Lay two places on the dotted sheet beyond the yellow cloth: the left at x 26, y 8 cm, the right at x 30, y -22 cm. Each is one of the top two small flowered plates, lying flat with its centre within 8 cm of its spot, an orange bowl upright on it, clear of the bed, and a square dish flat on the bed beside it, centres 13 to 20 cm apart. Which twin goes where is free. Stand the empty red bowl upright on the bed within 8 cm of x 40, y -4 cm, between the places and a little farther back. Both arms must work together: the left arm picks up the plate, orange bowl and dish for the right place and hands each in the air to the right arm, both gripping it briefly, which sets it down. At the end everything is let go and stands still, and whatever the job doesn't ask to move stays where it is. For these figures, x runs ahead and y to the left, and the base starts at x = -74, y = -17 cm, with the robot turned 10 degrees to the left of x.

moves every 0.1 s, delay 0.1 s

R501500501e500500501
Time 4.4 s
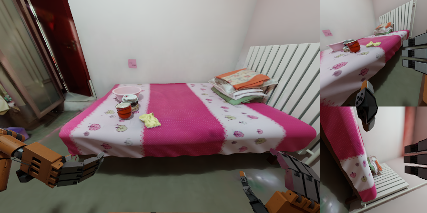C528 R612625319500535594404528490114e632643220 L394624339498536593594470513121e357625275 E500528

R505501504499503501500e499501503
R507500507498506502500e496503506
R510500510498509502500e495504509
R511500513497511503500e493505512
R512500515496512505500e491505515
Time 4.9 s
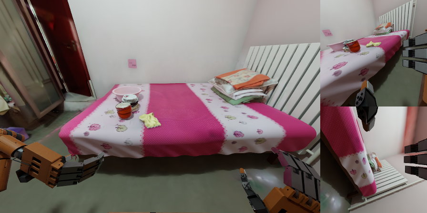C528 R614625322508537592403525499114e631644223 L394624339498536593594470513121e357625275 E500528

R513500516495513506500e490505517
R513501516493515507500e488506519
R512502516492515508500e487505522
R510503517491515508500e485505524
R508504517490515508500e484504526
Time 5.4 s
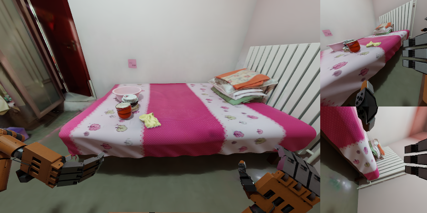C528 R621625329526550583404514522114e624647233 L394624339498536593594470513121e357625275 E500528

R504504516488514509500e483503527
R501504515487513509500e483502528
R497504514486512509500e482501529
R493503513485511509500e481499530
R489502512484509508500e481498529
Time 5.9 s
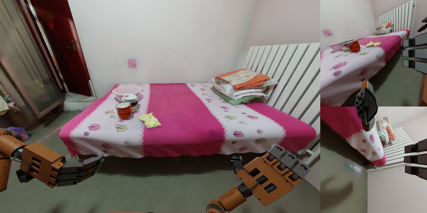C528 R621628336535572560410507544114e615648247 L394624339498536593594470513121e357625275 E500528

R486500511484507507500e482496529
R484498510484505507500e482495528
R481496509484503506500e482494527
R480494507484502504500e483493526
R480491505484501503500e483492525
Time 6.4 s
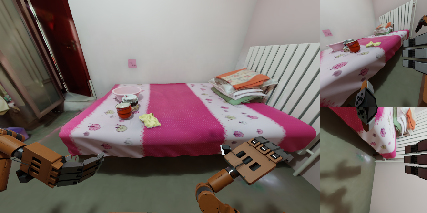C528 R613627340531590531415512551114e605646261 L394624339498536593594470513121e357625275 E500528

R479489504485500502500e484491524
R480488504486499501500e485491522
R482487503487498501500e486491519
R484487502488498500500e488491517
R486488501490498499500e490492515
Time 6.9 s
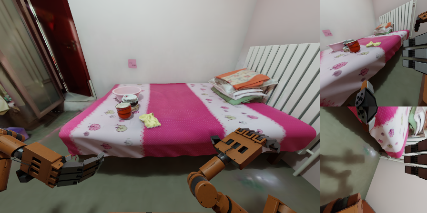C528 R602621341528596506414523546114e598642272 L394624339498536593594470513121e357625275 E500528

R488489501492498499500e491493512
R491491501494498499500e493494509
R494494501495499499500e496496507
R497496501497500499500e498497504
Re500499501
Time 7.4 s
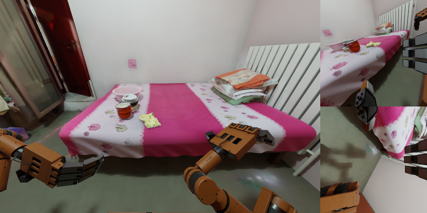C528 R597616341530595496413529540114e594639277 L394624339498536593594470513121e357625275 E500528

hold
R502501501
R502501501
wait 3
R500501500499499500500e501500499
R500502501497499499500e502500500
R499504503493498498500e502499502
R499507505489497497500e502499502
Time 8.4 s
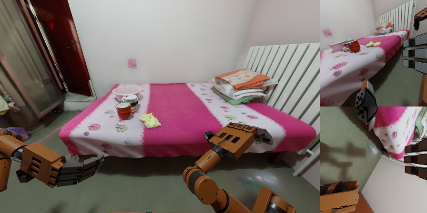C528 R596616342531595492413531537114e593638278 L394624339498536593594470513121e357625275 E500528

R498508506487495496500e503499503
R498509507484494495500e505498504
R497509509482493494500e505498505
R496509510480492493500e505497505
R495509511478490491500e505497506
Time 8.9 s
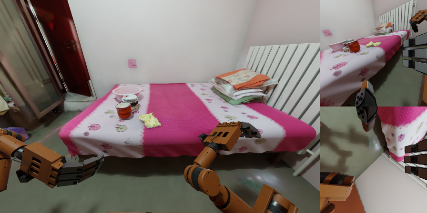C528 R595621345541586469414548517114e595637280 L394624339498536593594470513121e357625275 E500528

R494509513477488490500e506497506
R493508515477487490500e507497506
R492507517477485489500e507496507
R489505518478483488500e508496507
R487504520478482487500e508495507
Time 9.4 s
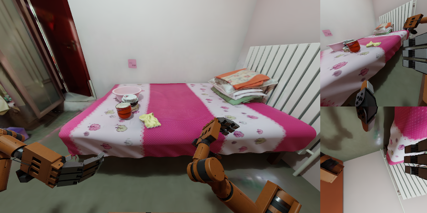C528 R591625352566557451427563474114e598635283 L394624339498536593594470513121e357625275 E500528

R485503521479480486500e507495508
R481502522481478487500e508495507
R478501523483477487500e508495507
R475499524485476487500e508494508
R472498523486475487500e508494508
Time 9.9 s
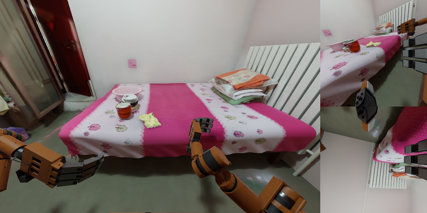C528 R582625363593520468463561430114e602633287 L394624339498536593594470513121e357625275 E500528

R468497521488475488500e507494507
R465496519491475490500e507494507
R464495517493474491500e508495506
R463493515495475492500e508495506
R461492511497476493500e507494506
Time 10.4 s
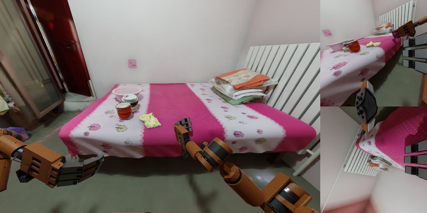C528 R565623374599496512512550414114e606630290 L394624339498536593594470513121e357625275 E500528

R461489508498477494500e507494506
R463488505499478496500e506495505
R465487502500480497500e507496504
R468488500501482498500e506496504
R471488499502483499500e506496503
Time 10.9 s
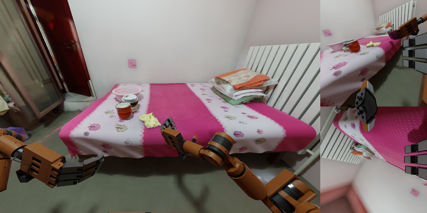C528 R546617377586487550550545426114e609627293 L394624339498536593594470513121e357625275 E500528

R475488497502486499500e505497502
R479489497502489500500e503497503
R483490497501491500500e503497502
R488493497501493500500e502498501
R493496498501496500500e502500500
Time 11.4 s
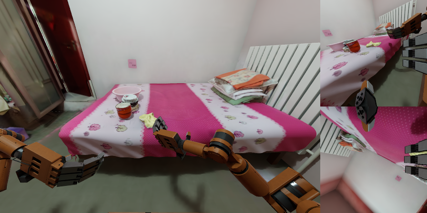C528 R535611376573484567565547440114e611626295 L394624339498536593594470513121e357625275 E500528

R498498499e501500500
hold
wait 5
L494498501499497500500e496498498
L476492504496488500500e486494492
L456483507492477500500e473487485
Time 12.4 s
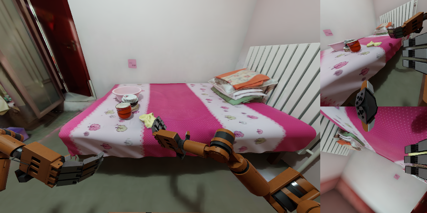C528 R534610376571484568566547442114e611626295 L392623339495537593594470517121e355623274 E500528

L443472507490470500500e463479479
L440459504490468498500e459471477
L445447501492468496500e460465478
L458441500493472495500e464462481
L474442499495478494500e470462486
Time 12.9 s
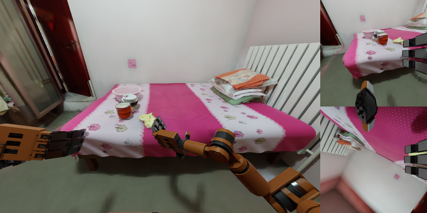C528 R534610376571484568566547442114e611626295 L364603341451554569569474568121e338612264 E500528

L487452498497485494500e479469490
L495469498498492496500e488481495
L499488499499497499500e495492499
L500498500
hold
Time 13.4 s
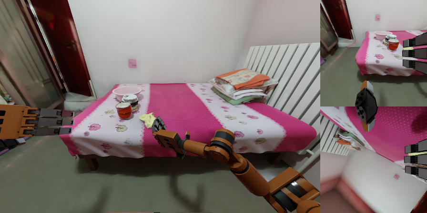C528 R534610376571484568566547442114e611626295 L359586341444560556552473581121e329600261 E500528

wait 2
B505501495
B509503490
B514504485
B517505481
B519506479
B519506478
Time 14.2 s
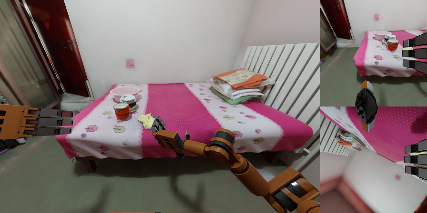C528 R530604376571484568567547442114e607620295 L355580341443560556552473581121e325594261 E500528

B519506478
B519506477
B519506477
B519506477
B519506477
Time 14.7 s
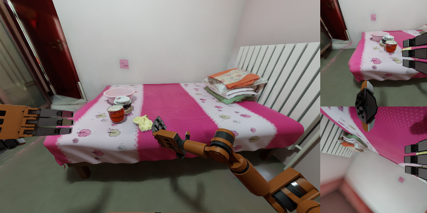C528 R537607379572484568566547441114e614622297 L361582345444560556553473581121e331596265 E500528

B519507477
B519507477
B519507477
B519506477
B519506477
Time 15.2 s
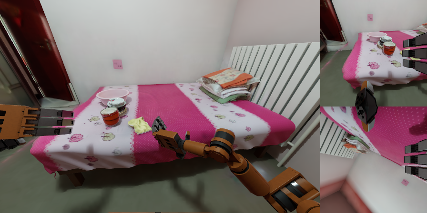C528 R531609377571484568566547442114e608624296 L356585342443560556552473581121e326599262 E500528

B519506478
B519506478
B519507477
B519507477
B519507477
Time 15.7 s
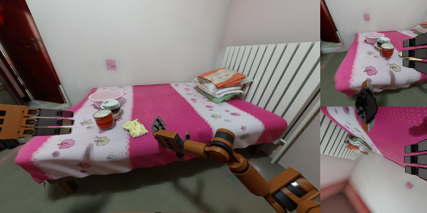C528 R532608376571484568566547442114e610623294 L357584341443560556552473581121e328597261 E500528

B519506477
B519506477
B519506477
B519506477
B519507477
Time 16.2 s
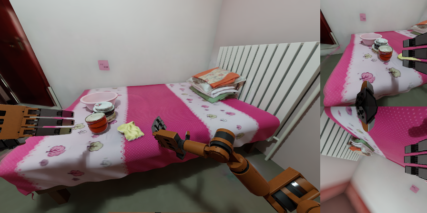C528 R535604377572484568566547441114e612619296 L360580343444560557553473581121e330593263 E500528

B518507477
B518507477
B518506477
B519506477
B519506478
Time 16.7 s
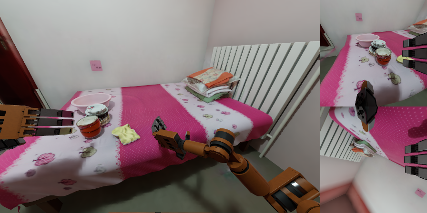C528 R531607377572484568566547442114e608622296 L356583343444560556552473581121e326596263 E500528

B519506478
B519506478
B519506477
B519506477
B519506477
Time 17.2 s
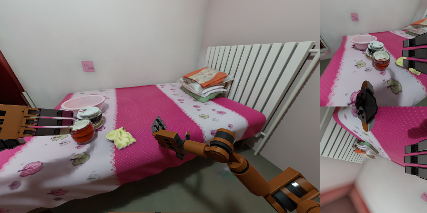C527 R534603381571484569567547442114e612618300 L359579344443560556552473581121e330592264 E500528

B519506477
B519505477
B519505477
B519505477
B519505477
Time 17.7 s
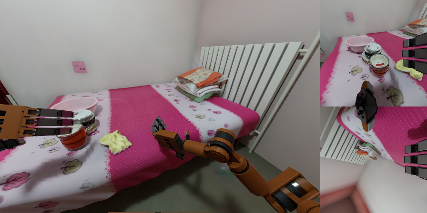C528 R532608378572484568566547441114e609623296 L357583343444560556552473581121e327597263 E500528

B519504477
B519504477
B514502483
B510501488
B506500493
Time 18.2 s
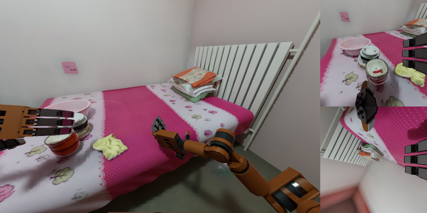C527 R530607378573484567565547441114e606622295 L355583346445560557554473580121e324597266 E500528

hold
hold
hold
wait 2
L500501501502500500500e502504499
L501505504506501501500e505512497
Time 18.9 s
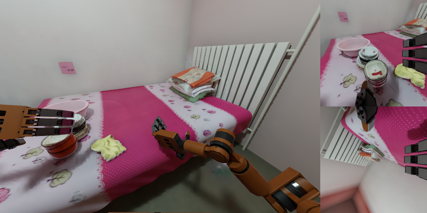C527 R530607377572484567566547441114e606622295 L355583345444560557553473580121e324598265 E500528

L502510507511502502500e510522494
L502514508516502503500e515532490
L501516507519502504500e520538485
L500516505521500505500e524541481
L498515501522498506500e528542477
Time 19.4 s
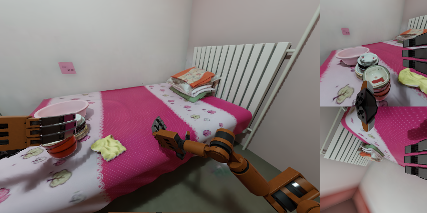C527 R530607377572484567565547441114e606622295 L355588349444539573558456568121e331611260 E500528

L495514497521497508500e530539475
L494512493519496509500e530534474
L493511490516495508500e529529474
L493509489513495508500e526523476
L495507490510496507500e521517481
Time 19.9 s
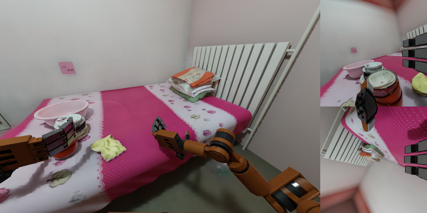C527 R530607377572484567566547441114e606622295 L353594346436503577562443553121e344628248 E500528

L497504493506497504500e513510488
L498502497e506504495
hold
hold
hold
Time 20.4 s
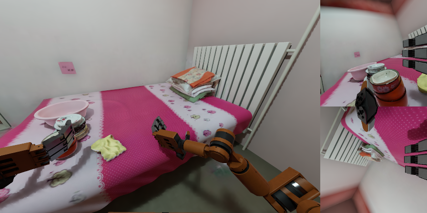C527 R530607377572484567566547441114e606622295 L352595344434494575563442551121e350632243 E500528

hold
L498505503499500499500
L497510506
L498510506498500499500
L498511505
L498512504
L498512504e500500490
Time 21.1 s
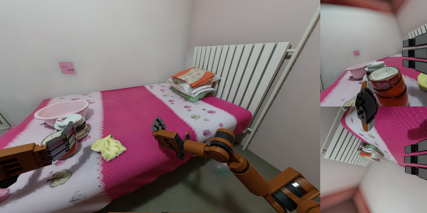C527 R530607377572484567566547441114e606622295 L351599346434495575563443552121e350633243 E500528

L497510506e497498491
L496509507
L497506506
L496503506
L496501507
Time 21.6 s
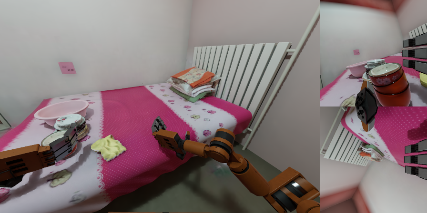C527 R530607377572484567566547441114e606622295 L350604349434496575563443552121e350632241 E500528

L496501507
L496501507e492494497
L496500506e491494496
L497501505
L497501505
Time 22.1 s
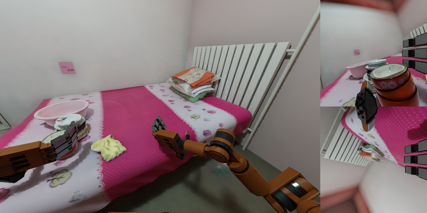C527 R530607377572484567566547441114e606622295 L347604353434496575563442552121e347630241 E500528

L498500503
L498500503
L498500504
L498500504e494496497
L499500503e494495496
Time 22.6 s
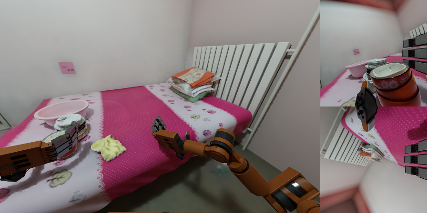C527 R530607377572484567566547441114e606622295 L346604355434496575563443552121e346630242 E500528

L499501502
L499501502
L498500502
L498500502
L499500502
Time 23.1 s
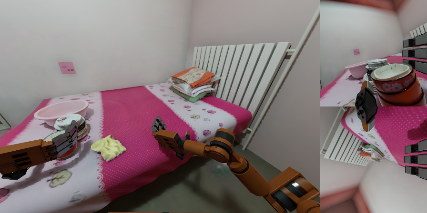C527 R530607377572484567566547441114e606622295 L346604356434496575563442552121e344628242 E500528

L499500502
L499500502
L499500502e495496497
L499500502e495496496
L499500502
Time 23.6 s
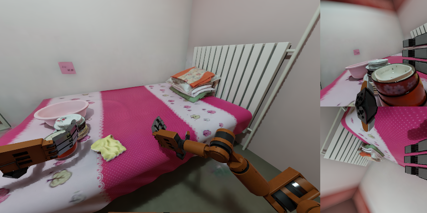C527 R530607377572484567565547441114e606622295 L345604358434495575563442552121e343627242 E500528

L499501502
L499501502
L499500502
hold
hold
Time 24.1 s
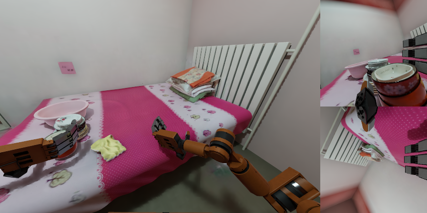C527 R530607377572484567566547441114e606622295 L345605358434496575563442552121e342627242 E500528

hold
hold
L501500501500500500462
L502500501500500500462
L502500501
L503500501
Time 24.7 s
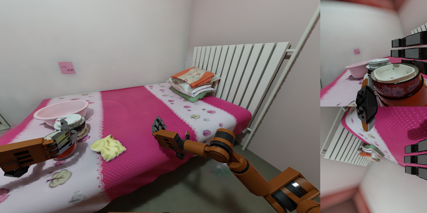C527 R530607377572484567566547441114e606622295 L344605359433496574562442553085e342627242 E500528

L502500501
hold
hold
hold
L500481500
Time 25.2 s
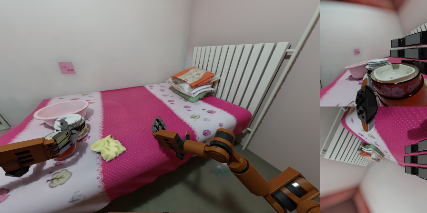C527 R530607377572484567566547441114e606622295 L344605359433496574562442553085e342627242 E500528

L500463500
L501452501
L500452501
L500471501
L500490501
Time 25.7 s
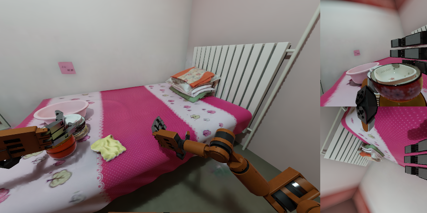C527 R530607377572484567566547441114e606622295 L345588359433498575562443554084e335620248 E500528

hold
hold
hold
L500498500
hold
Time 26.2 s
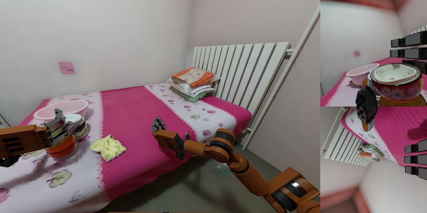C527 R530607377572484567566547441114e606622295 L345587359434498575562443554084e335619249 E500528

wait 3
L505500504499500499500
L509500507498500499500
L511500509497501499500
L512500509497501499500
L511500508498500499500
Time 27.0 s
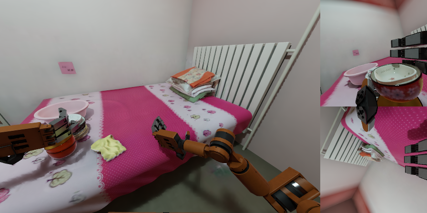C527 R530607377572484567566547441114e606622295 L349588362434501575562444555084e334618250 E500528

L511500508498500499500e500498510
L511500509497501498500e499497511
L511499509497501499500
L511499509497500499500
L511500509497500499500
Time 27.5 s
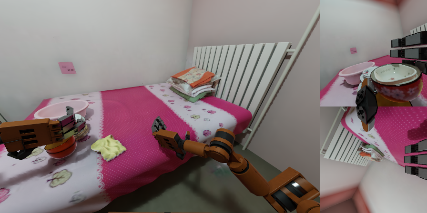C527 R530607377572484567566547441114e606622295 L355588366435506575561445557084e332615254 E500528

L511500509498501499500
L511500508498501499500
L508500505
L508499506498500499500
L510500508497500499500
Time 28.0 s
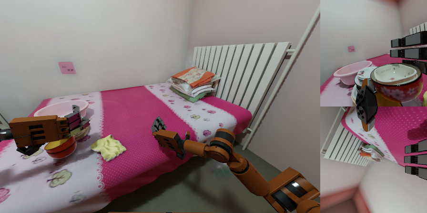C527 R530607377572484567566547441114e606622295 L360588370435511576561447559084e331612257 E500528

L511500509497500499500
L511500509497501499500
L511499509497501499500
L511499508497500498500
L511500509
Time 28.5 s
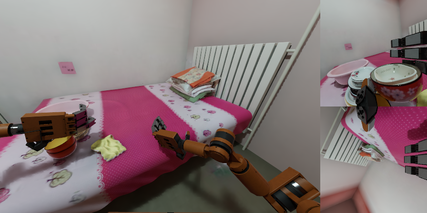C527 R530607377572484567566547441114e606622295 L366588374437516576560449561084e328607260 E500528

L510500508498500499500
L510500507497501499500
L511499508498500499500
L512499508498500499500
L511500508497500498500
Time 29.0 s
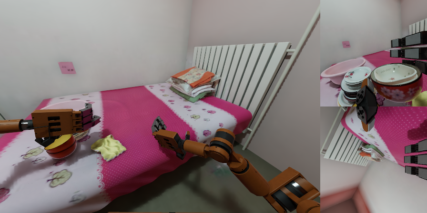C527 R530607377572484567566547441114e606622295 L372588378437520575559450563084e327602264 E500528

L511500508497500498500
L511499509497500499500
L511499509498500499500
L509499507498500499500e504498510
L510500506498499498500
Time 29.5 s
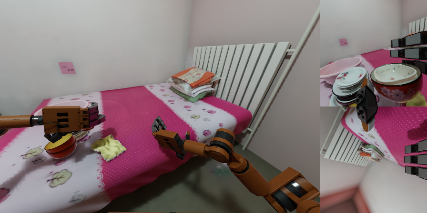C527 R530607377572484567566547441114e606622295 L378588382438525574559452565084e326597268 E500528

L512501507498498498500
L512502507497498498500
L512501507497498498500
L512501507498498498500
L512500507498498498500
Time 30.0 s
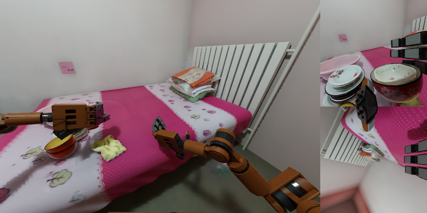C527 R530607377572484567565547441114e606622295 L383590385436532570554454570084e329597273 E500528

L513501507497499498500
L510500506
L510501505498498498500
L512504504498496498500
L513504505498495498500
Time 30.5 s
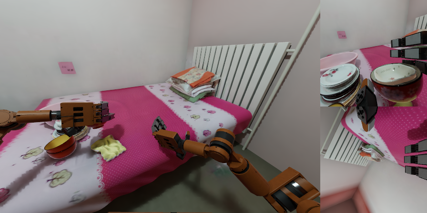C527 R530607377572484567565547441114e606622295 L389591388435537567550455574084e332598278 E500528

L513504505497496497500
L513503505498496497500
L513503505498496498500
L511503504498496498500
L511503503498496498500
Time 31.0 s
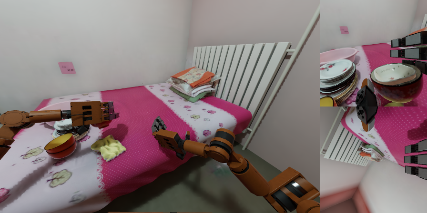C527 R530607377572484567565547441114e606622295 L396593390432543559542457580084e335599282 E500528

L512504503498495498500
L513505503498495497500
L512504504498495497500
L513505504497495498500
L511504503498495498500
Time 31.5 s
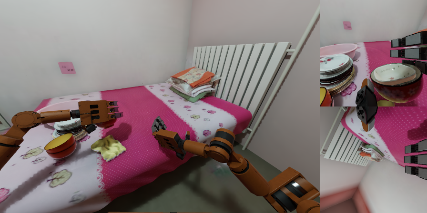C527 R530607377572484567566547441114e606622295 L402596392429549551533459585084e338600285 E500528

L511503503498495498500
L512504503498495498500
L513504503498495497500
L513504504498495497500
L513504504498495498500
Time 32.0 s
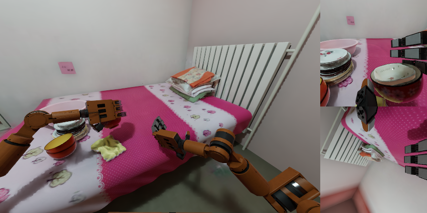C527 R530607377572484567565547441114e606622295 L409598393428555542523462590084e343602289 E500528

L511504503498496498500
L511504503498495498500
L512504503498495498500
L513504503498495498500
L513505503498494497500
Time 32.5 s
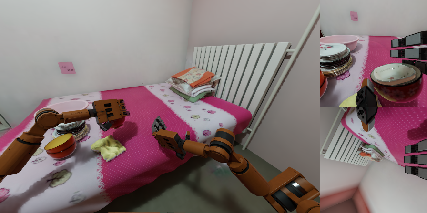C527 R530607377572484567565547441114e606622295 L415601394426559533513465593084e350604294 E500528

L513505504498494497500
L511504503498496498500
L511503503498496498500
L512504503498495497500
L513505503498494497500
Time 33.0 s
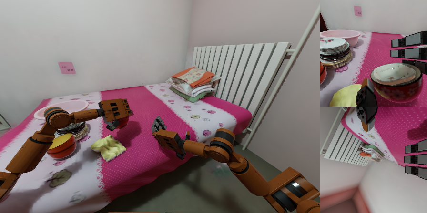C527 R530607377572484567565547441114e606622295 L421603396427564523503469595084e358607298 E500528

L513505503497494497500
L513505503497495497500
L511504503498496498500
L511505502499495497500
L512506503499494496500
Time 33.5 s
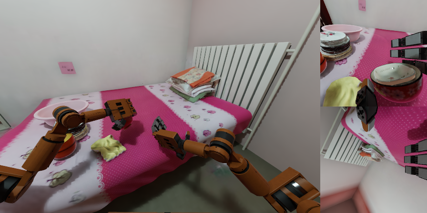C527 R530607377572484567565547441114e606622295 L428606397428568514493473596084e368610302 E500528

L512506503499493496500
L513506503498493495500
L510505502499495496500
L510506502500494495500
L510508502500492494500
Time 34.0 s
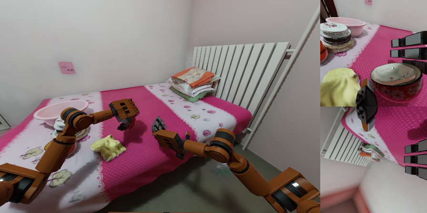C527 R530607377572484567565547441114e606622295 L434609398433574504480476595084e379614302 E500528

L511509502501491493500
L508506501501494495500
L508506501500494495500
L509507501501492494500
L510507501501492494500e537517487
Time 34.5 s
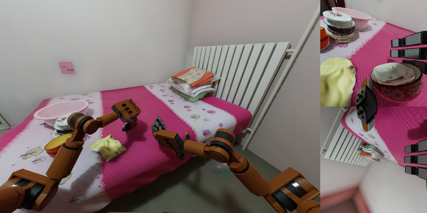C527 R530607377572484567565547441114e606622295 L438612399440580497465478591084e389620299 E500528

L508506501501494495500e538515487
L508506501500494495500
L508506501500494495500
L507505501501495495500
L506505500501496496500e529507487
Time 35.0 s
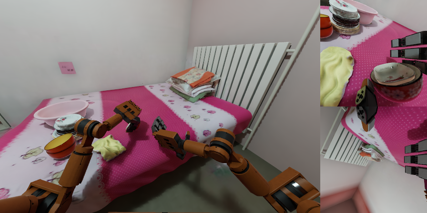C527 R530607377572484567565547441114e606622295 L442616400448585491453481586084e404625293 E500528

L505504500500496496500e532506487
L506504500500496496500
L504503500500497497500
L504503500500497497500
L504502501500497498500
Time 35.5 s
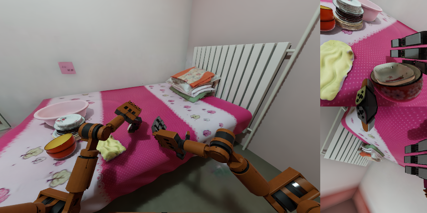C527 R530607377572484567565547441114e606622295 L444617400453588488447483583084e415627288 E500528

L504502501500497498500
L503502500501498498500e514501493
L503502500501498498500e513501493
L504502500500498497500
L503502500
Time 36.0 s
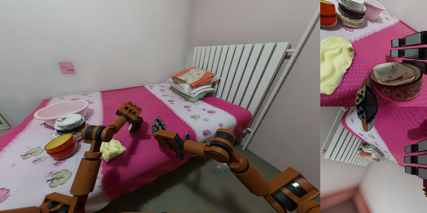C527 R530607377572484567565547441114e606622295 L446619400457589487443484580084e420628285 E500528

L502501500500498498500
L502501500
L502501501500498498500
L503502501
L503501500501499499500
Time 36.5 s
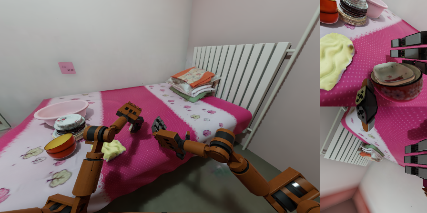C527 R530607377572484567565547441114e606622295 L447619400459590486440485579084e423628284 E500528

L503501500501498498500
L502502500
L503502500500499498500
L502501500500498498500
Le508498497
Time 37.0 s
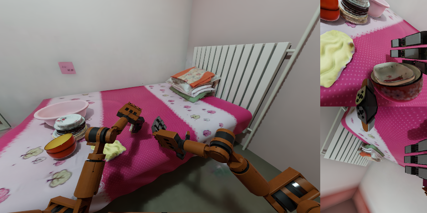C527 R530607377572484567565547441114e606622295 L448620400462591485438486577084e426628283 E500528

hold
hold
hold
hold
hold
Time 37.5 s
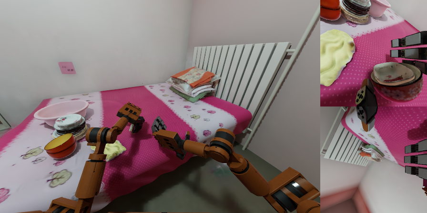C527 R530607377572484567565547441114e606622295 L448620400462591485437487576084e427628281 E500528

L497502500501500494505
L494504499502500487505
L492505499502500485500
L491505499502500485500e497509488
L492504499502500484500e502508487
L493503498502500483500
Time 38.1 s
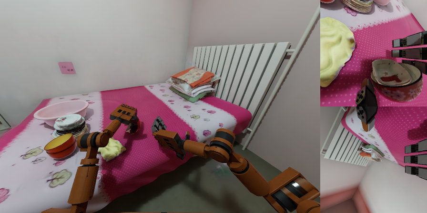C527 R530607377572484567565547441114e606622295 L444622400484598488435499576088e423631278 E500528

L493503498502501484500
L492503499502500485500e498507489
L492503499502500485500e505505488
L494502498502500483500
L497501499501500490500
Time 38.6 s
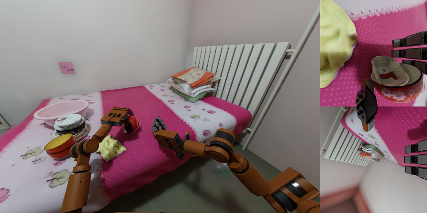C527 R530607377572484567565547441114e606622295 L441623400512599491437515576088e422635273 E500528

hold
hold
hold
L503500500
L506500500
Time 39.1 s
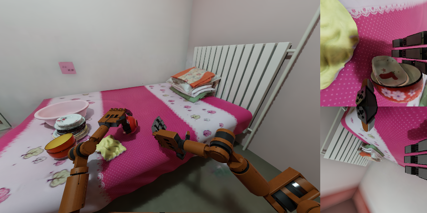C527 R530607377572484567565547441114e606622295 L439624400517598491438518576088e421636272 E500528

L508500501e514496498
L508500501e515496498
L510500501
L509500502
L509500501
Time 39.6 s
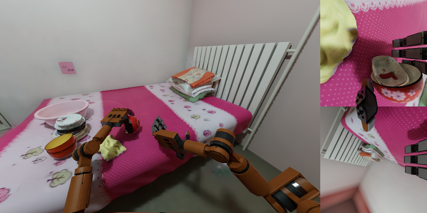C527 R530607377572484567565547441114e606622295 L443624400518598491438518576088e426634271 E500528

L510499501
L510500502
L511500502
L511499501
L511499501
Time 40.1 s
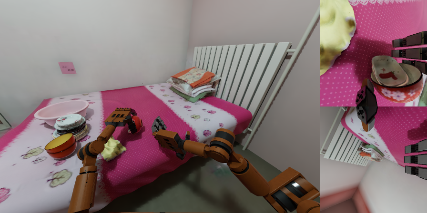C527 R530607377572484567565547441114e606622295 L449624401518598491438518576088e430633271 E500528

L511499502
L511499502
L511497501
L511496501
L511494502
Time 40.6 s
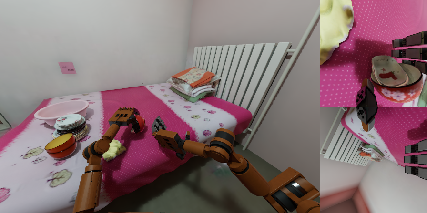C527 R530607377572484567565547441114e606622295 L454623401518598491438518576088e435630270 E500528

L511493502e505496502
L510489501e506495504
L509485501
L507477501
L506472501
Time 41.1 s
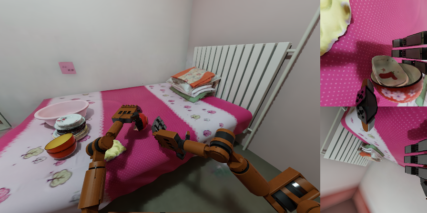C527 R530607377572484567565547441114e606622295 L460617402517598491438518576088e439627272 E500528

L503482501
L500495501
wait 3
L499500500
L498501500
L498502499
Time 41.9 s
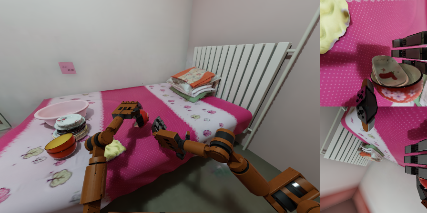C527 R530607377572484567565547441114e606622295 L461611402518598491438518576088e441624275 E500528

L498502499
L499502500
L499502500
L498502500
L498502500
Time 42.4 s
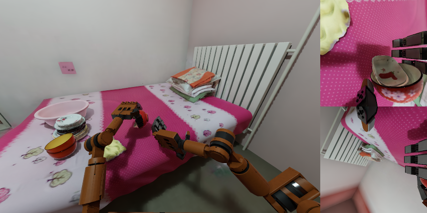C527 R530607377572484567565547441114e606622295 L460612402518598491438518576088e440625274 E500528

L498502499
L498502499
L499502500
L499502500
L498502500
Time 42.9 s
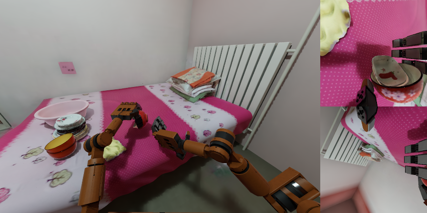C527 R530607377572484567565547441114e606622295 L459613402518598491438518576088e439626274 E500528

L498502500
L499502500
L498502499
L498502499
L498502500
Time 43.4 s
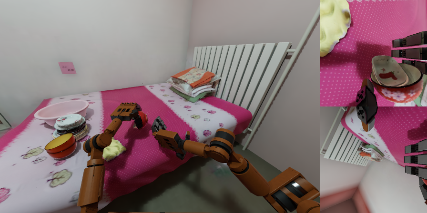C527 R530607377572484567565547441114e606622295 L458614401518598491438518576088e438627274 E500528

L499502500
L499502500
L498502500
L498502500
L498502499
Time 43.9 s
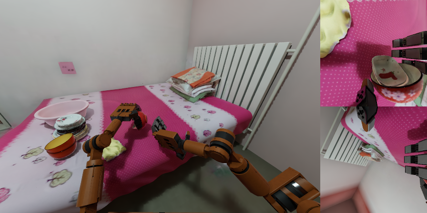C527 R530607377572484567565547441114e606622295 L458615401518598491438518576088e437627274 E500528

L498502499
L499502500
L499503500
L498502500
L498502500
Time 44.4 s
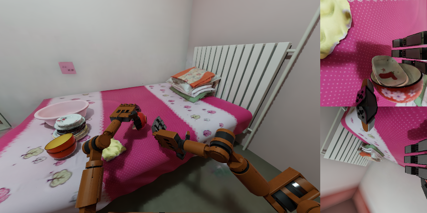C527 R530607377572484567565547441114e606622295 L457616401518598491438518576088e436628273 E500528

L499502500
L498502499
L498502499
L498501500
L498501500
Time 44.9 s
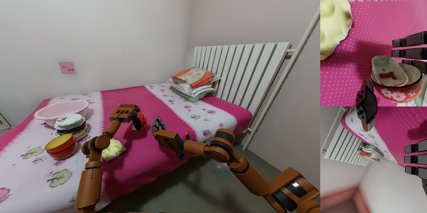C527 R530607377572484567565547441114e606622295 L456617401518598491438518576088e435629273 E500528

L498502499
L498502499
L498502500
L498502500
L498501500
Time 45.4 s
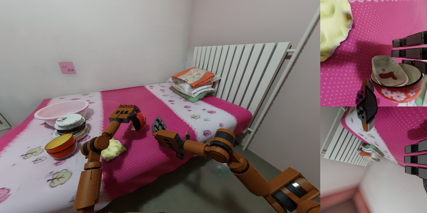C527 R530607377572484567565547441114e606622295 L455618401518598491438518576088e434629273 E500528

L498502500
L498502499
L498501499e503500498
L498501500e503499498
L499501500
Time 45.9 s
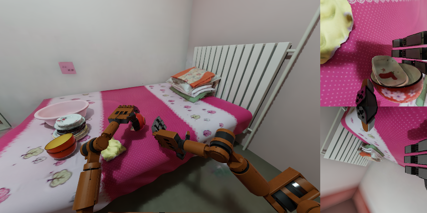C527 R530607377572484567565547441114e606622295 L454619401517598491438518576088e434630272 E500528

L498502500
L498502499
L498502499
L498502500
L498502500
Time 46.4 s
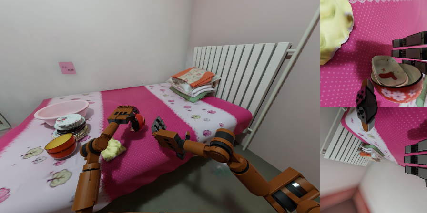C527 R530607377572484567565547441114e606622295 L453619401518598491438518576088e433630272 E500528

hold
L498501500
L498500500
L498500499
L498501499
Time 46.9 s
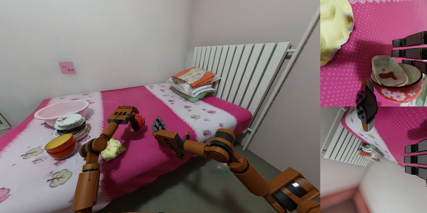C527 R530607377572484567565547441114e606622295 L453620400518598491438518576088e432631272 E500528

L497501500
L497502500
L498501499
L498501499
L497501500
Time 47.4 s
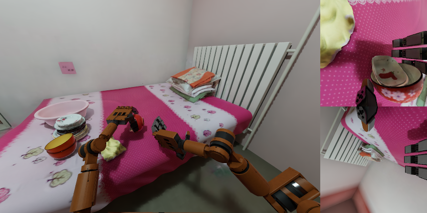C527 R530607377572484567565547441114e606622295 L451620400518598491438518576088e431631272 E500528

L497501500
L498501499
L498501499
L498501500
L498501500
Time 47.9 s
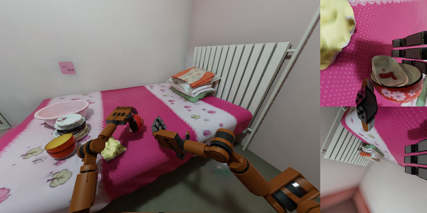C527 R530607377572484567565547441114e606622295 L450621400518598491438518576088e430632272 E500528

L497501499
L497501499
L498501500500500499500
L498501500
L497501500e503500498
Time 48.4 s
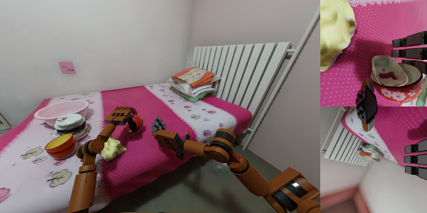C527 R530607377572484567565547441114e606622295 L449621400518598491438519576088e429633271 E500528

Le504499498
L500500499
L498500499
L498500500
L498501500
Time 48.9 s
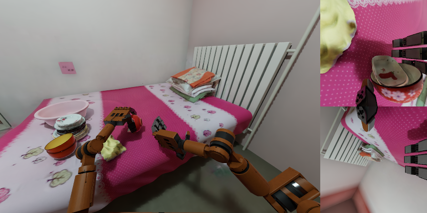C527 R530607377572484567565547441114e606622295 L448621400519598491438519576088e429633271 E500528

L497501499
L497500499
L497501500
L498501500
L498500499
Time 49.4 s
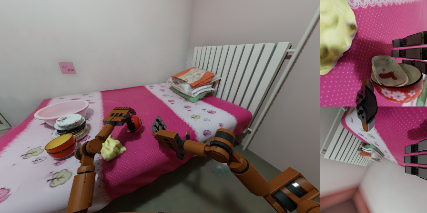C527 R530607377572484567565547441114e606622295 L447622400518598491438519576088e428633271 E500528

L498500499
L497500500
L497501500
L497501499
L498500499
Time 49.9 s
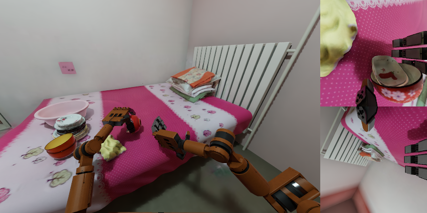C527 R530607377572484567565547441114e606622295 L446622399518598491438519576088e427634271 E500528

L498500500
L497500500
L497500499
L497500499
L498501500
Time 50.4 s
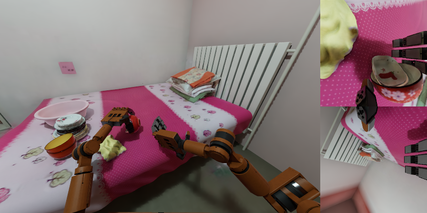C527 R530607377572484567565547441114e606622295 L444622399518598491438519576088e426634271 E500528

L498501500
L498501499
L497500499
L497500500
L497500500500500499500
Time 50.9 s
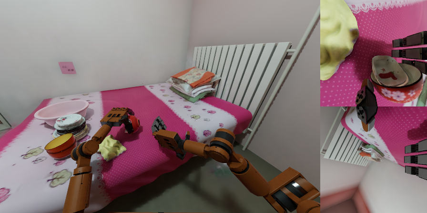C527 R530607377572484567565547441114e606622295 L443622399518598491438519576088e425634271 E500528

L498500500
L499501499e503500498
L498501499
L498501500
L497500500
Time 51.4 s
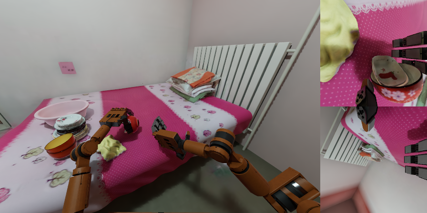C527 R530607377572484567565547441114e606622295 L442622399519598491438519576088e425635271 E500528

L498501499
L498501499
L498501500500500499500
L498500500
L497500500
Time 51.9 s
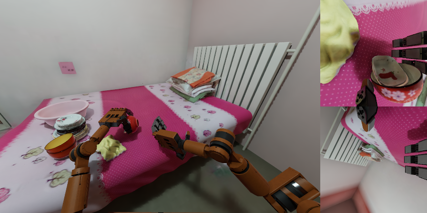C527 R530607377572484567565547441114e606622295 L441623399520598491438519576088e424635271 E500528

L497501499
L498502499
L498501500
L498500500501500499500
L497501499
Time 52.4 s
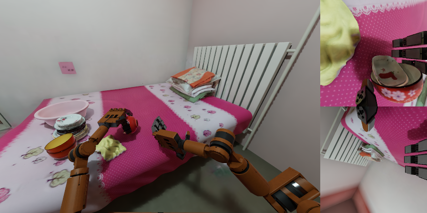C527 R530607377572484567565547441114e606622295 L440623398520598491439520576088e423636271 E500528

L497501499e502500499
L498502500e504499499
L500502500500500498500
L500502500
L499502500500500498500
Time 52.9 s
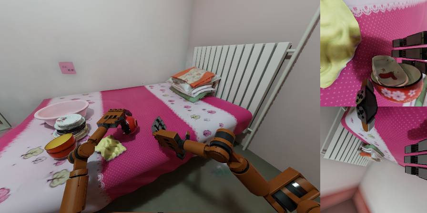C527 R530607377572484567565547441114e606622295 L439624398522597492439520577088e422636270 E500528

L499503500
L499503500
L499502500500500499500
L499503500
L499503499500500498500
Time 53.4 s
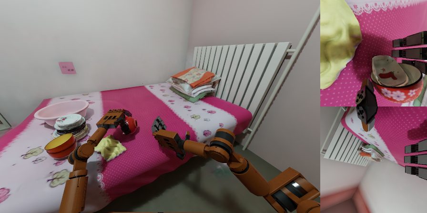C527 R530607377572484567565547441114e606622295 L439624398524597492439521577088e421637269 E500528

L499503499
L499503500
L499503500500500499500
L499503500500500498500
L499503500
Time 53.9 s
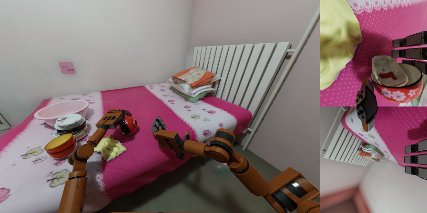C527 R530607377572484567565547441114e606622295 L438625399527596493440522577088e420637269 E500528

L499503500500500499500
L499502500
hold
hold
hold
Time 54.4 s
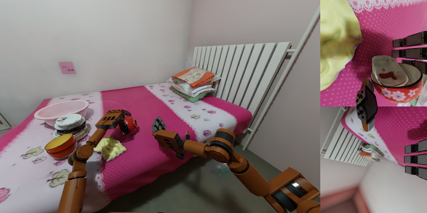C527 R530607377572484567565547441114e606622295 L438625399528596493440523577088e419638268 E500528

hold
L501501500501500498500
L502501500501500497500
L502501500500500496500
L504501500500500496500
L506500501501500496500
L508500501501500497500
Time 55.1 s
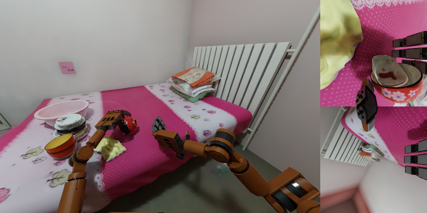C527 R530607377572484567565547441114e606622295 L438625399532594494441525577088e419638268 E500528

L509500501e512497498
L509500501e513497499
L508499500500500497500
L506500501
L507500501
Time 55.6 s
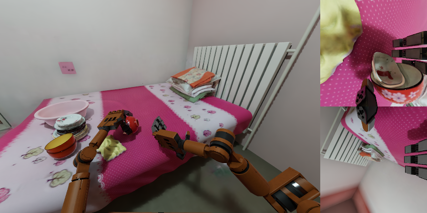C527 R530607377572484567565547441114e606622295 L442625399535594495441526577088e423637267 E500528

L508500501
L507500500
L505500500
L505499501
L505499501
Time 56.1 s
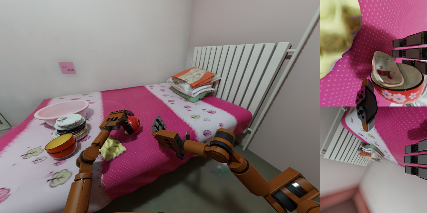C527 R530607377572484567565547441114e606622295 L445625400535593495441526577088e425636266 E500528

L505500500
L504500500
L503500500
L503500500
L503500500
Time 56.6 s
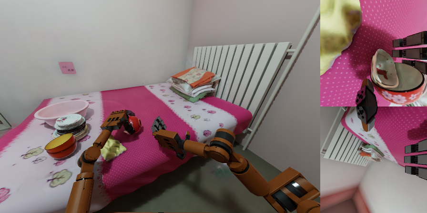C527 R530607377572484567565547441114e606622295 L447625400535593495441527577088e426636266 E500528

L503500500
L503500501
L503500501
L503500500
L503501500500500501500
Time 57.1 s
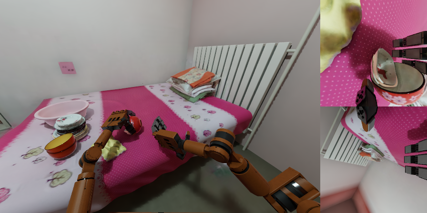C527 R530607377572484567565547441114e606622295 L448625400536593495441527577088e427636266 E500528

L503500500
L503500500e497501500
L503500500e496501500
L502500500
hold
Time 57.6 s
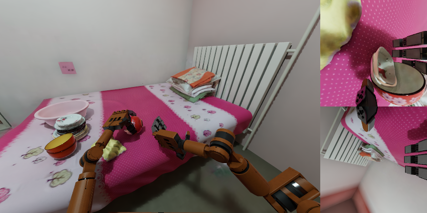C527 R530607377572484567565547441114e606622295 L449625400535593494441527577088e427635266 E500528

hold
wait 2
L505500501
L508499501
L510499501
L511500502
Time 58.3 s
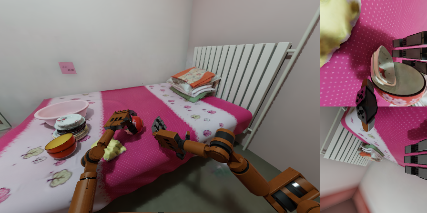C527 R530607377572484567565547441114e606622295 L451625400534594494441526576088e429635266 E500528

L512499502
L511499501
L511499501
L511499502
L512498502500500501500
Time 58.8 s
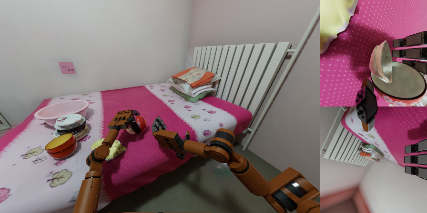C527 R530607377572484567565547441114e606622295 L457625401534594494441526576088e433633266 E500528

L512496501
L512494501500501503500
L512492502499500504500
L512486502499500505500
L511481502499500506500e507491510
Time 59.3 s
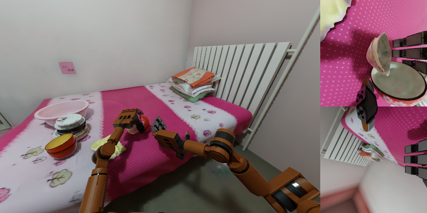C527 R530607377572484567565547441114e606622295 L464624401529595492440524577088e439629267 E500528

L508473501499500509500
L506468501499500510500
L503480501500500506500
L500494501
L500498501
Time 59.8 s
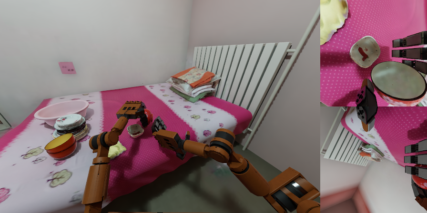C527 R530607377572484567565547441114e606622295 L468611402518598492438518577088e441624274 E500528

hold
hold
hold
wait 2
L501500504501502503500e495500505
L502502514502506511500e481501519
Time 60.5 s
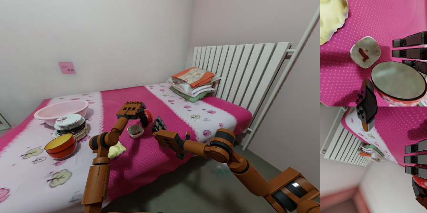C527 R530607377572484567565547441114e606622295 L467612402517598492438517577088e439624276 E500528

L497503527504510520500e462499537
L481504540504512528500e446493550
L457502551504510532500e435482558
L435495555503506531500e432471556
L419488552502502527500e436465547
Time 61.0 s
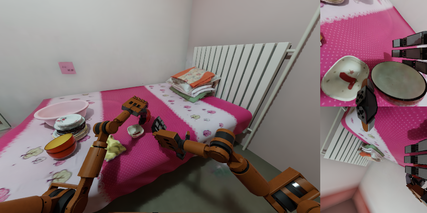C527 R530607377572484567565547441114e606622295 L457615420472596498452488587088e418621295 E500528

L422482542501499521500e448466535
L447484525501498512500e467476520
L478492510500499505500e487490508
L496499502
hold
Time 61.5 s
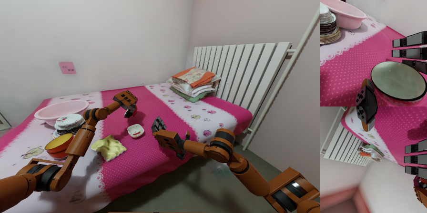C527 R530607377572484567565547441114e606622295 L430610436448586500456474586088e399609309 E500528

hold
hold
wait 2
L499501501500501501500e498500500
L499503503500502505500e496498501
L498505506501504510500e496494503
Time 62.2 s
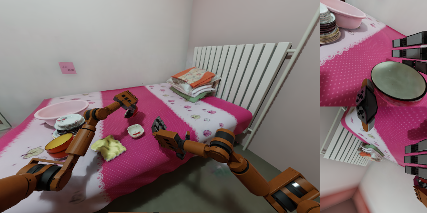C527 R530607377572484567565547441114e606622295 L430610436447585500458473587088e399608310 E500528

L496507510501505515500e495492505
L494509512501506517500e494488507
L490508513501506520500e493487507
L486506515501506521500e493485508
L482505516501506521500e493485508
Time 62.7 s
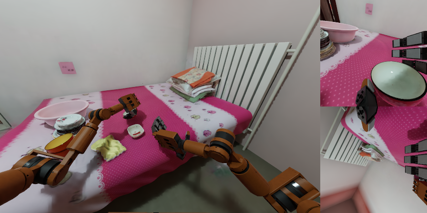C527 R530607377572484567565547441114e606622295 L427614442423564509477461589088e396603312 E500528

L481504515502505520500e493486507
L480503513502504518500e493487505
L481501511501503516500e494488505
L484500509501502512500e496490504
L490499505501501507500e497495502
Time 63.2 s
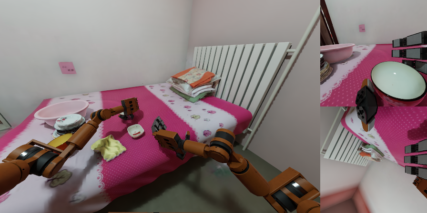C527 R530607377572484567565547441114e606622295 L417616449408534517499454589088e393597315 E500528

L497499502e499498501
hold
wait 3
L500501500
L500502500
L500503500
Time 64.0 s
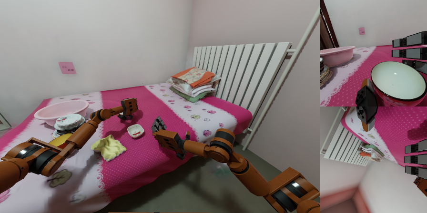C527 R530607377572484567565547441114e606622295 L415616450406531518501453588088e392596316 E500528

L500503500
L500503500
L500503500
L500503500e505505498
L500502500e506506498
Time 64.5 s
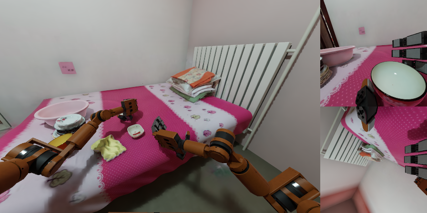C527 R530607377572484567565547441114e606622295 L415618450406530518501453588088e392596316 E500528

L500503499
L500503499
L500503500
L500503500
L500502500
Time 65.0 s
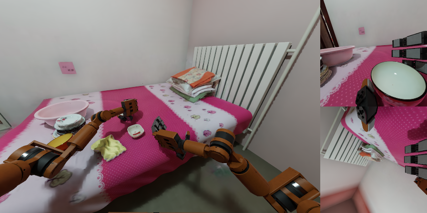C527 R530607377572484567565547441114e606622295 L415618450406530518502453588088e393598315 E500528

L500502500
L500503500
L500503500
L500503500
L500503500
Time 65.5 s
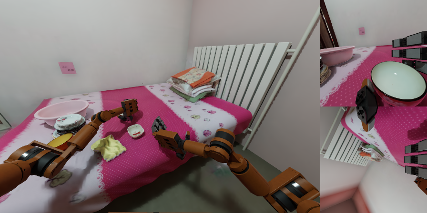C527 R530607377572484567565547441114e606622295 L415618450406530518502452588088e394598315 E500528

L500502500e506504499
L500502500e506504499
L501504500
L501504500
L500503500
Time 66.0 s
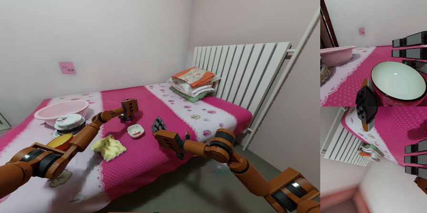C527 R530607377572484567565547441114e606622295 L415619451406530519502452588088e395599315 E500528

L500503500
L500504499
L500503499
hold
hold
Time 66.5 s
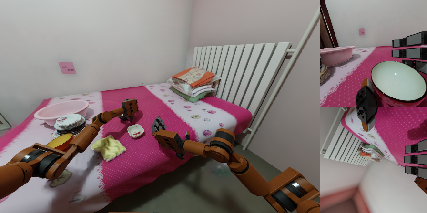C527 R530607377572484567565547441114e606622295 L415619451406529519502451587088e395599314 E500528

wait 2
L500502500
L500503500
L500503500
L500503500
L500500500
L500500500
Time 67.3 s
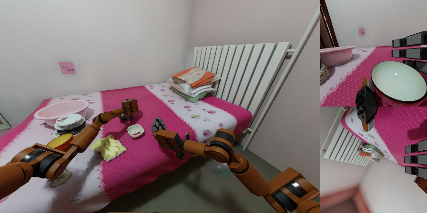C527 R530607377572484567565547441114e606622295 L415619451406529519502451587088e395599314 E500528

hold
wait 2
L500501499500500500529
L500501499500500500529
L500500500500500500509
L500499500
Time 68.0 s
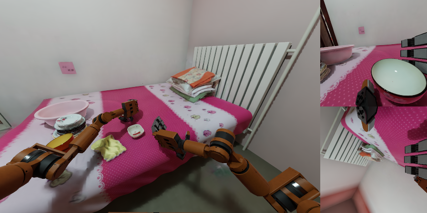C527 R530607377572484567565547441114e606622295 L415621450407531518502452588115e395599314 E500528

hold
hold
L502496499
L504492497
L504485497
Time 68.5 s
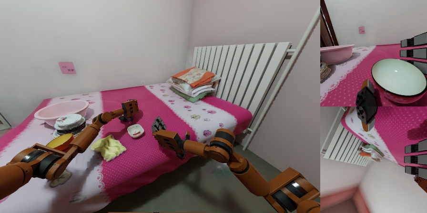C527 R530607377572484567565547441114e606622295 L416620450407531518501452588115e395599314 E500528

L504481497
L507473495
L509466494
L509460494
L509458494
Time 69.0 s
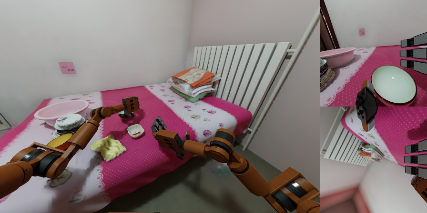C527 R530607377572484567565547441114e606622295 L419609447407531518501453588115e396598315 E500528

L505475496
L501492499e506500500
Le505503499
hold
hold
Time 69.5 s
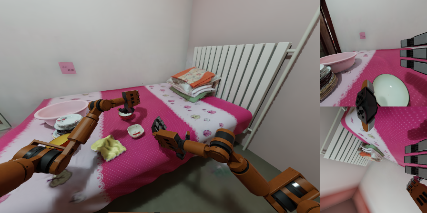C527 R530607377572484567565547441114e606622295 L421598446406530519502451587115e398595317 E500528

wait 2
L502503498498501499500e499500500
L506513492493503494500e495500500
L512523482487506487500e490501499
L519526472483509483500e486502499
L525523463481512480500e484502498
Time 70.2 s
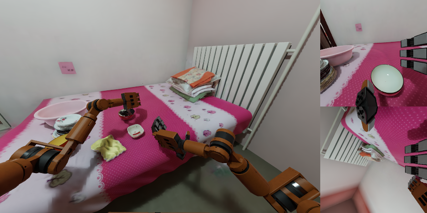C527 R530607377572484567565547441114e606622295 L425605441412544519502464593115e396595317 E500528

L529516457481515479500e483501498
L529507453482516481500e483500498
L525500454485515484500e485500499
L519495462489513488500e489500499
L511495476493508492500e493500499
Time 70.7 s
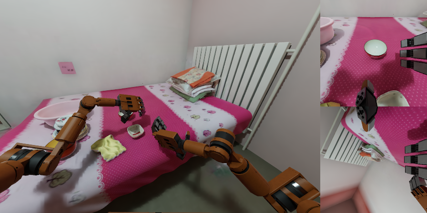C527 R530607377572484567566547441114e606622295 L438610418436575520521492598115e388595316 E500528

L504498491498503497500e497500500
hold
hold
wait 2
L503502496498502498500e499500500
L510508486496507494500e497503498
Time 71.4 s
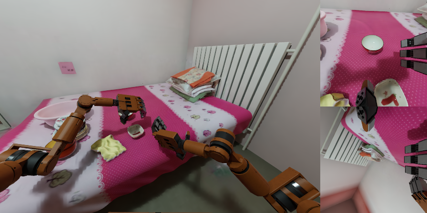C527 R530607377572484567565547441114e606622295 L440609413442579520526495597115e386596315 E500528

L517511476494511489500e495508495
L518512470492513486500e494509494
L515507473493512486500e494508495
L509502482496508490500e496505497
L504500492498503496500e498502498
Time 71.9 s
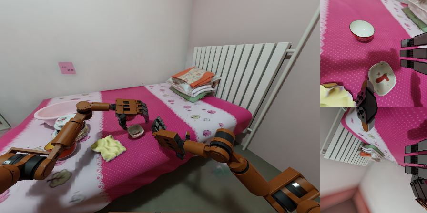C527 R530607377572484567565547441114e606622295 L447613401461590520543498590115e384599314 E500528

L501500498
hold
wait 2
L498504501501501499494
L497508501501501498494
L497509500500501497500
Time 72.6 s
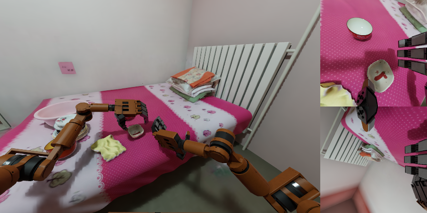C527 R530607377572484567565547441114e606622295 L448614401465591521545497589108e383600313 E500528

L497508500
L497506500500501498500
L499503500
L499504500
L499505501
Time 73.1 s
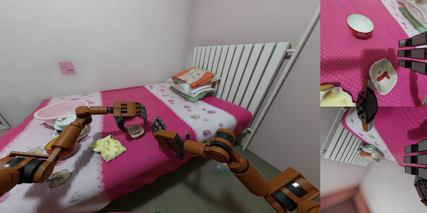C527 R530607377572484567565547441114e606622295 L446618401468592521546496589108e383601312 E500528

L499505500
L499504500500501499500
L499504500
L499503500
L499503500
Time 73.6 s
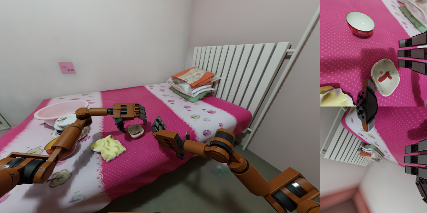C527 R530607377572484567565547441114e606622295 L445620401469592522547495588108e383602312 E500528

L499503500
L499503500
L500503500
L500502500
L500502500
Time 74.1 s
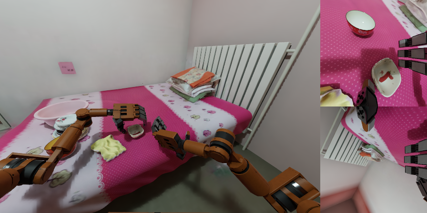C527 R530607377572484567565547441114e606622295 L445621401469592522547495588108e383602312 E500528

L500503501
L499503501
L499502500
L500502500
L500503500
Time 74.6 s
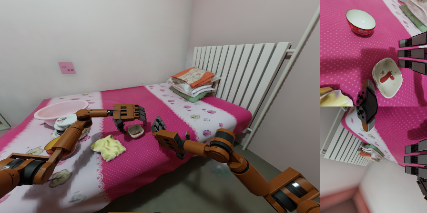C527 R530607377572484567565547441114e606622295 L445623402469592522547495588108e383603312 E500528

L500502500
L500502500
hold
hold
hold
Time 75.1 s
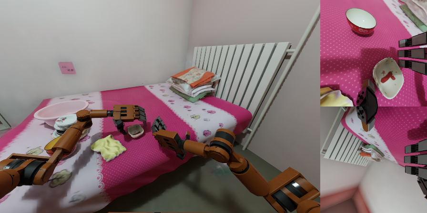C527 R530607377572484567565547441114e606622295 L445624402469592522547495588108e383603311 E500528

hold
L502501500500500499463
L503501501500500499463
L503501501
L504500501
L502500501
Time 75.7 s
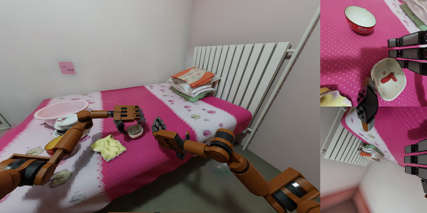C527 R530607377572484567565547441114e606622295 L446625401469593521547495588070e384603311 E500528

hold
hold
hold
L500485500
L500470500
L500464500
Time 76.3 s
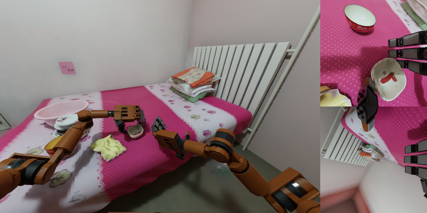C527 R530607377572484567565547441114e606622295 L446622401469593520547497588071e384602312 E500528

L500463501
L500479501
L500493500
hold
hold
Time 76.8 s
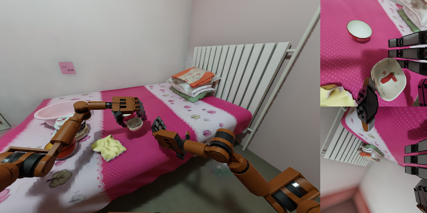C527 R530607377572484567565547441114e606622295 L446609402470593521546495588071e383597315 E500528

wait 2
L494514508495495502500e501498501
L481542521487486505500e503495503
L477549523487485506500e504495503
L487526511493492503500e502497501
L498506502
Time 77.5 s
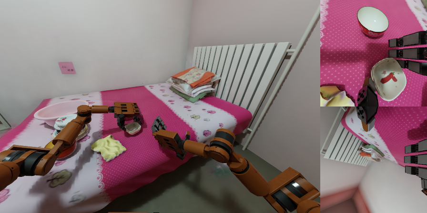C527 R530607377572484567566547441114e606622295 L439624408462592502532511594070e384595315 E500528

L502499501
L501498500
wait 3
L500501500
L500502500
L500502500
L500502500
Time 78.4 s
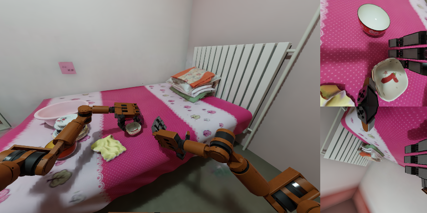C527 R530607377572484567565547441114e606622295 L440625408462592501532512594071e385595316 E500528

L500503500
L500503500
L500503500
L500502500
L500502500
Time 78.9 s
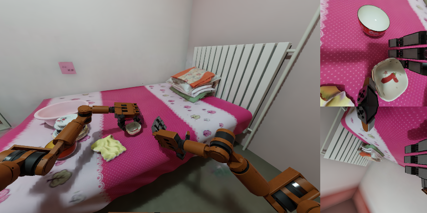C527 R530607377572484567565547441114e606622295 L440625408462592502532511594071e385595316 E500528

L500502500
L500503500
L500503500
L500503500
L500500500
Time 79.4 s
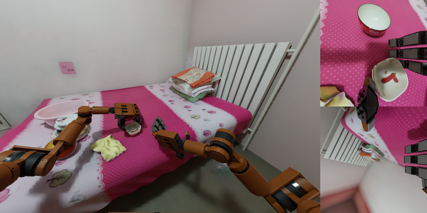C527 R530607377572484567565547441114e606622295 L440626408462593502532511594071e385596315 E500528

L500500500
hold
hold
L499500499500500500539
L499499499500500500539
L498499498501501499513
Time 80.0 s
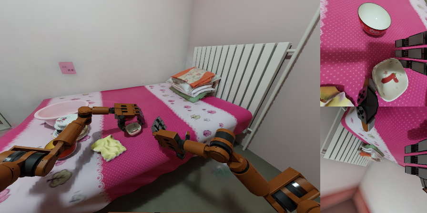C527 R530607377572484567565547441114e606622295 L440626408462593502532511594102e384596315 E500528

L499499498
L499499498501501498500
hold
L499499498502502496500
L500498498504504493500
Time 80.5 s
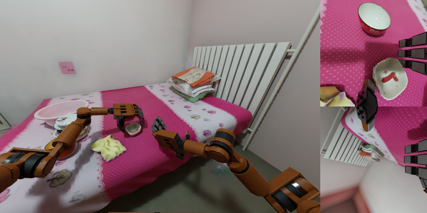C527 R530607377572484567565547441114e606622295 L439626408465594504533508594108e384597314 E500528

L501498498504504493500
L501498498503503494500
L501499499501502497500
hold
hold
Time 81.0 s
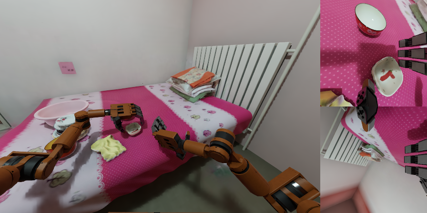C527 R530607377572484567565547441114e606622295 L439625407474596510539501592108e384599314 E500528

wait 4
L501499501501500501500
L502499501
L502499501501500501500
L502499501501500502500
L502499500
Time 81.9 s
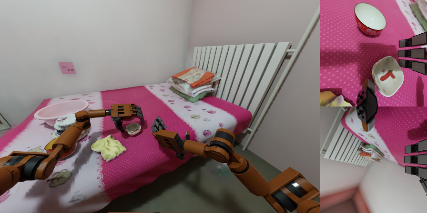C527 R530607377572484567565547441114e606622295 L440625407473596511539501592108e384599314 E500528

L502499500501501501500
L502499501
L502499501501500501500
hold
hold
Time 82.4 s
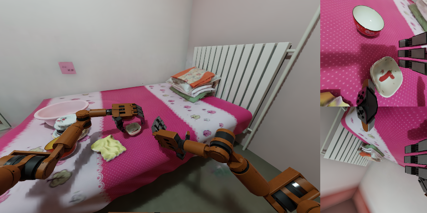C527 R530607377572484567565547441114e606622295 L441625407471595513539500592108e384599314 E500528

hold
hold
L501500501500500500463
L501500501500500500463
L501500501
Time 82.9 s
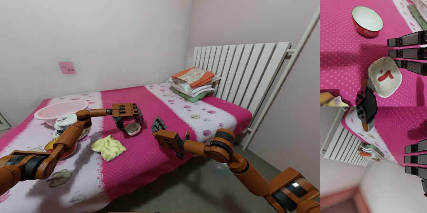C527 R530607377572484567566547441114e606622295 L441624407471595513540499592072e385599314 E500528

L502500501
hold
hold
hold
hold
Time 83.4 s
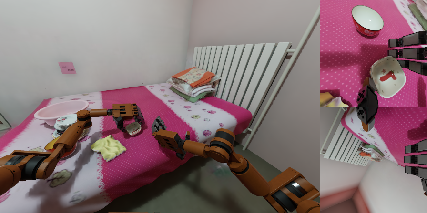C527 R530607377572484567565547441114e606622295 L442625407471595513540500592071e385598314 E500528

L500485500
L500470500
L500463501
L500463501
L500479501
L500494501
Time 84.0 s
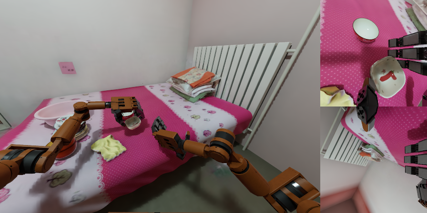C527 R530607377572484567565547441114e606622295 L442610408471595512539500592071e384593316 E500528

L500500500
hold
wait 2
L500506500
L500511500
L500512500
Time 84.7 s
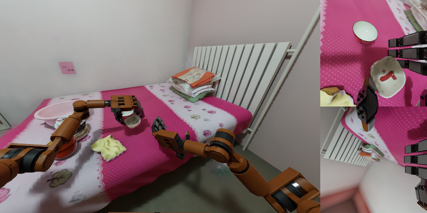C527 R530607377572484567565547441114e606622295 L442610408471595513539499592071e384593317 E500528

L500511500
L500510500
L500507499
L500506499
L500507500
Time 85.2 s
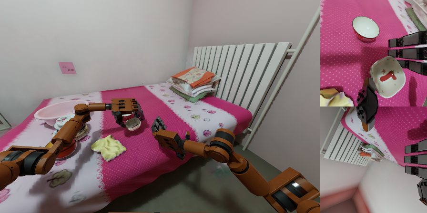C527 R530607377572484567565547441114e606622295 L442615408470595513540499592071e384595316 E500528

L500507501
L500506500
L500505500
L500505500
L500504500
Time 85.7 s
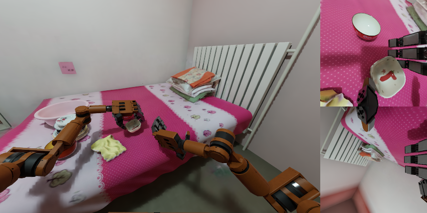C527 R530607377572484567565547441114e606622295 L442619408470595513540499592071e384596315 E500528

L500504500
L500503500
L500503500
L500503501
L500503501
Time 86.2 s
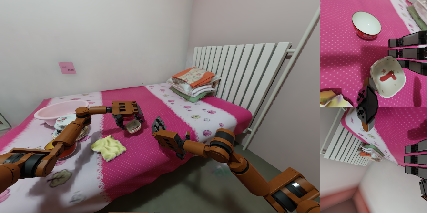C527 R530607377572484567565547441114e606622295 L442620408470594514540499592071e385597315 E500528

L500502500
L500502500
L500502500
L500502500
L500503500e505501501
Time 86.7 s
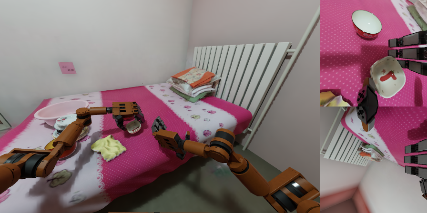C527 R530607377572484567565547441114e606622295 L442621408470595514540499592071e385597315 E500528

L500502500e505500501
L500502500
L500502500
L500502500
L500502500
hold
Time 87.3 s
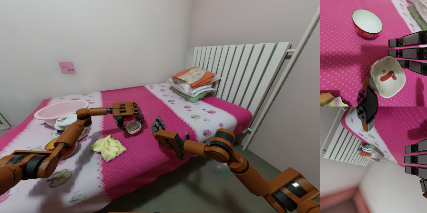C527 R530607377572484567565547441114e606622295 L442623408470594514539499592071e386598315 E500528

hold
hold
hold
L500500500500500500539
L500501500500500500539
L500501500500500500512
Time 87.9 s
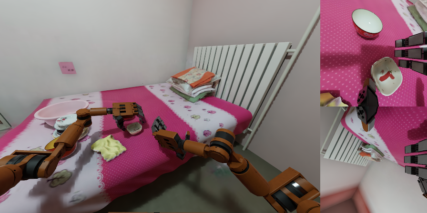C527 R530607377572484567565547441114e606622295 L442623408471595514539499592103e386598315 E500528

hold
hold
hold
hold
hold
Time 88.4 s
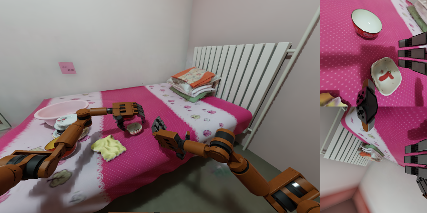C527 R530607377572484567565547441114e606622295 L442622408471595514539499592108e386598314 E500528

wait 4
L499500500501500499500
L498501499502500498500
L499502499
L499501499502501498500
L499501499503501497500
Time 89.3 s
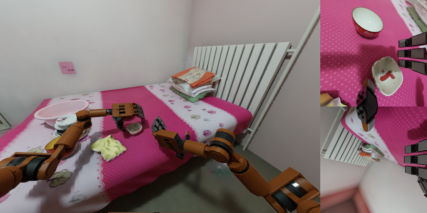C527 R530607377572484567565547441114e606622295 L441624408473595515540497592107e386600314 E500528

hold
hold
hold
hold
L501501502500501498470
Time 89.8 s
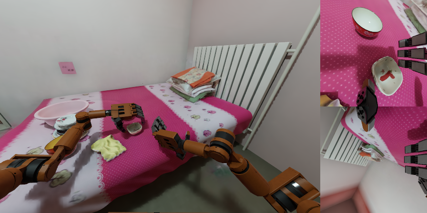C527 R530607377572484567565547441114e606622295 L441624408475595517540494591108e386601313 E500528

L503502505499502497470
L504502505499502496500
L504500504500501497500
L503501503500501497500
L502501502
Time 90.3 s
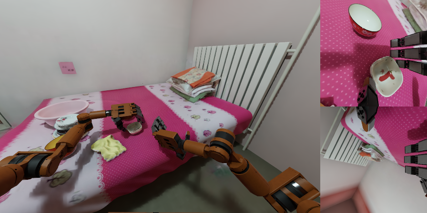C527 R530607377572484567565547441114e606622295 L442625409480597517542493590077e388598315 E500528

hold
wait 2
L500496500
L500492500
L500488500
L500486500
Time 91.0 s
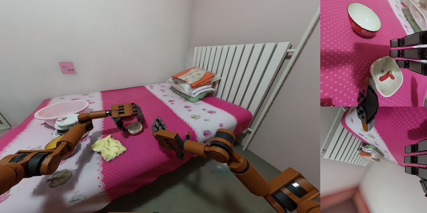C527 R530607377572484567565547441114e606622295 L443624409481597516542493590077e388596316 E500528

L500491500
L500498501
L500500500
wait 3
L500499500
L500498500
L500490500
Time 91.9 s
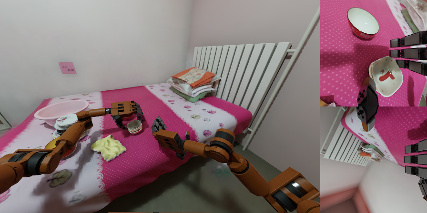C527 R530607377572484567565547441114e606622295 L443621409481597516542493590077e388595316 E500528

L500482500
L500477501
L499476501
L500485500
L500495500
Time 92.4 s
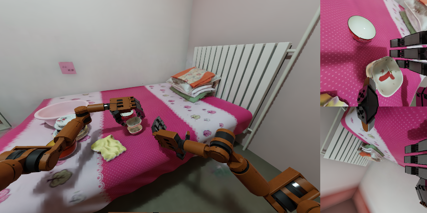C527 R530607377572484567565547441114e606622295 L443612409482597516543493590077e387593317 E500528

hold
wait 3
R489502503e488502499
R464507508e462507495
R444511508e442508490
R450511502e451506489
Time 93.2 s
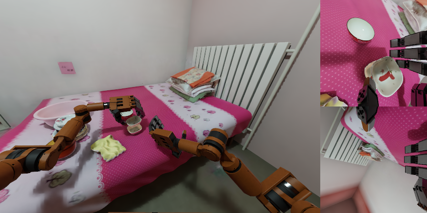C527 R522608381573483566565547440114e599623294 L443611409481597517543493590077e387592318 E500528

R476505499e477502494
R494500499
hold
hold
hold
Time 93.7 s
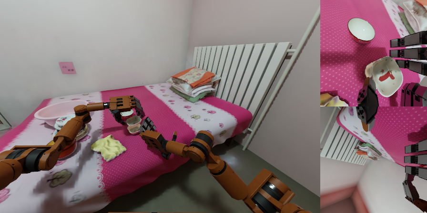C527 R511610380572483567566547441114e587625292 L443611409481597517543493590077e387592318 E500528

L501498499499500501500e501497501
L505492497498500503500e502495502
L510483494497500505500e504492504
L514475492496500507500e506489505
L516468491496498508500e508487506
L517463490497496508500e509487505
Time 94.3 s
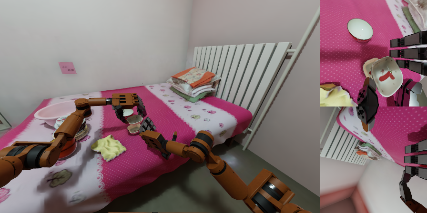C527 R511610380572483567566547441114e587625292 L447603406473596510542502591077e389589319 E500528

L517460490498494508500e509486505
L517458490498492507500e509484505
L517457491499491505500e509485505
L516460492501491504500e508486504
L513465492501492502500e507489503
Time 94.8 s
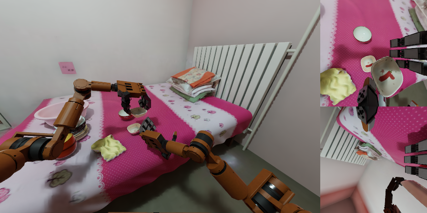C527 R511610380572483567566547441114e587625292 L456582400463593501529511595077e393582321 E500528

L510473494501493501500e505491502
L506484497501496501500e503495501
L502494499e501498500
hold
hold
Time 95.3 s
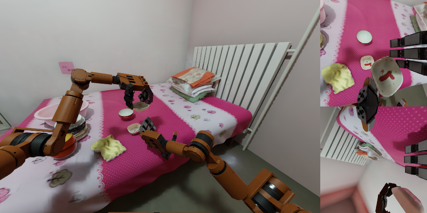C527 R511610380572483567566547441114e587625292 L460573398461592499521511597077e396578322 E500528

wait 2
L510506503501499500500e505505499
L534520508501497499500e517515497
L561535510502495498500e531524493
L579542507504494497500e540531489
L583538501506495496500e541530485
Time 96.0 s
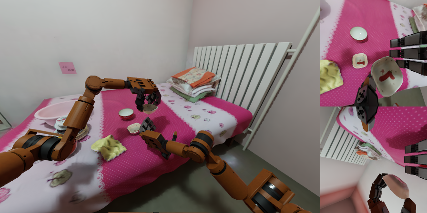C527 R511610380572483567566547441114e587625292 L477581401463593500516507599077e404583320 E500528

L573526496507497496500e536524485
L548514494505499497500e524515489
L520506497e510506495
L504501500
hold
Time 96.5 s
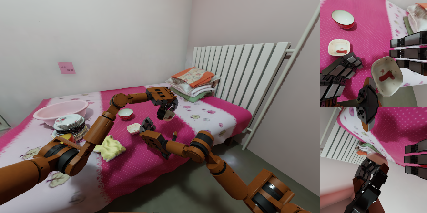C527 R511610380572483567566547441114e587624293 L503592398468595505513500599077e417593315 E500528

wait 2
R501488509500500500484
R501476518500500500484
R501469521500500500505
R501470520e485484511
R501473517e484489506
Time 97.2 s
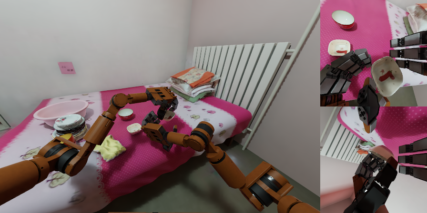C527 R514601387573483567566547440099e586619298 L503592398468595505513499599077e417593315 E500528

R500479514
R500484511
R500487509
R500490507e489498498
R500491506e488500496
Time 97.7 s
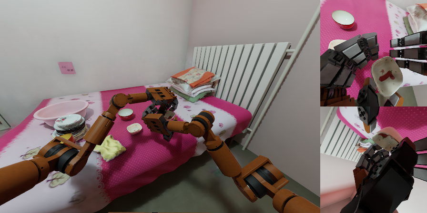C527 R514591394573483567565547441099e581613301 L503592398468595505513499599077e417593315 E500528

R499496502
hold
hold
hold
R500500501500500500467
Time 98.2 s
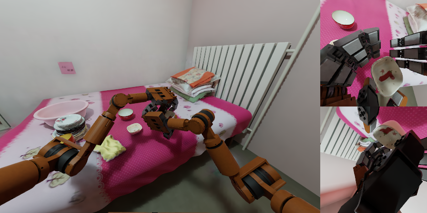C527 R514590395572483567566547441099e578613301 L503592398468595505513499599077e417593315 E500528

R499500501500500500467
hold
R498500501e493503495
R497500502e492503494
R497501502
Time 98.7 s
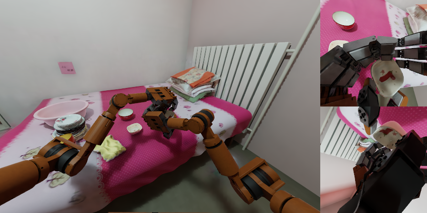C527 R514590396573483566565546440067e577613300 L502592399467594505512499599077e417593315 E500528

R498500501
R498500501
R498500501
hold
hold
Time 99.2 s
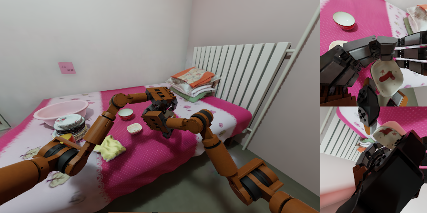C527 R513590396573484566565546440066e575613300 L502592399467594505512499599077e416593315 E500528

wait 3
L499500499499500500539
L498500497500500500539
L498501497500500500513
L498501498
hold
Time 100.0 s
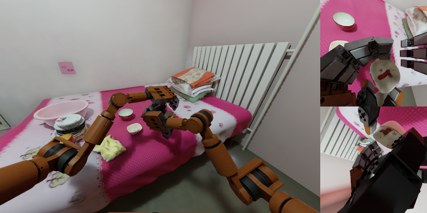C527 R513590396573484566565546440066e575613299 L502590398468595506512498599115e416593315 E500528

hold
L500482500
L500465500
L499456501
L500456500
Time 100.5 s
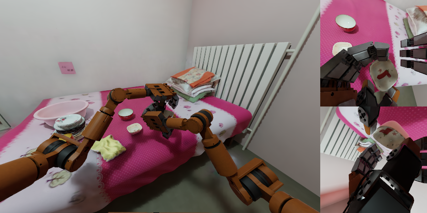C527 R513590396573483567565547440066e575613299 L502583398468594504512500599114e417589316 E500528

L500475500e508485503
L500492500e506498499
hold
hold
hold
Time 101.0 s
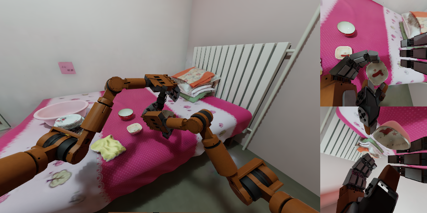C527 R513590396573483567565547440066e575613299 L502572398468595506513498599114e418582318 E500528

hold
L486500503499499499500e492503502
L451499508496497497500e471505505
L410496511492495496500e446506508
L385491505492494495500e430504506
L382486495494495496500e426503500
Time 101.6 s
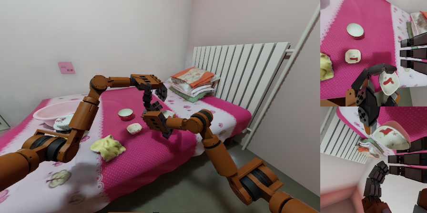C527 R513590396573484567565547440066e575613300 L477572401472596496508506600114e405583320 E500528

L399486487496497498500e436500495
L435490487e459499495
L474496493e483500497
L495500498
hold
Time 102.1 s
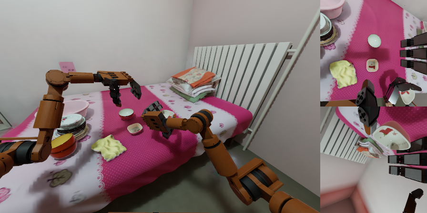C527 R513590396573484567565547440066e575613299 L441567398475596490504511599114e381584319 E500528

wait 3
L489506503499499499500e494504498
L458521508498497497500e480515491
L418540512498494496500e461527480
L383553509500491496500e446534468
L361554499502488497500e438534457
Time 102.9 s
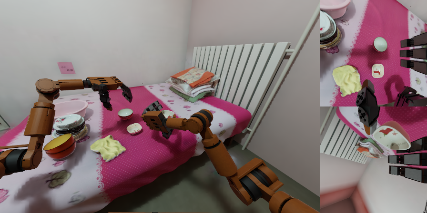C527 R513590396573484567565547440066e575613300 L418578402479597489499511599114e371590313 E500528

L353545487505487499500e437526449
L358530477509487502500e441516447
L376512471510488505500e450507451
L407500473508491506500e462498461
L446496482505495504500e477496476
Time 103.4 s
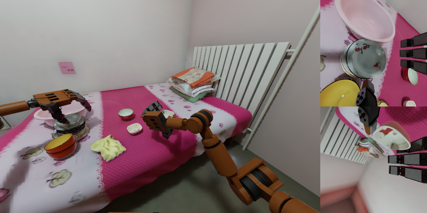C527 R513590396573484567565547440066e575613300 L348595395478597497477498597114e343601291 E500528

L480497492502498502500e492498491
L496500498
hold
hold
hold
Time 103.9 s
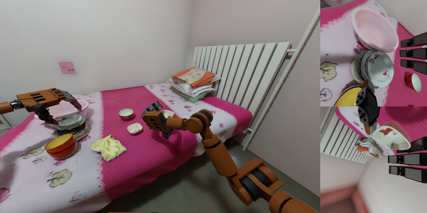C527 R513590396573484567565547440066e575613299 L339592392475597500474493596114e338600287 E500528

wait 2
R501504505500501501500e501501499
R503514518498502503500e501500500
R508526532496504504500e501499501
R513537542495506505500e501498502
R519546546495508506500e502498502
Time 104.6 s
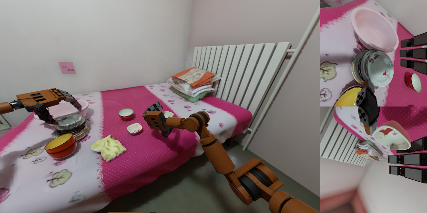C527 R514598405576489564561547436066e575613300 L339592392475597500474493596115e338600287 E500528

R524550544495509506500e502498502
R527549538495510506500e501498502
R525541528496509504500e501498502
R516525516498505502500e501499501
R507509506e501500500
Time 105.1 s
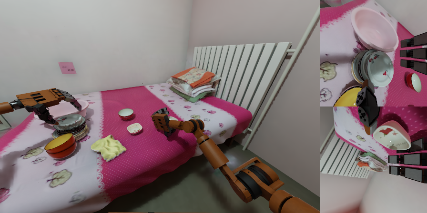C527 R526621424585501553546546424066e575612301 L339592392475597500474493596115e338600287 E500528

R501501501
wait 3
R500501500
R501502500
R500503500
R500502500
R500502500
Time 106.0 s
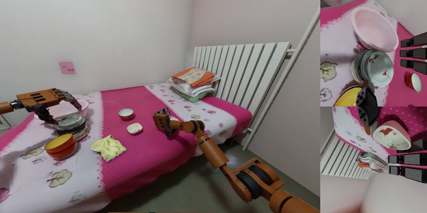C527 R527622425586501552545547424066e576612301 L339592392475597500474493596115e338600287 E500528

R500503500
R500502500
R500502500
R500502500
R500502500
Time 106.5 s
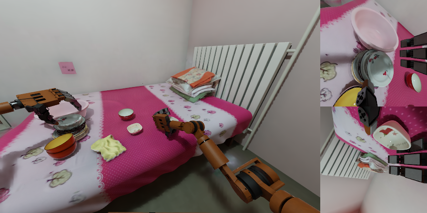C527 R527623425586501552545547424066e576612300 L339592392475597500474493596115e338600287 E500528

R500503500
Re495501497
R499502500e495501497
R499503500
R499503499
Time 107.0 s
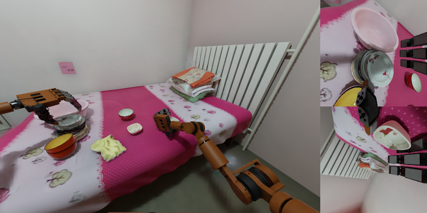C527 R529623426586500552545547424066e575613300 L339592392475597500474493596115e338600287 E500528

R500500500
hold
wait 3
R501501498500500500534
R502501497500500500534
R502501498500500500510
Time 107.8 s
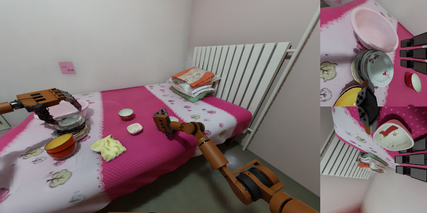C527 R528624425586501552546547424094e575613299 L339592392475597500474493596115e338600287 E500528

R502500499
hold
hold
R493487492
R486474485
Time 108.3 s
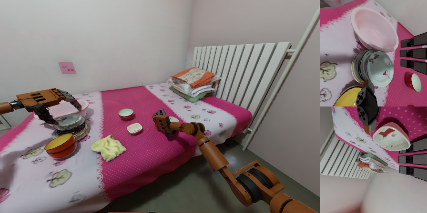C527 R528623424585501552545547424098e575613299 L339592392475597500474493596115e338600287 E500528

R487464487
R490459490
R495474495
R499492499
hold
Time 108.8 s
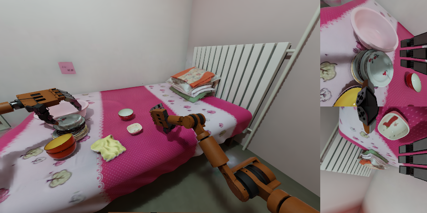C527 R523608419586501552545548425098e572610301 L339592392475597500474493596115e338600287 E500528

hold
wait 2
L500503501499500500500
L500506501497500500500
L500507501496500500500
L500506501497500500500
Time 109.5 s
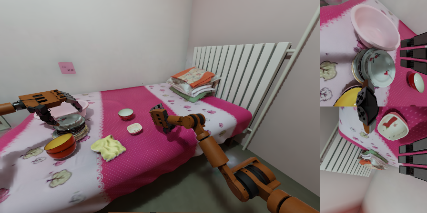C527 R523608419585501552545547425098e572610300 L339595392474597497475496597115e338600287 E500528

L500504501
L500504500
L500504500
L500505500
L499504500
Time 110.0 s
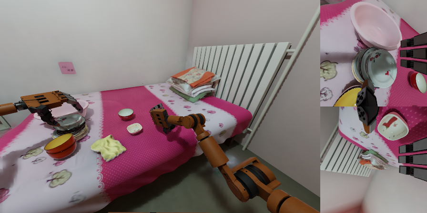C527 R523608419585501552545547425098e572610300 L340596393474597496475498597115e338599287 E500528

L499504500
L500502500
L500502501
L500502501
L500502501
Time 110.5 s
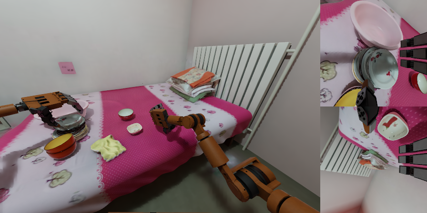C527 R523608419585501552545547425098e572610300 L339598393474597495475498597115e338600287 E500528

hold
L500501501
L501501502
L501500503
L501500503499500500500
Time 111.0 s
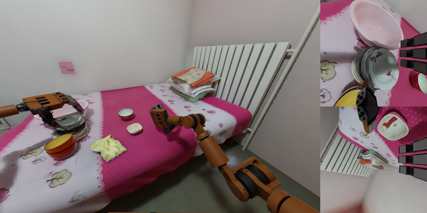C527 R523608419585501552545547425098e572610300 L339599393474597495475498597115e338600287 E500528

L500500502
L500500502
hold
L500501501497500501500
L500501502495499501500
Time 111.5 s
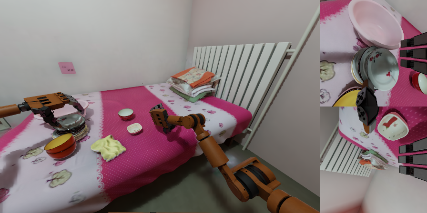C527 R523608419585501552545547425098e572610300 L340600394474596494475500597115e339599288 E500528

L500501502495499501500
L500501501496500501500
hold
hold
hold
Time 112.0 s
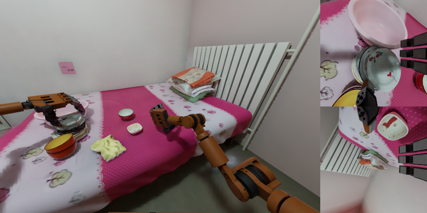C527 R523609419586501552545547425098e572610300 L340600395473596487474505596115e338595290 E500528

hold
L500500501
L500500502
L501500502
L501500502
hold
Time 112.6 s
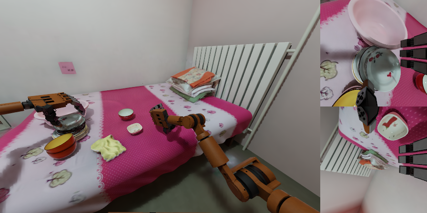C527 R523609419586501552545547425098e572610300 L340600396473595487474506596115e338595291 E500528

hold
hold
hold
L500499501500500500478
L500499501499500500478
hold
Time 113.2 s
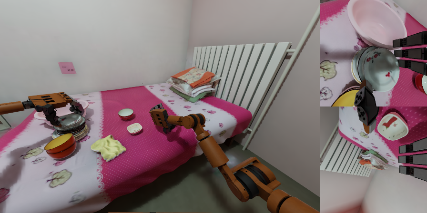C527 R523609419585501552545547425098e572610300 L340600396473595487474506596093e339595291 E500528

hold
hold
hold
L500497501
L500494501
L500490500
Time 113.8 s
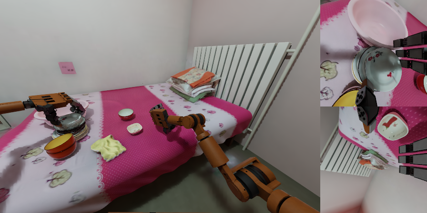C527 R523609419586501552545547425098e572610300 L340600396473595486474507596092e339594292 E500528

L500488500
L500493500
L500498500
hold
hold
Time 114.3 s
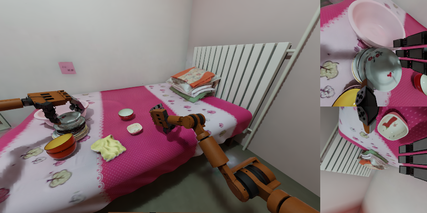C527 R523609419586501552545547425098e572610300 L340596396473595486474506596092e338592293 E500528

L500499500500500500494
L500499500500500500494
L500492500
L500485500
L507474494
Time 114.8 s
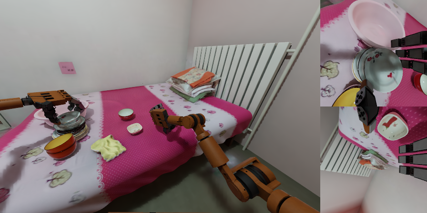C527 R523609419586501552545547425098e572610300 L340595396473595486474507596085e338591293 E500528

L514468488
L522468481
L527469477
L516483486
L503496497
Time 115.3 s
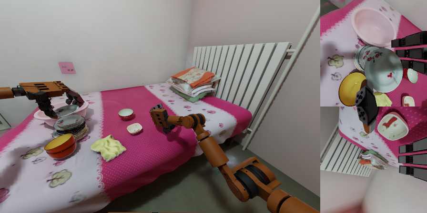C527 R523609419585501552545547425098e572610300 L350578388474596487475506597085e335588291 E500528

hold
hold
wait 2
L507504500499499500500e503504501
L524512501497498501500e510513506
L542519503496497501500e520523511
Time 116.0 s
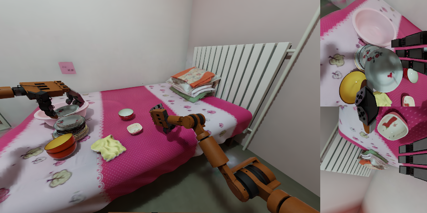C527 R523609419585501552545547425098e572610300 L352579388473595485473507596085e336590291 E500528

L551521503496495500500e527529513
L550518501497493499500e530530512
L540512500499493499500e527525509
L525506500501495499500e518517505
L509502501e507507501
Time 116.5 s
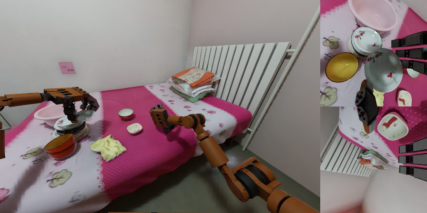C527 R524609419586501552545547425098e572610300 L375587388477595478464513593085e348602296 E500528

hold
hold
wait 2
L502502502e503501501
L506508508500498499500e510507503
L512515516501495498500e522515506
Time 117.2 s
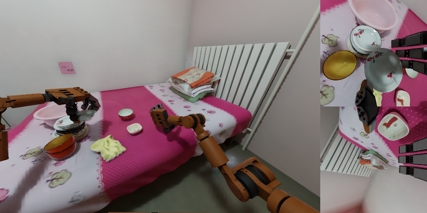C527 R523609419585501552545547425098e572610300 L377588389478595478462512592085e352605297 E500528

L517522522501493497500e533522507
L523528525501492496500e543526507
L526532526501491496500e551528505
L529534525501489496500e559528503
L530536522500488496500e564526499
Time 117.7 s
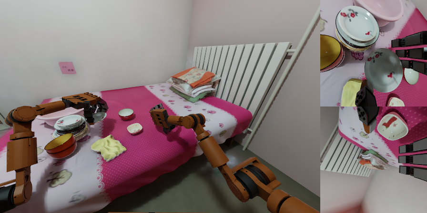C527 R523609419586501552545547425098e572610300 L388601400486596477451514586086e372616299 E500528

L531536517499488496500e567522496
L530535512499488496500e567517492
L529532507498488497500e565512489
L526529502497489498500e560506489
L522525499497491499500e552502488
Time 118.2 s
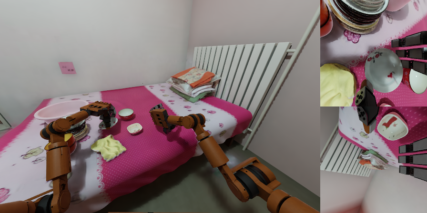C527 R523609419586501552545547425098e572610300 L403619407497596473434519573086e404625295 E500528

L518520497498493499500e543499489
L513514497498495499500e532498491
L508508498498497500500e519498495
L503503499e507499498
hold
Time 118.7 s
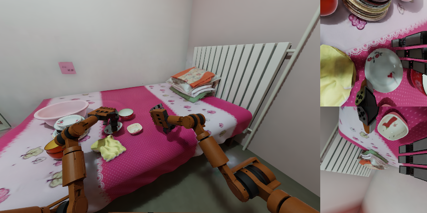C527 R523609419586501552545547425098e572610300 L410627406501595469427522565086e421625291 E500528

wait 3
L500501500
L500502500
L500503500
Le485507497
L500502500e482508497
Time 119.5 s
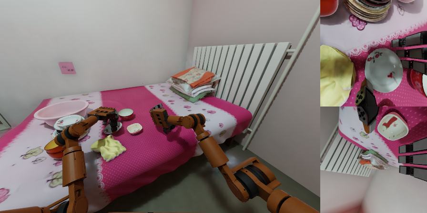C527 R523609419586501552545547425098e572610300 L410627406501595469427522565086e421625291 E500528

L498503500
L499503500
hold
L500502500
L500502500
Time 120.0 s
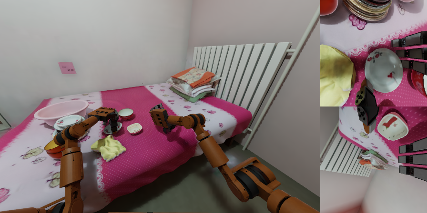C527 R523609419586501552545547425098e572610300 L409628406501595470427521565086e417627290 E500528

L500502500
L500502500
L500502500
L500500500
L500500500
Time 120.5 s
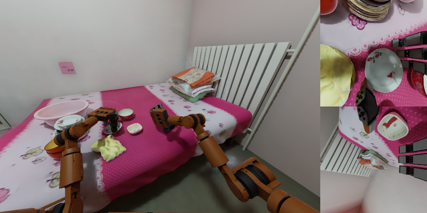C527 R523609419586501552545547425098e572610300 L409628406501595470427521565086e417627290 E500528

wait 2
L501500499500500500531
L501500497500500500531
L501500497500500500510
L501500497
hold
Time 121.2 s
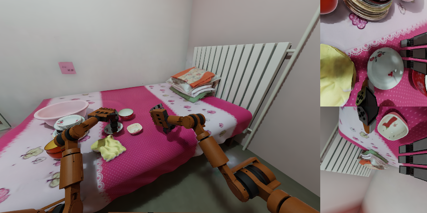C527 R523609419586501552545547425098e572610300 L410629405501595470427521565114e417627289 E500528

hold
L500485500
L500470500
L501461500
L500457500e499481522
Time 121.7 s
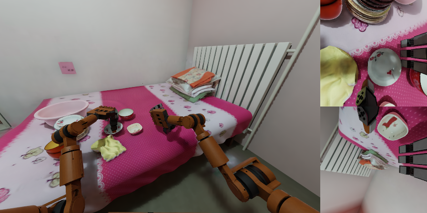C527 R523609419586501552545547425098e572610300 L410622404501595469427522565115e418625292 E500528

L500475500e497489513
L499492501
hold
hold
hold
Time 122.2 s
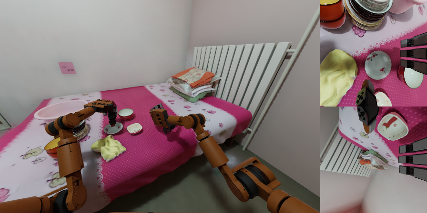C527 R523609419586501552545547425098e572610300 L410612405501596470427521565115e417620297 E500528

hold
L499500500e497501500
L496501501500503501500e490501502
L492502503499506502500e481501505
L489503504499508502500e471500507
L482502503499509503500e462500507
L477500502499510503500e455497507
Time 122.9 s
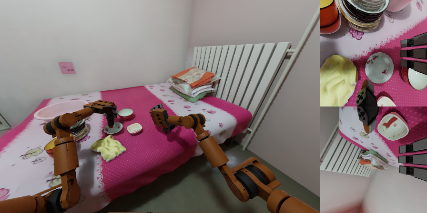C527 R523609419586501552545547425098e572610300 L406614406495595468433520571115e408621299 E500528

L472498501498511503500e450494507
L466495499498512503500e446490506
L461491496499512503500e443487503
L458486493500511502500e443484500
L457481490501510502500e444481498
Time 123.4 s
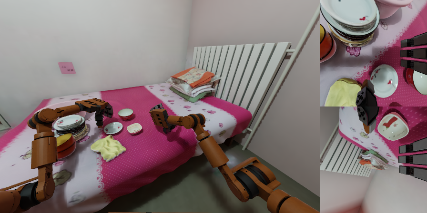C527 R523609419586501552545547425098e572610300 L389612406483593469447518583115e382616302 E500528

L457477487501509501500e447478495
L457474486501509501500e451476494
L460473485502508501500e457476493
L466473485503506500500e464479491
L472476487502504500500e471482491
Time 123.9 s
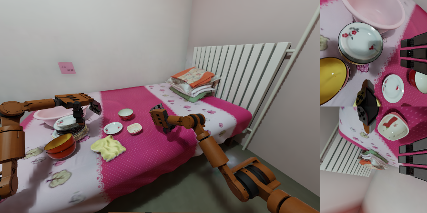C527 R523609419585501552545547425098e572610300 L368600399476594475461515591115e358606300 E500528

L479481490502503500500e479485494
L487488494e487491496
L495496497e495496498
hold
hold
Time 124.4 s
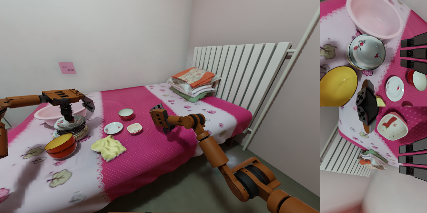C527 R523609419585501552545547425098e572610300 L360593396475594478464512593115e349601298 E500528

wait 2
L496502499501502500500e497500498
L485506496503504500500e490501491
L473509493506506499500e483503482
L463508491509506499500e479503477
L459503490511505499500e478501475
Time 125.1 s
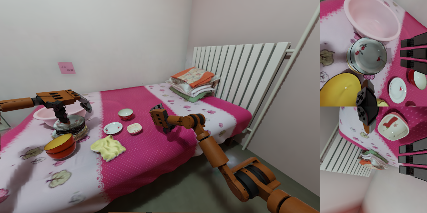C527 R523609419585501552545547425098e572610300 L353595394474596487471505596115e345601294 E500528

L462498492511503499500e481499479
L475497495507501499500e488499486
L491499497e495499494
L498500499
hold
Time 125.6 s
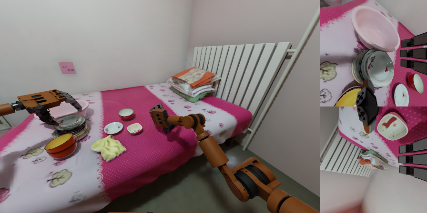C527 R523609419585501552545547425098e572610300 L339595392474597500474493596115e338600286 E500528

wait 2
L499503502498503499500
L498506503497505498500
L497505503497505497500
L497504503497504497500
L498504503497504498500
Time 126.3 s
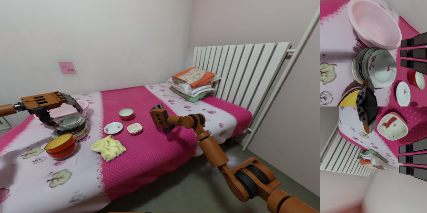C527 R523609419585501552545547425098e572610300 L338598393477597497480499598115e338596289 E500528

L499504502
L500504501
L500505500
L500505499
L500503500
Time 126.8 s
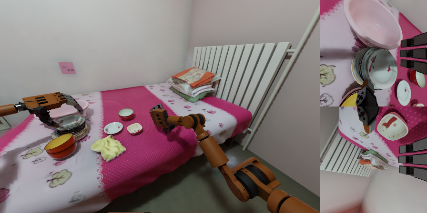C527 R523609419585501552545547425098e572610300 L338599394478598496483500599115e338593292 E500528

L500503501
L500503501
L500502501
L500501502
L501501502
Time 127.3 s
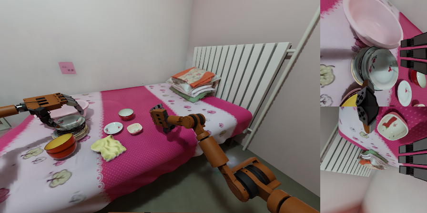C527 R523609419585501552545547425098e572610300 L338601394478598496483500599115e339594292 E500528

L501500502
L501500502
L501500503
L501501503
L500500502
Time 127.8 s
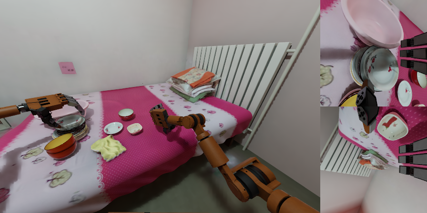C527 R523609419585501552545547425098e572610300 L338602395478598496483501599115e339593293 E500528

L500500502499500500500
hold
L501501501498500501500
L501502501496499501500
L500502501496499501500
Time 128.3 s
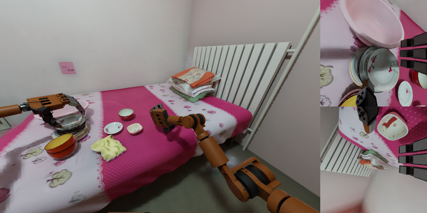C527 R523609419585501552545547425098e572610300 L339602396478597493483503599115e340592294 E500528

L499501501497500502500
hold
hold
hold
hold
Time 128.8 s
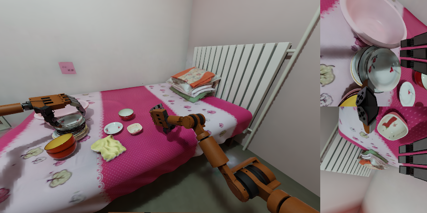C527 R523609419585501552545547425098e572610300 L339602397476597489482506598115e340590295 E500528

L500499501499500500478
L500499501498500500478
hold
hold
hold
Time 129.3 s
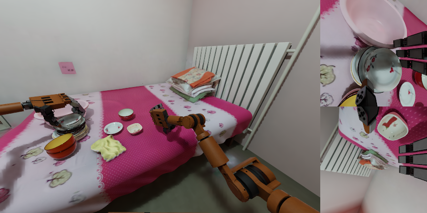C527 R523609419585501552545547425098e572610300 L338602397476596488482507598092e340588296 E500528

hold
L500497500
L501494500
L501491500
L500489500
L500492500
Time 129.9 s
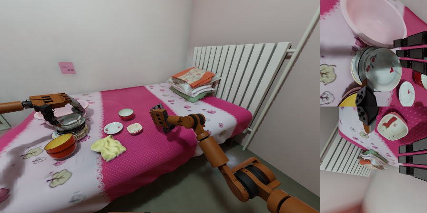C527 R523609419585501552545547425098e572610300 L339600397476596487482508598092e340587296 E500528

L500497500
hold
hold
hold
L500499500500500500494
L500499500500500500494
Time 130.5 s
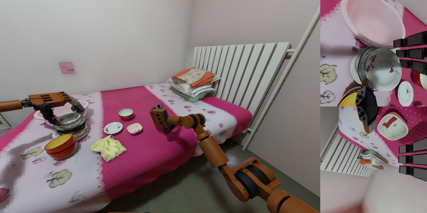C527 R523609419585501552545547425098e572610300 L339599397476596487482508598089e340586296 E500528

L500492500
L500484500
L507475494
L514469488
L500500500
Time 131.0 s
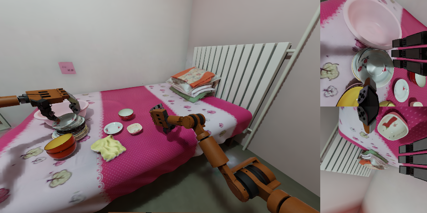C527 R523609419585501552545547425098e572610300 L341590395476596487482509598085e339584297 E500528

L500500500
L505495496
L503494498
hold
hold
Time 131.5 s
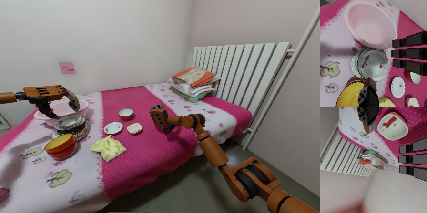C527 R523609419585501552545547425098e572610300 L342587394476596489482507598085e338584296 E500528

hold
hold
L498504499501500499531
L496507499502500499531
L496506499502500499510
L496505499
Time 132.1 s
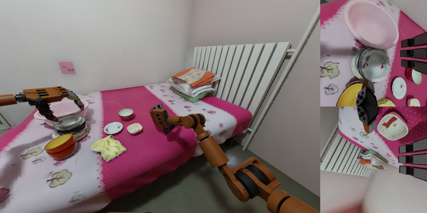C527 R523609419585501552545547425098e572610300 L341589394477597490483506598115e338586295 E500528

L497506499501500499500
L497506499502500499500
L497505499
L497504499501500500500
L497503499
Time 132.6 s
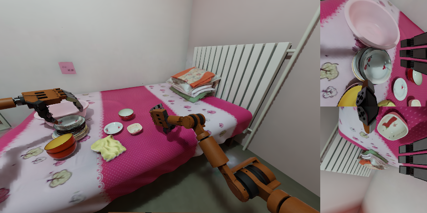C527 R523609419585501552545547425098e572610300 L339592393478597492483504598114e338588294 E500528

L498504499502500500500
L499502500
L499503500
L498502500
L498502499501500499500
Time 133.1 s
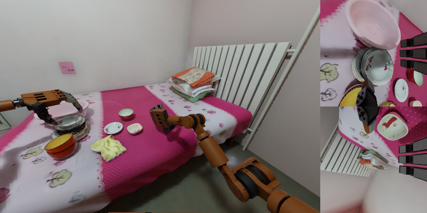C527 R523609419585501552545547425098e572610300 L338594393478597494483503598114e338590293 E500528

L499502499
L499502500
L499502500
L498502500
L499502500501500500500
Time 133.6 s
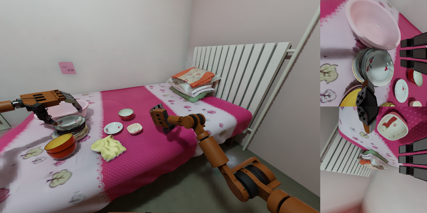C527 R523609419585501552545547425098e572610300 L338595393478597495483502598114e338591292 E500528

L499502499
L498502499
L498502500501500500500
L499502500
L499502500
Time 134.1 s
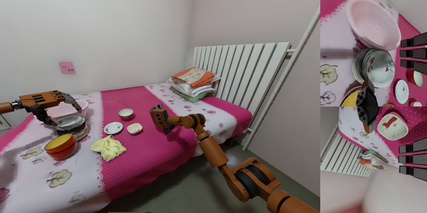C527 R523609419585501552545547425098e572610300 L337596393479598496483500598114e338592292 E500528

hold
hold
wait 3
L501504500
L502507501
L501505501
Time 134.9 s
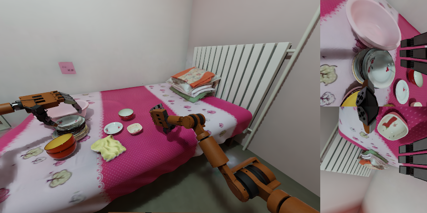C527 R523609419585501552545547425098e572610300 L337597393479598497483500599114e338593292 E500528

L500505500
L500506499
L500506499
L500505500
L500504501
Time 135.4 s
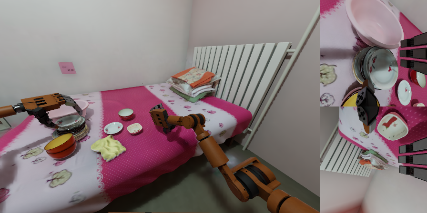C527 R523609419585501552545547425098e572610300 L337600393479598496483500598114e338594291 E500528

L500503502
L500502501
L501501502
L501500503
L501500503
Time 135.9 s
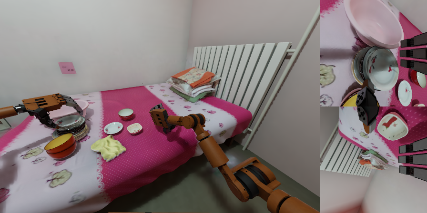C527 R523609419585501552545547425098e572610300 L337602393479598496483500599114e339595291 E500528

L501500503
L501500503
L501500502
L501500502
L500500502
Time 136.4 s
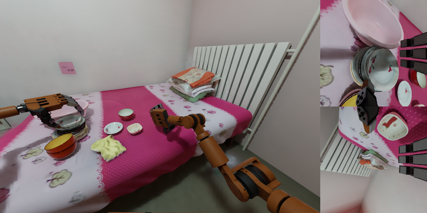C527 R523609419585501552545547425098e572610300 L338602395479598496483500599114e339594292 E500528

L500500503
L501500503
L501500502
L501501502498500501500
L500502502496500502500
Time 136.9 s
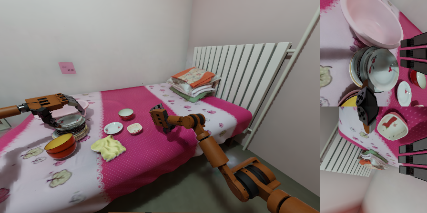C527 R523609419585501552545547425098e572610300 L338602396479598496483501599114e340593293 E500528

L500501501496500502500
L500501500497500501500
hold
hold
hold
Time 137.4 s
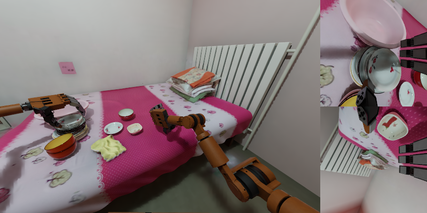C527 R523609419585501552545547425098e572610300 L338602397477597491483505598114e340590295 E500528

hold
L500500501499500500474
L500500501499500500474
hold
hold
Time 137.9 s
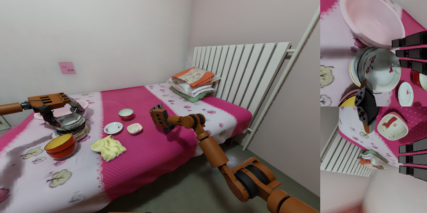C527 R523609419586501552545547425098e572610300 L338601397477597491482505598089e340589295 E500528

hold
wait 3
L500499500
L500497500
L500496500
L500495500
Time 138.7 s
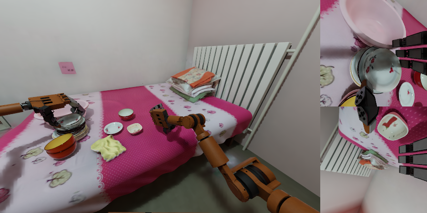C527 R523609419585501552545547425098e572610300 L338602397477597490483506598089e340589295 E500528

L500497500
hold
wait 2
R500499498e501502499
R500496493502499499500e504507496
R501494485505498498500e508515491
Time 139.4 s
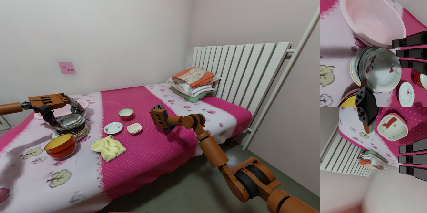C527 R523608418585500552546548425098e573611300 L338601397476597490482506598089e340589296 E500528

R500493475507497497500e511522486
R500493467507496496500e514525483
R497493458508495496500e515527480
R495494451508495497500e517528476
R494495445508494497500e517527474
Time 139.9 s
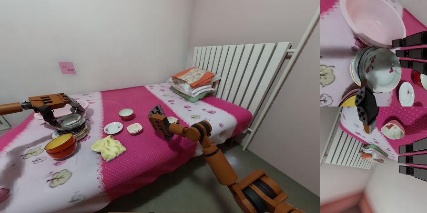C527 R521604402581488557554554435098e578622292 L338601397476597490482506598089e340589296 E500528

R493495443507493497500e517525473
R493497445506494497500e515522475
R494497451505495498500e513517478
R495498461504495499500e511513482
R498499476502497500500e507508488
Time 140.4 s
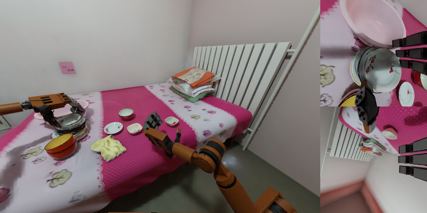C527 R517601374574478564562558448098e585633280 L338601397476597490482506598089e340589296 E500528

R500500491e503503495
hold
hold
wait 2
L500496500
L500492500
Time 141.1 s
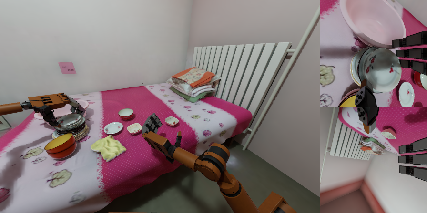C527 R517601370573477565563559450098e586635277 L338601397476597490483506598089e340589296 E500528

L500486500
L500482500
L507473494
L514467488
L522466481
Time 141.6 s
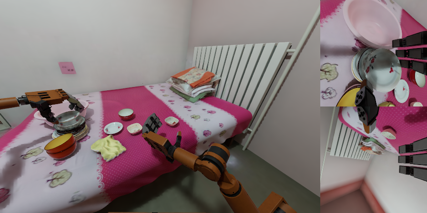C527 R517601370573477565563559450098e586635277 L340592395477597489483507598089e339586296 E500528

L526467477
L516483486
L503497497
hold
hold
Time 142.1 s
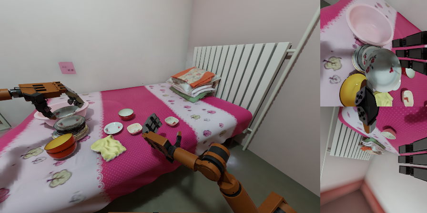C527 R517601370573477565563559450098e586635277 L348580388476597490483506598089e336587293 E500528

hold
hold
L508503502e503503502
L529510509496501498500e512507510
L557518517491503497500e525508522
L585519522489505497500e537509531
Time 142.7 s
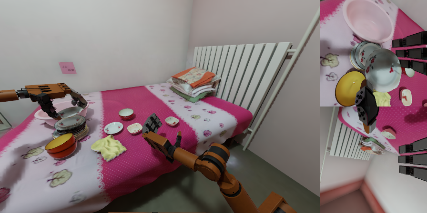C527 R517601370573477565563559450098e586635277 L356584391479597485483511598089e341589296 E500528

L608513522489506498500e548508536
L623504518491506500500e557504538
L631493512495506502500e562498537
L631481504498506503500e564492532
L621474495501505503500e561487527
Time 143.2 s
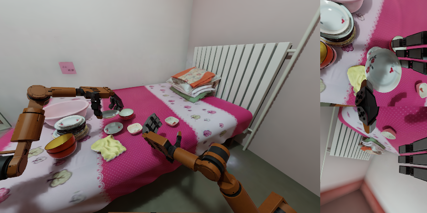C527 R517601370573477565563559450098e586635277 L416587397477593471493528596089e366591312 E500528

L605472489504504503500e553487519
L580475488505503502500e541488512
L547483492503502501500e525491507
L517493497e510496503
L503498499
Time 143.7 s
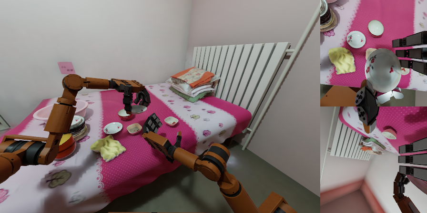C527 R517601370573477565563559450098e586635277 L457576391473594477499524597089e388586320 E500528

hold
hold
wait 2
L512500501501500500500e509501501
L543499502503501500500e531502502
L577494499506501500500e555501501
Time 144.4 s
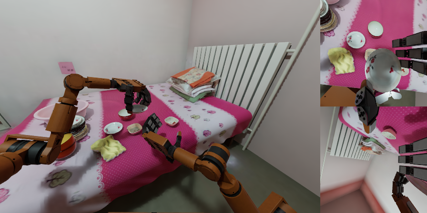C527 R517601370573477565563559450098e586635277 L461576392473594478497522597089e392586320 E500528

L595488491509502499500e567500497
L589483486509502499500e562498493
L560486487506501499500e543496493
L526493493503501499500e518499496
L504498500
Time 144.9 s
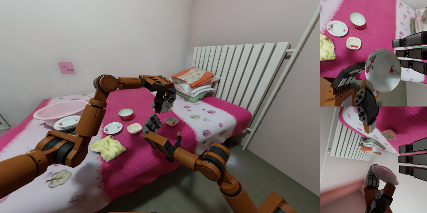C527 R517601370573478565563559449098e586635277 L499570386475596490501511599089e418585317 E500528

hold
hold
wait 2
L509516501500501501500e502508497
L524545501500504501500e505523490
L527552499499505500500e505527488
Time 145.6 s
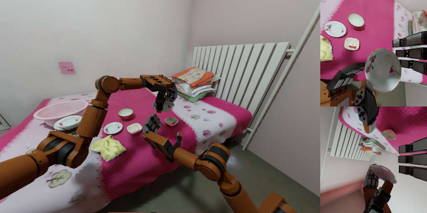C527 R517601370573478565563559449098e586635277 L501573388474596493502508600089e418587317 E500528

L515529497e502514493
L504506499
hold
hold
hold
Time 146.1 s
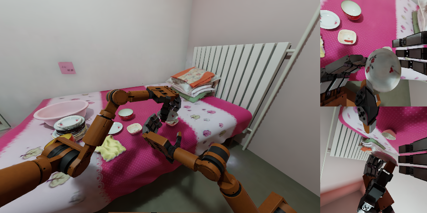C527 R517601370573478565563559449098e586634278 L507586387473596491505511599089e419593314 E500528

R499492508500500500517
R497483517500500500517
R497477521501500501505
R498475522
R499476520500500502500
R500479517
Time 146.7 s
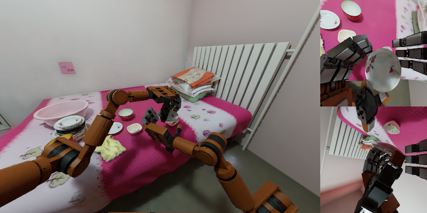C527 R517592379574478564562560449114e584629286 L507586387473596491505511599089e419593314 E500528

R501483513
R501487510
R501490507
R501492505500500501500
R501496503
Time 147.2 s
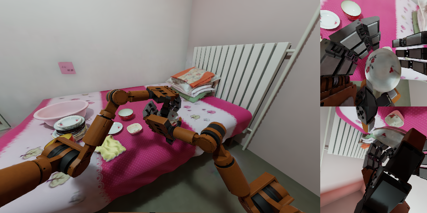C527 R518585385574479564561560449114e583624292 L507586387473596491505511599089e419593314 E500528

hold
hold
hold
R499500500500500500466
R499500501500500500466
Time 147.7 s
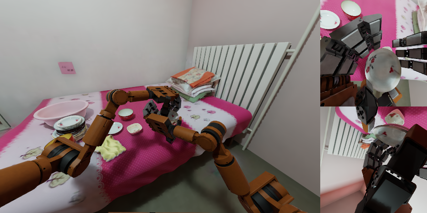C527 R518585386574480564561560449098e582623292 L507586387474596490505511599089e419593314 E500528

R499500501
R498500501
R497500502
R498499501
hold
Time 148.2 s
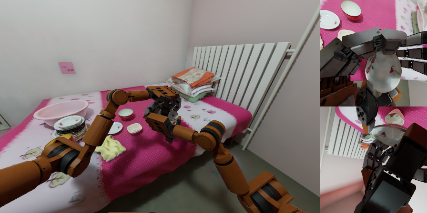C527 R518585386574480564561561448082e582623292 L507586387474596491505511599089e419593314 E500528

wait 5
L499500499500500500528
L498500498500500500528
L498500498500499500509
L499500497e508505496
Le508504496
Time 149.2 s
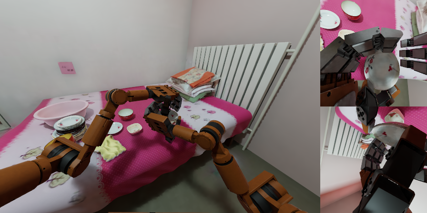C527 R518585387574480564561560448081e582623293 L507584386474596491505510599115e420593314 E500528

hold
L500483500
L499465500
L499457500
L500456500e516470505
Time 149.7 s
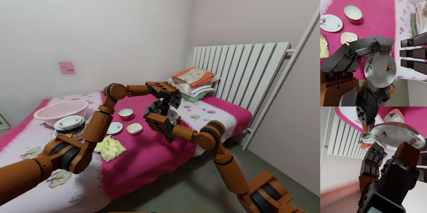C527 R518585387574480564561560448081e582623293 L506576386474596491505511599115e422589315 E500528

L500475500e513483501
L501493499
hold
hold
hold
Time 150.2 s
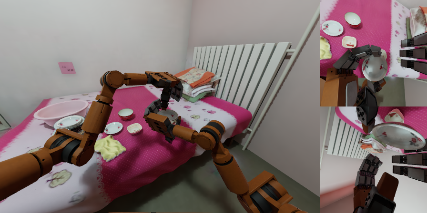C527 R518585387574480564561560448081e582623293 L506566386475596492505510599115e426581316 E500528

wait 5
B502500506
B504500512
B506500516
B508500520
B508500522
B509499523
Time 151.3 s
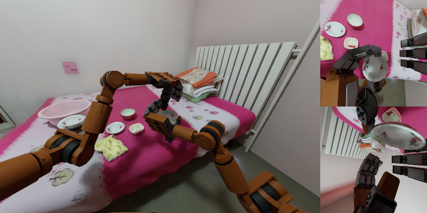C527 R517585387574480564561560449081e581623293 L506566386474596492504510599115e426581316 E500528

B509499523
B509499523
B509499523
B509499523
B509499524
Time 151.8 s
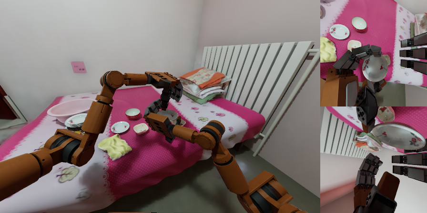C527 R517583386573480565562560450081e584621293 L506564385475596491503510599115e427580313 E500528

B509499524
B509499524
B509500524
B509500524
B509500524
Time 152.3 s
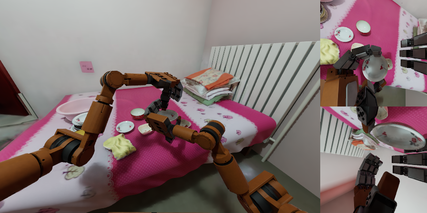C528 R517585387573480565562560450081e583623294 L506566386474596491503510599115e427581314 E500528

B509499523
B509499523
B509499524
B508499524
B508499524
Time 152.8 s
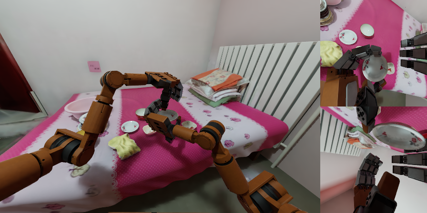C528 R516588390573480566562560450081e582626298 L505569389475596491503510600115e426584317 E500528

B508499524
B509499524
B509499524
B509499523
B509499523
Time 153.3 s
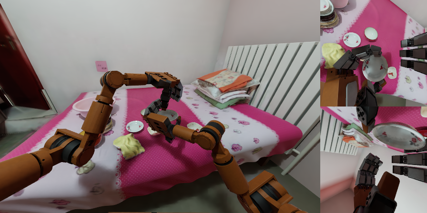C528 R518585386573480565561560449081e584623293 L507566385474596492504510599115e428582314 E500528

B509499523
B509499524
B509499524
B508499524
B508499524
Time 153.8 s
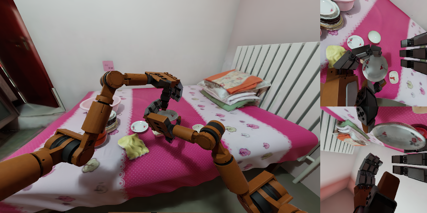C527 R518580388573480565562560450081e584618295 L507561386474596491503510599115e428577315 E500528

B508499524
B509499524
B509499524
B509499523
B509499523
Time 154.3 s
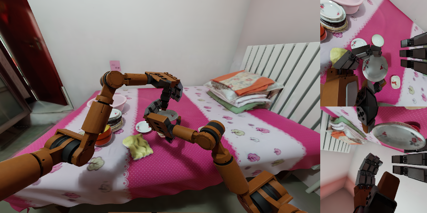C527 R519583387573480566562560450081e585621295 L508565386475596491503510600115e429580314 E500528

B508498523
B508498524
B508498524
B507499518
B505499512
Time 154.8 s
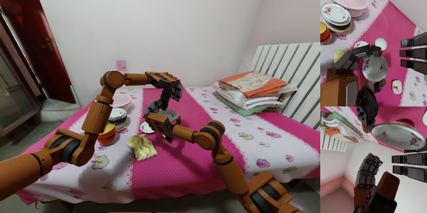C528 R514586382573480566562560450081e581624290 L503567381475596491502510600115e425582309 E500528

B503499507
hold
hold
hold
hold
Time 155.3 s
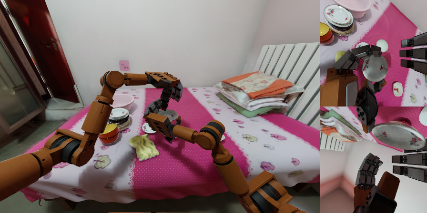C527 R516586385574480564561560448081e581624291 L505567384474596492505510599115e424583315 E500528

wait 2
R505507505499500500500e504502499
R519524518495500501500e514505498
R539543533490501502500e526508496
R560559543487503504500e537510494
R575564543487505507500e543511491
R586561539488507509500e545510488
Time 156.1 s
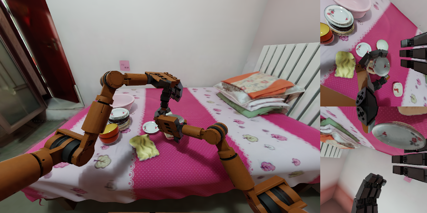C527 R533604398575492565558556440082e591627289 L505567384474596492505510599115e424583315 E500528

R587552532490508510500e541508488
R575539522493507509500e533505489
R548522512497505506500e521503492
R520509504499502502500e509501497
R504502501
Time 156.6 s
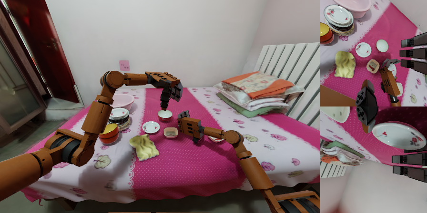C527 R569625410582510556543554427082e608631284 L505567384474596492505510599115e424583315 E500528

hold
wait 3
R500501500
R500502500
R500502500
R500502500
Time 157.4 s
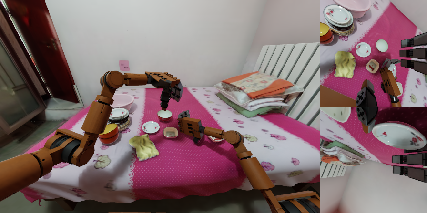C527 R569625411582510556543554428082e608631284 L505567384474596492505510599115e424583315 E500528

hold
R500502500
R500503500
R500503500
R500503500
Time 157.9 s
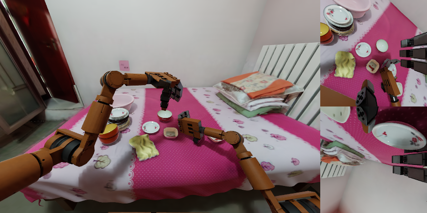C527 R569626411582509556543554428082e608631283 L505567384474596492505510599115e424583315 E500528

hold
R500502499
R500502499
R500503500
R500503500
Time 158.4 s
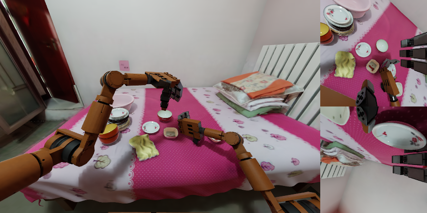C527 R569627410582510556543554428081e608631283 L505567384474596492505510599115e424583315 E500528

R500501500
R500502500
R500503500
R500503500
R500503500
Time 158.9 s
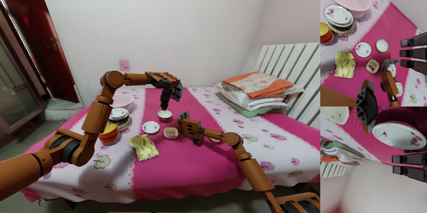C527 R569627411582508556544555428081e608631283 L505567384474596492505510599115e424583315 E500528

R500500500
R500500500
hold
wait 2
R501500499500500500535
R502501498500500500535
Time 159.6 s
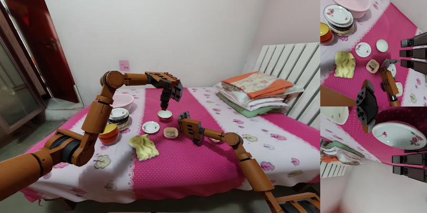C527 R569627411582509556543555428093e608631282 L505567384474596492505510599115e424583315 E500528

R502501498500500500511
R502500498
R501500498
hold
R496487494
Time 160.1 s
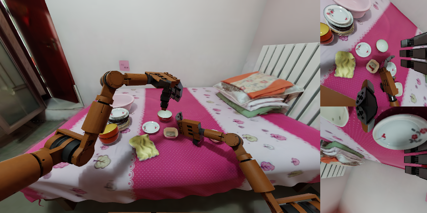C527 R568628410582509557544555428114e608632282 L505567384474596492505510599115e424583315 E500528

R491475489
R488462487
R489454487
R494452493
R499455499
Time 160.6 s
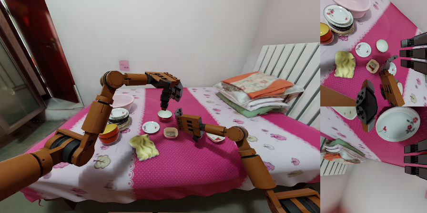C527 R565613404582510556543554428114e607629286 L505567384474596492505510599115e424583315 E500528

R500474500
R500492500
hold
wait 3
L497501500e498502500
L488505502501502500500e494507500
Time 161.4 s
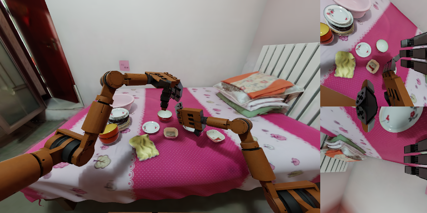C527 R565603404582509556543555428114e607625291 L505568384474596492505510599115e424584315 E500528

L476510504501504501500e489513500
L464514504502505501500e483519500
L454517505504506501500e477525499
L445521505506506501500e473530496
L437523503509507502500e470533493
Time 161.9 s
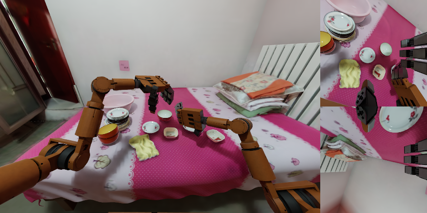C527 R565603404582509556543555428114e607625291 L487574387471596500513504599115e416592314 E500528

L432524501512508504500e467535490
L429523497514508505500e464535487
L428521493517507506500e462535483
L430519489520507508500e461534480
L434516485521507510500e462531477
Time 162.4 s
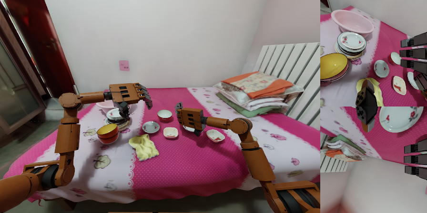C527 R565603404582509556543555428114e607625291 L451585388464588531527478594115e398610309 E500528

L441512481522508512500e464527476
L449508479522508512500e466523476
L458505477520507512500e469519476
L468502477517507512500e473515479
L477501480514506510500e478510483
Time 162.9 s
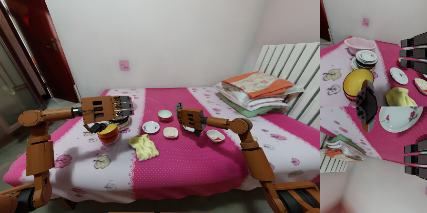C527 R565603404582509556543555428114e607625291 L424589379455560566546452574115e381622298 E500528

L484500484511505508500e484508486
L491501490506503505500e491505491
L497501496e497502496
hold
hold
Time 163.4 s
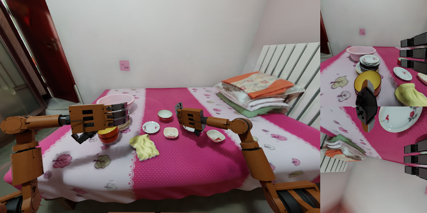C527 R565603404582509556543555428114e607625291 L418589373455546577556447564115e374625293 E500528

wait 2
L499501500501500500500e499501498
L495504501503501502500e496503495
L490508502506503505500e492504491
L486512502509505507500e487506486
L484514501510506507500e484507482
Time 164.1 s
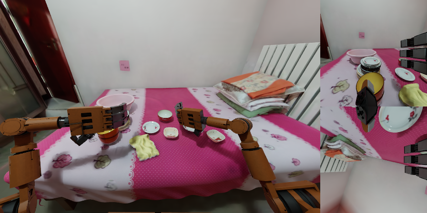C527 R565603404582509556543555428114e607625291 L415591374455537581560445558115e372626290 E500528

L482514499512506508500e483507480
L482513497513507508500e482507479
L483512496513508507500e481505479
L485509495513508507500e482503480
L488507493512507506500e484502481
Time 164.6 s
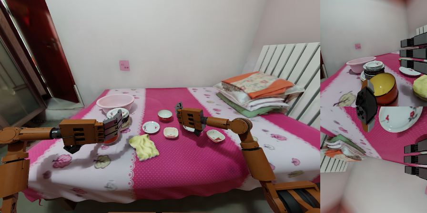C527 R565603404582509556543555428114e607625291 L406596374463510592574443536115e363629281 E500528

L490505493510506504500e486502483
L492504494507505503500e489501487
L495502496504503502500e494500492
L498501498e498501496
hold
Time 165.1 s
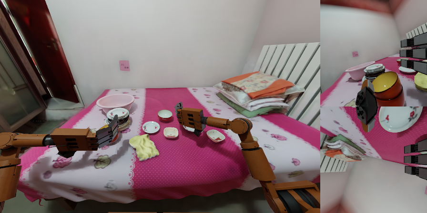C527 R565603404582509556543555428114e607625291 L402598371471495595580444521115e357630275 E500528

hold
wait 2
L499505502
L498511503501500499500
L498514504
L498512503499499499500
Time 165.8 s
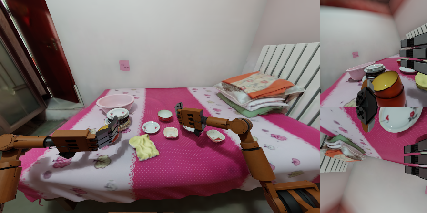C527 R565603404582509556543555428114e607625291 L402600372471493595580443520115e358631273 E500528

L499512503
L500514503
L500511502500500499500
L501510504
L501510506
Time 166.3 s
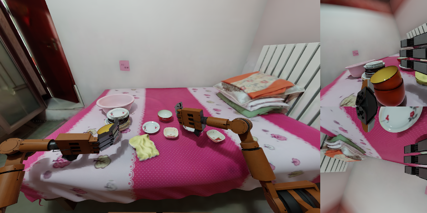C527 R565603404582509556543555428114e607625291 L401607373470494595579442521115e359632271 E500528

L501509506
L500506508
L500503509
L499502509
L499501508
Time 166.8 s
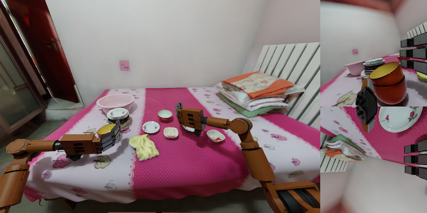C527 R565603404582509556543555428114e607625291 L401611377470495595579442522115e361633272 E500528

L499501507
L500501507
L500501506
L499500505
L499500505
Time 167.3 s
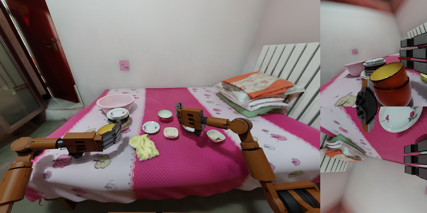C527 R565603404582509556543555428114e607625291 L401612380470495595579442522115e361631274 E500528

L500501504
L500501504
L500500504
L500500503
L500500503
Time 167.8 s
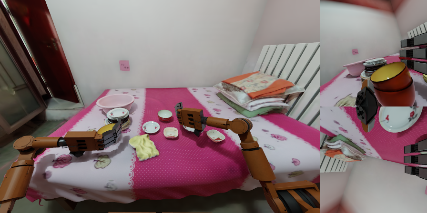C527 R565603404582509556543555428114e607625291 L401612382470495595579442522115e361631276 E500528

L500501503
L499500503
L500501502
L500500502
L500500502
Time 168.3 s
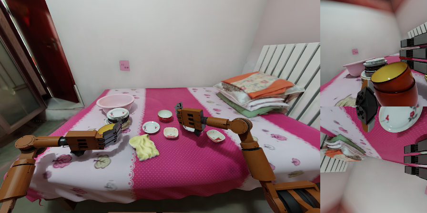C527 R565603404582509556543555428114e607625291 L401612384470495595579442522115e361630277 E500528

L500500503
L500501503
L500501502
L499500502
L499500502
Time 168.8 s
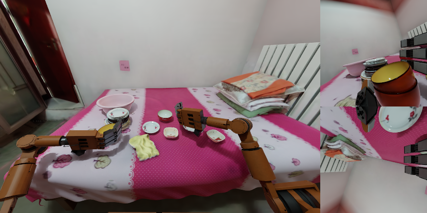C527 R565603404582509556543555428114e607625291 L401612385470495595579442522115e361630277 E500528

hold
hold
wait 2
L501499501500500500471
L501499502500500499471
L501499502
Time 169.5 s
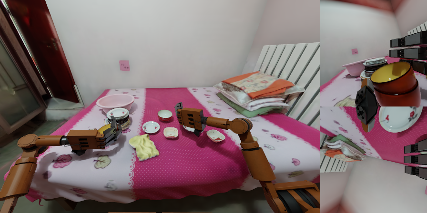C527 R565603404582509556543555428114e607625291 L401613386470495595579442522088e361630278 E500528

L502499501
hold
hold
hold
hold
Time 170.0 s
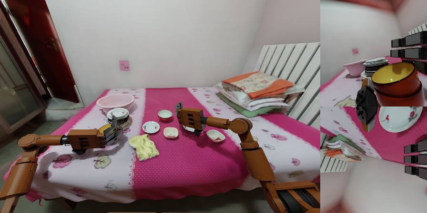C527 R565603404582509556543555428114e607625291 L401612386470496595578442522086e362629278 E500528

L500497500
L500494500
L500491500
L500489500
L500492500
L500497500
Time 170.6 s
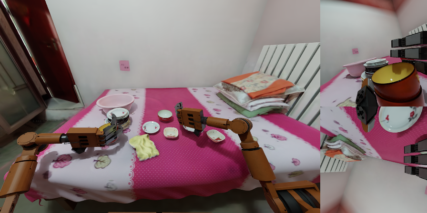C527 R565603404582509556543555428114e607625291 L401610386470497595578442523086e361629280 E500528

hold
hold
L500491500
L500482500
L500472501
L499468501
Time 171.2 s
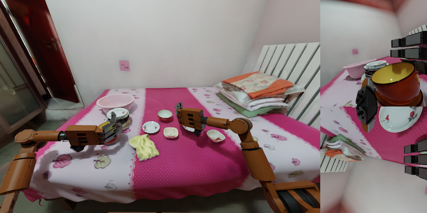C527 R565603404582509556543555428114e607625291 L402605386470497595578442523086e361627282 E500528

L500467500
L500468500
L500481500
L500494501
hold
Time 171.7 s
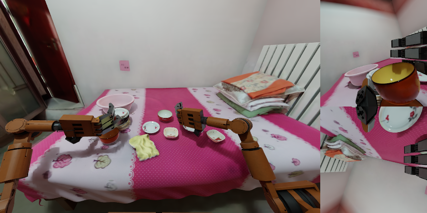C527 R565603404582509556543555428114e606625291 L401591386470496595578442522086e359621288 E500528

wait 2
Re500500500
R501501501498502504500e499499502
R500503503495504508500e497497504
R500503504493505511500e496495506
R499503504492506515500e495494507
R496504504490507518500e494493508
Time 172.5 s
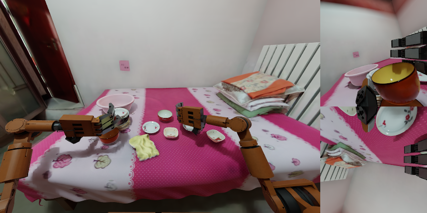C527 R565605405583524550532553421114e605623293 L401591386470496595578442522086e359621288 E500528

R493504504488508520500e493491509
R491502504487508522500e493490510
R487501503486508524500e493490510
R483498502486508525500e492489510
R480495502486507526500e492489510
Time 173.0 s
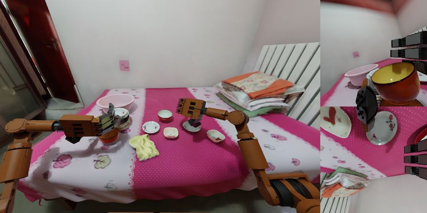C527 R560607406570566527499539408114e602618298 L401591386470496595578442522086e359621288 E500528

R477492501486507526500e492488510
R475489501485507526500e491488510
R475486501486506525500e491488509
R476484501487505524500e493489508
R476483501488504522500e494490507
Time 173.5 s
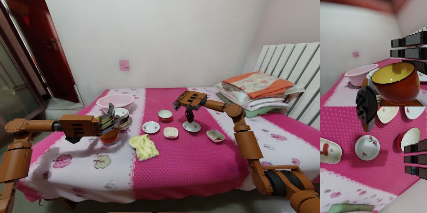C527 R548603407531595499475507403114e598612303 L401591386470496595578442522086e359621288 E500528

R478482501490503520500e494491506
R481483500491502517500e494492505
R485485500492502514500e495493504
R489488501495502510500e497495503
R494493501497501506500e499498501
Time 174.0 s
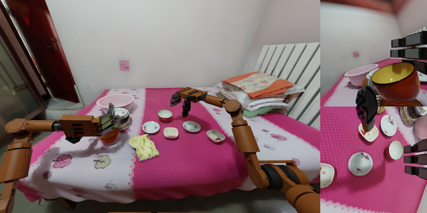C527 R538595407499598482472482406114e595608306 L401591386470496595578442522086e359621288 E500528

R498498500e499499501
hold
hold
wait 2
L507503500499500500500e504501501
L527511503496499502500e515505504
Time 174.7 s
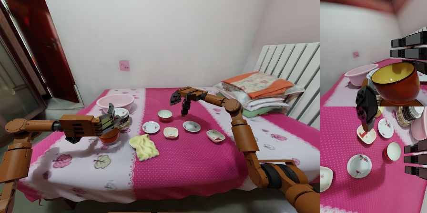C527 R537593408495598480472479406114e595608306 L402591387470496595578442523086e360622288 E500528

L552517504494498505500e528508508
L572514502496497507500e541511510
L583503498499496506500e550510511
L586488493502495503500e553508510
L580473488505494501500e552504509
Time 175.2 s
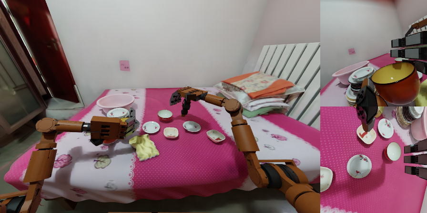C527 R537593407495598480472479406114e595608306 L434597386464500593581451531086e377626291 E500528

L568464483507494499500e547501507
L552464483507495497500e538499504
L530474488505497497500e523499502
L511489495503499499500e509500501
L502498499
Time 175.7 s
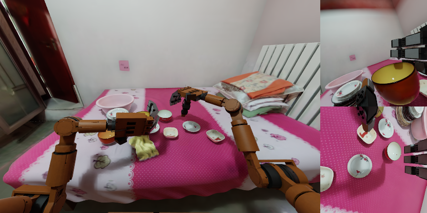C527 R537593408495598480472479406114e595608306 L461583378458493590577445532086e396626294 E500528

hold
hold
hold
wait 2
L507504501499499500500e503501499
L524515503497497500500e512503496
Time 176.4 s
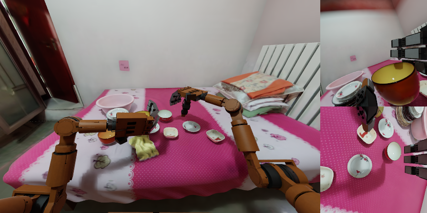C527 R537593408495598480472479406114e595608306 L461583378457492590577445532086e397626293 E500528

L545526503497496501500e522505492
L560530498499495502500e527505488
L563525491502495503500e527504488
L556515487504497502500e523503490
L537507490504499501500e516501493
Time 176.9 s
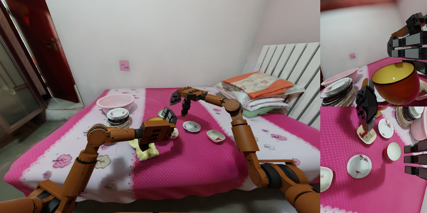C527 R537593407495598480472479406114e595608306 L486595376451492587576448539086e407628289 E500528

L514502496e507500497
L502500500
hold
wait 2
L504502500499499501500e502498502
L515507499498497502500e504492508
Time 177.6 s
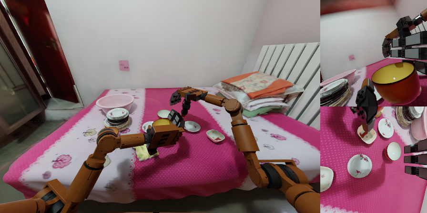C527 R537593408495598480472479406114e595608306 L493596374450490586576448538086e410628288 E500528

L526511498499494503500e505487514
L531511497501493503500e506482518
L530509497503494503500e505481518
L525505497505495503500e505482516
L516502499504497502500e504488511
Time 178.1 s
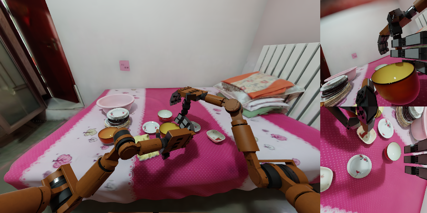C527 R537593407495598480472479406114e595608306 L506603372442489580574451547086e413622294 E500528

L507498500e502494505
hold
hold
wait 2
R494500501500500500492
R488500503500500500492
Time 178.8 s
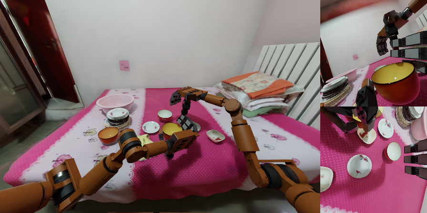C527 R537593408495598480472479406109e594607306 L509603372440486579574451547086e414619297 E500528

R486500503
R486499503
R487500503e484498499
R487500499e482500497
R486500495
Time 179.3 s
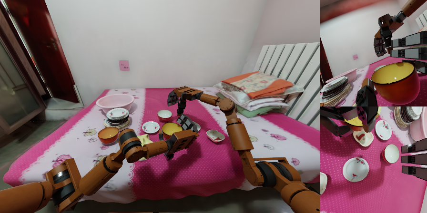C527 R530593409495598480472479406106e589606307 L509603372440486579574451547086e414619297 E500528

R486501494
R486501494
R486501494
R488502495
R492502492e488505494
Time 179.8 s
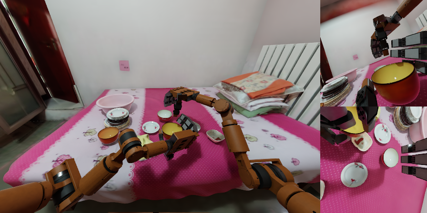C527 R523593407495598480472479406106e584607305 L509603372440486579574451547086e414619297 E500528

R495501488e489508492
R496501486
R497502486
R497502486
R497502486
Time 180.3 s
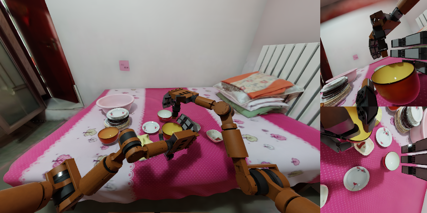C527 R521594400495598480472479406106e581611302 L509603372440486579574451547086e414619297 E500528

R498502492
R499502491
R499501488
R499502486
R500502486
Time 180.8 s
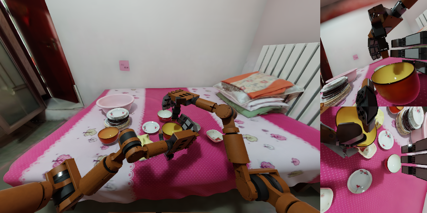C527 R520594394494598480472479406106e580614299 L509603372440486579574451547086e414619297 E500528

R500502485
R500502485
R500502486
R500502490
R500501489
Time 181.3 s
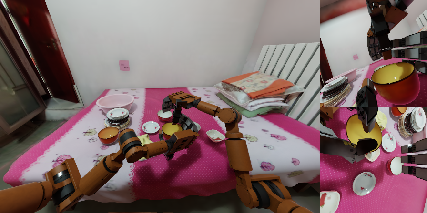C527 R520595387495598480472479406106e580618296 L509603372440486579574451547086e414619297 E500528

R500501487
R499502486
R499502487
R500501488
R500501489e507505497
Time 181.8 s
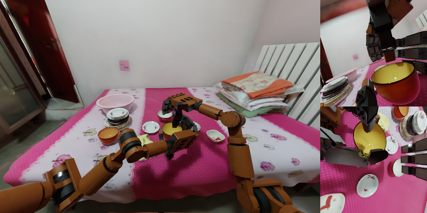C527 R519596381495598480472479406106e579621293 L509603372440486579574451547086e414619297 E500528

R500502490e508505498
R499501491
R500501494
R500501494
R500501494
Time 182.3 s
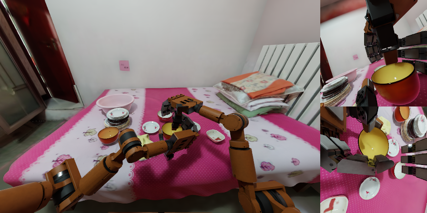C527 R518596376494598480473479406106e581623291 L509603372440486579574451547086e414619297 E500528

R500501494
R500501495
R500501495
R500500495e506502500
R500500496e507501501
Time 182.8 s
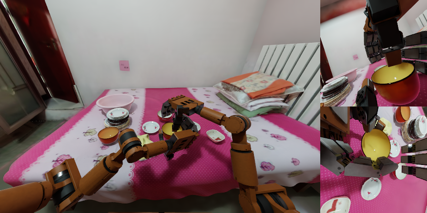C527 R518596373494598480473479406106e581624290 L509603372440486579574451547086e414619297 E500528

R501501497
R500500497
R500500497
R500501497
R500501498
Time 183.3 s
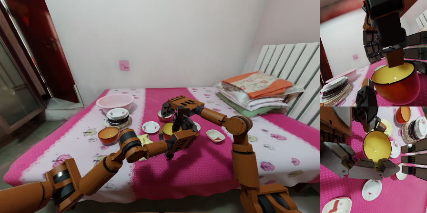C527 R518596371494598480473479406106e582625290 L509603372440486579574451547086e414619297 E500528

R500500498
R500500497
R500500497
R500501498
R500501498
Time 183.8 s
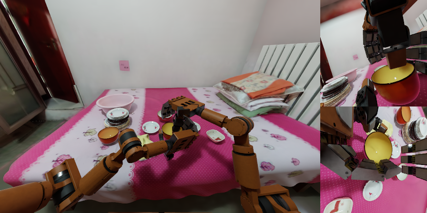C527 R518596370494598480473479406106e582626289 L509603372440486579574451547086e414619297 E500528

R500500498
R500500498
R500500497
hold
hold
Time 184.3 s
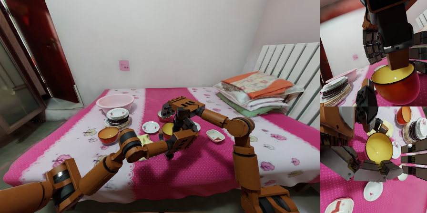C527 R518596369494598480473479406106e582626289 L509603372440486579574451547086e414619297 E500528

Re505500502
Re505500502
hold
hold
hold
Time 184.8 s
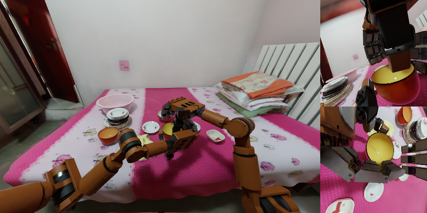C527 R518597369494598479473478406106e583626289 L509603372440486579574451547086e414619297 E500528

L500492500
L500485499
L500481499
L500482499
L500486500e499488510
L500490500e497488510
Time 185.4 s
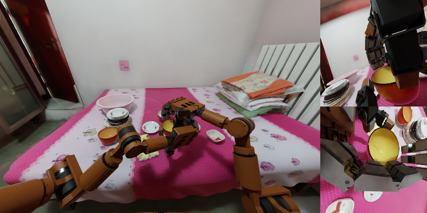C527 R518597369494598479473479406106e583626289 L509596372440486579574451547086e415616299 E500528

L500492500
L500495500
L500498500
hold
hold
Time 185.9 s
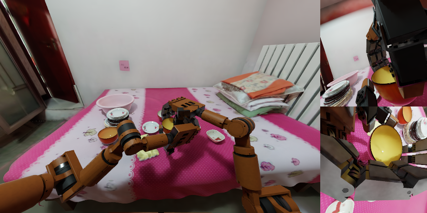C527 R518597369494598479473479406106e583626289 L509593372441486579574451547086e415613302 E500528

hold
R499501501500500500464
R499502501500500500464
R499502500
R499502501
R500501503
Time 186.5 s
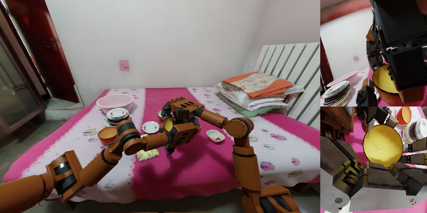C527 R517597369494598479473478406071e583626289 L509593371441486579574451546086e415613302 E500528

R500500503
hold
hold
hold
hold
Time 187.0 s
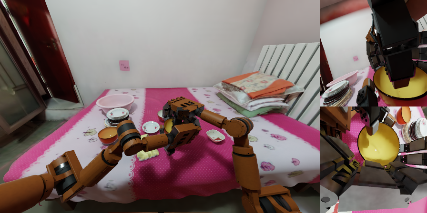C527 R517597369494598480473479406070e583626289 L509593371441486580574451546086e415613302 E500528

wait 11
R499501502500500499511
R498500503500500499511
R497496504
R496493505
R497490505 Le495494506
R497487504 Le495493506
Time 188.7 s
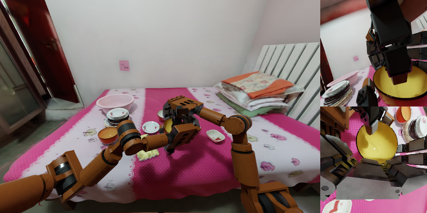C527 R517596372495598480472479406080e583624291 L509593372441486579574451547086e415613302 E500528

R497488503
R498488501
R500487500
R500486500
R500487500 Le495493506
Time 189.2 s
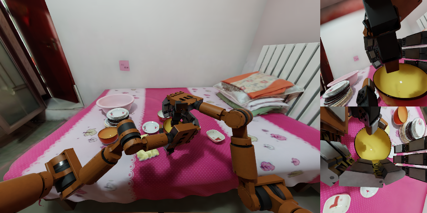C527 R516589373496598480472480406080e581620295 L509593372440486579574451547086e414611303 E500528

R500488500 Le495493506
R500490500
R500491500
R501491500
R501492500
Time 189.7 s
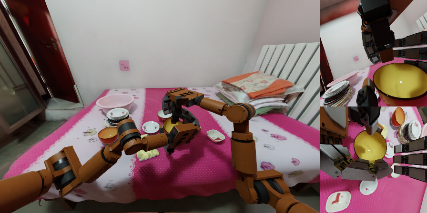C527 R516584373496598480472480406080e580616298 L509593372441486579574451546086e413610304 E500528

R500493499
R500494499 Le496494505
R500494500 Le496493505
R500495500
R500495499
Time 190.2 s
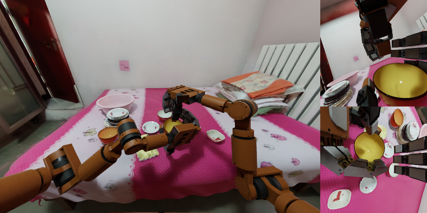C527 R516581373496598480472480406080e580613300 L509593372441486579574451546086e412608306 E500528

R500496499
R500496500
R501497500
R500497500
R500497500 Le497494504
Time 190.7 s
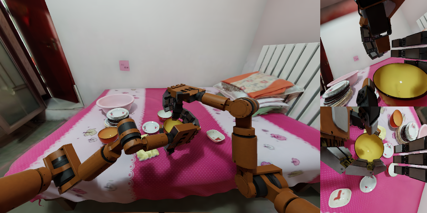C527 R517579372496598480472480406080e579612301 L509593372440486579574451547086e412608306 E500528

R500497500 Le496494505
R500498499
R500498499
R500498500
R500497500
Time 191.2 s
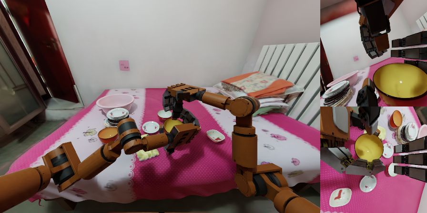C527 R517578372496598480472479406080e579611302 L509593372441486579574451546086e411607307 E500528

R500497500
R500497500e495500499
R500498500e495500498
R500498499
hold
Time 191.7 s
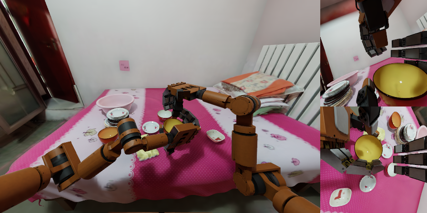C527 R516576372495598480472479406080e578610302 L509593372440486579574451547086e411607307 E500528

hold
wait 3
L496512505499499500500e498509495
L489536513497498499500e492525484
L487543513497497499500e491528481
L491526506e494515489
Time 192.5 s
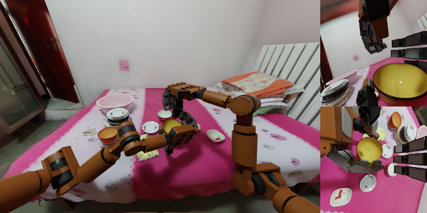C527 R516576372495598479472479406080e578610302 L507600375439487578573451548086e409611304 E500528

L498505501
L501498500
hold
hold
L486503515497498499500e492497504
L454507546492493497500e477491511
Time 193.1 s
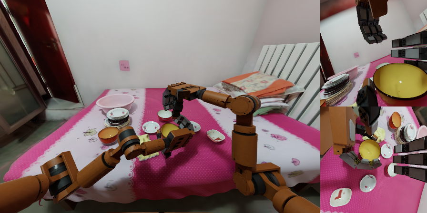C527 R517576372495598479472479406080e578610302 L505605376438489578572452551086e407614302 E500528

L428502567490489494500e466486515
L435499555491490494500e471487512
L470497524496495497500e487493505
L495499504
hold
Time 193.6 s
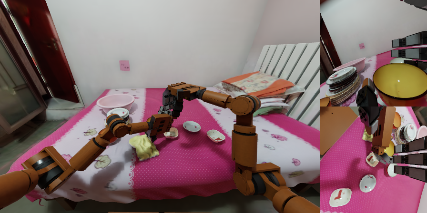C527 R516576372495598479472479406080e578610302 L481606399428502569561455565086e397610307 E500528

hold
hold
hold
L489506512498498498500e496500500
L465517534496493496500e488500500
L457519538496491495500e487500500
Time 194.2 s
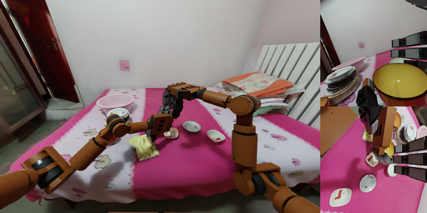C527 R517576372495598479472479406080e578610302 L479607402427505568559454566086e396610307 E500528

L475511520497495497500e492500500
L495503504
hold
hold
hold
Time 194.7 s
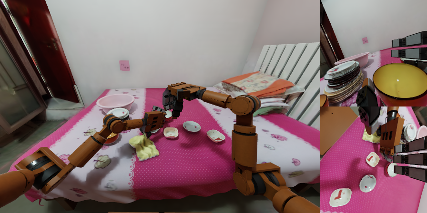C527 R516576372495598479472479406080e578610302 L469612410423510563553455572086e393610307 E500528

hold
L500500501
L500500502
L501500502
L501500502
L501501502
L501501502
L501500502
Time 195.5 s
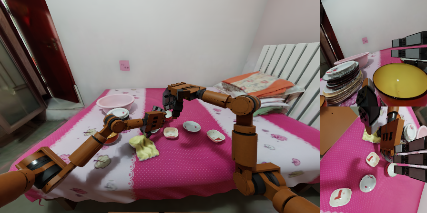C527 R516576372495598479472479406080e578610302 L469613411423510562553455572086e394610307 E500528

L501500502
L501501502
L501501502
L501501502
L501501502
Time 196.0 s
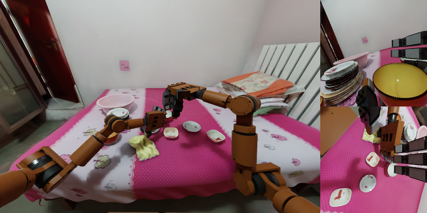C527 R516576372495598479472479406080e578610302 L470613412422510562553455572086e394609307 E500528

L501501502
L501502502
L501502502
hold
L500501501
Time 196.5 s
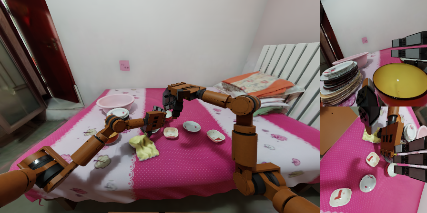C527 R516576372495598479472479406080e578610302 L470614413422510562553455572086e395609308 E500528

L500502500
L500502500
L500502500
L500502500
L500502500
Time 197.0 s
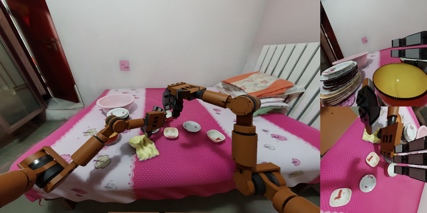C527 R516576372495598479472479406080e578610302 L470614413423510563553455572086e395609307 E500528

L500503500
L500502500
L500502501
L500503501
L500503500
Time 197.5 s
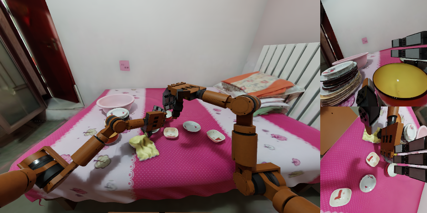C527 R516576372495598479472479406080e578610302 L471614414423509563553455572086e395609307 E500528

L500502500
L500502500
L500502500
L500503500
L500502500
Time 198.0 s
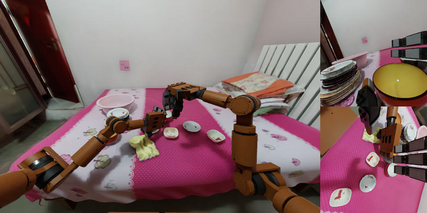C527 R516576372495598479472479406080e578610302 L471615414423509563553455572086e395610307 E500528

L500502500
L500503500
L500503500
L500503500
L500500500
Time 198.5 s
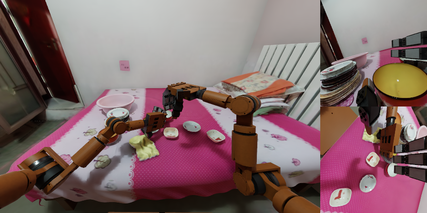C527 R516576372495598479472479406080e578610302 L471615414423508563553454571086e395610307 E500528

L500500500
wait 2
R506499499 L500501500500500500531
R512498498 L500500500500500500531
R514498498 L499500499500500500509
R510499499
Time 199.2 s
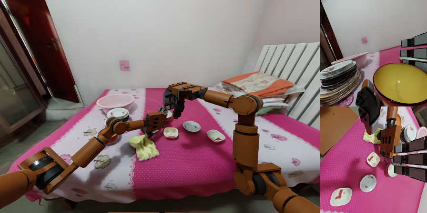C527 R518575371495598479473479406080e579610302 L471615413423509563553454571115e395610307 E500528

R509499498
R512499498
R515499498
R513499498
R513499498e500502498 L502499498
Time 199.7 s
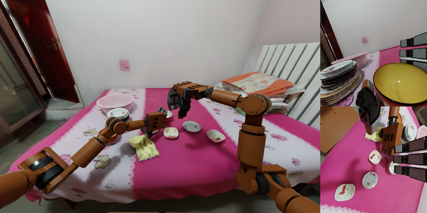C527 R524574370495598479473479406080e582610303 L471615414423509563553454571114e395610307 E500528

R514499497e500502498 L504498495
R514499497 L505497494
R509499498 L503498496
R508499498 L504495495
R511499498 L506492493
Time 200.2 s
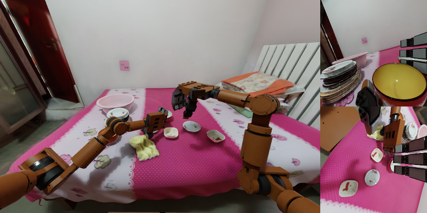C527 R530574368495598479473479406080e583610303 L472614411423509563553454572114e395611306 E500528

R508499499 L505494495
R504500500e495501498 L503493496
R502500500e492501497 L503490495
R502500500 L504488494
L504489494
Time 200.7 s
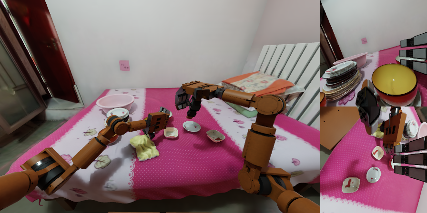C527 R535574369495598480472479406080e583610303 L475612408423510563553455572114e397611307 E500528

R501500500 L503490495
R502500500 L502492496
L502494498
L500495497
L498495496
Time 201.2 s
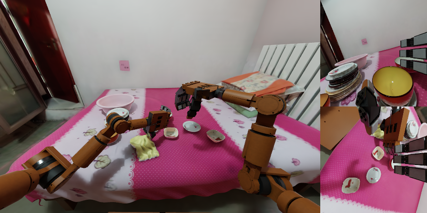C527 R535574368495598480472479406080e583610303 L476608406423509563553455572114e398610307 E500528

L497495496
L497496496
L498496496
Re495501498 L498497497
Re495501498 L498497498
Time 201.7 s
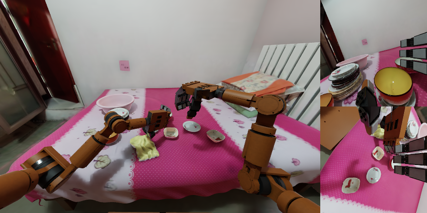C527 R535574368495598480472479406080e583610303 L475606403423510563553455572114e397609307 E500528

L498498498
L498498498
L499498498
L499498498
L499498498
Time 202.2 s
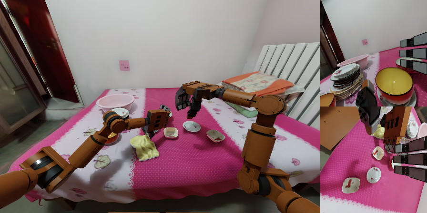C527 R535574368495598480472479406080e582610302 L475605402423510563553455572114e397609307 E500528

L499498498
L499498499
L498498499
L498498498
L499498498
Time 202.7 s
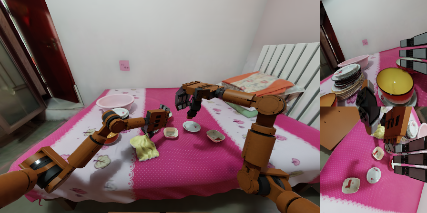C527 R535574368495598479472479406080e582610302 L474604401423509563553455572114e396609307 E500528

L499499499
L499499499
L499498498
L499498498
hold
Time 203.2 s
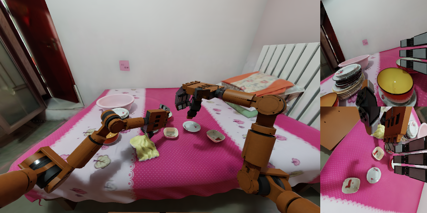C527 R535574368495598479472479406080e582610302 L474603401423510563553455572114e396609307 E500528

hold
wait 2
L497501500e499502499
L490504498498502500500e496508495
L480506495496504500500e493515490
L472509491495507499500e490521485
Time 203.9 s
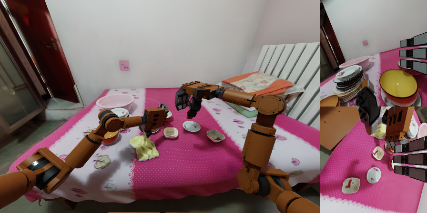C527 R535574368495598479472479406080e582610302 L470601401424509565555455571114e394611306 E500528

L465507488496509499500e486524481
L460505485498511500500e484525478
L459502482502512501500e483525475
L460498480505512501500e483524474
L463495478508512502500e483521475
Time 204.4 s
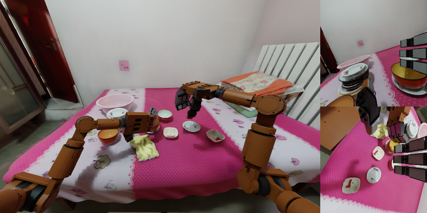C527 R535574368495598479472479406080e582610302 L451602394437508577568456559114e387623296 E500528

L469494478508511502500e485517477
L477494481507508502500e488512482
L486496488505505501500e493507489
L494499495e497503495
L499500498
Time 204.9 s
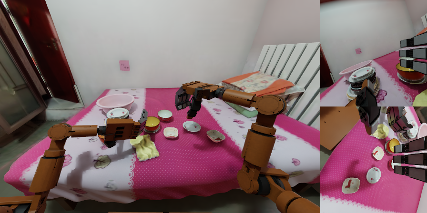C527 R535574368495598479472479406080e582610302 L438599386449496586577452543114e381630288 E500528

hold
hold
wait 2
L495504500499500501500e497500499
L481513497498503502500e490503493
L464521491498506502500e480506485
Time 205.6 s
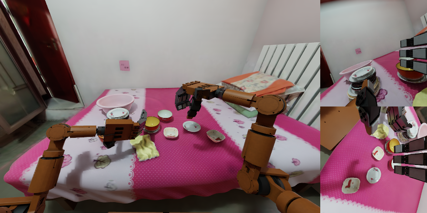C527 R535574368495598479472479406080e582610302 L437600386451496587578453542114e379630286 E500528

L452524484499508502500e472507478
L446520478501509502500e468506474
L447512473503510501500e467503474
L453503471504510501500e470500476
L463498474505509501500e476499482
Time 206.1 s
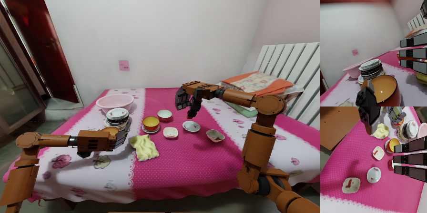C527 R535574368495598479472479406080e582610302 L412608376465491593585455528114e366633276 E500528

L478496483504506500500e485499488
L492499493e494499495
L498500498
hold
hold
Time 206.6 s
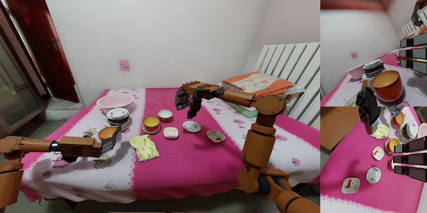C527 R535574368495598479472479406080e582610302 L404608370472487595587455520114e359632272 E500528

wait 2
L500501500
L500502501
L500502501
L500502501
L500502501
L500503501
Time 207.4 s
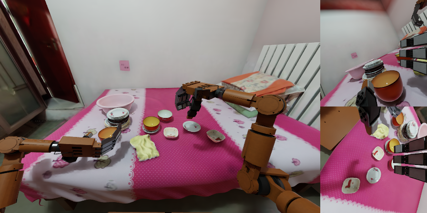C527 R535574368495598479472479406080e582610302 L403608371472487595587454519114e359632271 E500528

L500503500
L500502500
L500502501
L500503501
L500503501
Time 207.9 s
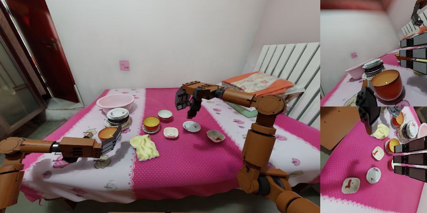C527 R535574368495598479472479406080e582610302 L403609371472487595587454519114e360633271 E500528

L500502501499500501500
L499502501
L500503501
L500503501
L500502501
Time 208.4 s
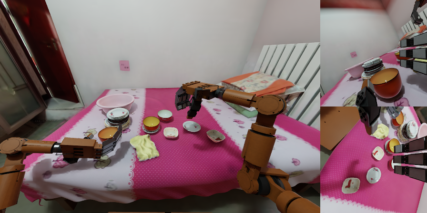C527 R535574368495598479472479406080e582610302 L403611371472488595587455520114e360633271 E500528

L500502500
L500503500
L500503501
L500502501
L500502501
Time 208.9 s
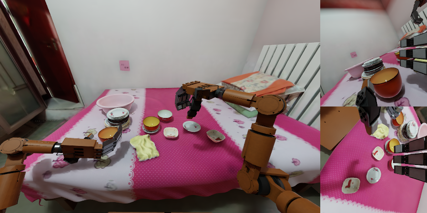C527 R535574368495598479472479406080e582610302 L403612372472487595587455520114e360633271 E500528

L500502501
L499502501
L499502501
L500503501
L500503501
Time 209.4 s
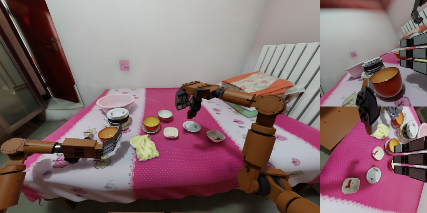C527 R535574368495598479472479406080e582610302 L403613372472487595587455520114e360633270 E500528

L500502501
L500502501
L500502501
L500502501
L500503501
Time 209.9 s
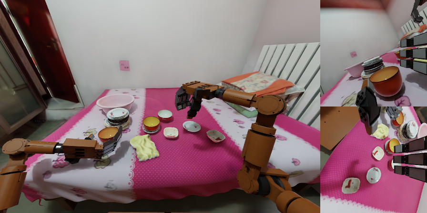C527 R535574368495598479472479406080e582610302 L403614373472487595587455520114e360633270 E500528

L499503501
L499503501
L500502501
L500502501
L500502501
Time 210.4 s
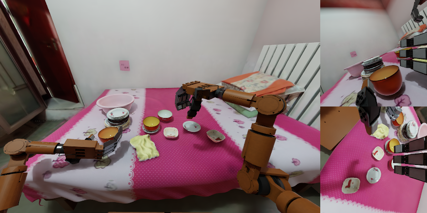C527 R535574368495598479472479406080e582610302 L403615373472487595587455520114e360633270 E500528

L500503501
L500502501
L500501502
L500501502
L500501502
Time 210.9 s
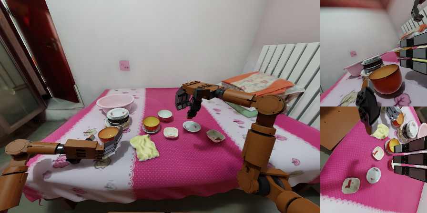C527 R535574368495598479472479406080e582610302 L403616374472488595587455520114e360633270 E500528

L500501502
L500500503
L499501503
L499501503
L500501502
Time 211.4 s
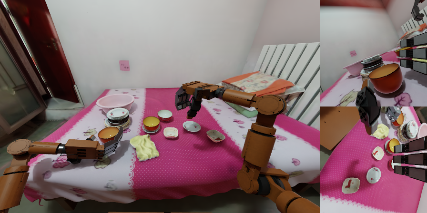C527 R535574368495598479472479406080e582610302 L403617375472488595587455520114e361633270 E500528

L500500502
L500500502
L500500503
L500501503
L500501502
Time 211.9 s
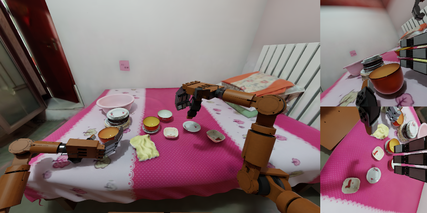C527 R535574368495598479472479406080e582610302 L403618376472488595587455520114e361633271 E500528

L500501502
L500500503
L500500503
L499501502
L499501502
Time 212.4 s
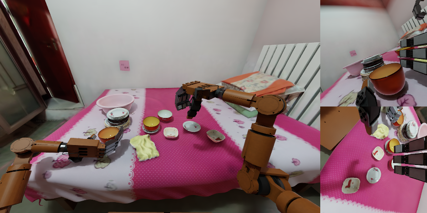C527 R535574368495598479472479406080e582610302 L403618377472488595587455520114e361633272 E500528

L500501503
L500501502
L500500502
L500500503
L500501502
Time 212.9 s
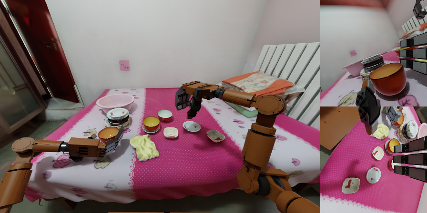C527 R535574368495598479472479406080e582610302 L402618378472488595587455520114e361632272 E500528

L500501502
L500500502
L500500502
L500501502
L499501503
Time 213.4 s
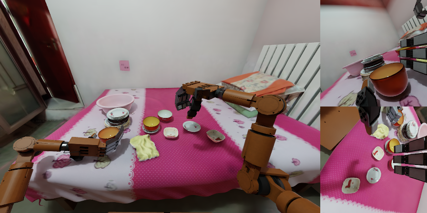C527 R535574368495598479472479406080e582610302 L402618379472488595587455520114e361632273 E500528

L500500503
L500500502
L500501502
L500501503
L500501503
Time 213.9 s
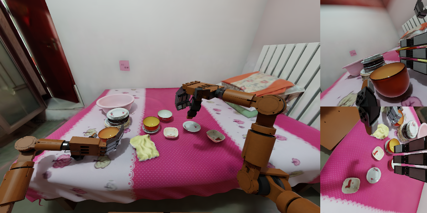C527 R535574368495598479472479406080e582610302 L402619380472488595587455520114e361632274 E500528

L499500502
L500500502
L500500503
L500501503
L500501502
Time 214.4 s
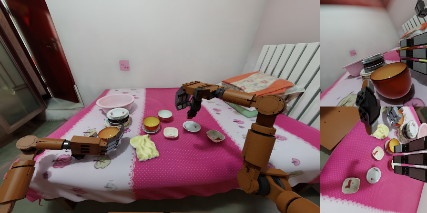C527 R535574368495598479472479406080e582610302 L402619382472488595587455520114e361631275 E500528

L500501502
L500500502
L500500503
L500501503
L499501502
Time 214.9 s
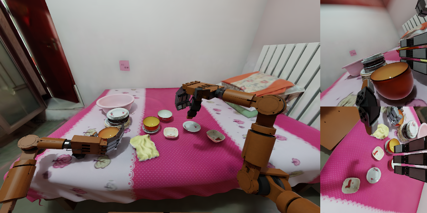C527 R535574368495598479472479406080e582610302 L402619383472488595587455520114e361631276 E500528

L499501502
L500500503
L500500503
L500501502
L500501502
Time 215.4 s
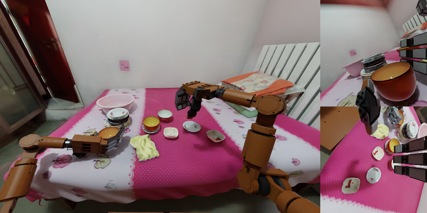C527 R535574368495598479472479406080e582610302 L402619384472488595587455520114e361630277 E500528

hold
hold
hold
hold
L501500500500500500469
L502500501500500500469
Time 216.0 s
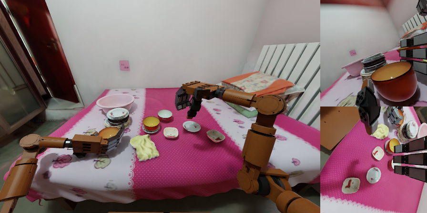C527 R535574368495598479472479406080e582610302 L402619385472488595587455520114e361630277 E500528

L502500501
L502500500
hold
hold
hold
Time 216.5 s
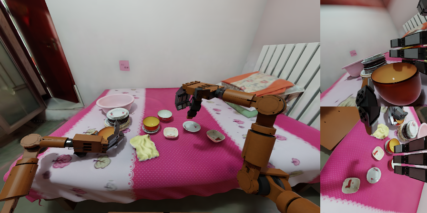C527 R535574368495598479472479406080e582610302 L402619385472488595587455520083e362630277 E500528

hold
L501497500
L501494500
L500487500
L500479500
L500472501
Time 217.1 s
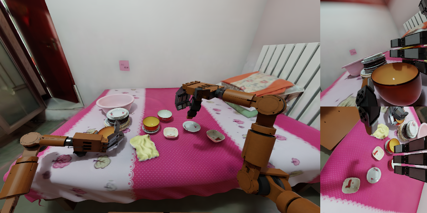C527 R535574368495598479472479406080e582610302 L402617385471490595587456522083e362629279 E500528

L500469501
L500480501
L500493500
hold
hold
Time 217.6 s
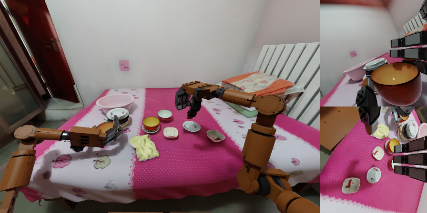C527 R535574368495598479472479406080e582610302 L403608385472489595587456521083e360626283 E500528

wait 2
L500503500
L500508500
L500510500
L500510501
L500509500
L500507500
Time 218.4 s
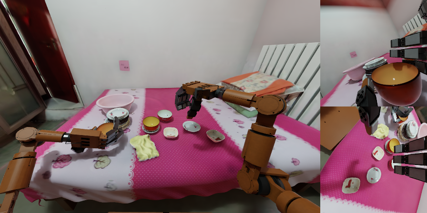C527 R535574368495598479472479406080e582610302 L403610385472488595588456520083e361627281 E500528

L500505500
L500505500
L500505500
L500505500
L500505500
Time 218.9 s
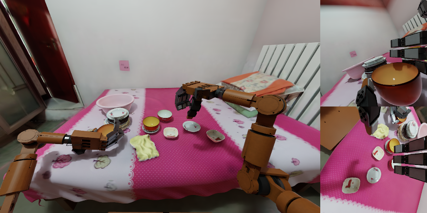C527 R535574368495598479472479406080e582610302 L403613385472488595587456520083e361628280 E500528

L500504500
L500503500
L500503500
L500503501
L501503501
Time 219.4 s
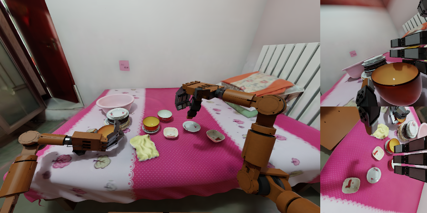C527 R535574368495598479472479406080e582610302 L402615385472488595587456520083e361629279 E500528

L501503500
hold
L500501500
L500502500
L500503500
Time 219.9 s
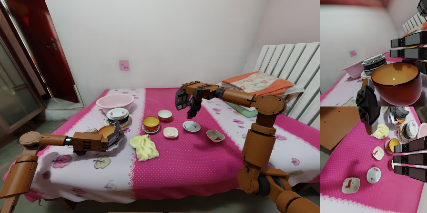C527 R535574368495598479472479406080e582610302 L403616386472488595587456520083e362629279 E500528

L500503500
L500502500
L500502500
hold
L500501500
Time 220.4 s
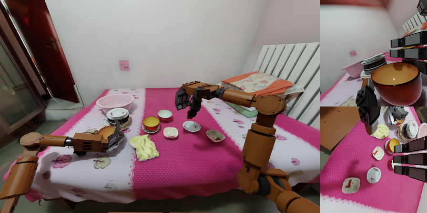C527 R535574368495598479472479406080e582610302 L403617386472488595587456520083e362630278 E500528

L500502500
hold
hold
hold
hold
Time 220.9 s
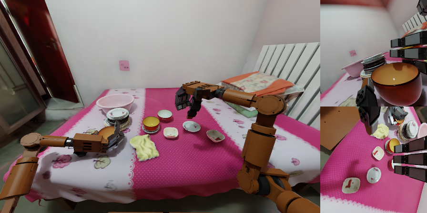C527 R535574368495598479472479406080e582610302 L403618385472488595587456520083e362630278 E500528

hold
L500500500500500500534
L500500500500500500534
L500500500500500500511
hold
hold
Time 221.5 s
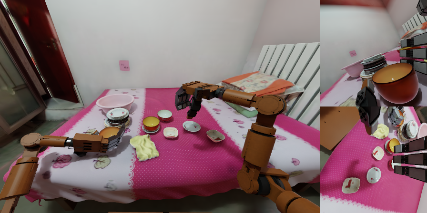C527 R535574368495598479472479406080e582610302 L403618386472487595587456520115e362630278 E500528

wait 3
L500500499
L500500498502500501500
L500500498
L499501498502500501500
L499500498503500501500
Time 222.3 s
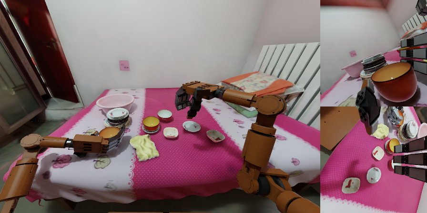C527 R535574368495598479472479406080e582610302 L403619385472486595588456519115e362630277 E500528

L499501498
L500501498502500501500
L500500497
L500500498501500501500
hold
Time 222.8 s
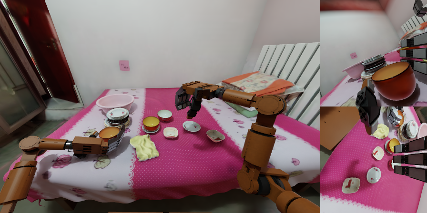C527 R535574368495598479472479406080e582610302 L403619384473482594588456517115e362632275 E500528

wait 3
L501501500
L502501501
hold
L501500501
L502501501
L503501501500500501500
L502501501
hold
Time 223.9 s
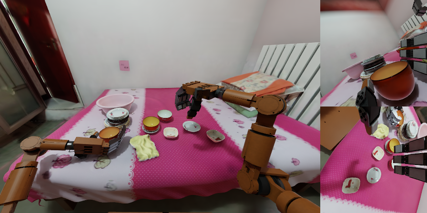C527 R535574368495598479472479406080e582610302 L403620384473482594589457517115e362632275 E500528

hold
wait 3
L500500501500500500483
L500500501500500500483
L500500501
L500500501
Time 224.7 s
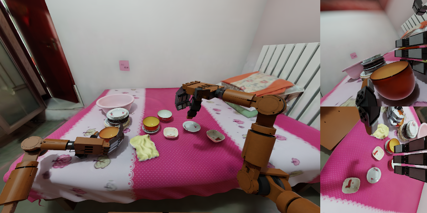C527 R535574368495598479472479406080e582610302 L404620384472481594589457518098e362632275 E500528

hold
hold
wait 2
L500500501500500500495
L500500502500500500495
hold
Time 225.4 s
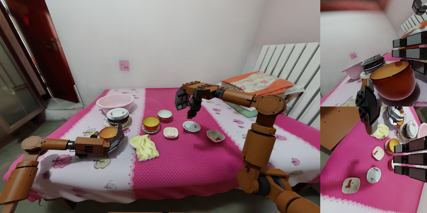C527 R535574368495598479472479406080e582610302 L404620385473481594589458517092e362632275 E500528

hold
hold
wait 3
L500500501500500500496
hold
hold
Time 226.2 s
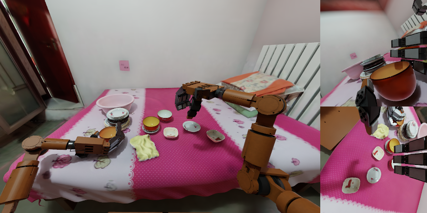C527 R535574368495598479472479406080e582610302 L404620385473481594589458517087e362632275 E500528

hold
hold
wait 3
L500496500
L500493500
L500485496
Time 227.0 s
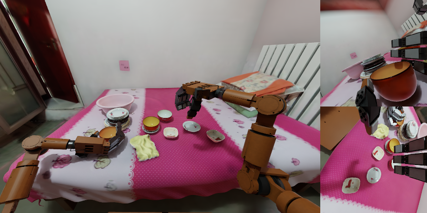C527 R535574368495598479472479406080e582610302 L404619385472482594589458518087e362631276 E500528

L500479493
L500470493
L500466493
L500478496
L500492499
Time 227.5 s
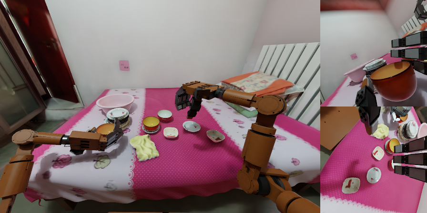C527 R535574368495598479472479406080e582610302 L404608382473483595589458518087e360629279 E500528

hold
hold
hold
hold
R500500500500500500527 L506498500
R500500500500500500527 L512496499
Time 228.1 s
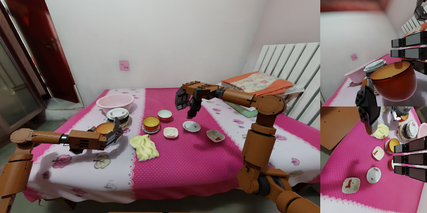C527 R535574368495598479472479406089e582610302 L404607382473482595589458518087e360628279 E500528

R500500500500500501509 L514495499
L514496498500499500500
L512496499
L512496499501499499500
L514496499
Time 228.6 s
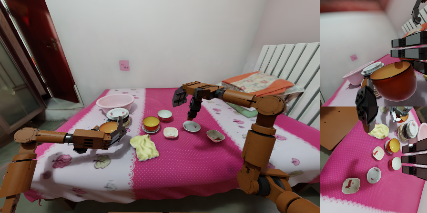C527 R535574368494598479472478406107e582611302 L410605381471482594589458519087e363629280 E500528

L514497498
L514497498500499500500
L514496499
L514496499500499500500
L514496498
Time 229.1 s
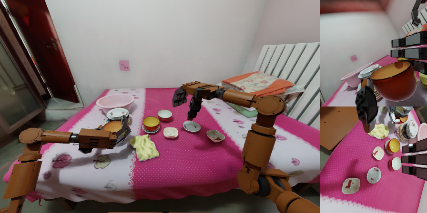C527 R535574368494598479472479406107e582611302 L417603380470482594588457520087e367631281 E500528

L513496498501499500500
L513497499
L514498499500499499500
L515498498
L514497498501499500500
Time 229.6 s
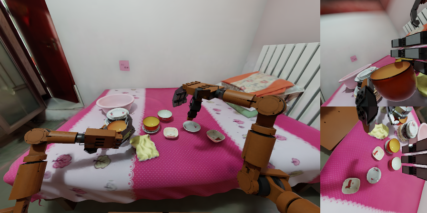C527 R535574368494598479472479406107e582611302 L424602379468482593587456522087e371632281 E500528

L514497499
L514497499500499500500
L514497498
L514497498501499499500
L514498499
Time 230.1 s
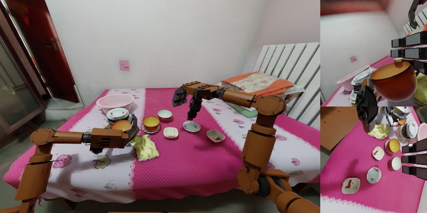C527 R535574368494598479472479406107e582611302 L431601378467481592587456523087e375632282 E500528

L514498499500499500500
L514499498
L514498498501499500500
L514499498501498499500
L515498498
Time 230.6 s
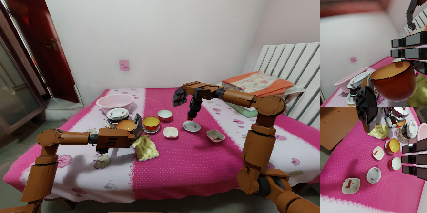C527 R535574368494598479472479406107e582611302 L439600377465481592586455524087e380633282 E500528

L515498498
L514499498
L513499498500499500500
L514499498
L514499498501499500500e504500500
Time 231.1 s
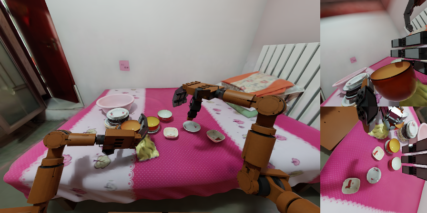C527 R535574368494598479472478406107e582611302 L446600376463481591586455525087e385634282 E500528

L514499498e503500499
L514499498500499499500
L515500498
L515499499501499500500
L514499498
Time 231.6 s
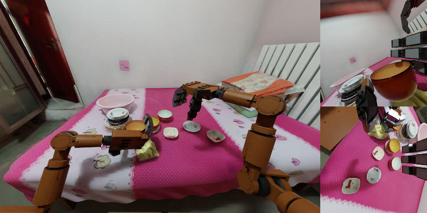C527 R535574368494598479472478406107e582611302 L453600375462481590585454526087e389635281 E500528

R500500499 L513500498500499500500
R500500499501501500500 L514500498500498499500
R500500499 L515500498
L515500498e502499500
R500500498 L514500498e500499501
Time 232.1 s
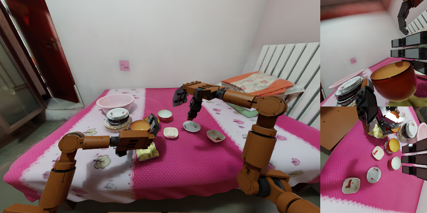C527 R535574368494598480471479406107e582611302 L461599374460481589584453528087e394635281 E500528

R500500498500501500500 L513500498501499500500
L514501498
R500500499500502500500 L514501498
R500500498 L514500497500499500500
R500500498501502500500 L514500498
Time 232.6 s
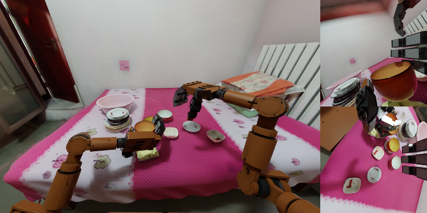C527 R535574368494598481470480407107e582611301 L468599373459480589584453529087e397635281 E500528

R500500498 L515500498500499499500e505499500
R500501497501502500500 L515500498500498499500e504499500
R500501497500503500500 L514501498
R500500498 L514501498
R500500498501502501500 L514500498501499500500
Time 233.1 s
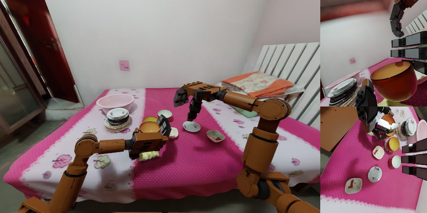C527 R535574367493598482467480408107e581613300 L476600371457481588583453530087e401635280 E500528

R500500497 L514500498
R500501497501503500500 L514500497
R500500497500503500500 L514501497500499499500
R500500497500503500500 L515501498
R500500497501503500500 L515500498e505498501
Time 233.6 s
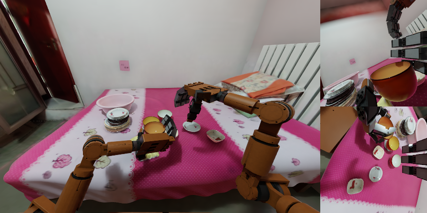C527 R535574365492598483463481409107e580614299 L483600370455480587582452531087e407635279 E500528

R500500497501503501500 L514501498500499500500e503498502
R500500497 L514502498
R500500497501503500500 L514500498501499500500
R500500497501503500500 L514500498501499499500
R500501497501503500500e505503499 L514500498
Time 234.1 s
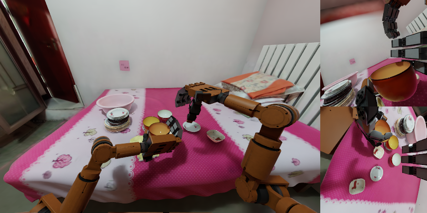C527 R535574364491598485460482410107e579615298 L490601369454480586581452532087e411634278 E500528

R500501497e505503499 L515500497500499500500e503497504
R499500496501502500500 L515500497e501496505
R501500497501503501500 L514499498501499500500
R500500497500503501500 L514501498
R500500497500503500500 L514501498501499499500
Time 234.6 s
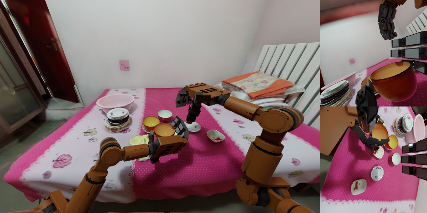C527 R535574362489598486456483412107e580617297 L497602367452480585580451534087e414633278 E500528

R500500497501503500500 L514500498e501496506
R500500497 L514500498500499500500e500494509
R500500498500502501500e504502500 L514499498501499500500
R500500498500503501500 L514499498
R501500498 L515500498500499500500
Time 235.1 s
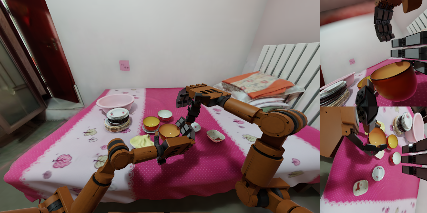C527 R534575361488598486453482413107e579617296 L505602366450480585579450535087e417632279 E500528

R501500498501502500500 L515500498500498500500e503494508
R500500498 L514500497e500493510
R500500498501502500500 L514498498
R500499498 L514500498501499499500
R500499498 L512500498
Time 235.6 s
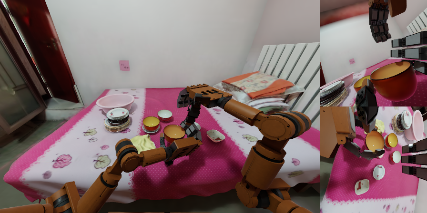C527 R535575360488599488451484415107e579618296 L512603365449480583579450537086e421629281 E500528

R500501498500501501500 L512500498e501494509
R500502499 L513501498e500492512
R501502499500502500500e505503499 L514498499501499500500
R501502499e506503499 L514499498
R500502499 L514500498501499500500e506493506
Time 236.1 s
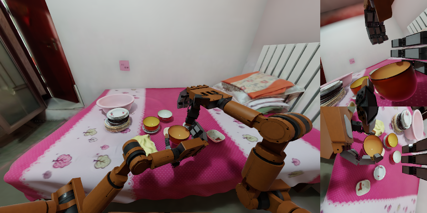C527 R534576359487598488450483415107e579619295 L519604364447481583578449538087e424627282 E500528

R500501499 L511501498e501492510
R500506499 L511498499
R500511499 L513499498501499500500
R501513500 L515500497
R501508500 L510499498e502492509
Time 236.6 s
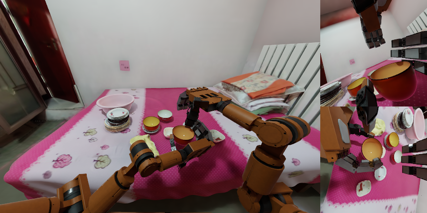C527 R534579359487599488449483415107e580621293 L525604362446480582577449538086e427624284 E500528

R500509499 L504499499e494491514
R500512499 L500498501
R500514500
R500513500
R500512499 Le494493512
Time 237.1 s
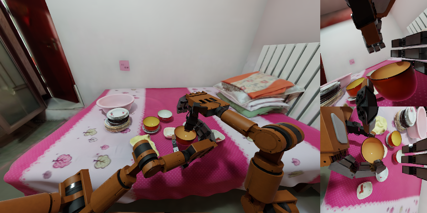C527 R534585359487599488449483415107e582626288 L527604362446480582577449538086e427622287 E500528

R500506499 Le493491514
R500505499 L500498501
R501507500
R500508500
R500508499 Le494491513
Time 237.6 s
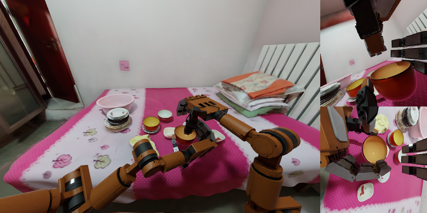C527 R534589359487599488449483415107e584630284 L527604362446479582577449538086e426620289 E500528

R500507499 Le493490514
R500506499 L500498501
R500505499
R500504500
R500503500
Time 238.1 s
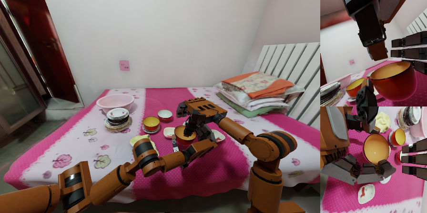C527 R534592359487599488449483415107e585632281 L527604362446479582577449538086e424619292 E500528

R500503499 Le495491511
R500503499 Le494491512
R500503500
R500502500e497504492
R500502499e496504492
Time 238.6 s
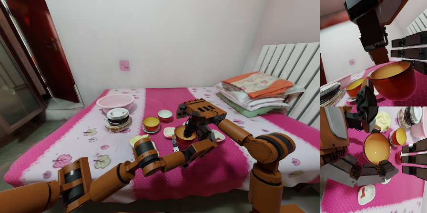C527 R534594359487599488449484415107e586633280 L528604362446479582577449538086e423616295 E500528

R499502499
R500502499 Le496492509
R500502499 Le496491510
R500502500
hold
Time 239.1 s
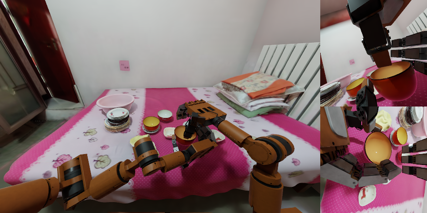C527 R534596359487598488449483416107e585634278 L527604362446479582577449538086e422615297 E500528

R500501499
R500501499
R500502499
R500502499e496503493 Le497492508
R500502499e496503493 Le496492508
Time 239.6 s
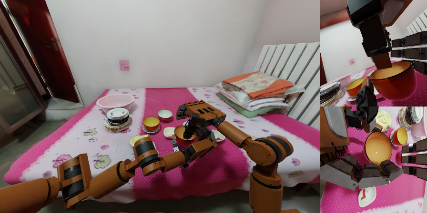C527 R534597359487598488449483416107e585635277 L527604362446480582577449538086e422614298 E500528

hold
hold
hold
hold
hold
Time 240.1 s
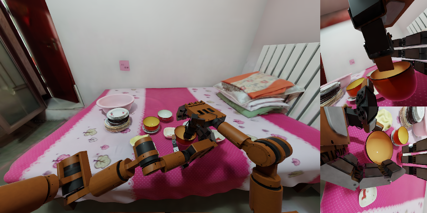C527 R534598359487599488449483416107e585636275 L527604362446480582577449538086e421613299 E500528

hold
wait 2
R500501500
R500502500
R500503501
R500503500
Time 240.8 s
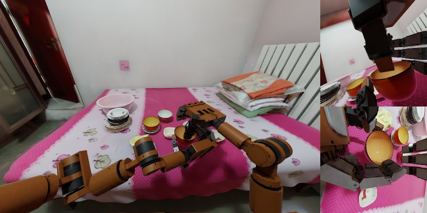C527 R535598359487598488449483416107e585636275 L527604362446480582577449538086e421612299 E500528

R500502500
R500502500
R500503500e497503493
R500503500e496503492
hold
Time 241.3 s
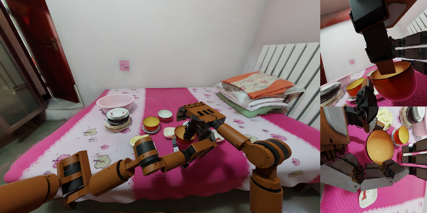C527 R535599359487599489449484416107e585637273 L527604362446480582577449538086e421612299 E500528

R500501500
R500502500
R500503500
R500503500
R500503500
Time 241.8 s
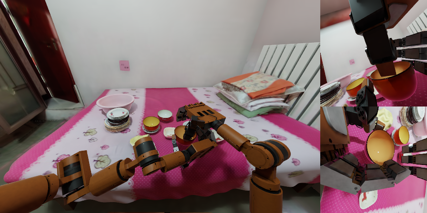C527 R534600359487598489449483416107e584637272 L527604362446480582577449538086e421612299 E500528

R500503500
R500503500
R500503500e496503493
Re495502493
R500502500
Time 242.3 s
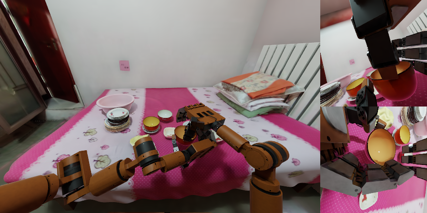C527 R535601359487599489449484416107e584638271 L527604362446480582577449538086e421612299 E500528

R500502500
R500503500
R500503500
R500502500
R500502499
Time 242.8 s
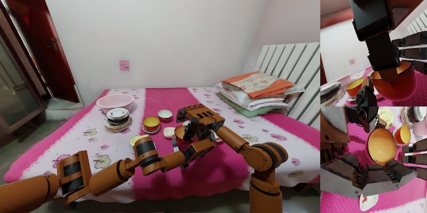C527 R534602359487598489449483416107e583638269 L527604362446480582577449538086e421612299 E500528

R500503499
R499503500
hold
R500502500e497502494
R500503500e497502493
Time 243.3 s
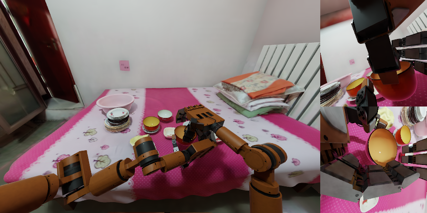C527 R534603359487599489449484416107e583639268 L527604362446480582577449538086e421612299 E500528

R500503500
R500502500
R500503500
R500503500
R500503500
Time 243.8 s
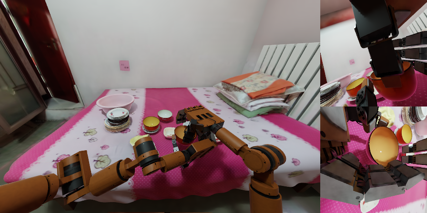C527 R534604359487598489449483416107e583639267 L527604362446480582577449538086e421612299 E500528

R500502500
R500502500
R500502500
R500503500
R500503500e497502493
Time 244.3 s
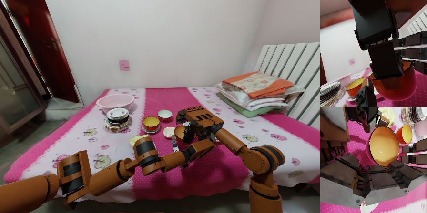C527 R534605359486598489449483416107e583640266 L527604362446480582577449538086e421612299 E500528

R500503500e497502493
R500502499
R500502500
R500503500
R500503500
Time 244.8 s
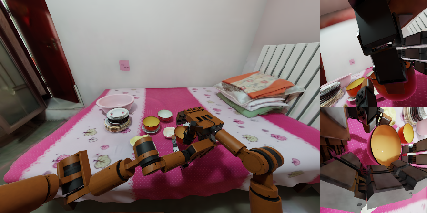C527 R534607359487599489449484416107e583640264 L527604362446480582577449538086e421612299 E500528

R500502500
hold
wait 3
R500501501501500500491
R500502501501500500491
R501502501
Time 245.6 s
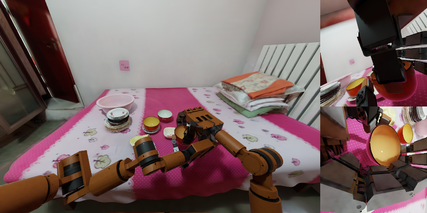C527 R534607359486599489449484415098e583641263 L527604362446480582577449538086e421612299 E500528

R501502502
R500502502
R500501502
hold
hold
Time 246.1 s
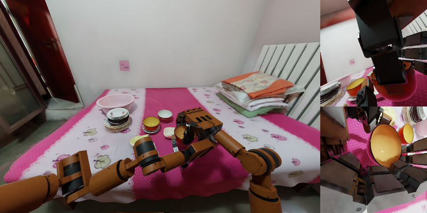C527 R534608360486598489450483415098e583641263 L527604362446480582577449538086e421612299 E500528

hold
hold
R501500499500500500495
R500500498500500500495
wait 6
R500500500500500500494
R500500500500500500494
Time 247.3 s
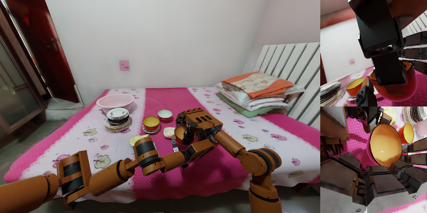C527 R534608359486598489449483415090e583641263 L527604362446480582577449538086e421612299 E500528

hold
hold
hold
hold
hold
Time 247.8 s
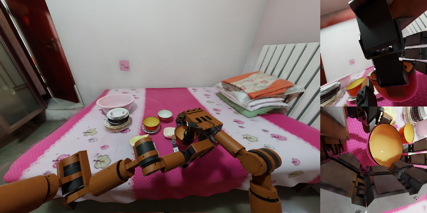C527 R534608359486598489449483415086e583641263 L527604362446479582577449538086e421612299 E500528

hold
R500499501497500499493
R499499502495500498493
R499499502495501498500
R499499501497500499500
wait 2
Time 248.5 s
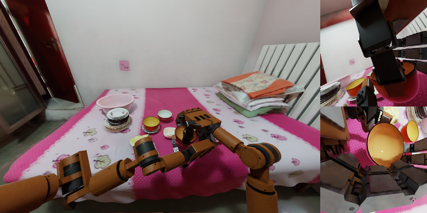C527 R534608360489598483449479417079e580639268 L527604362446479582577449538086e421612299 E500528

hold
hold
R500499500 L499500500500499499518
L499500499500499499518
R500498500
L499501500
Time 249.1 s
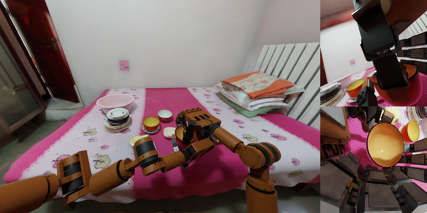C527 R534608360489598482449479417079e580638268 L527603362445479581576448538103e421612299 E500528

Le497496504
Le498496504
hold
hold
hold
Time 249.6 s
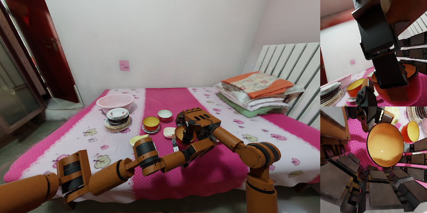C527 R534608360489598482449479417079e580638268 L527603362445479581576448538102e421612300 E500528

L500500500500500500513
L500500500500500500513
hold
hold
hold
hold
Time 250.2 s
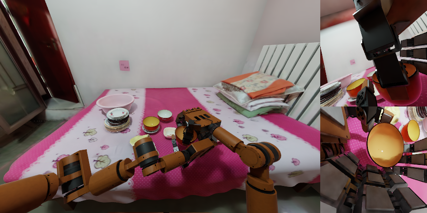C527 R534608360490598482448480417079e580638268 L527603362445479581576448538114e421612300 E500528

hold
hold
R499495504
R498491507
R498491507
R499491507
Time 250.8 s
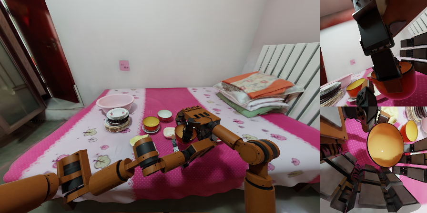C527 R534606362490598482449480417079e580637271 L527603362445479581576448538114e421612300 E500528

R499490509 Le498494505
R499489510e504491518 Le497493506
R499489510e506491519
R500493506
R501495507500501499500 L500500496
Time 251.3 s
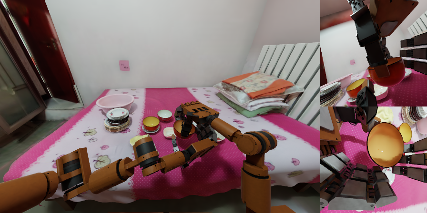C527 R532600366489598483449479416079e580633278 L527603362445479581576447538114e420610301 E500528

R502495511 L499500493
R503493513 L499500492
R503494512499501500500e507492514 L499500493
R504496512e509493512 L499501490
R506498512 L499501487
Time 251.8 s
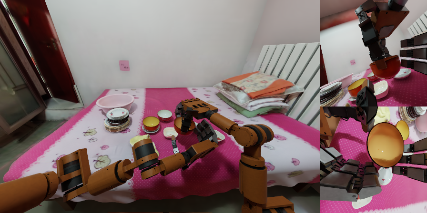C527 R534598371489598482448479418079e580630283 L526602359445479581576447538114e420611301 E500528

R506500512 L499501485e500499501
R506500511500501499500 L499500486e500498501
R505500508 L499499490
R505501509 L500500491
R507502511499501500500 L500500491
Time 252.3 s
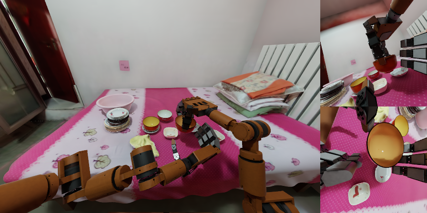C527 R536598377490598481447479418079e583628287 L526603352445479581576448538114e420612300 E500528

R508502512 L499501491
R508502512499501499500 L499501491
R508502513 L499500492
R507502513499501500500 L499500492
R507502512499502500500 L499500491
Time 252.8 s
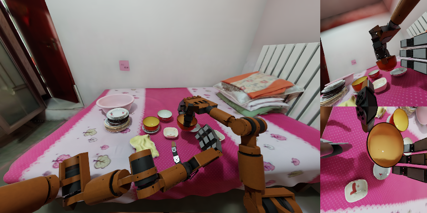C527 R540599383491597480445478419079e585626289 L525602348445479581576448538114e421614298 E500528

R506502510 L500501492
R507502510 L500501494e499496504
R508502511500501499500 L499501495e499495505
R508502512 L500500495
R507502512499501499500 L500500495
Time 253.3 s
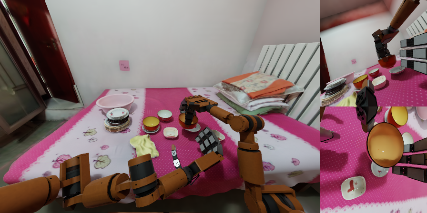C527 R544600388491597479443478421079e587624291 L525604344445480581576448539114e421614298 E500528

R508502512 L500500495
R508502512 L499501495
R508502513499501500500 L499500495
R507501512 L499500495
R507502512500502499500 L500501497
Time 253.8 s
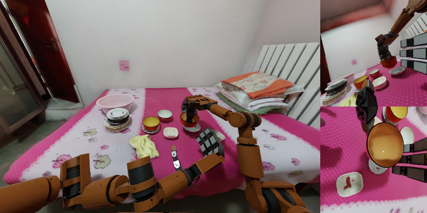C527 R548602395491597477442477422079e588622294 L525602342445479581576448538114e422614298 E500528

R508503512
R508504512
R507504512499501500500 Le499494506
R507503512 Le499494506
R507502510
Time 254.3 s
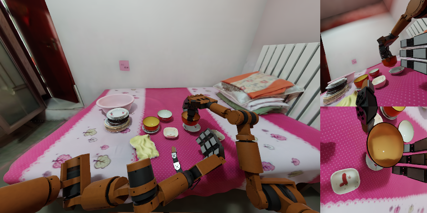C527 R551603401491597477440477423079e590621296 L525603341445480581576448538114e422614298 E500528

R506505508499501499500
R505508507e496500499
R505508507e495501498
R504507507
R502506506
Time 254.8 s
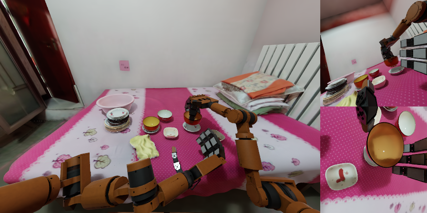C527 R556606406492597477438477425079e590620296 L525603341445480581576448538114e422613298 E500528

R503506505
R502505503500501500500
R501505502
R501506501 Le499495504
R501506501 Le499495504
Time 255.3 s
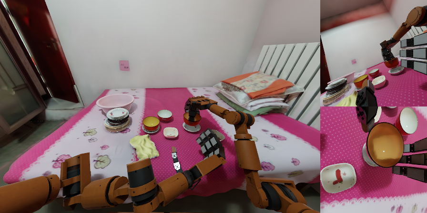C527 R556610407492597476438476425079e590620296 L525603341445480581576447538114e422613298 E500528

R501505501
R501505501
R501504501
R500504501
R501504500
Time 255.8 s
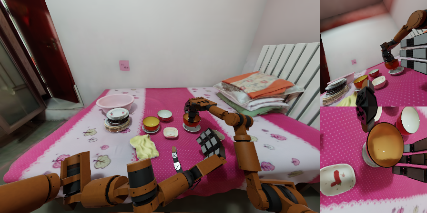C527 R556612408491597476438476425079e590621295 L525603341445480581576447538114e421612299 E500528

R501503500
R501503501e495500499
R500503501e494500499
R500503500
R500503500
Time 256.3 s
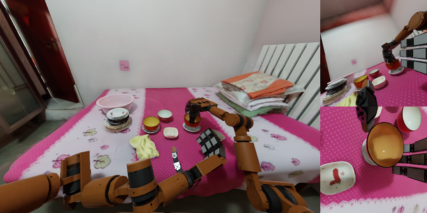C527 R558613408492597476438477425079e590622294 L525603341445480581576447538114e421612299 E500528

R500502500
R500502500 Le499495504
R500503501 Le499495504
R500503501
R500502500
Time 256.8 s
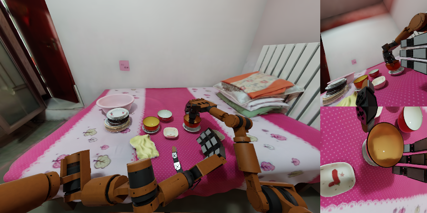C527 R558615408492597476438476425079e590622294 L525602341445480581576447538114e421611300 E500528

R501502500
R501502500
hold
hold
hold
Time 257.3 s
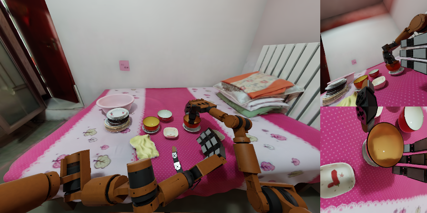C527 R557615408492597476438476425079e590623293 L525602341445479581576447538114e421611300 E500528

hold
R500501501
R501502501
R501502501
R501502501
R502502501
R501502501
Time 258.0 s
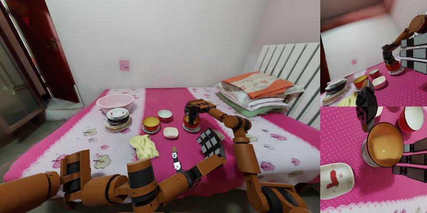C527 R557616409491597476438476425079e590623293 L525602341445479581576447538114e421611300 E500528

R501502500
R501502500
R501502501
R501502501
R501503500
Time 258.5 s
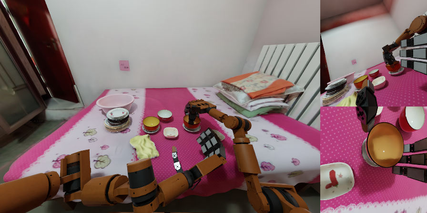C527 R558617409492597476438476425079e590623293 L525602341445479581576447538114e421611300 E500528

R501503500
R501503501
R500502501
R500502500
R500502500
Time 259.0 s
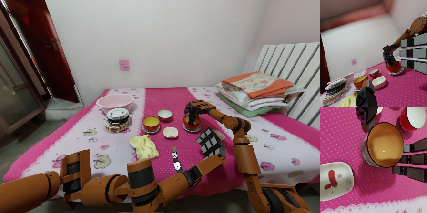C527 R558618409492597476438476425079e591624293 L525602341445479581576447538114e421611300 E500528

R500503500
R500503500
hold
R500501500
R500502500
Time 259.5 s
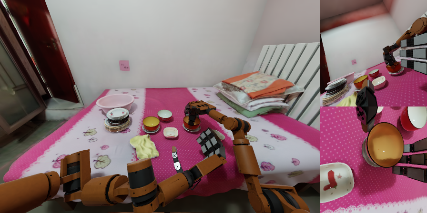C527 R558619409491597476438476425079e591624292 L525602341445479581576447538114e421611300 E500528

R501503500
R501502500
R500503500
R499503500
R500503500
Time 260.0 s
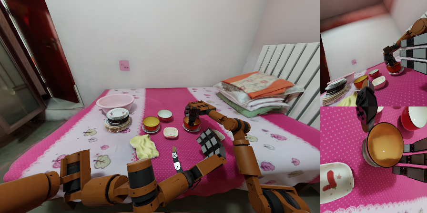C527 R558620409492597476438476425079e591624292 L525602341445479581576447538114e421611300 E500528

hold
R500502500
R500502500
R500503500
R500502500
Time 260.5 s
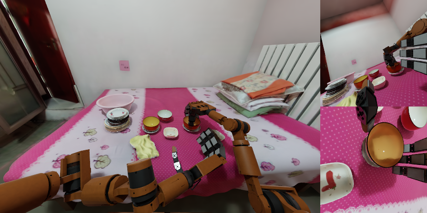C527 R558620409491597477438476425079e591625291 L525602341445479581576447538114e421611300 E500528

R500500500
hold
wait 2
R500501498500500500538
R499501497500500500538
R499501497500500500512
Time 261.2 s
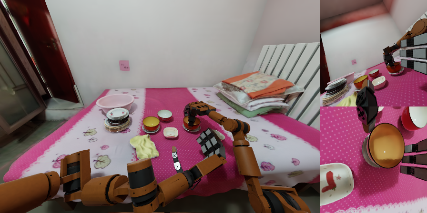C527 R558620409491597477439476425108e591625291 L525602341445479581576447538114e421611300 E500528

R499501496
R499495497
R499490498
R500482498
R500473498
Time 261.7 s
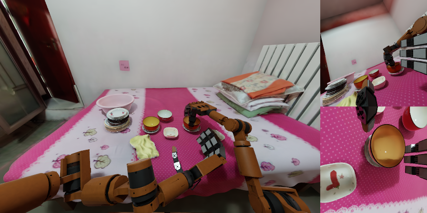C527 R558619407492597476438476425114e591625291 L525602341445479581576447538114e421611300 E500528

R502466495
R505463492
R509465487
R512469483
R511479482
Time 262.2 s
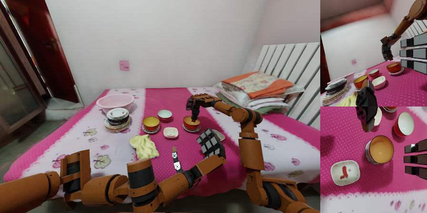C527 R560602402492597476439476425114e591619297 L525602341445479581576447538114e421611300 E500528

R510485483
R506493491
R502499498
hold
hold
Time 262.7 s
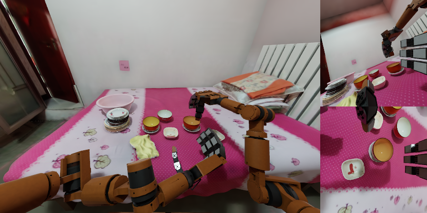C527 R563595397492597477438477425114e592618298 L525602341445479581576447538114e421611300 E500528

hold
hold
hold
hold
hold
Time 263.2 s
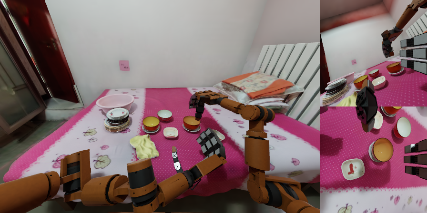C527 R563595397492597477438477425114e592618298 L525602341445479581576447538114e421611300 E500528

hold
hold
hold
hold
hold
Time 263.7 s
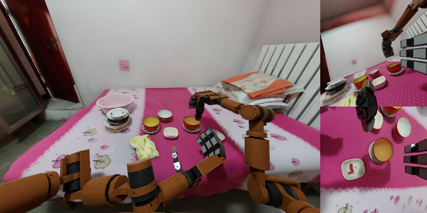C527 R563595397492597477438477425114e592618298 L525602341445479581576447538114e421611300 E500528

done
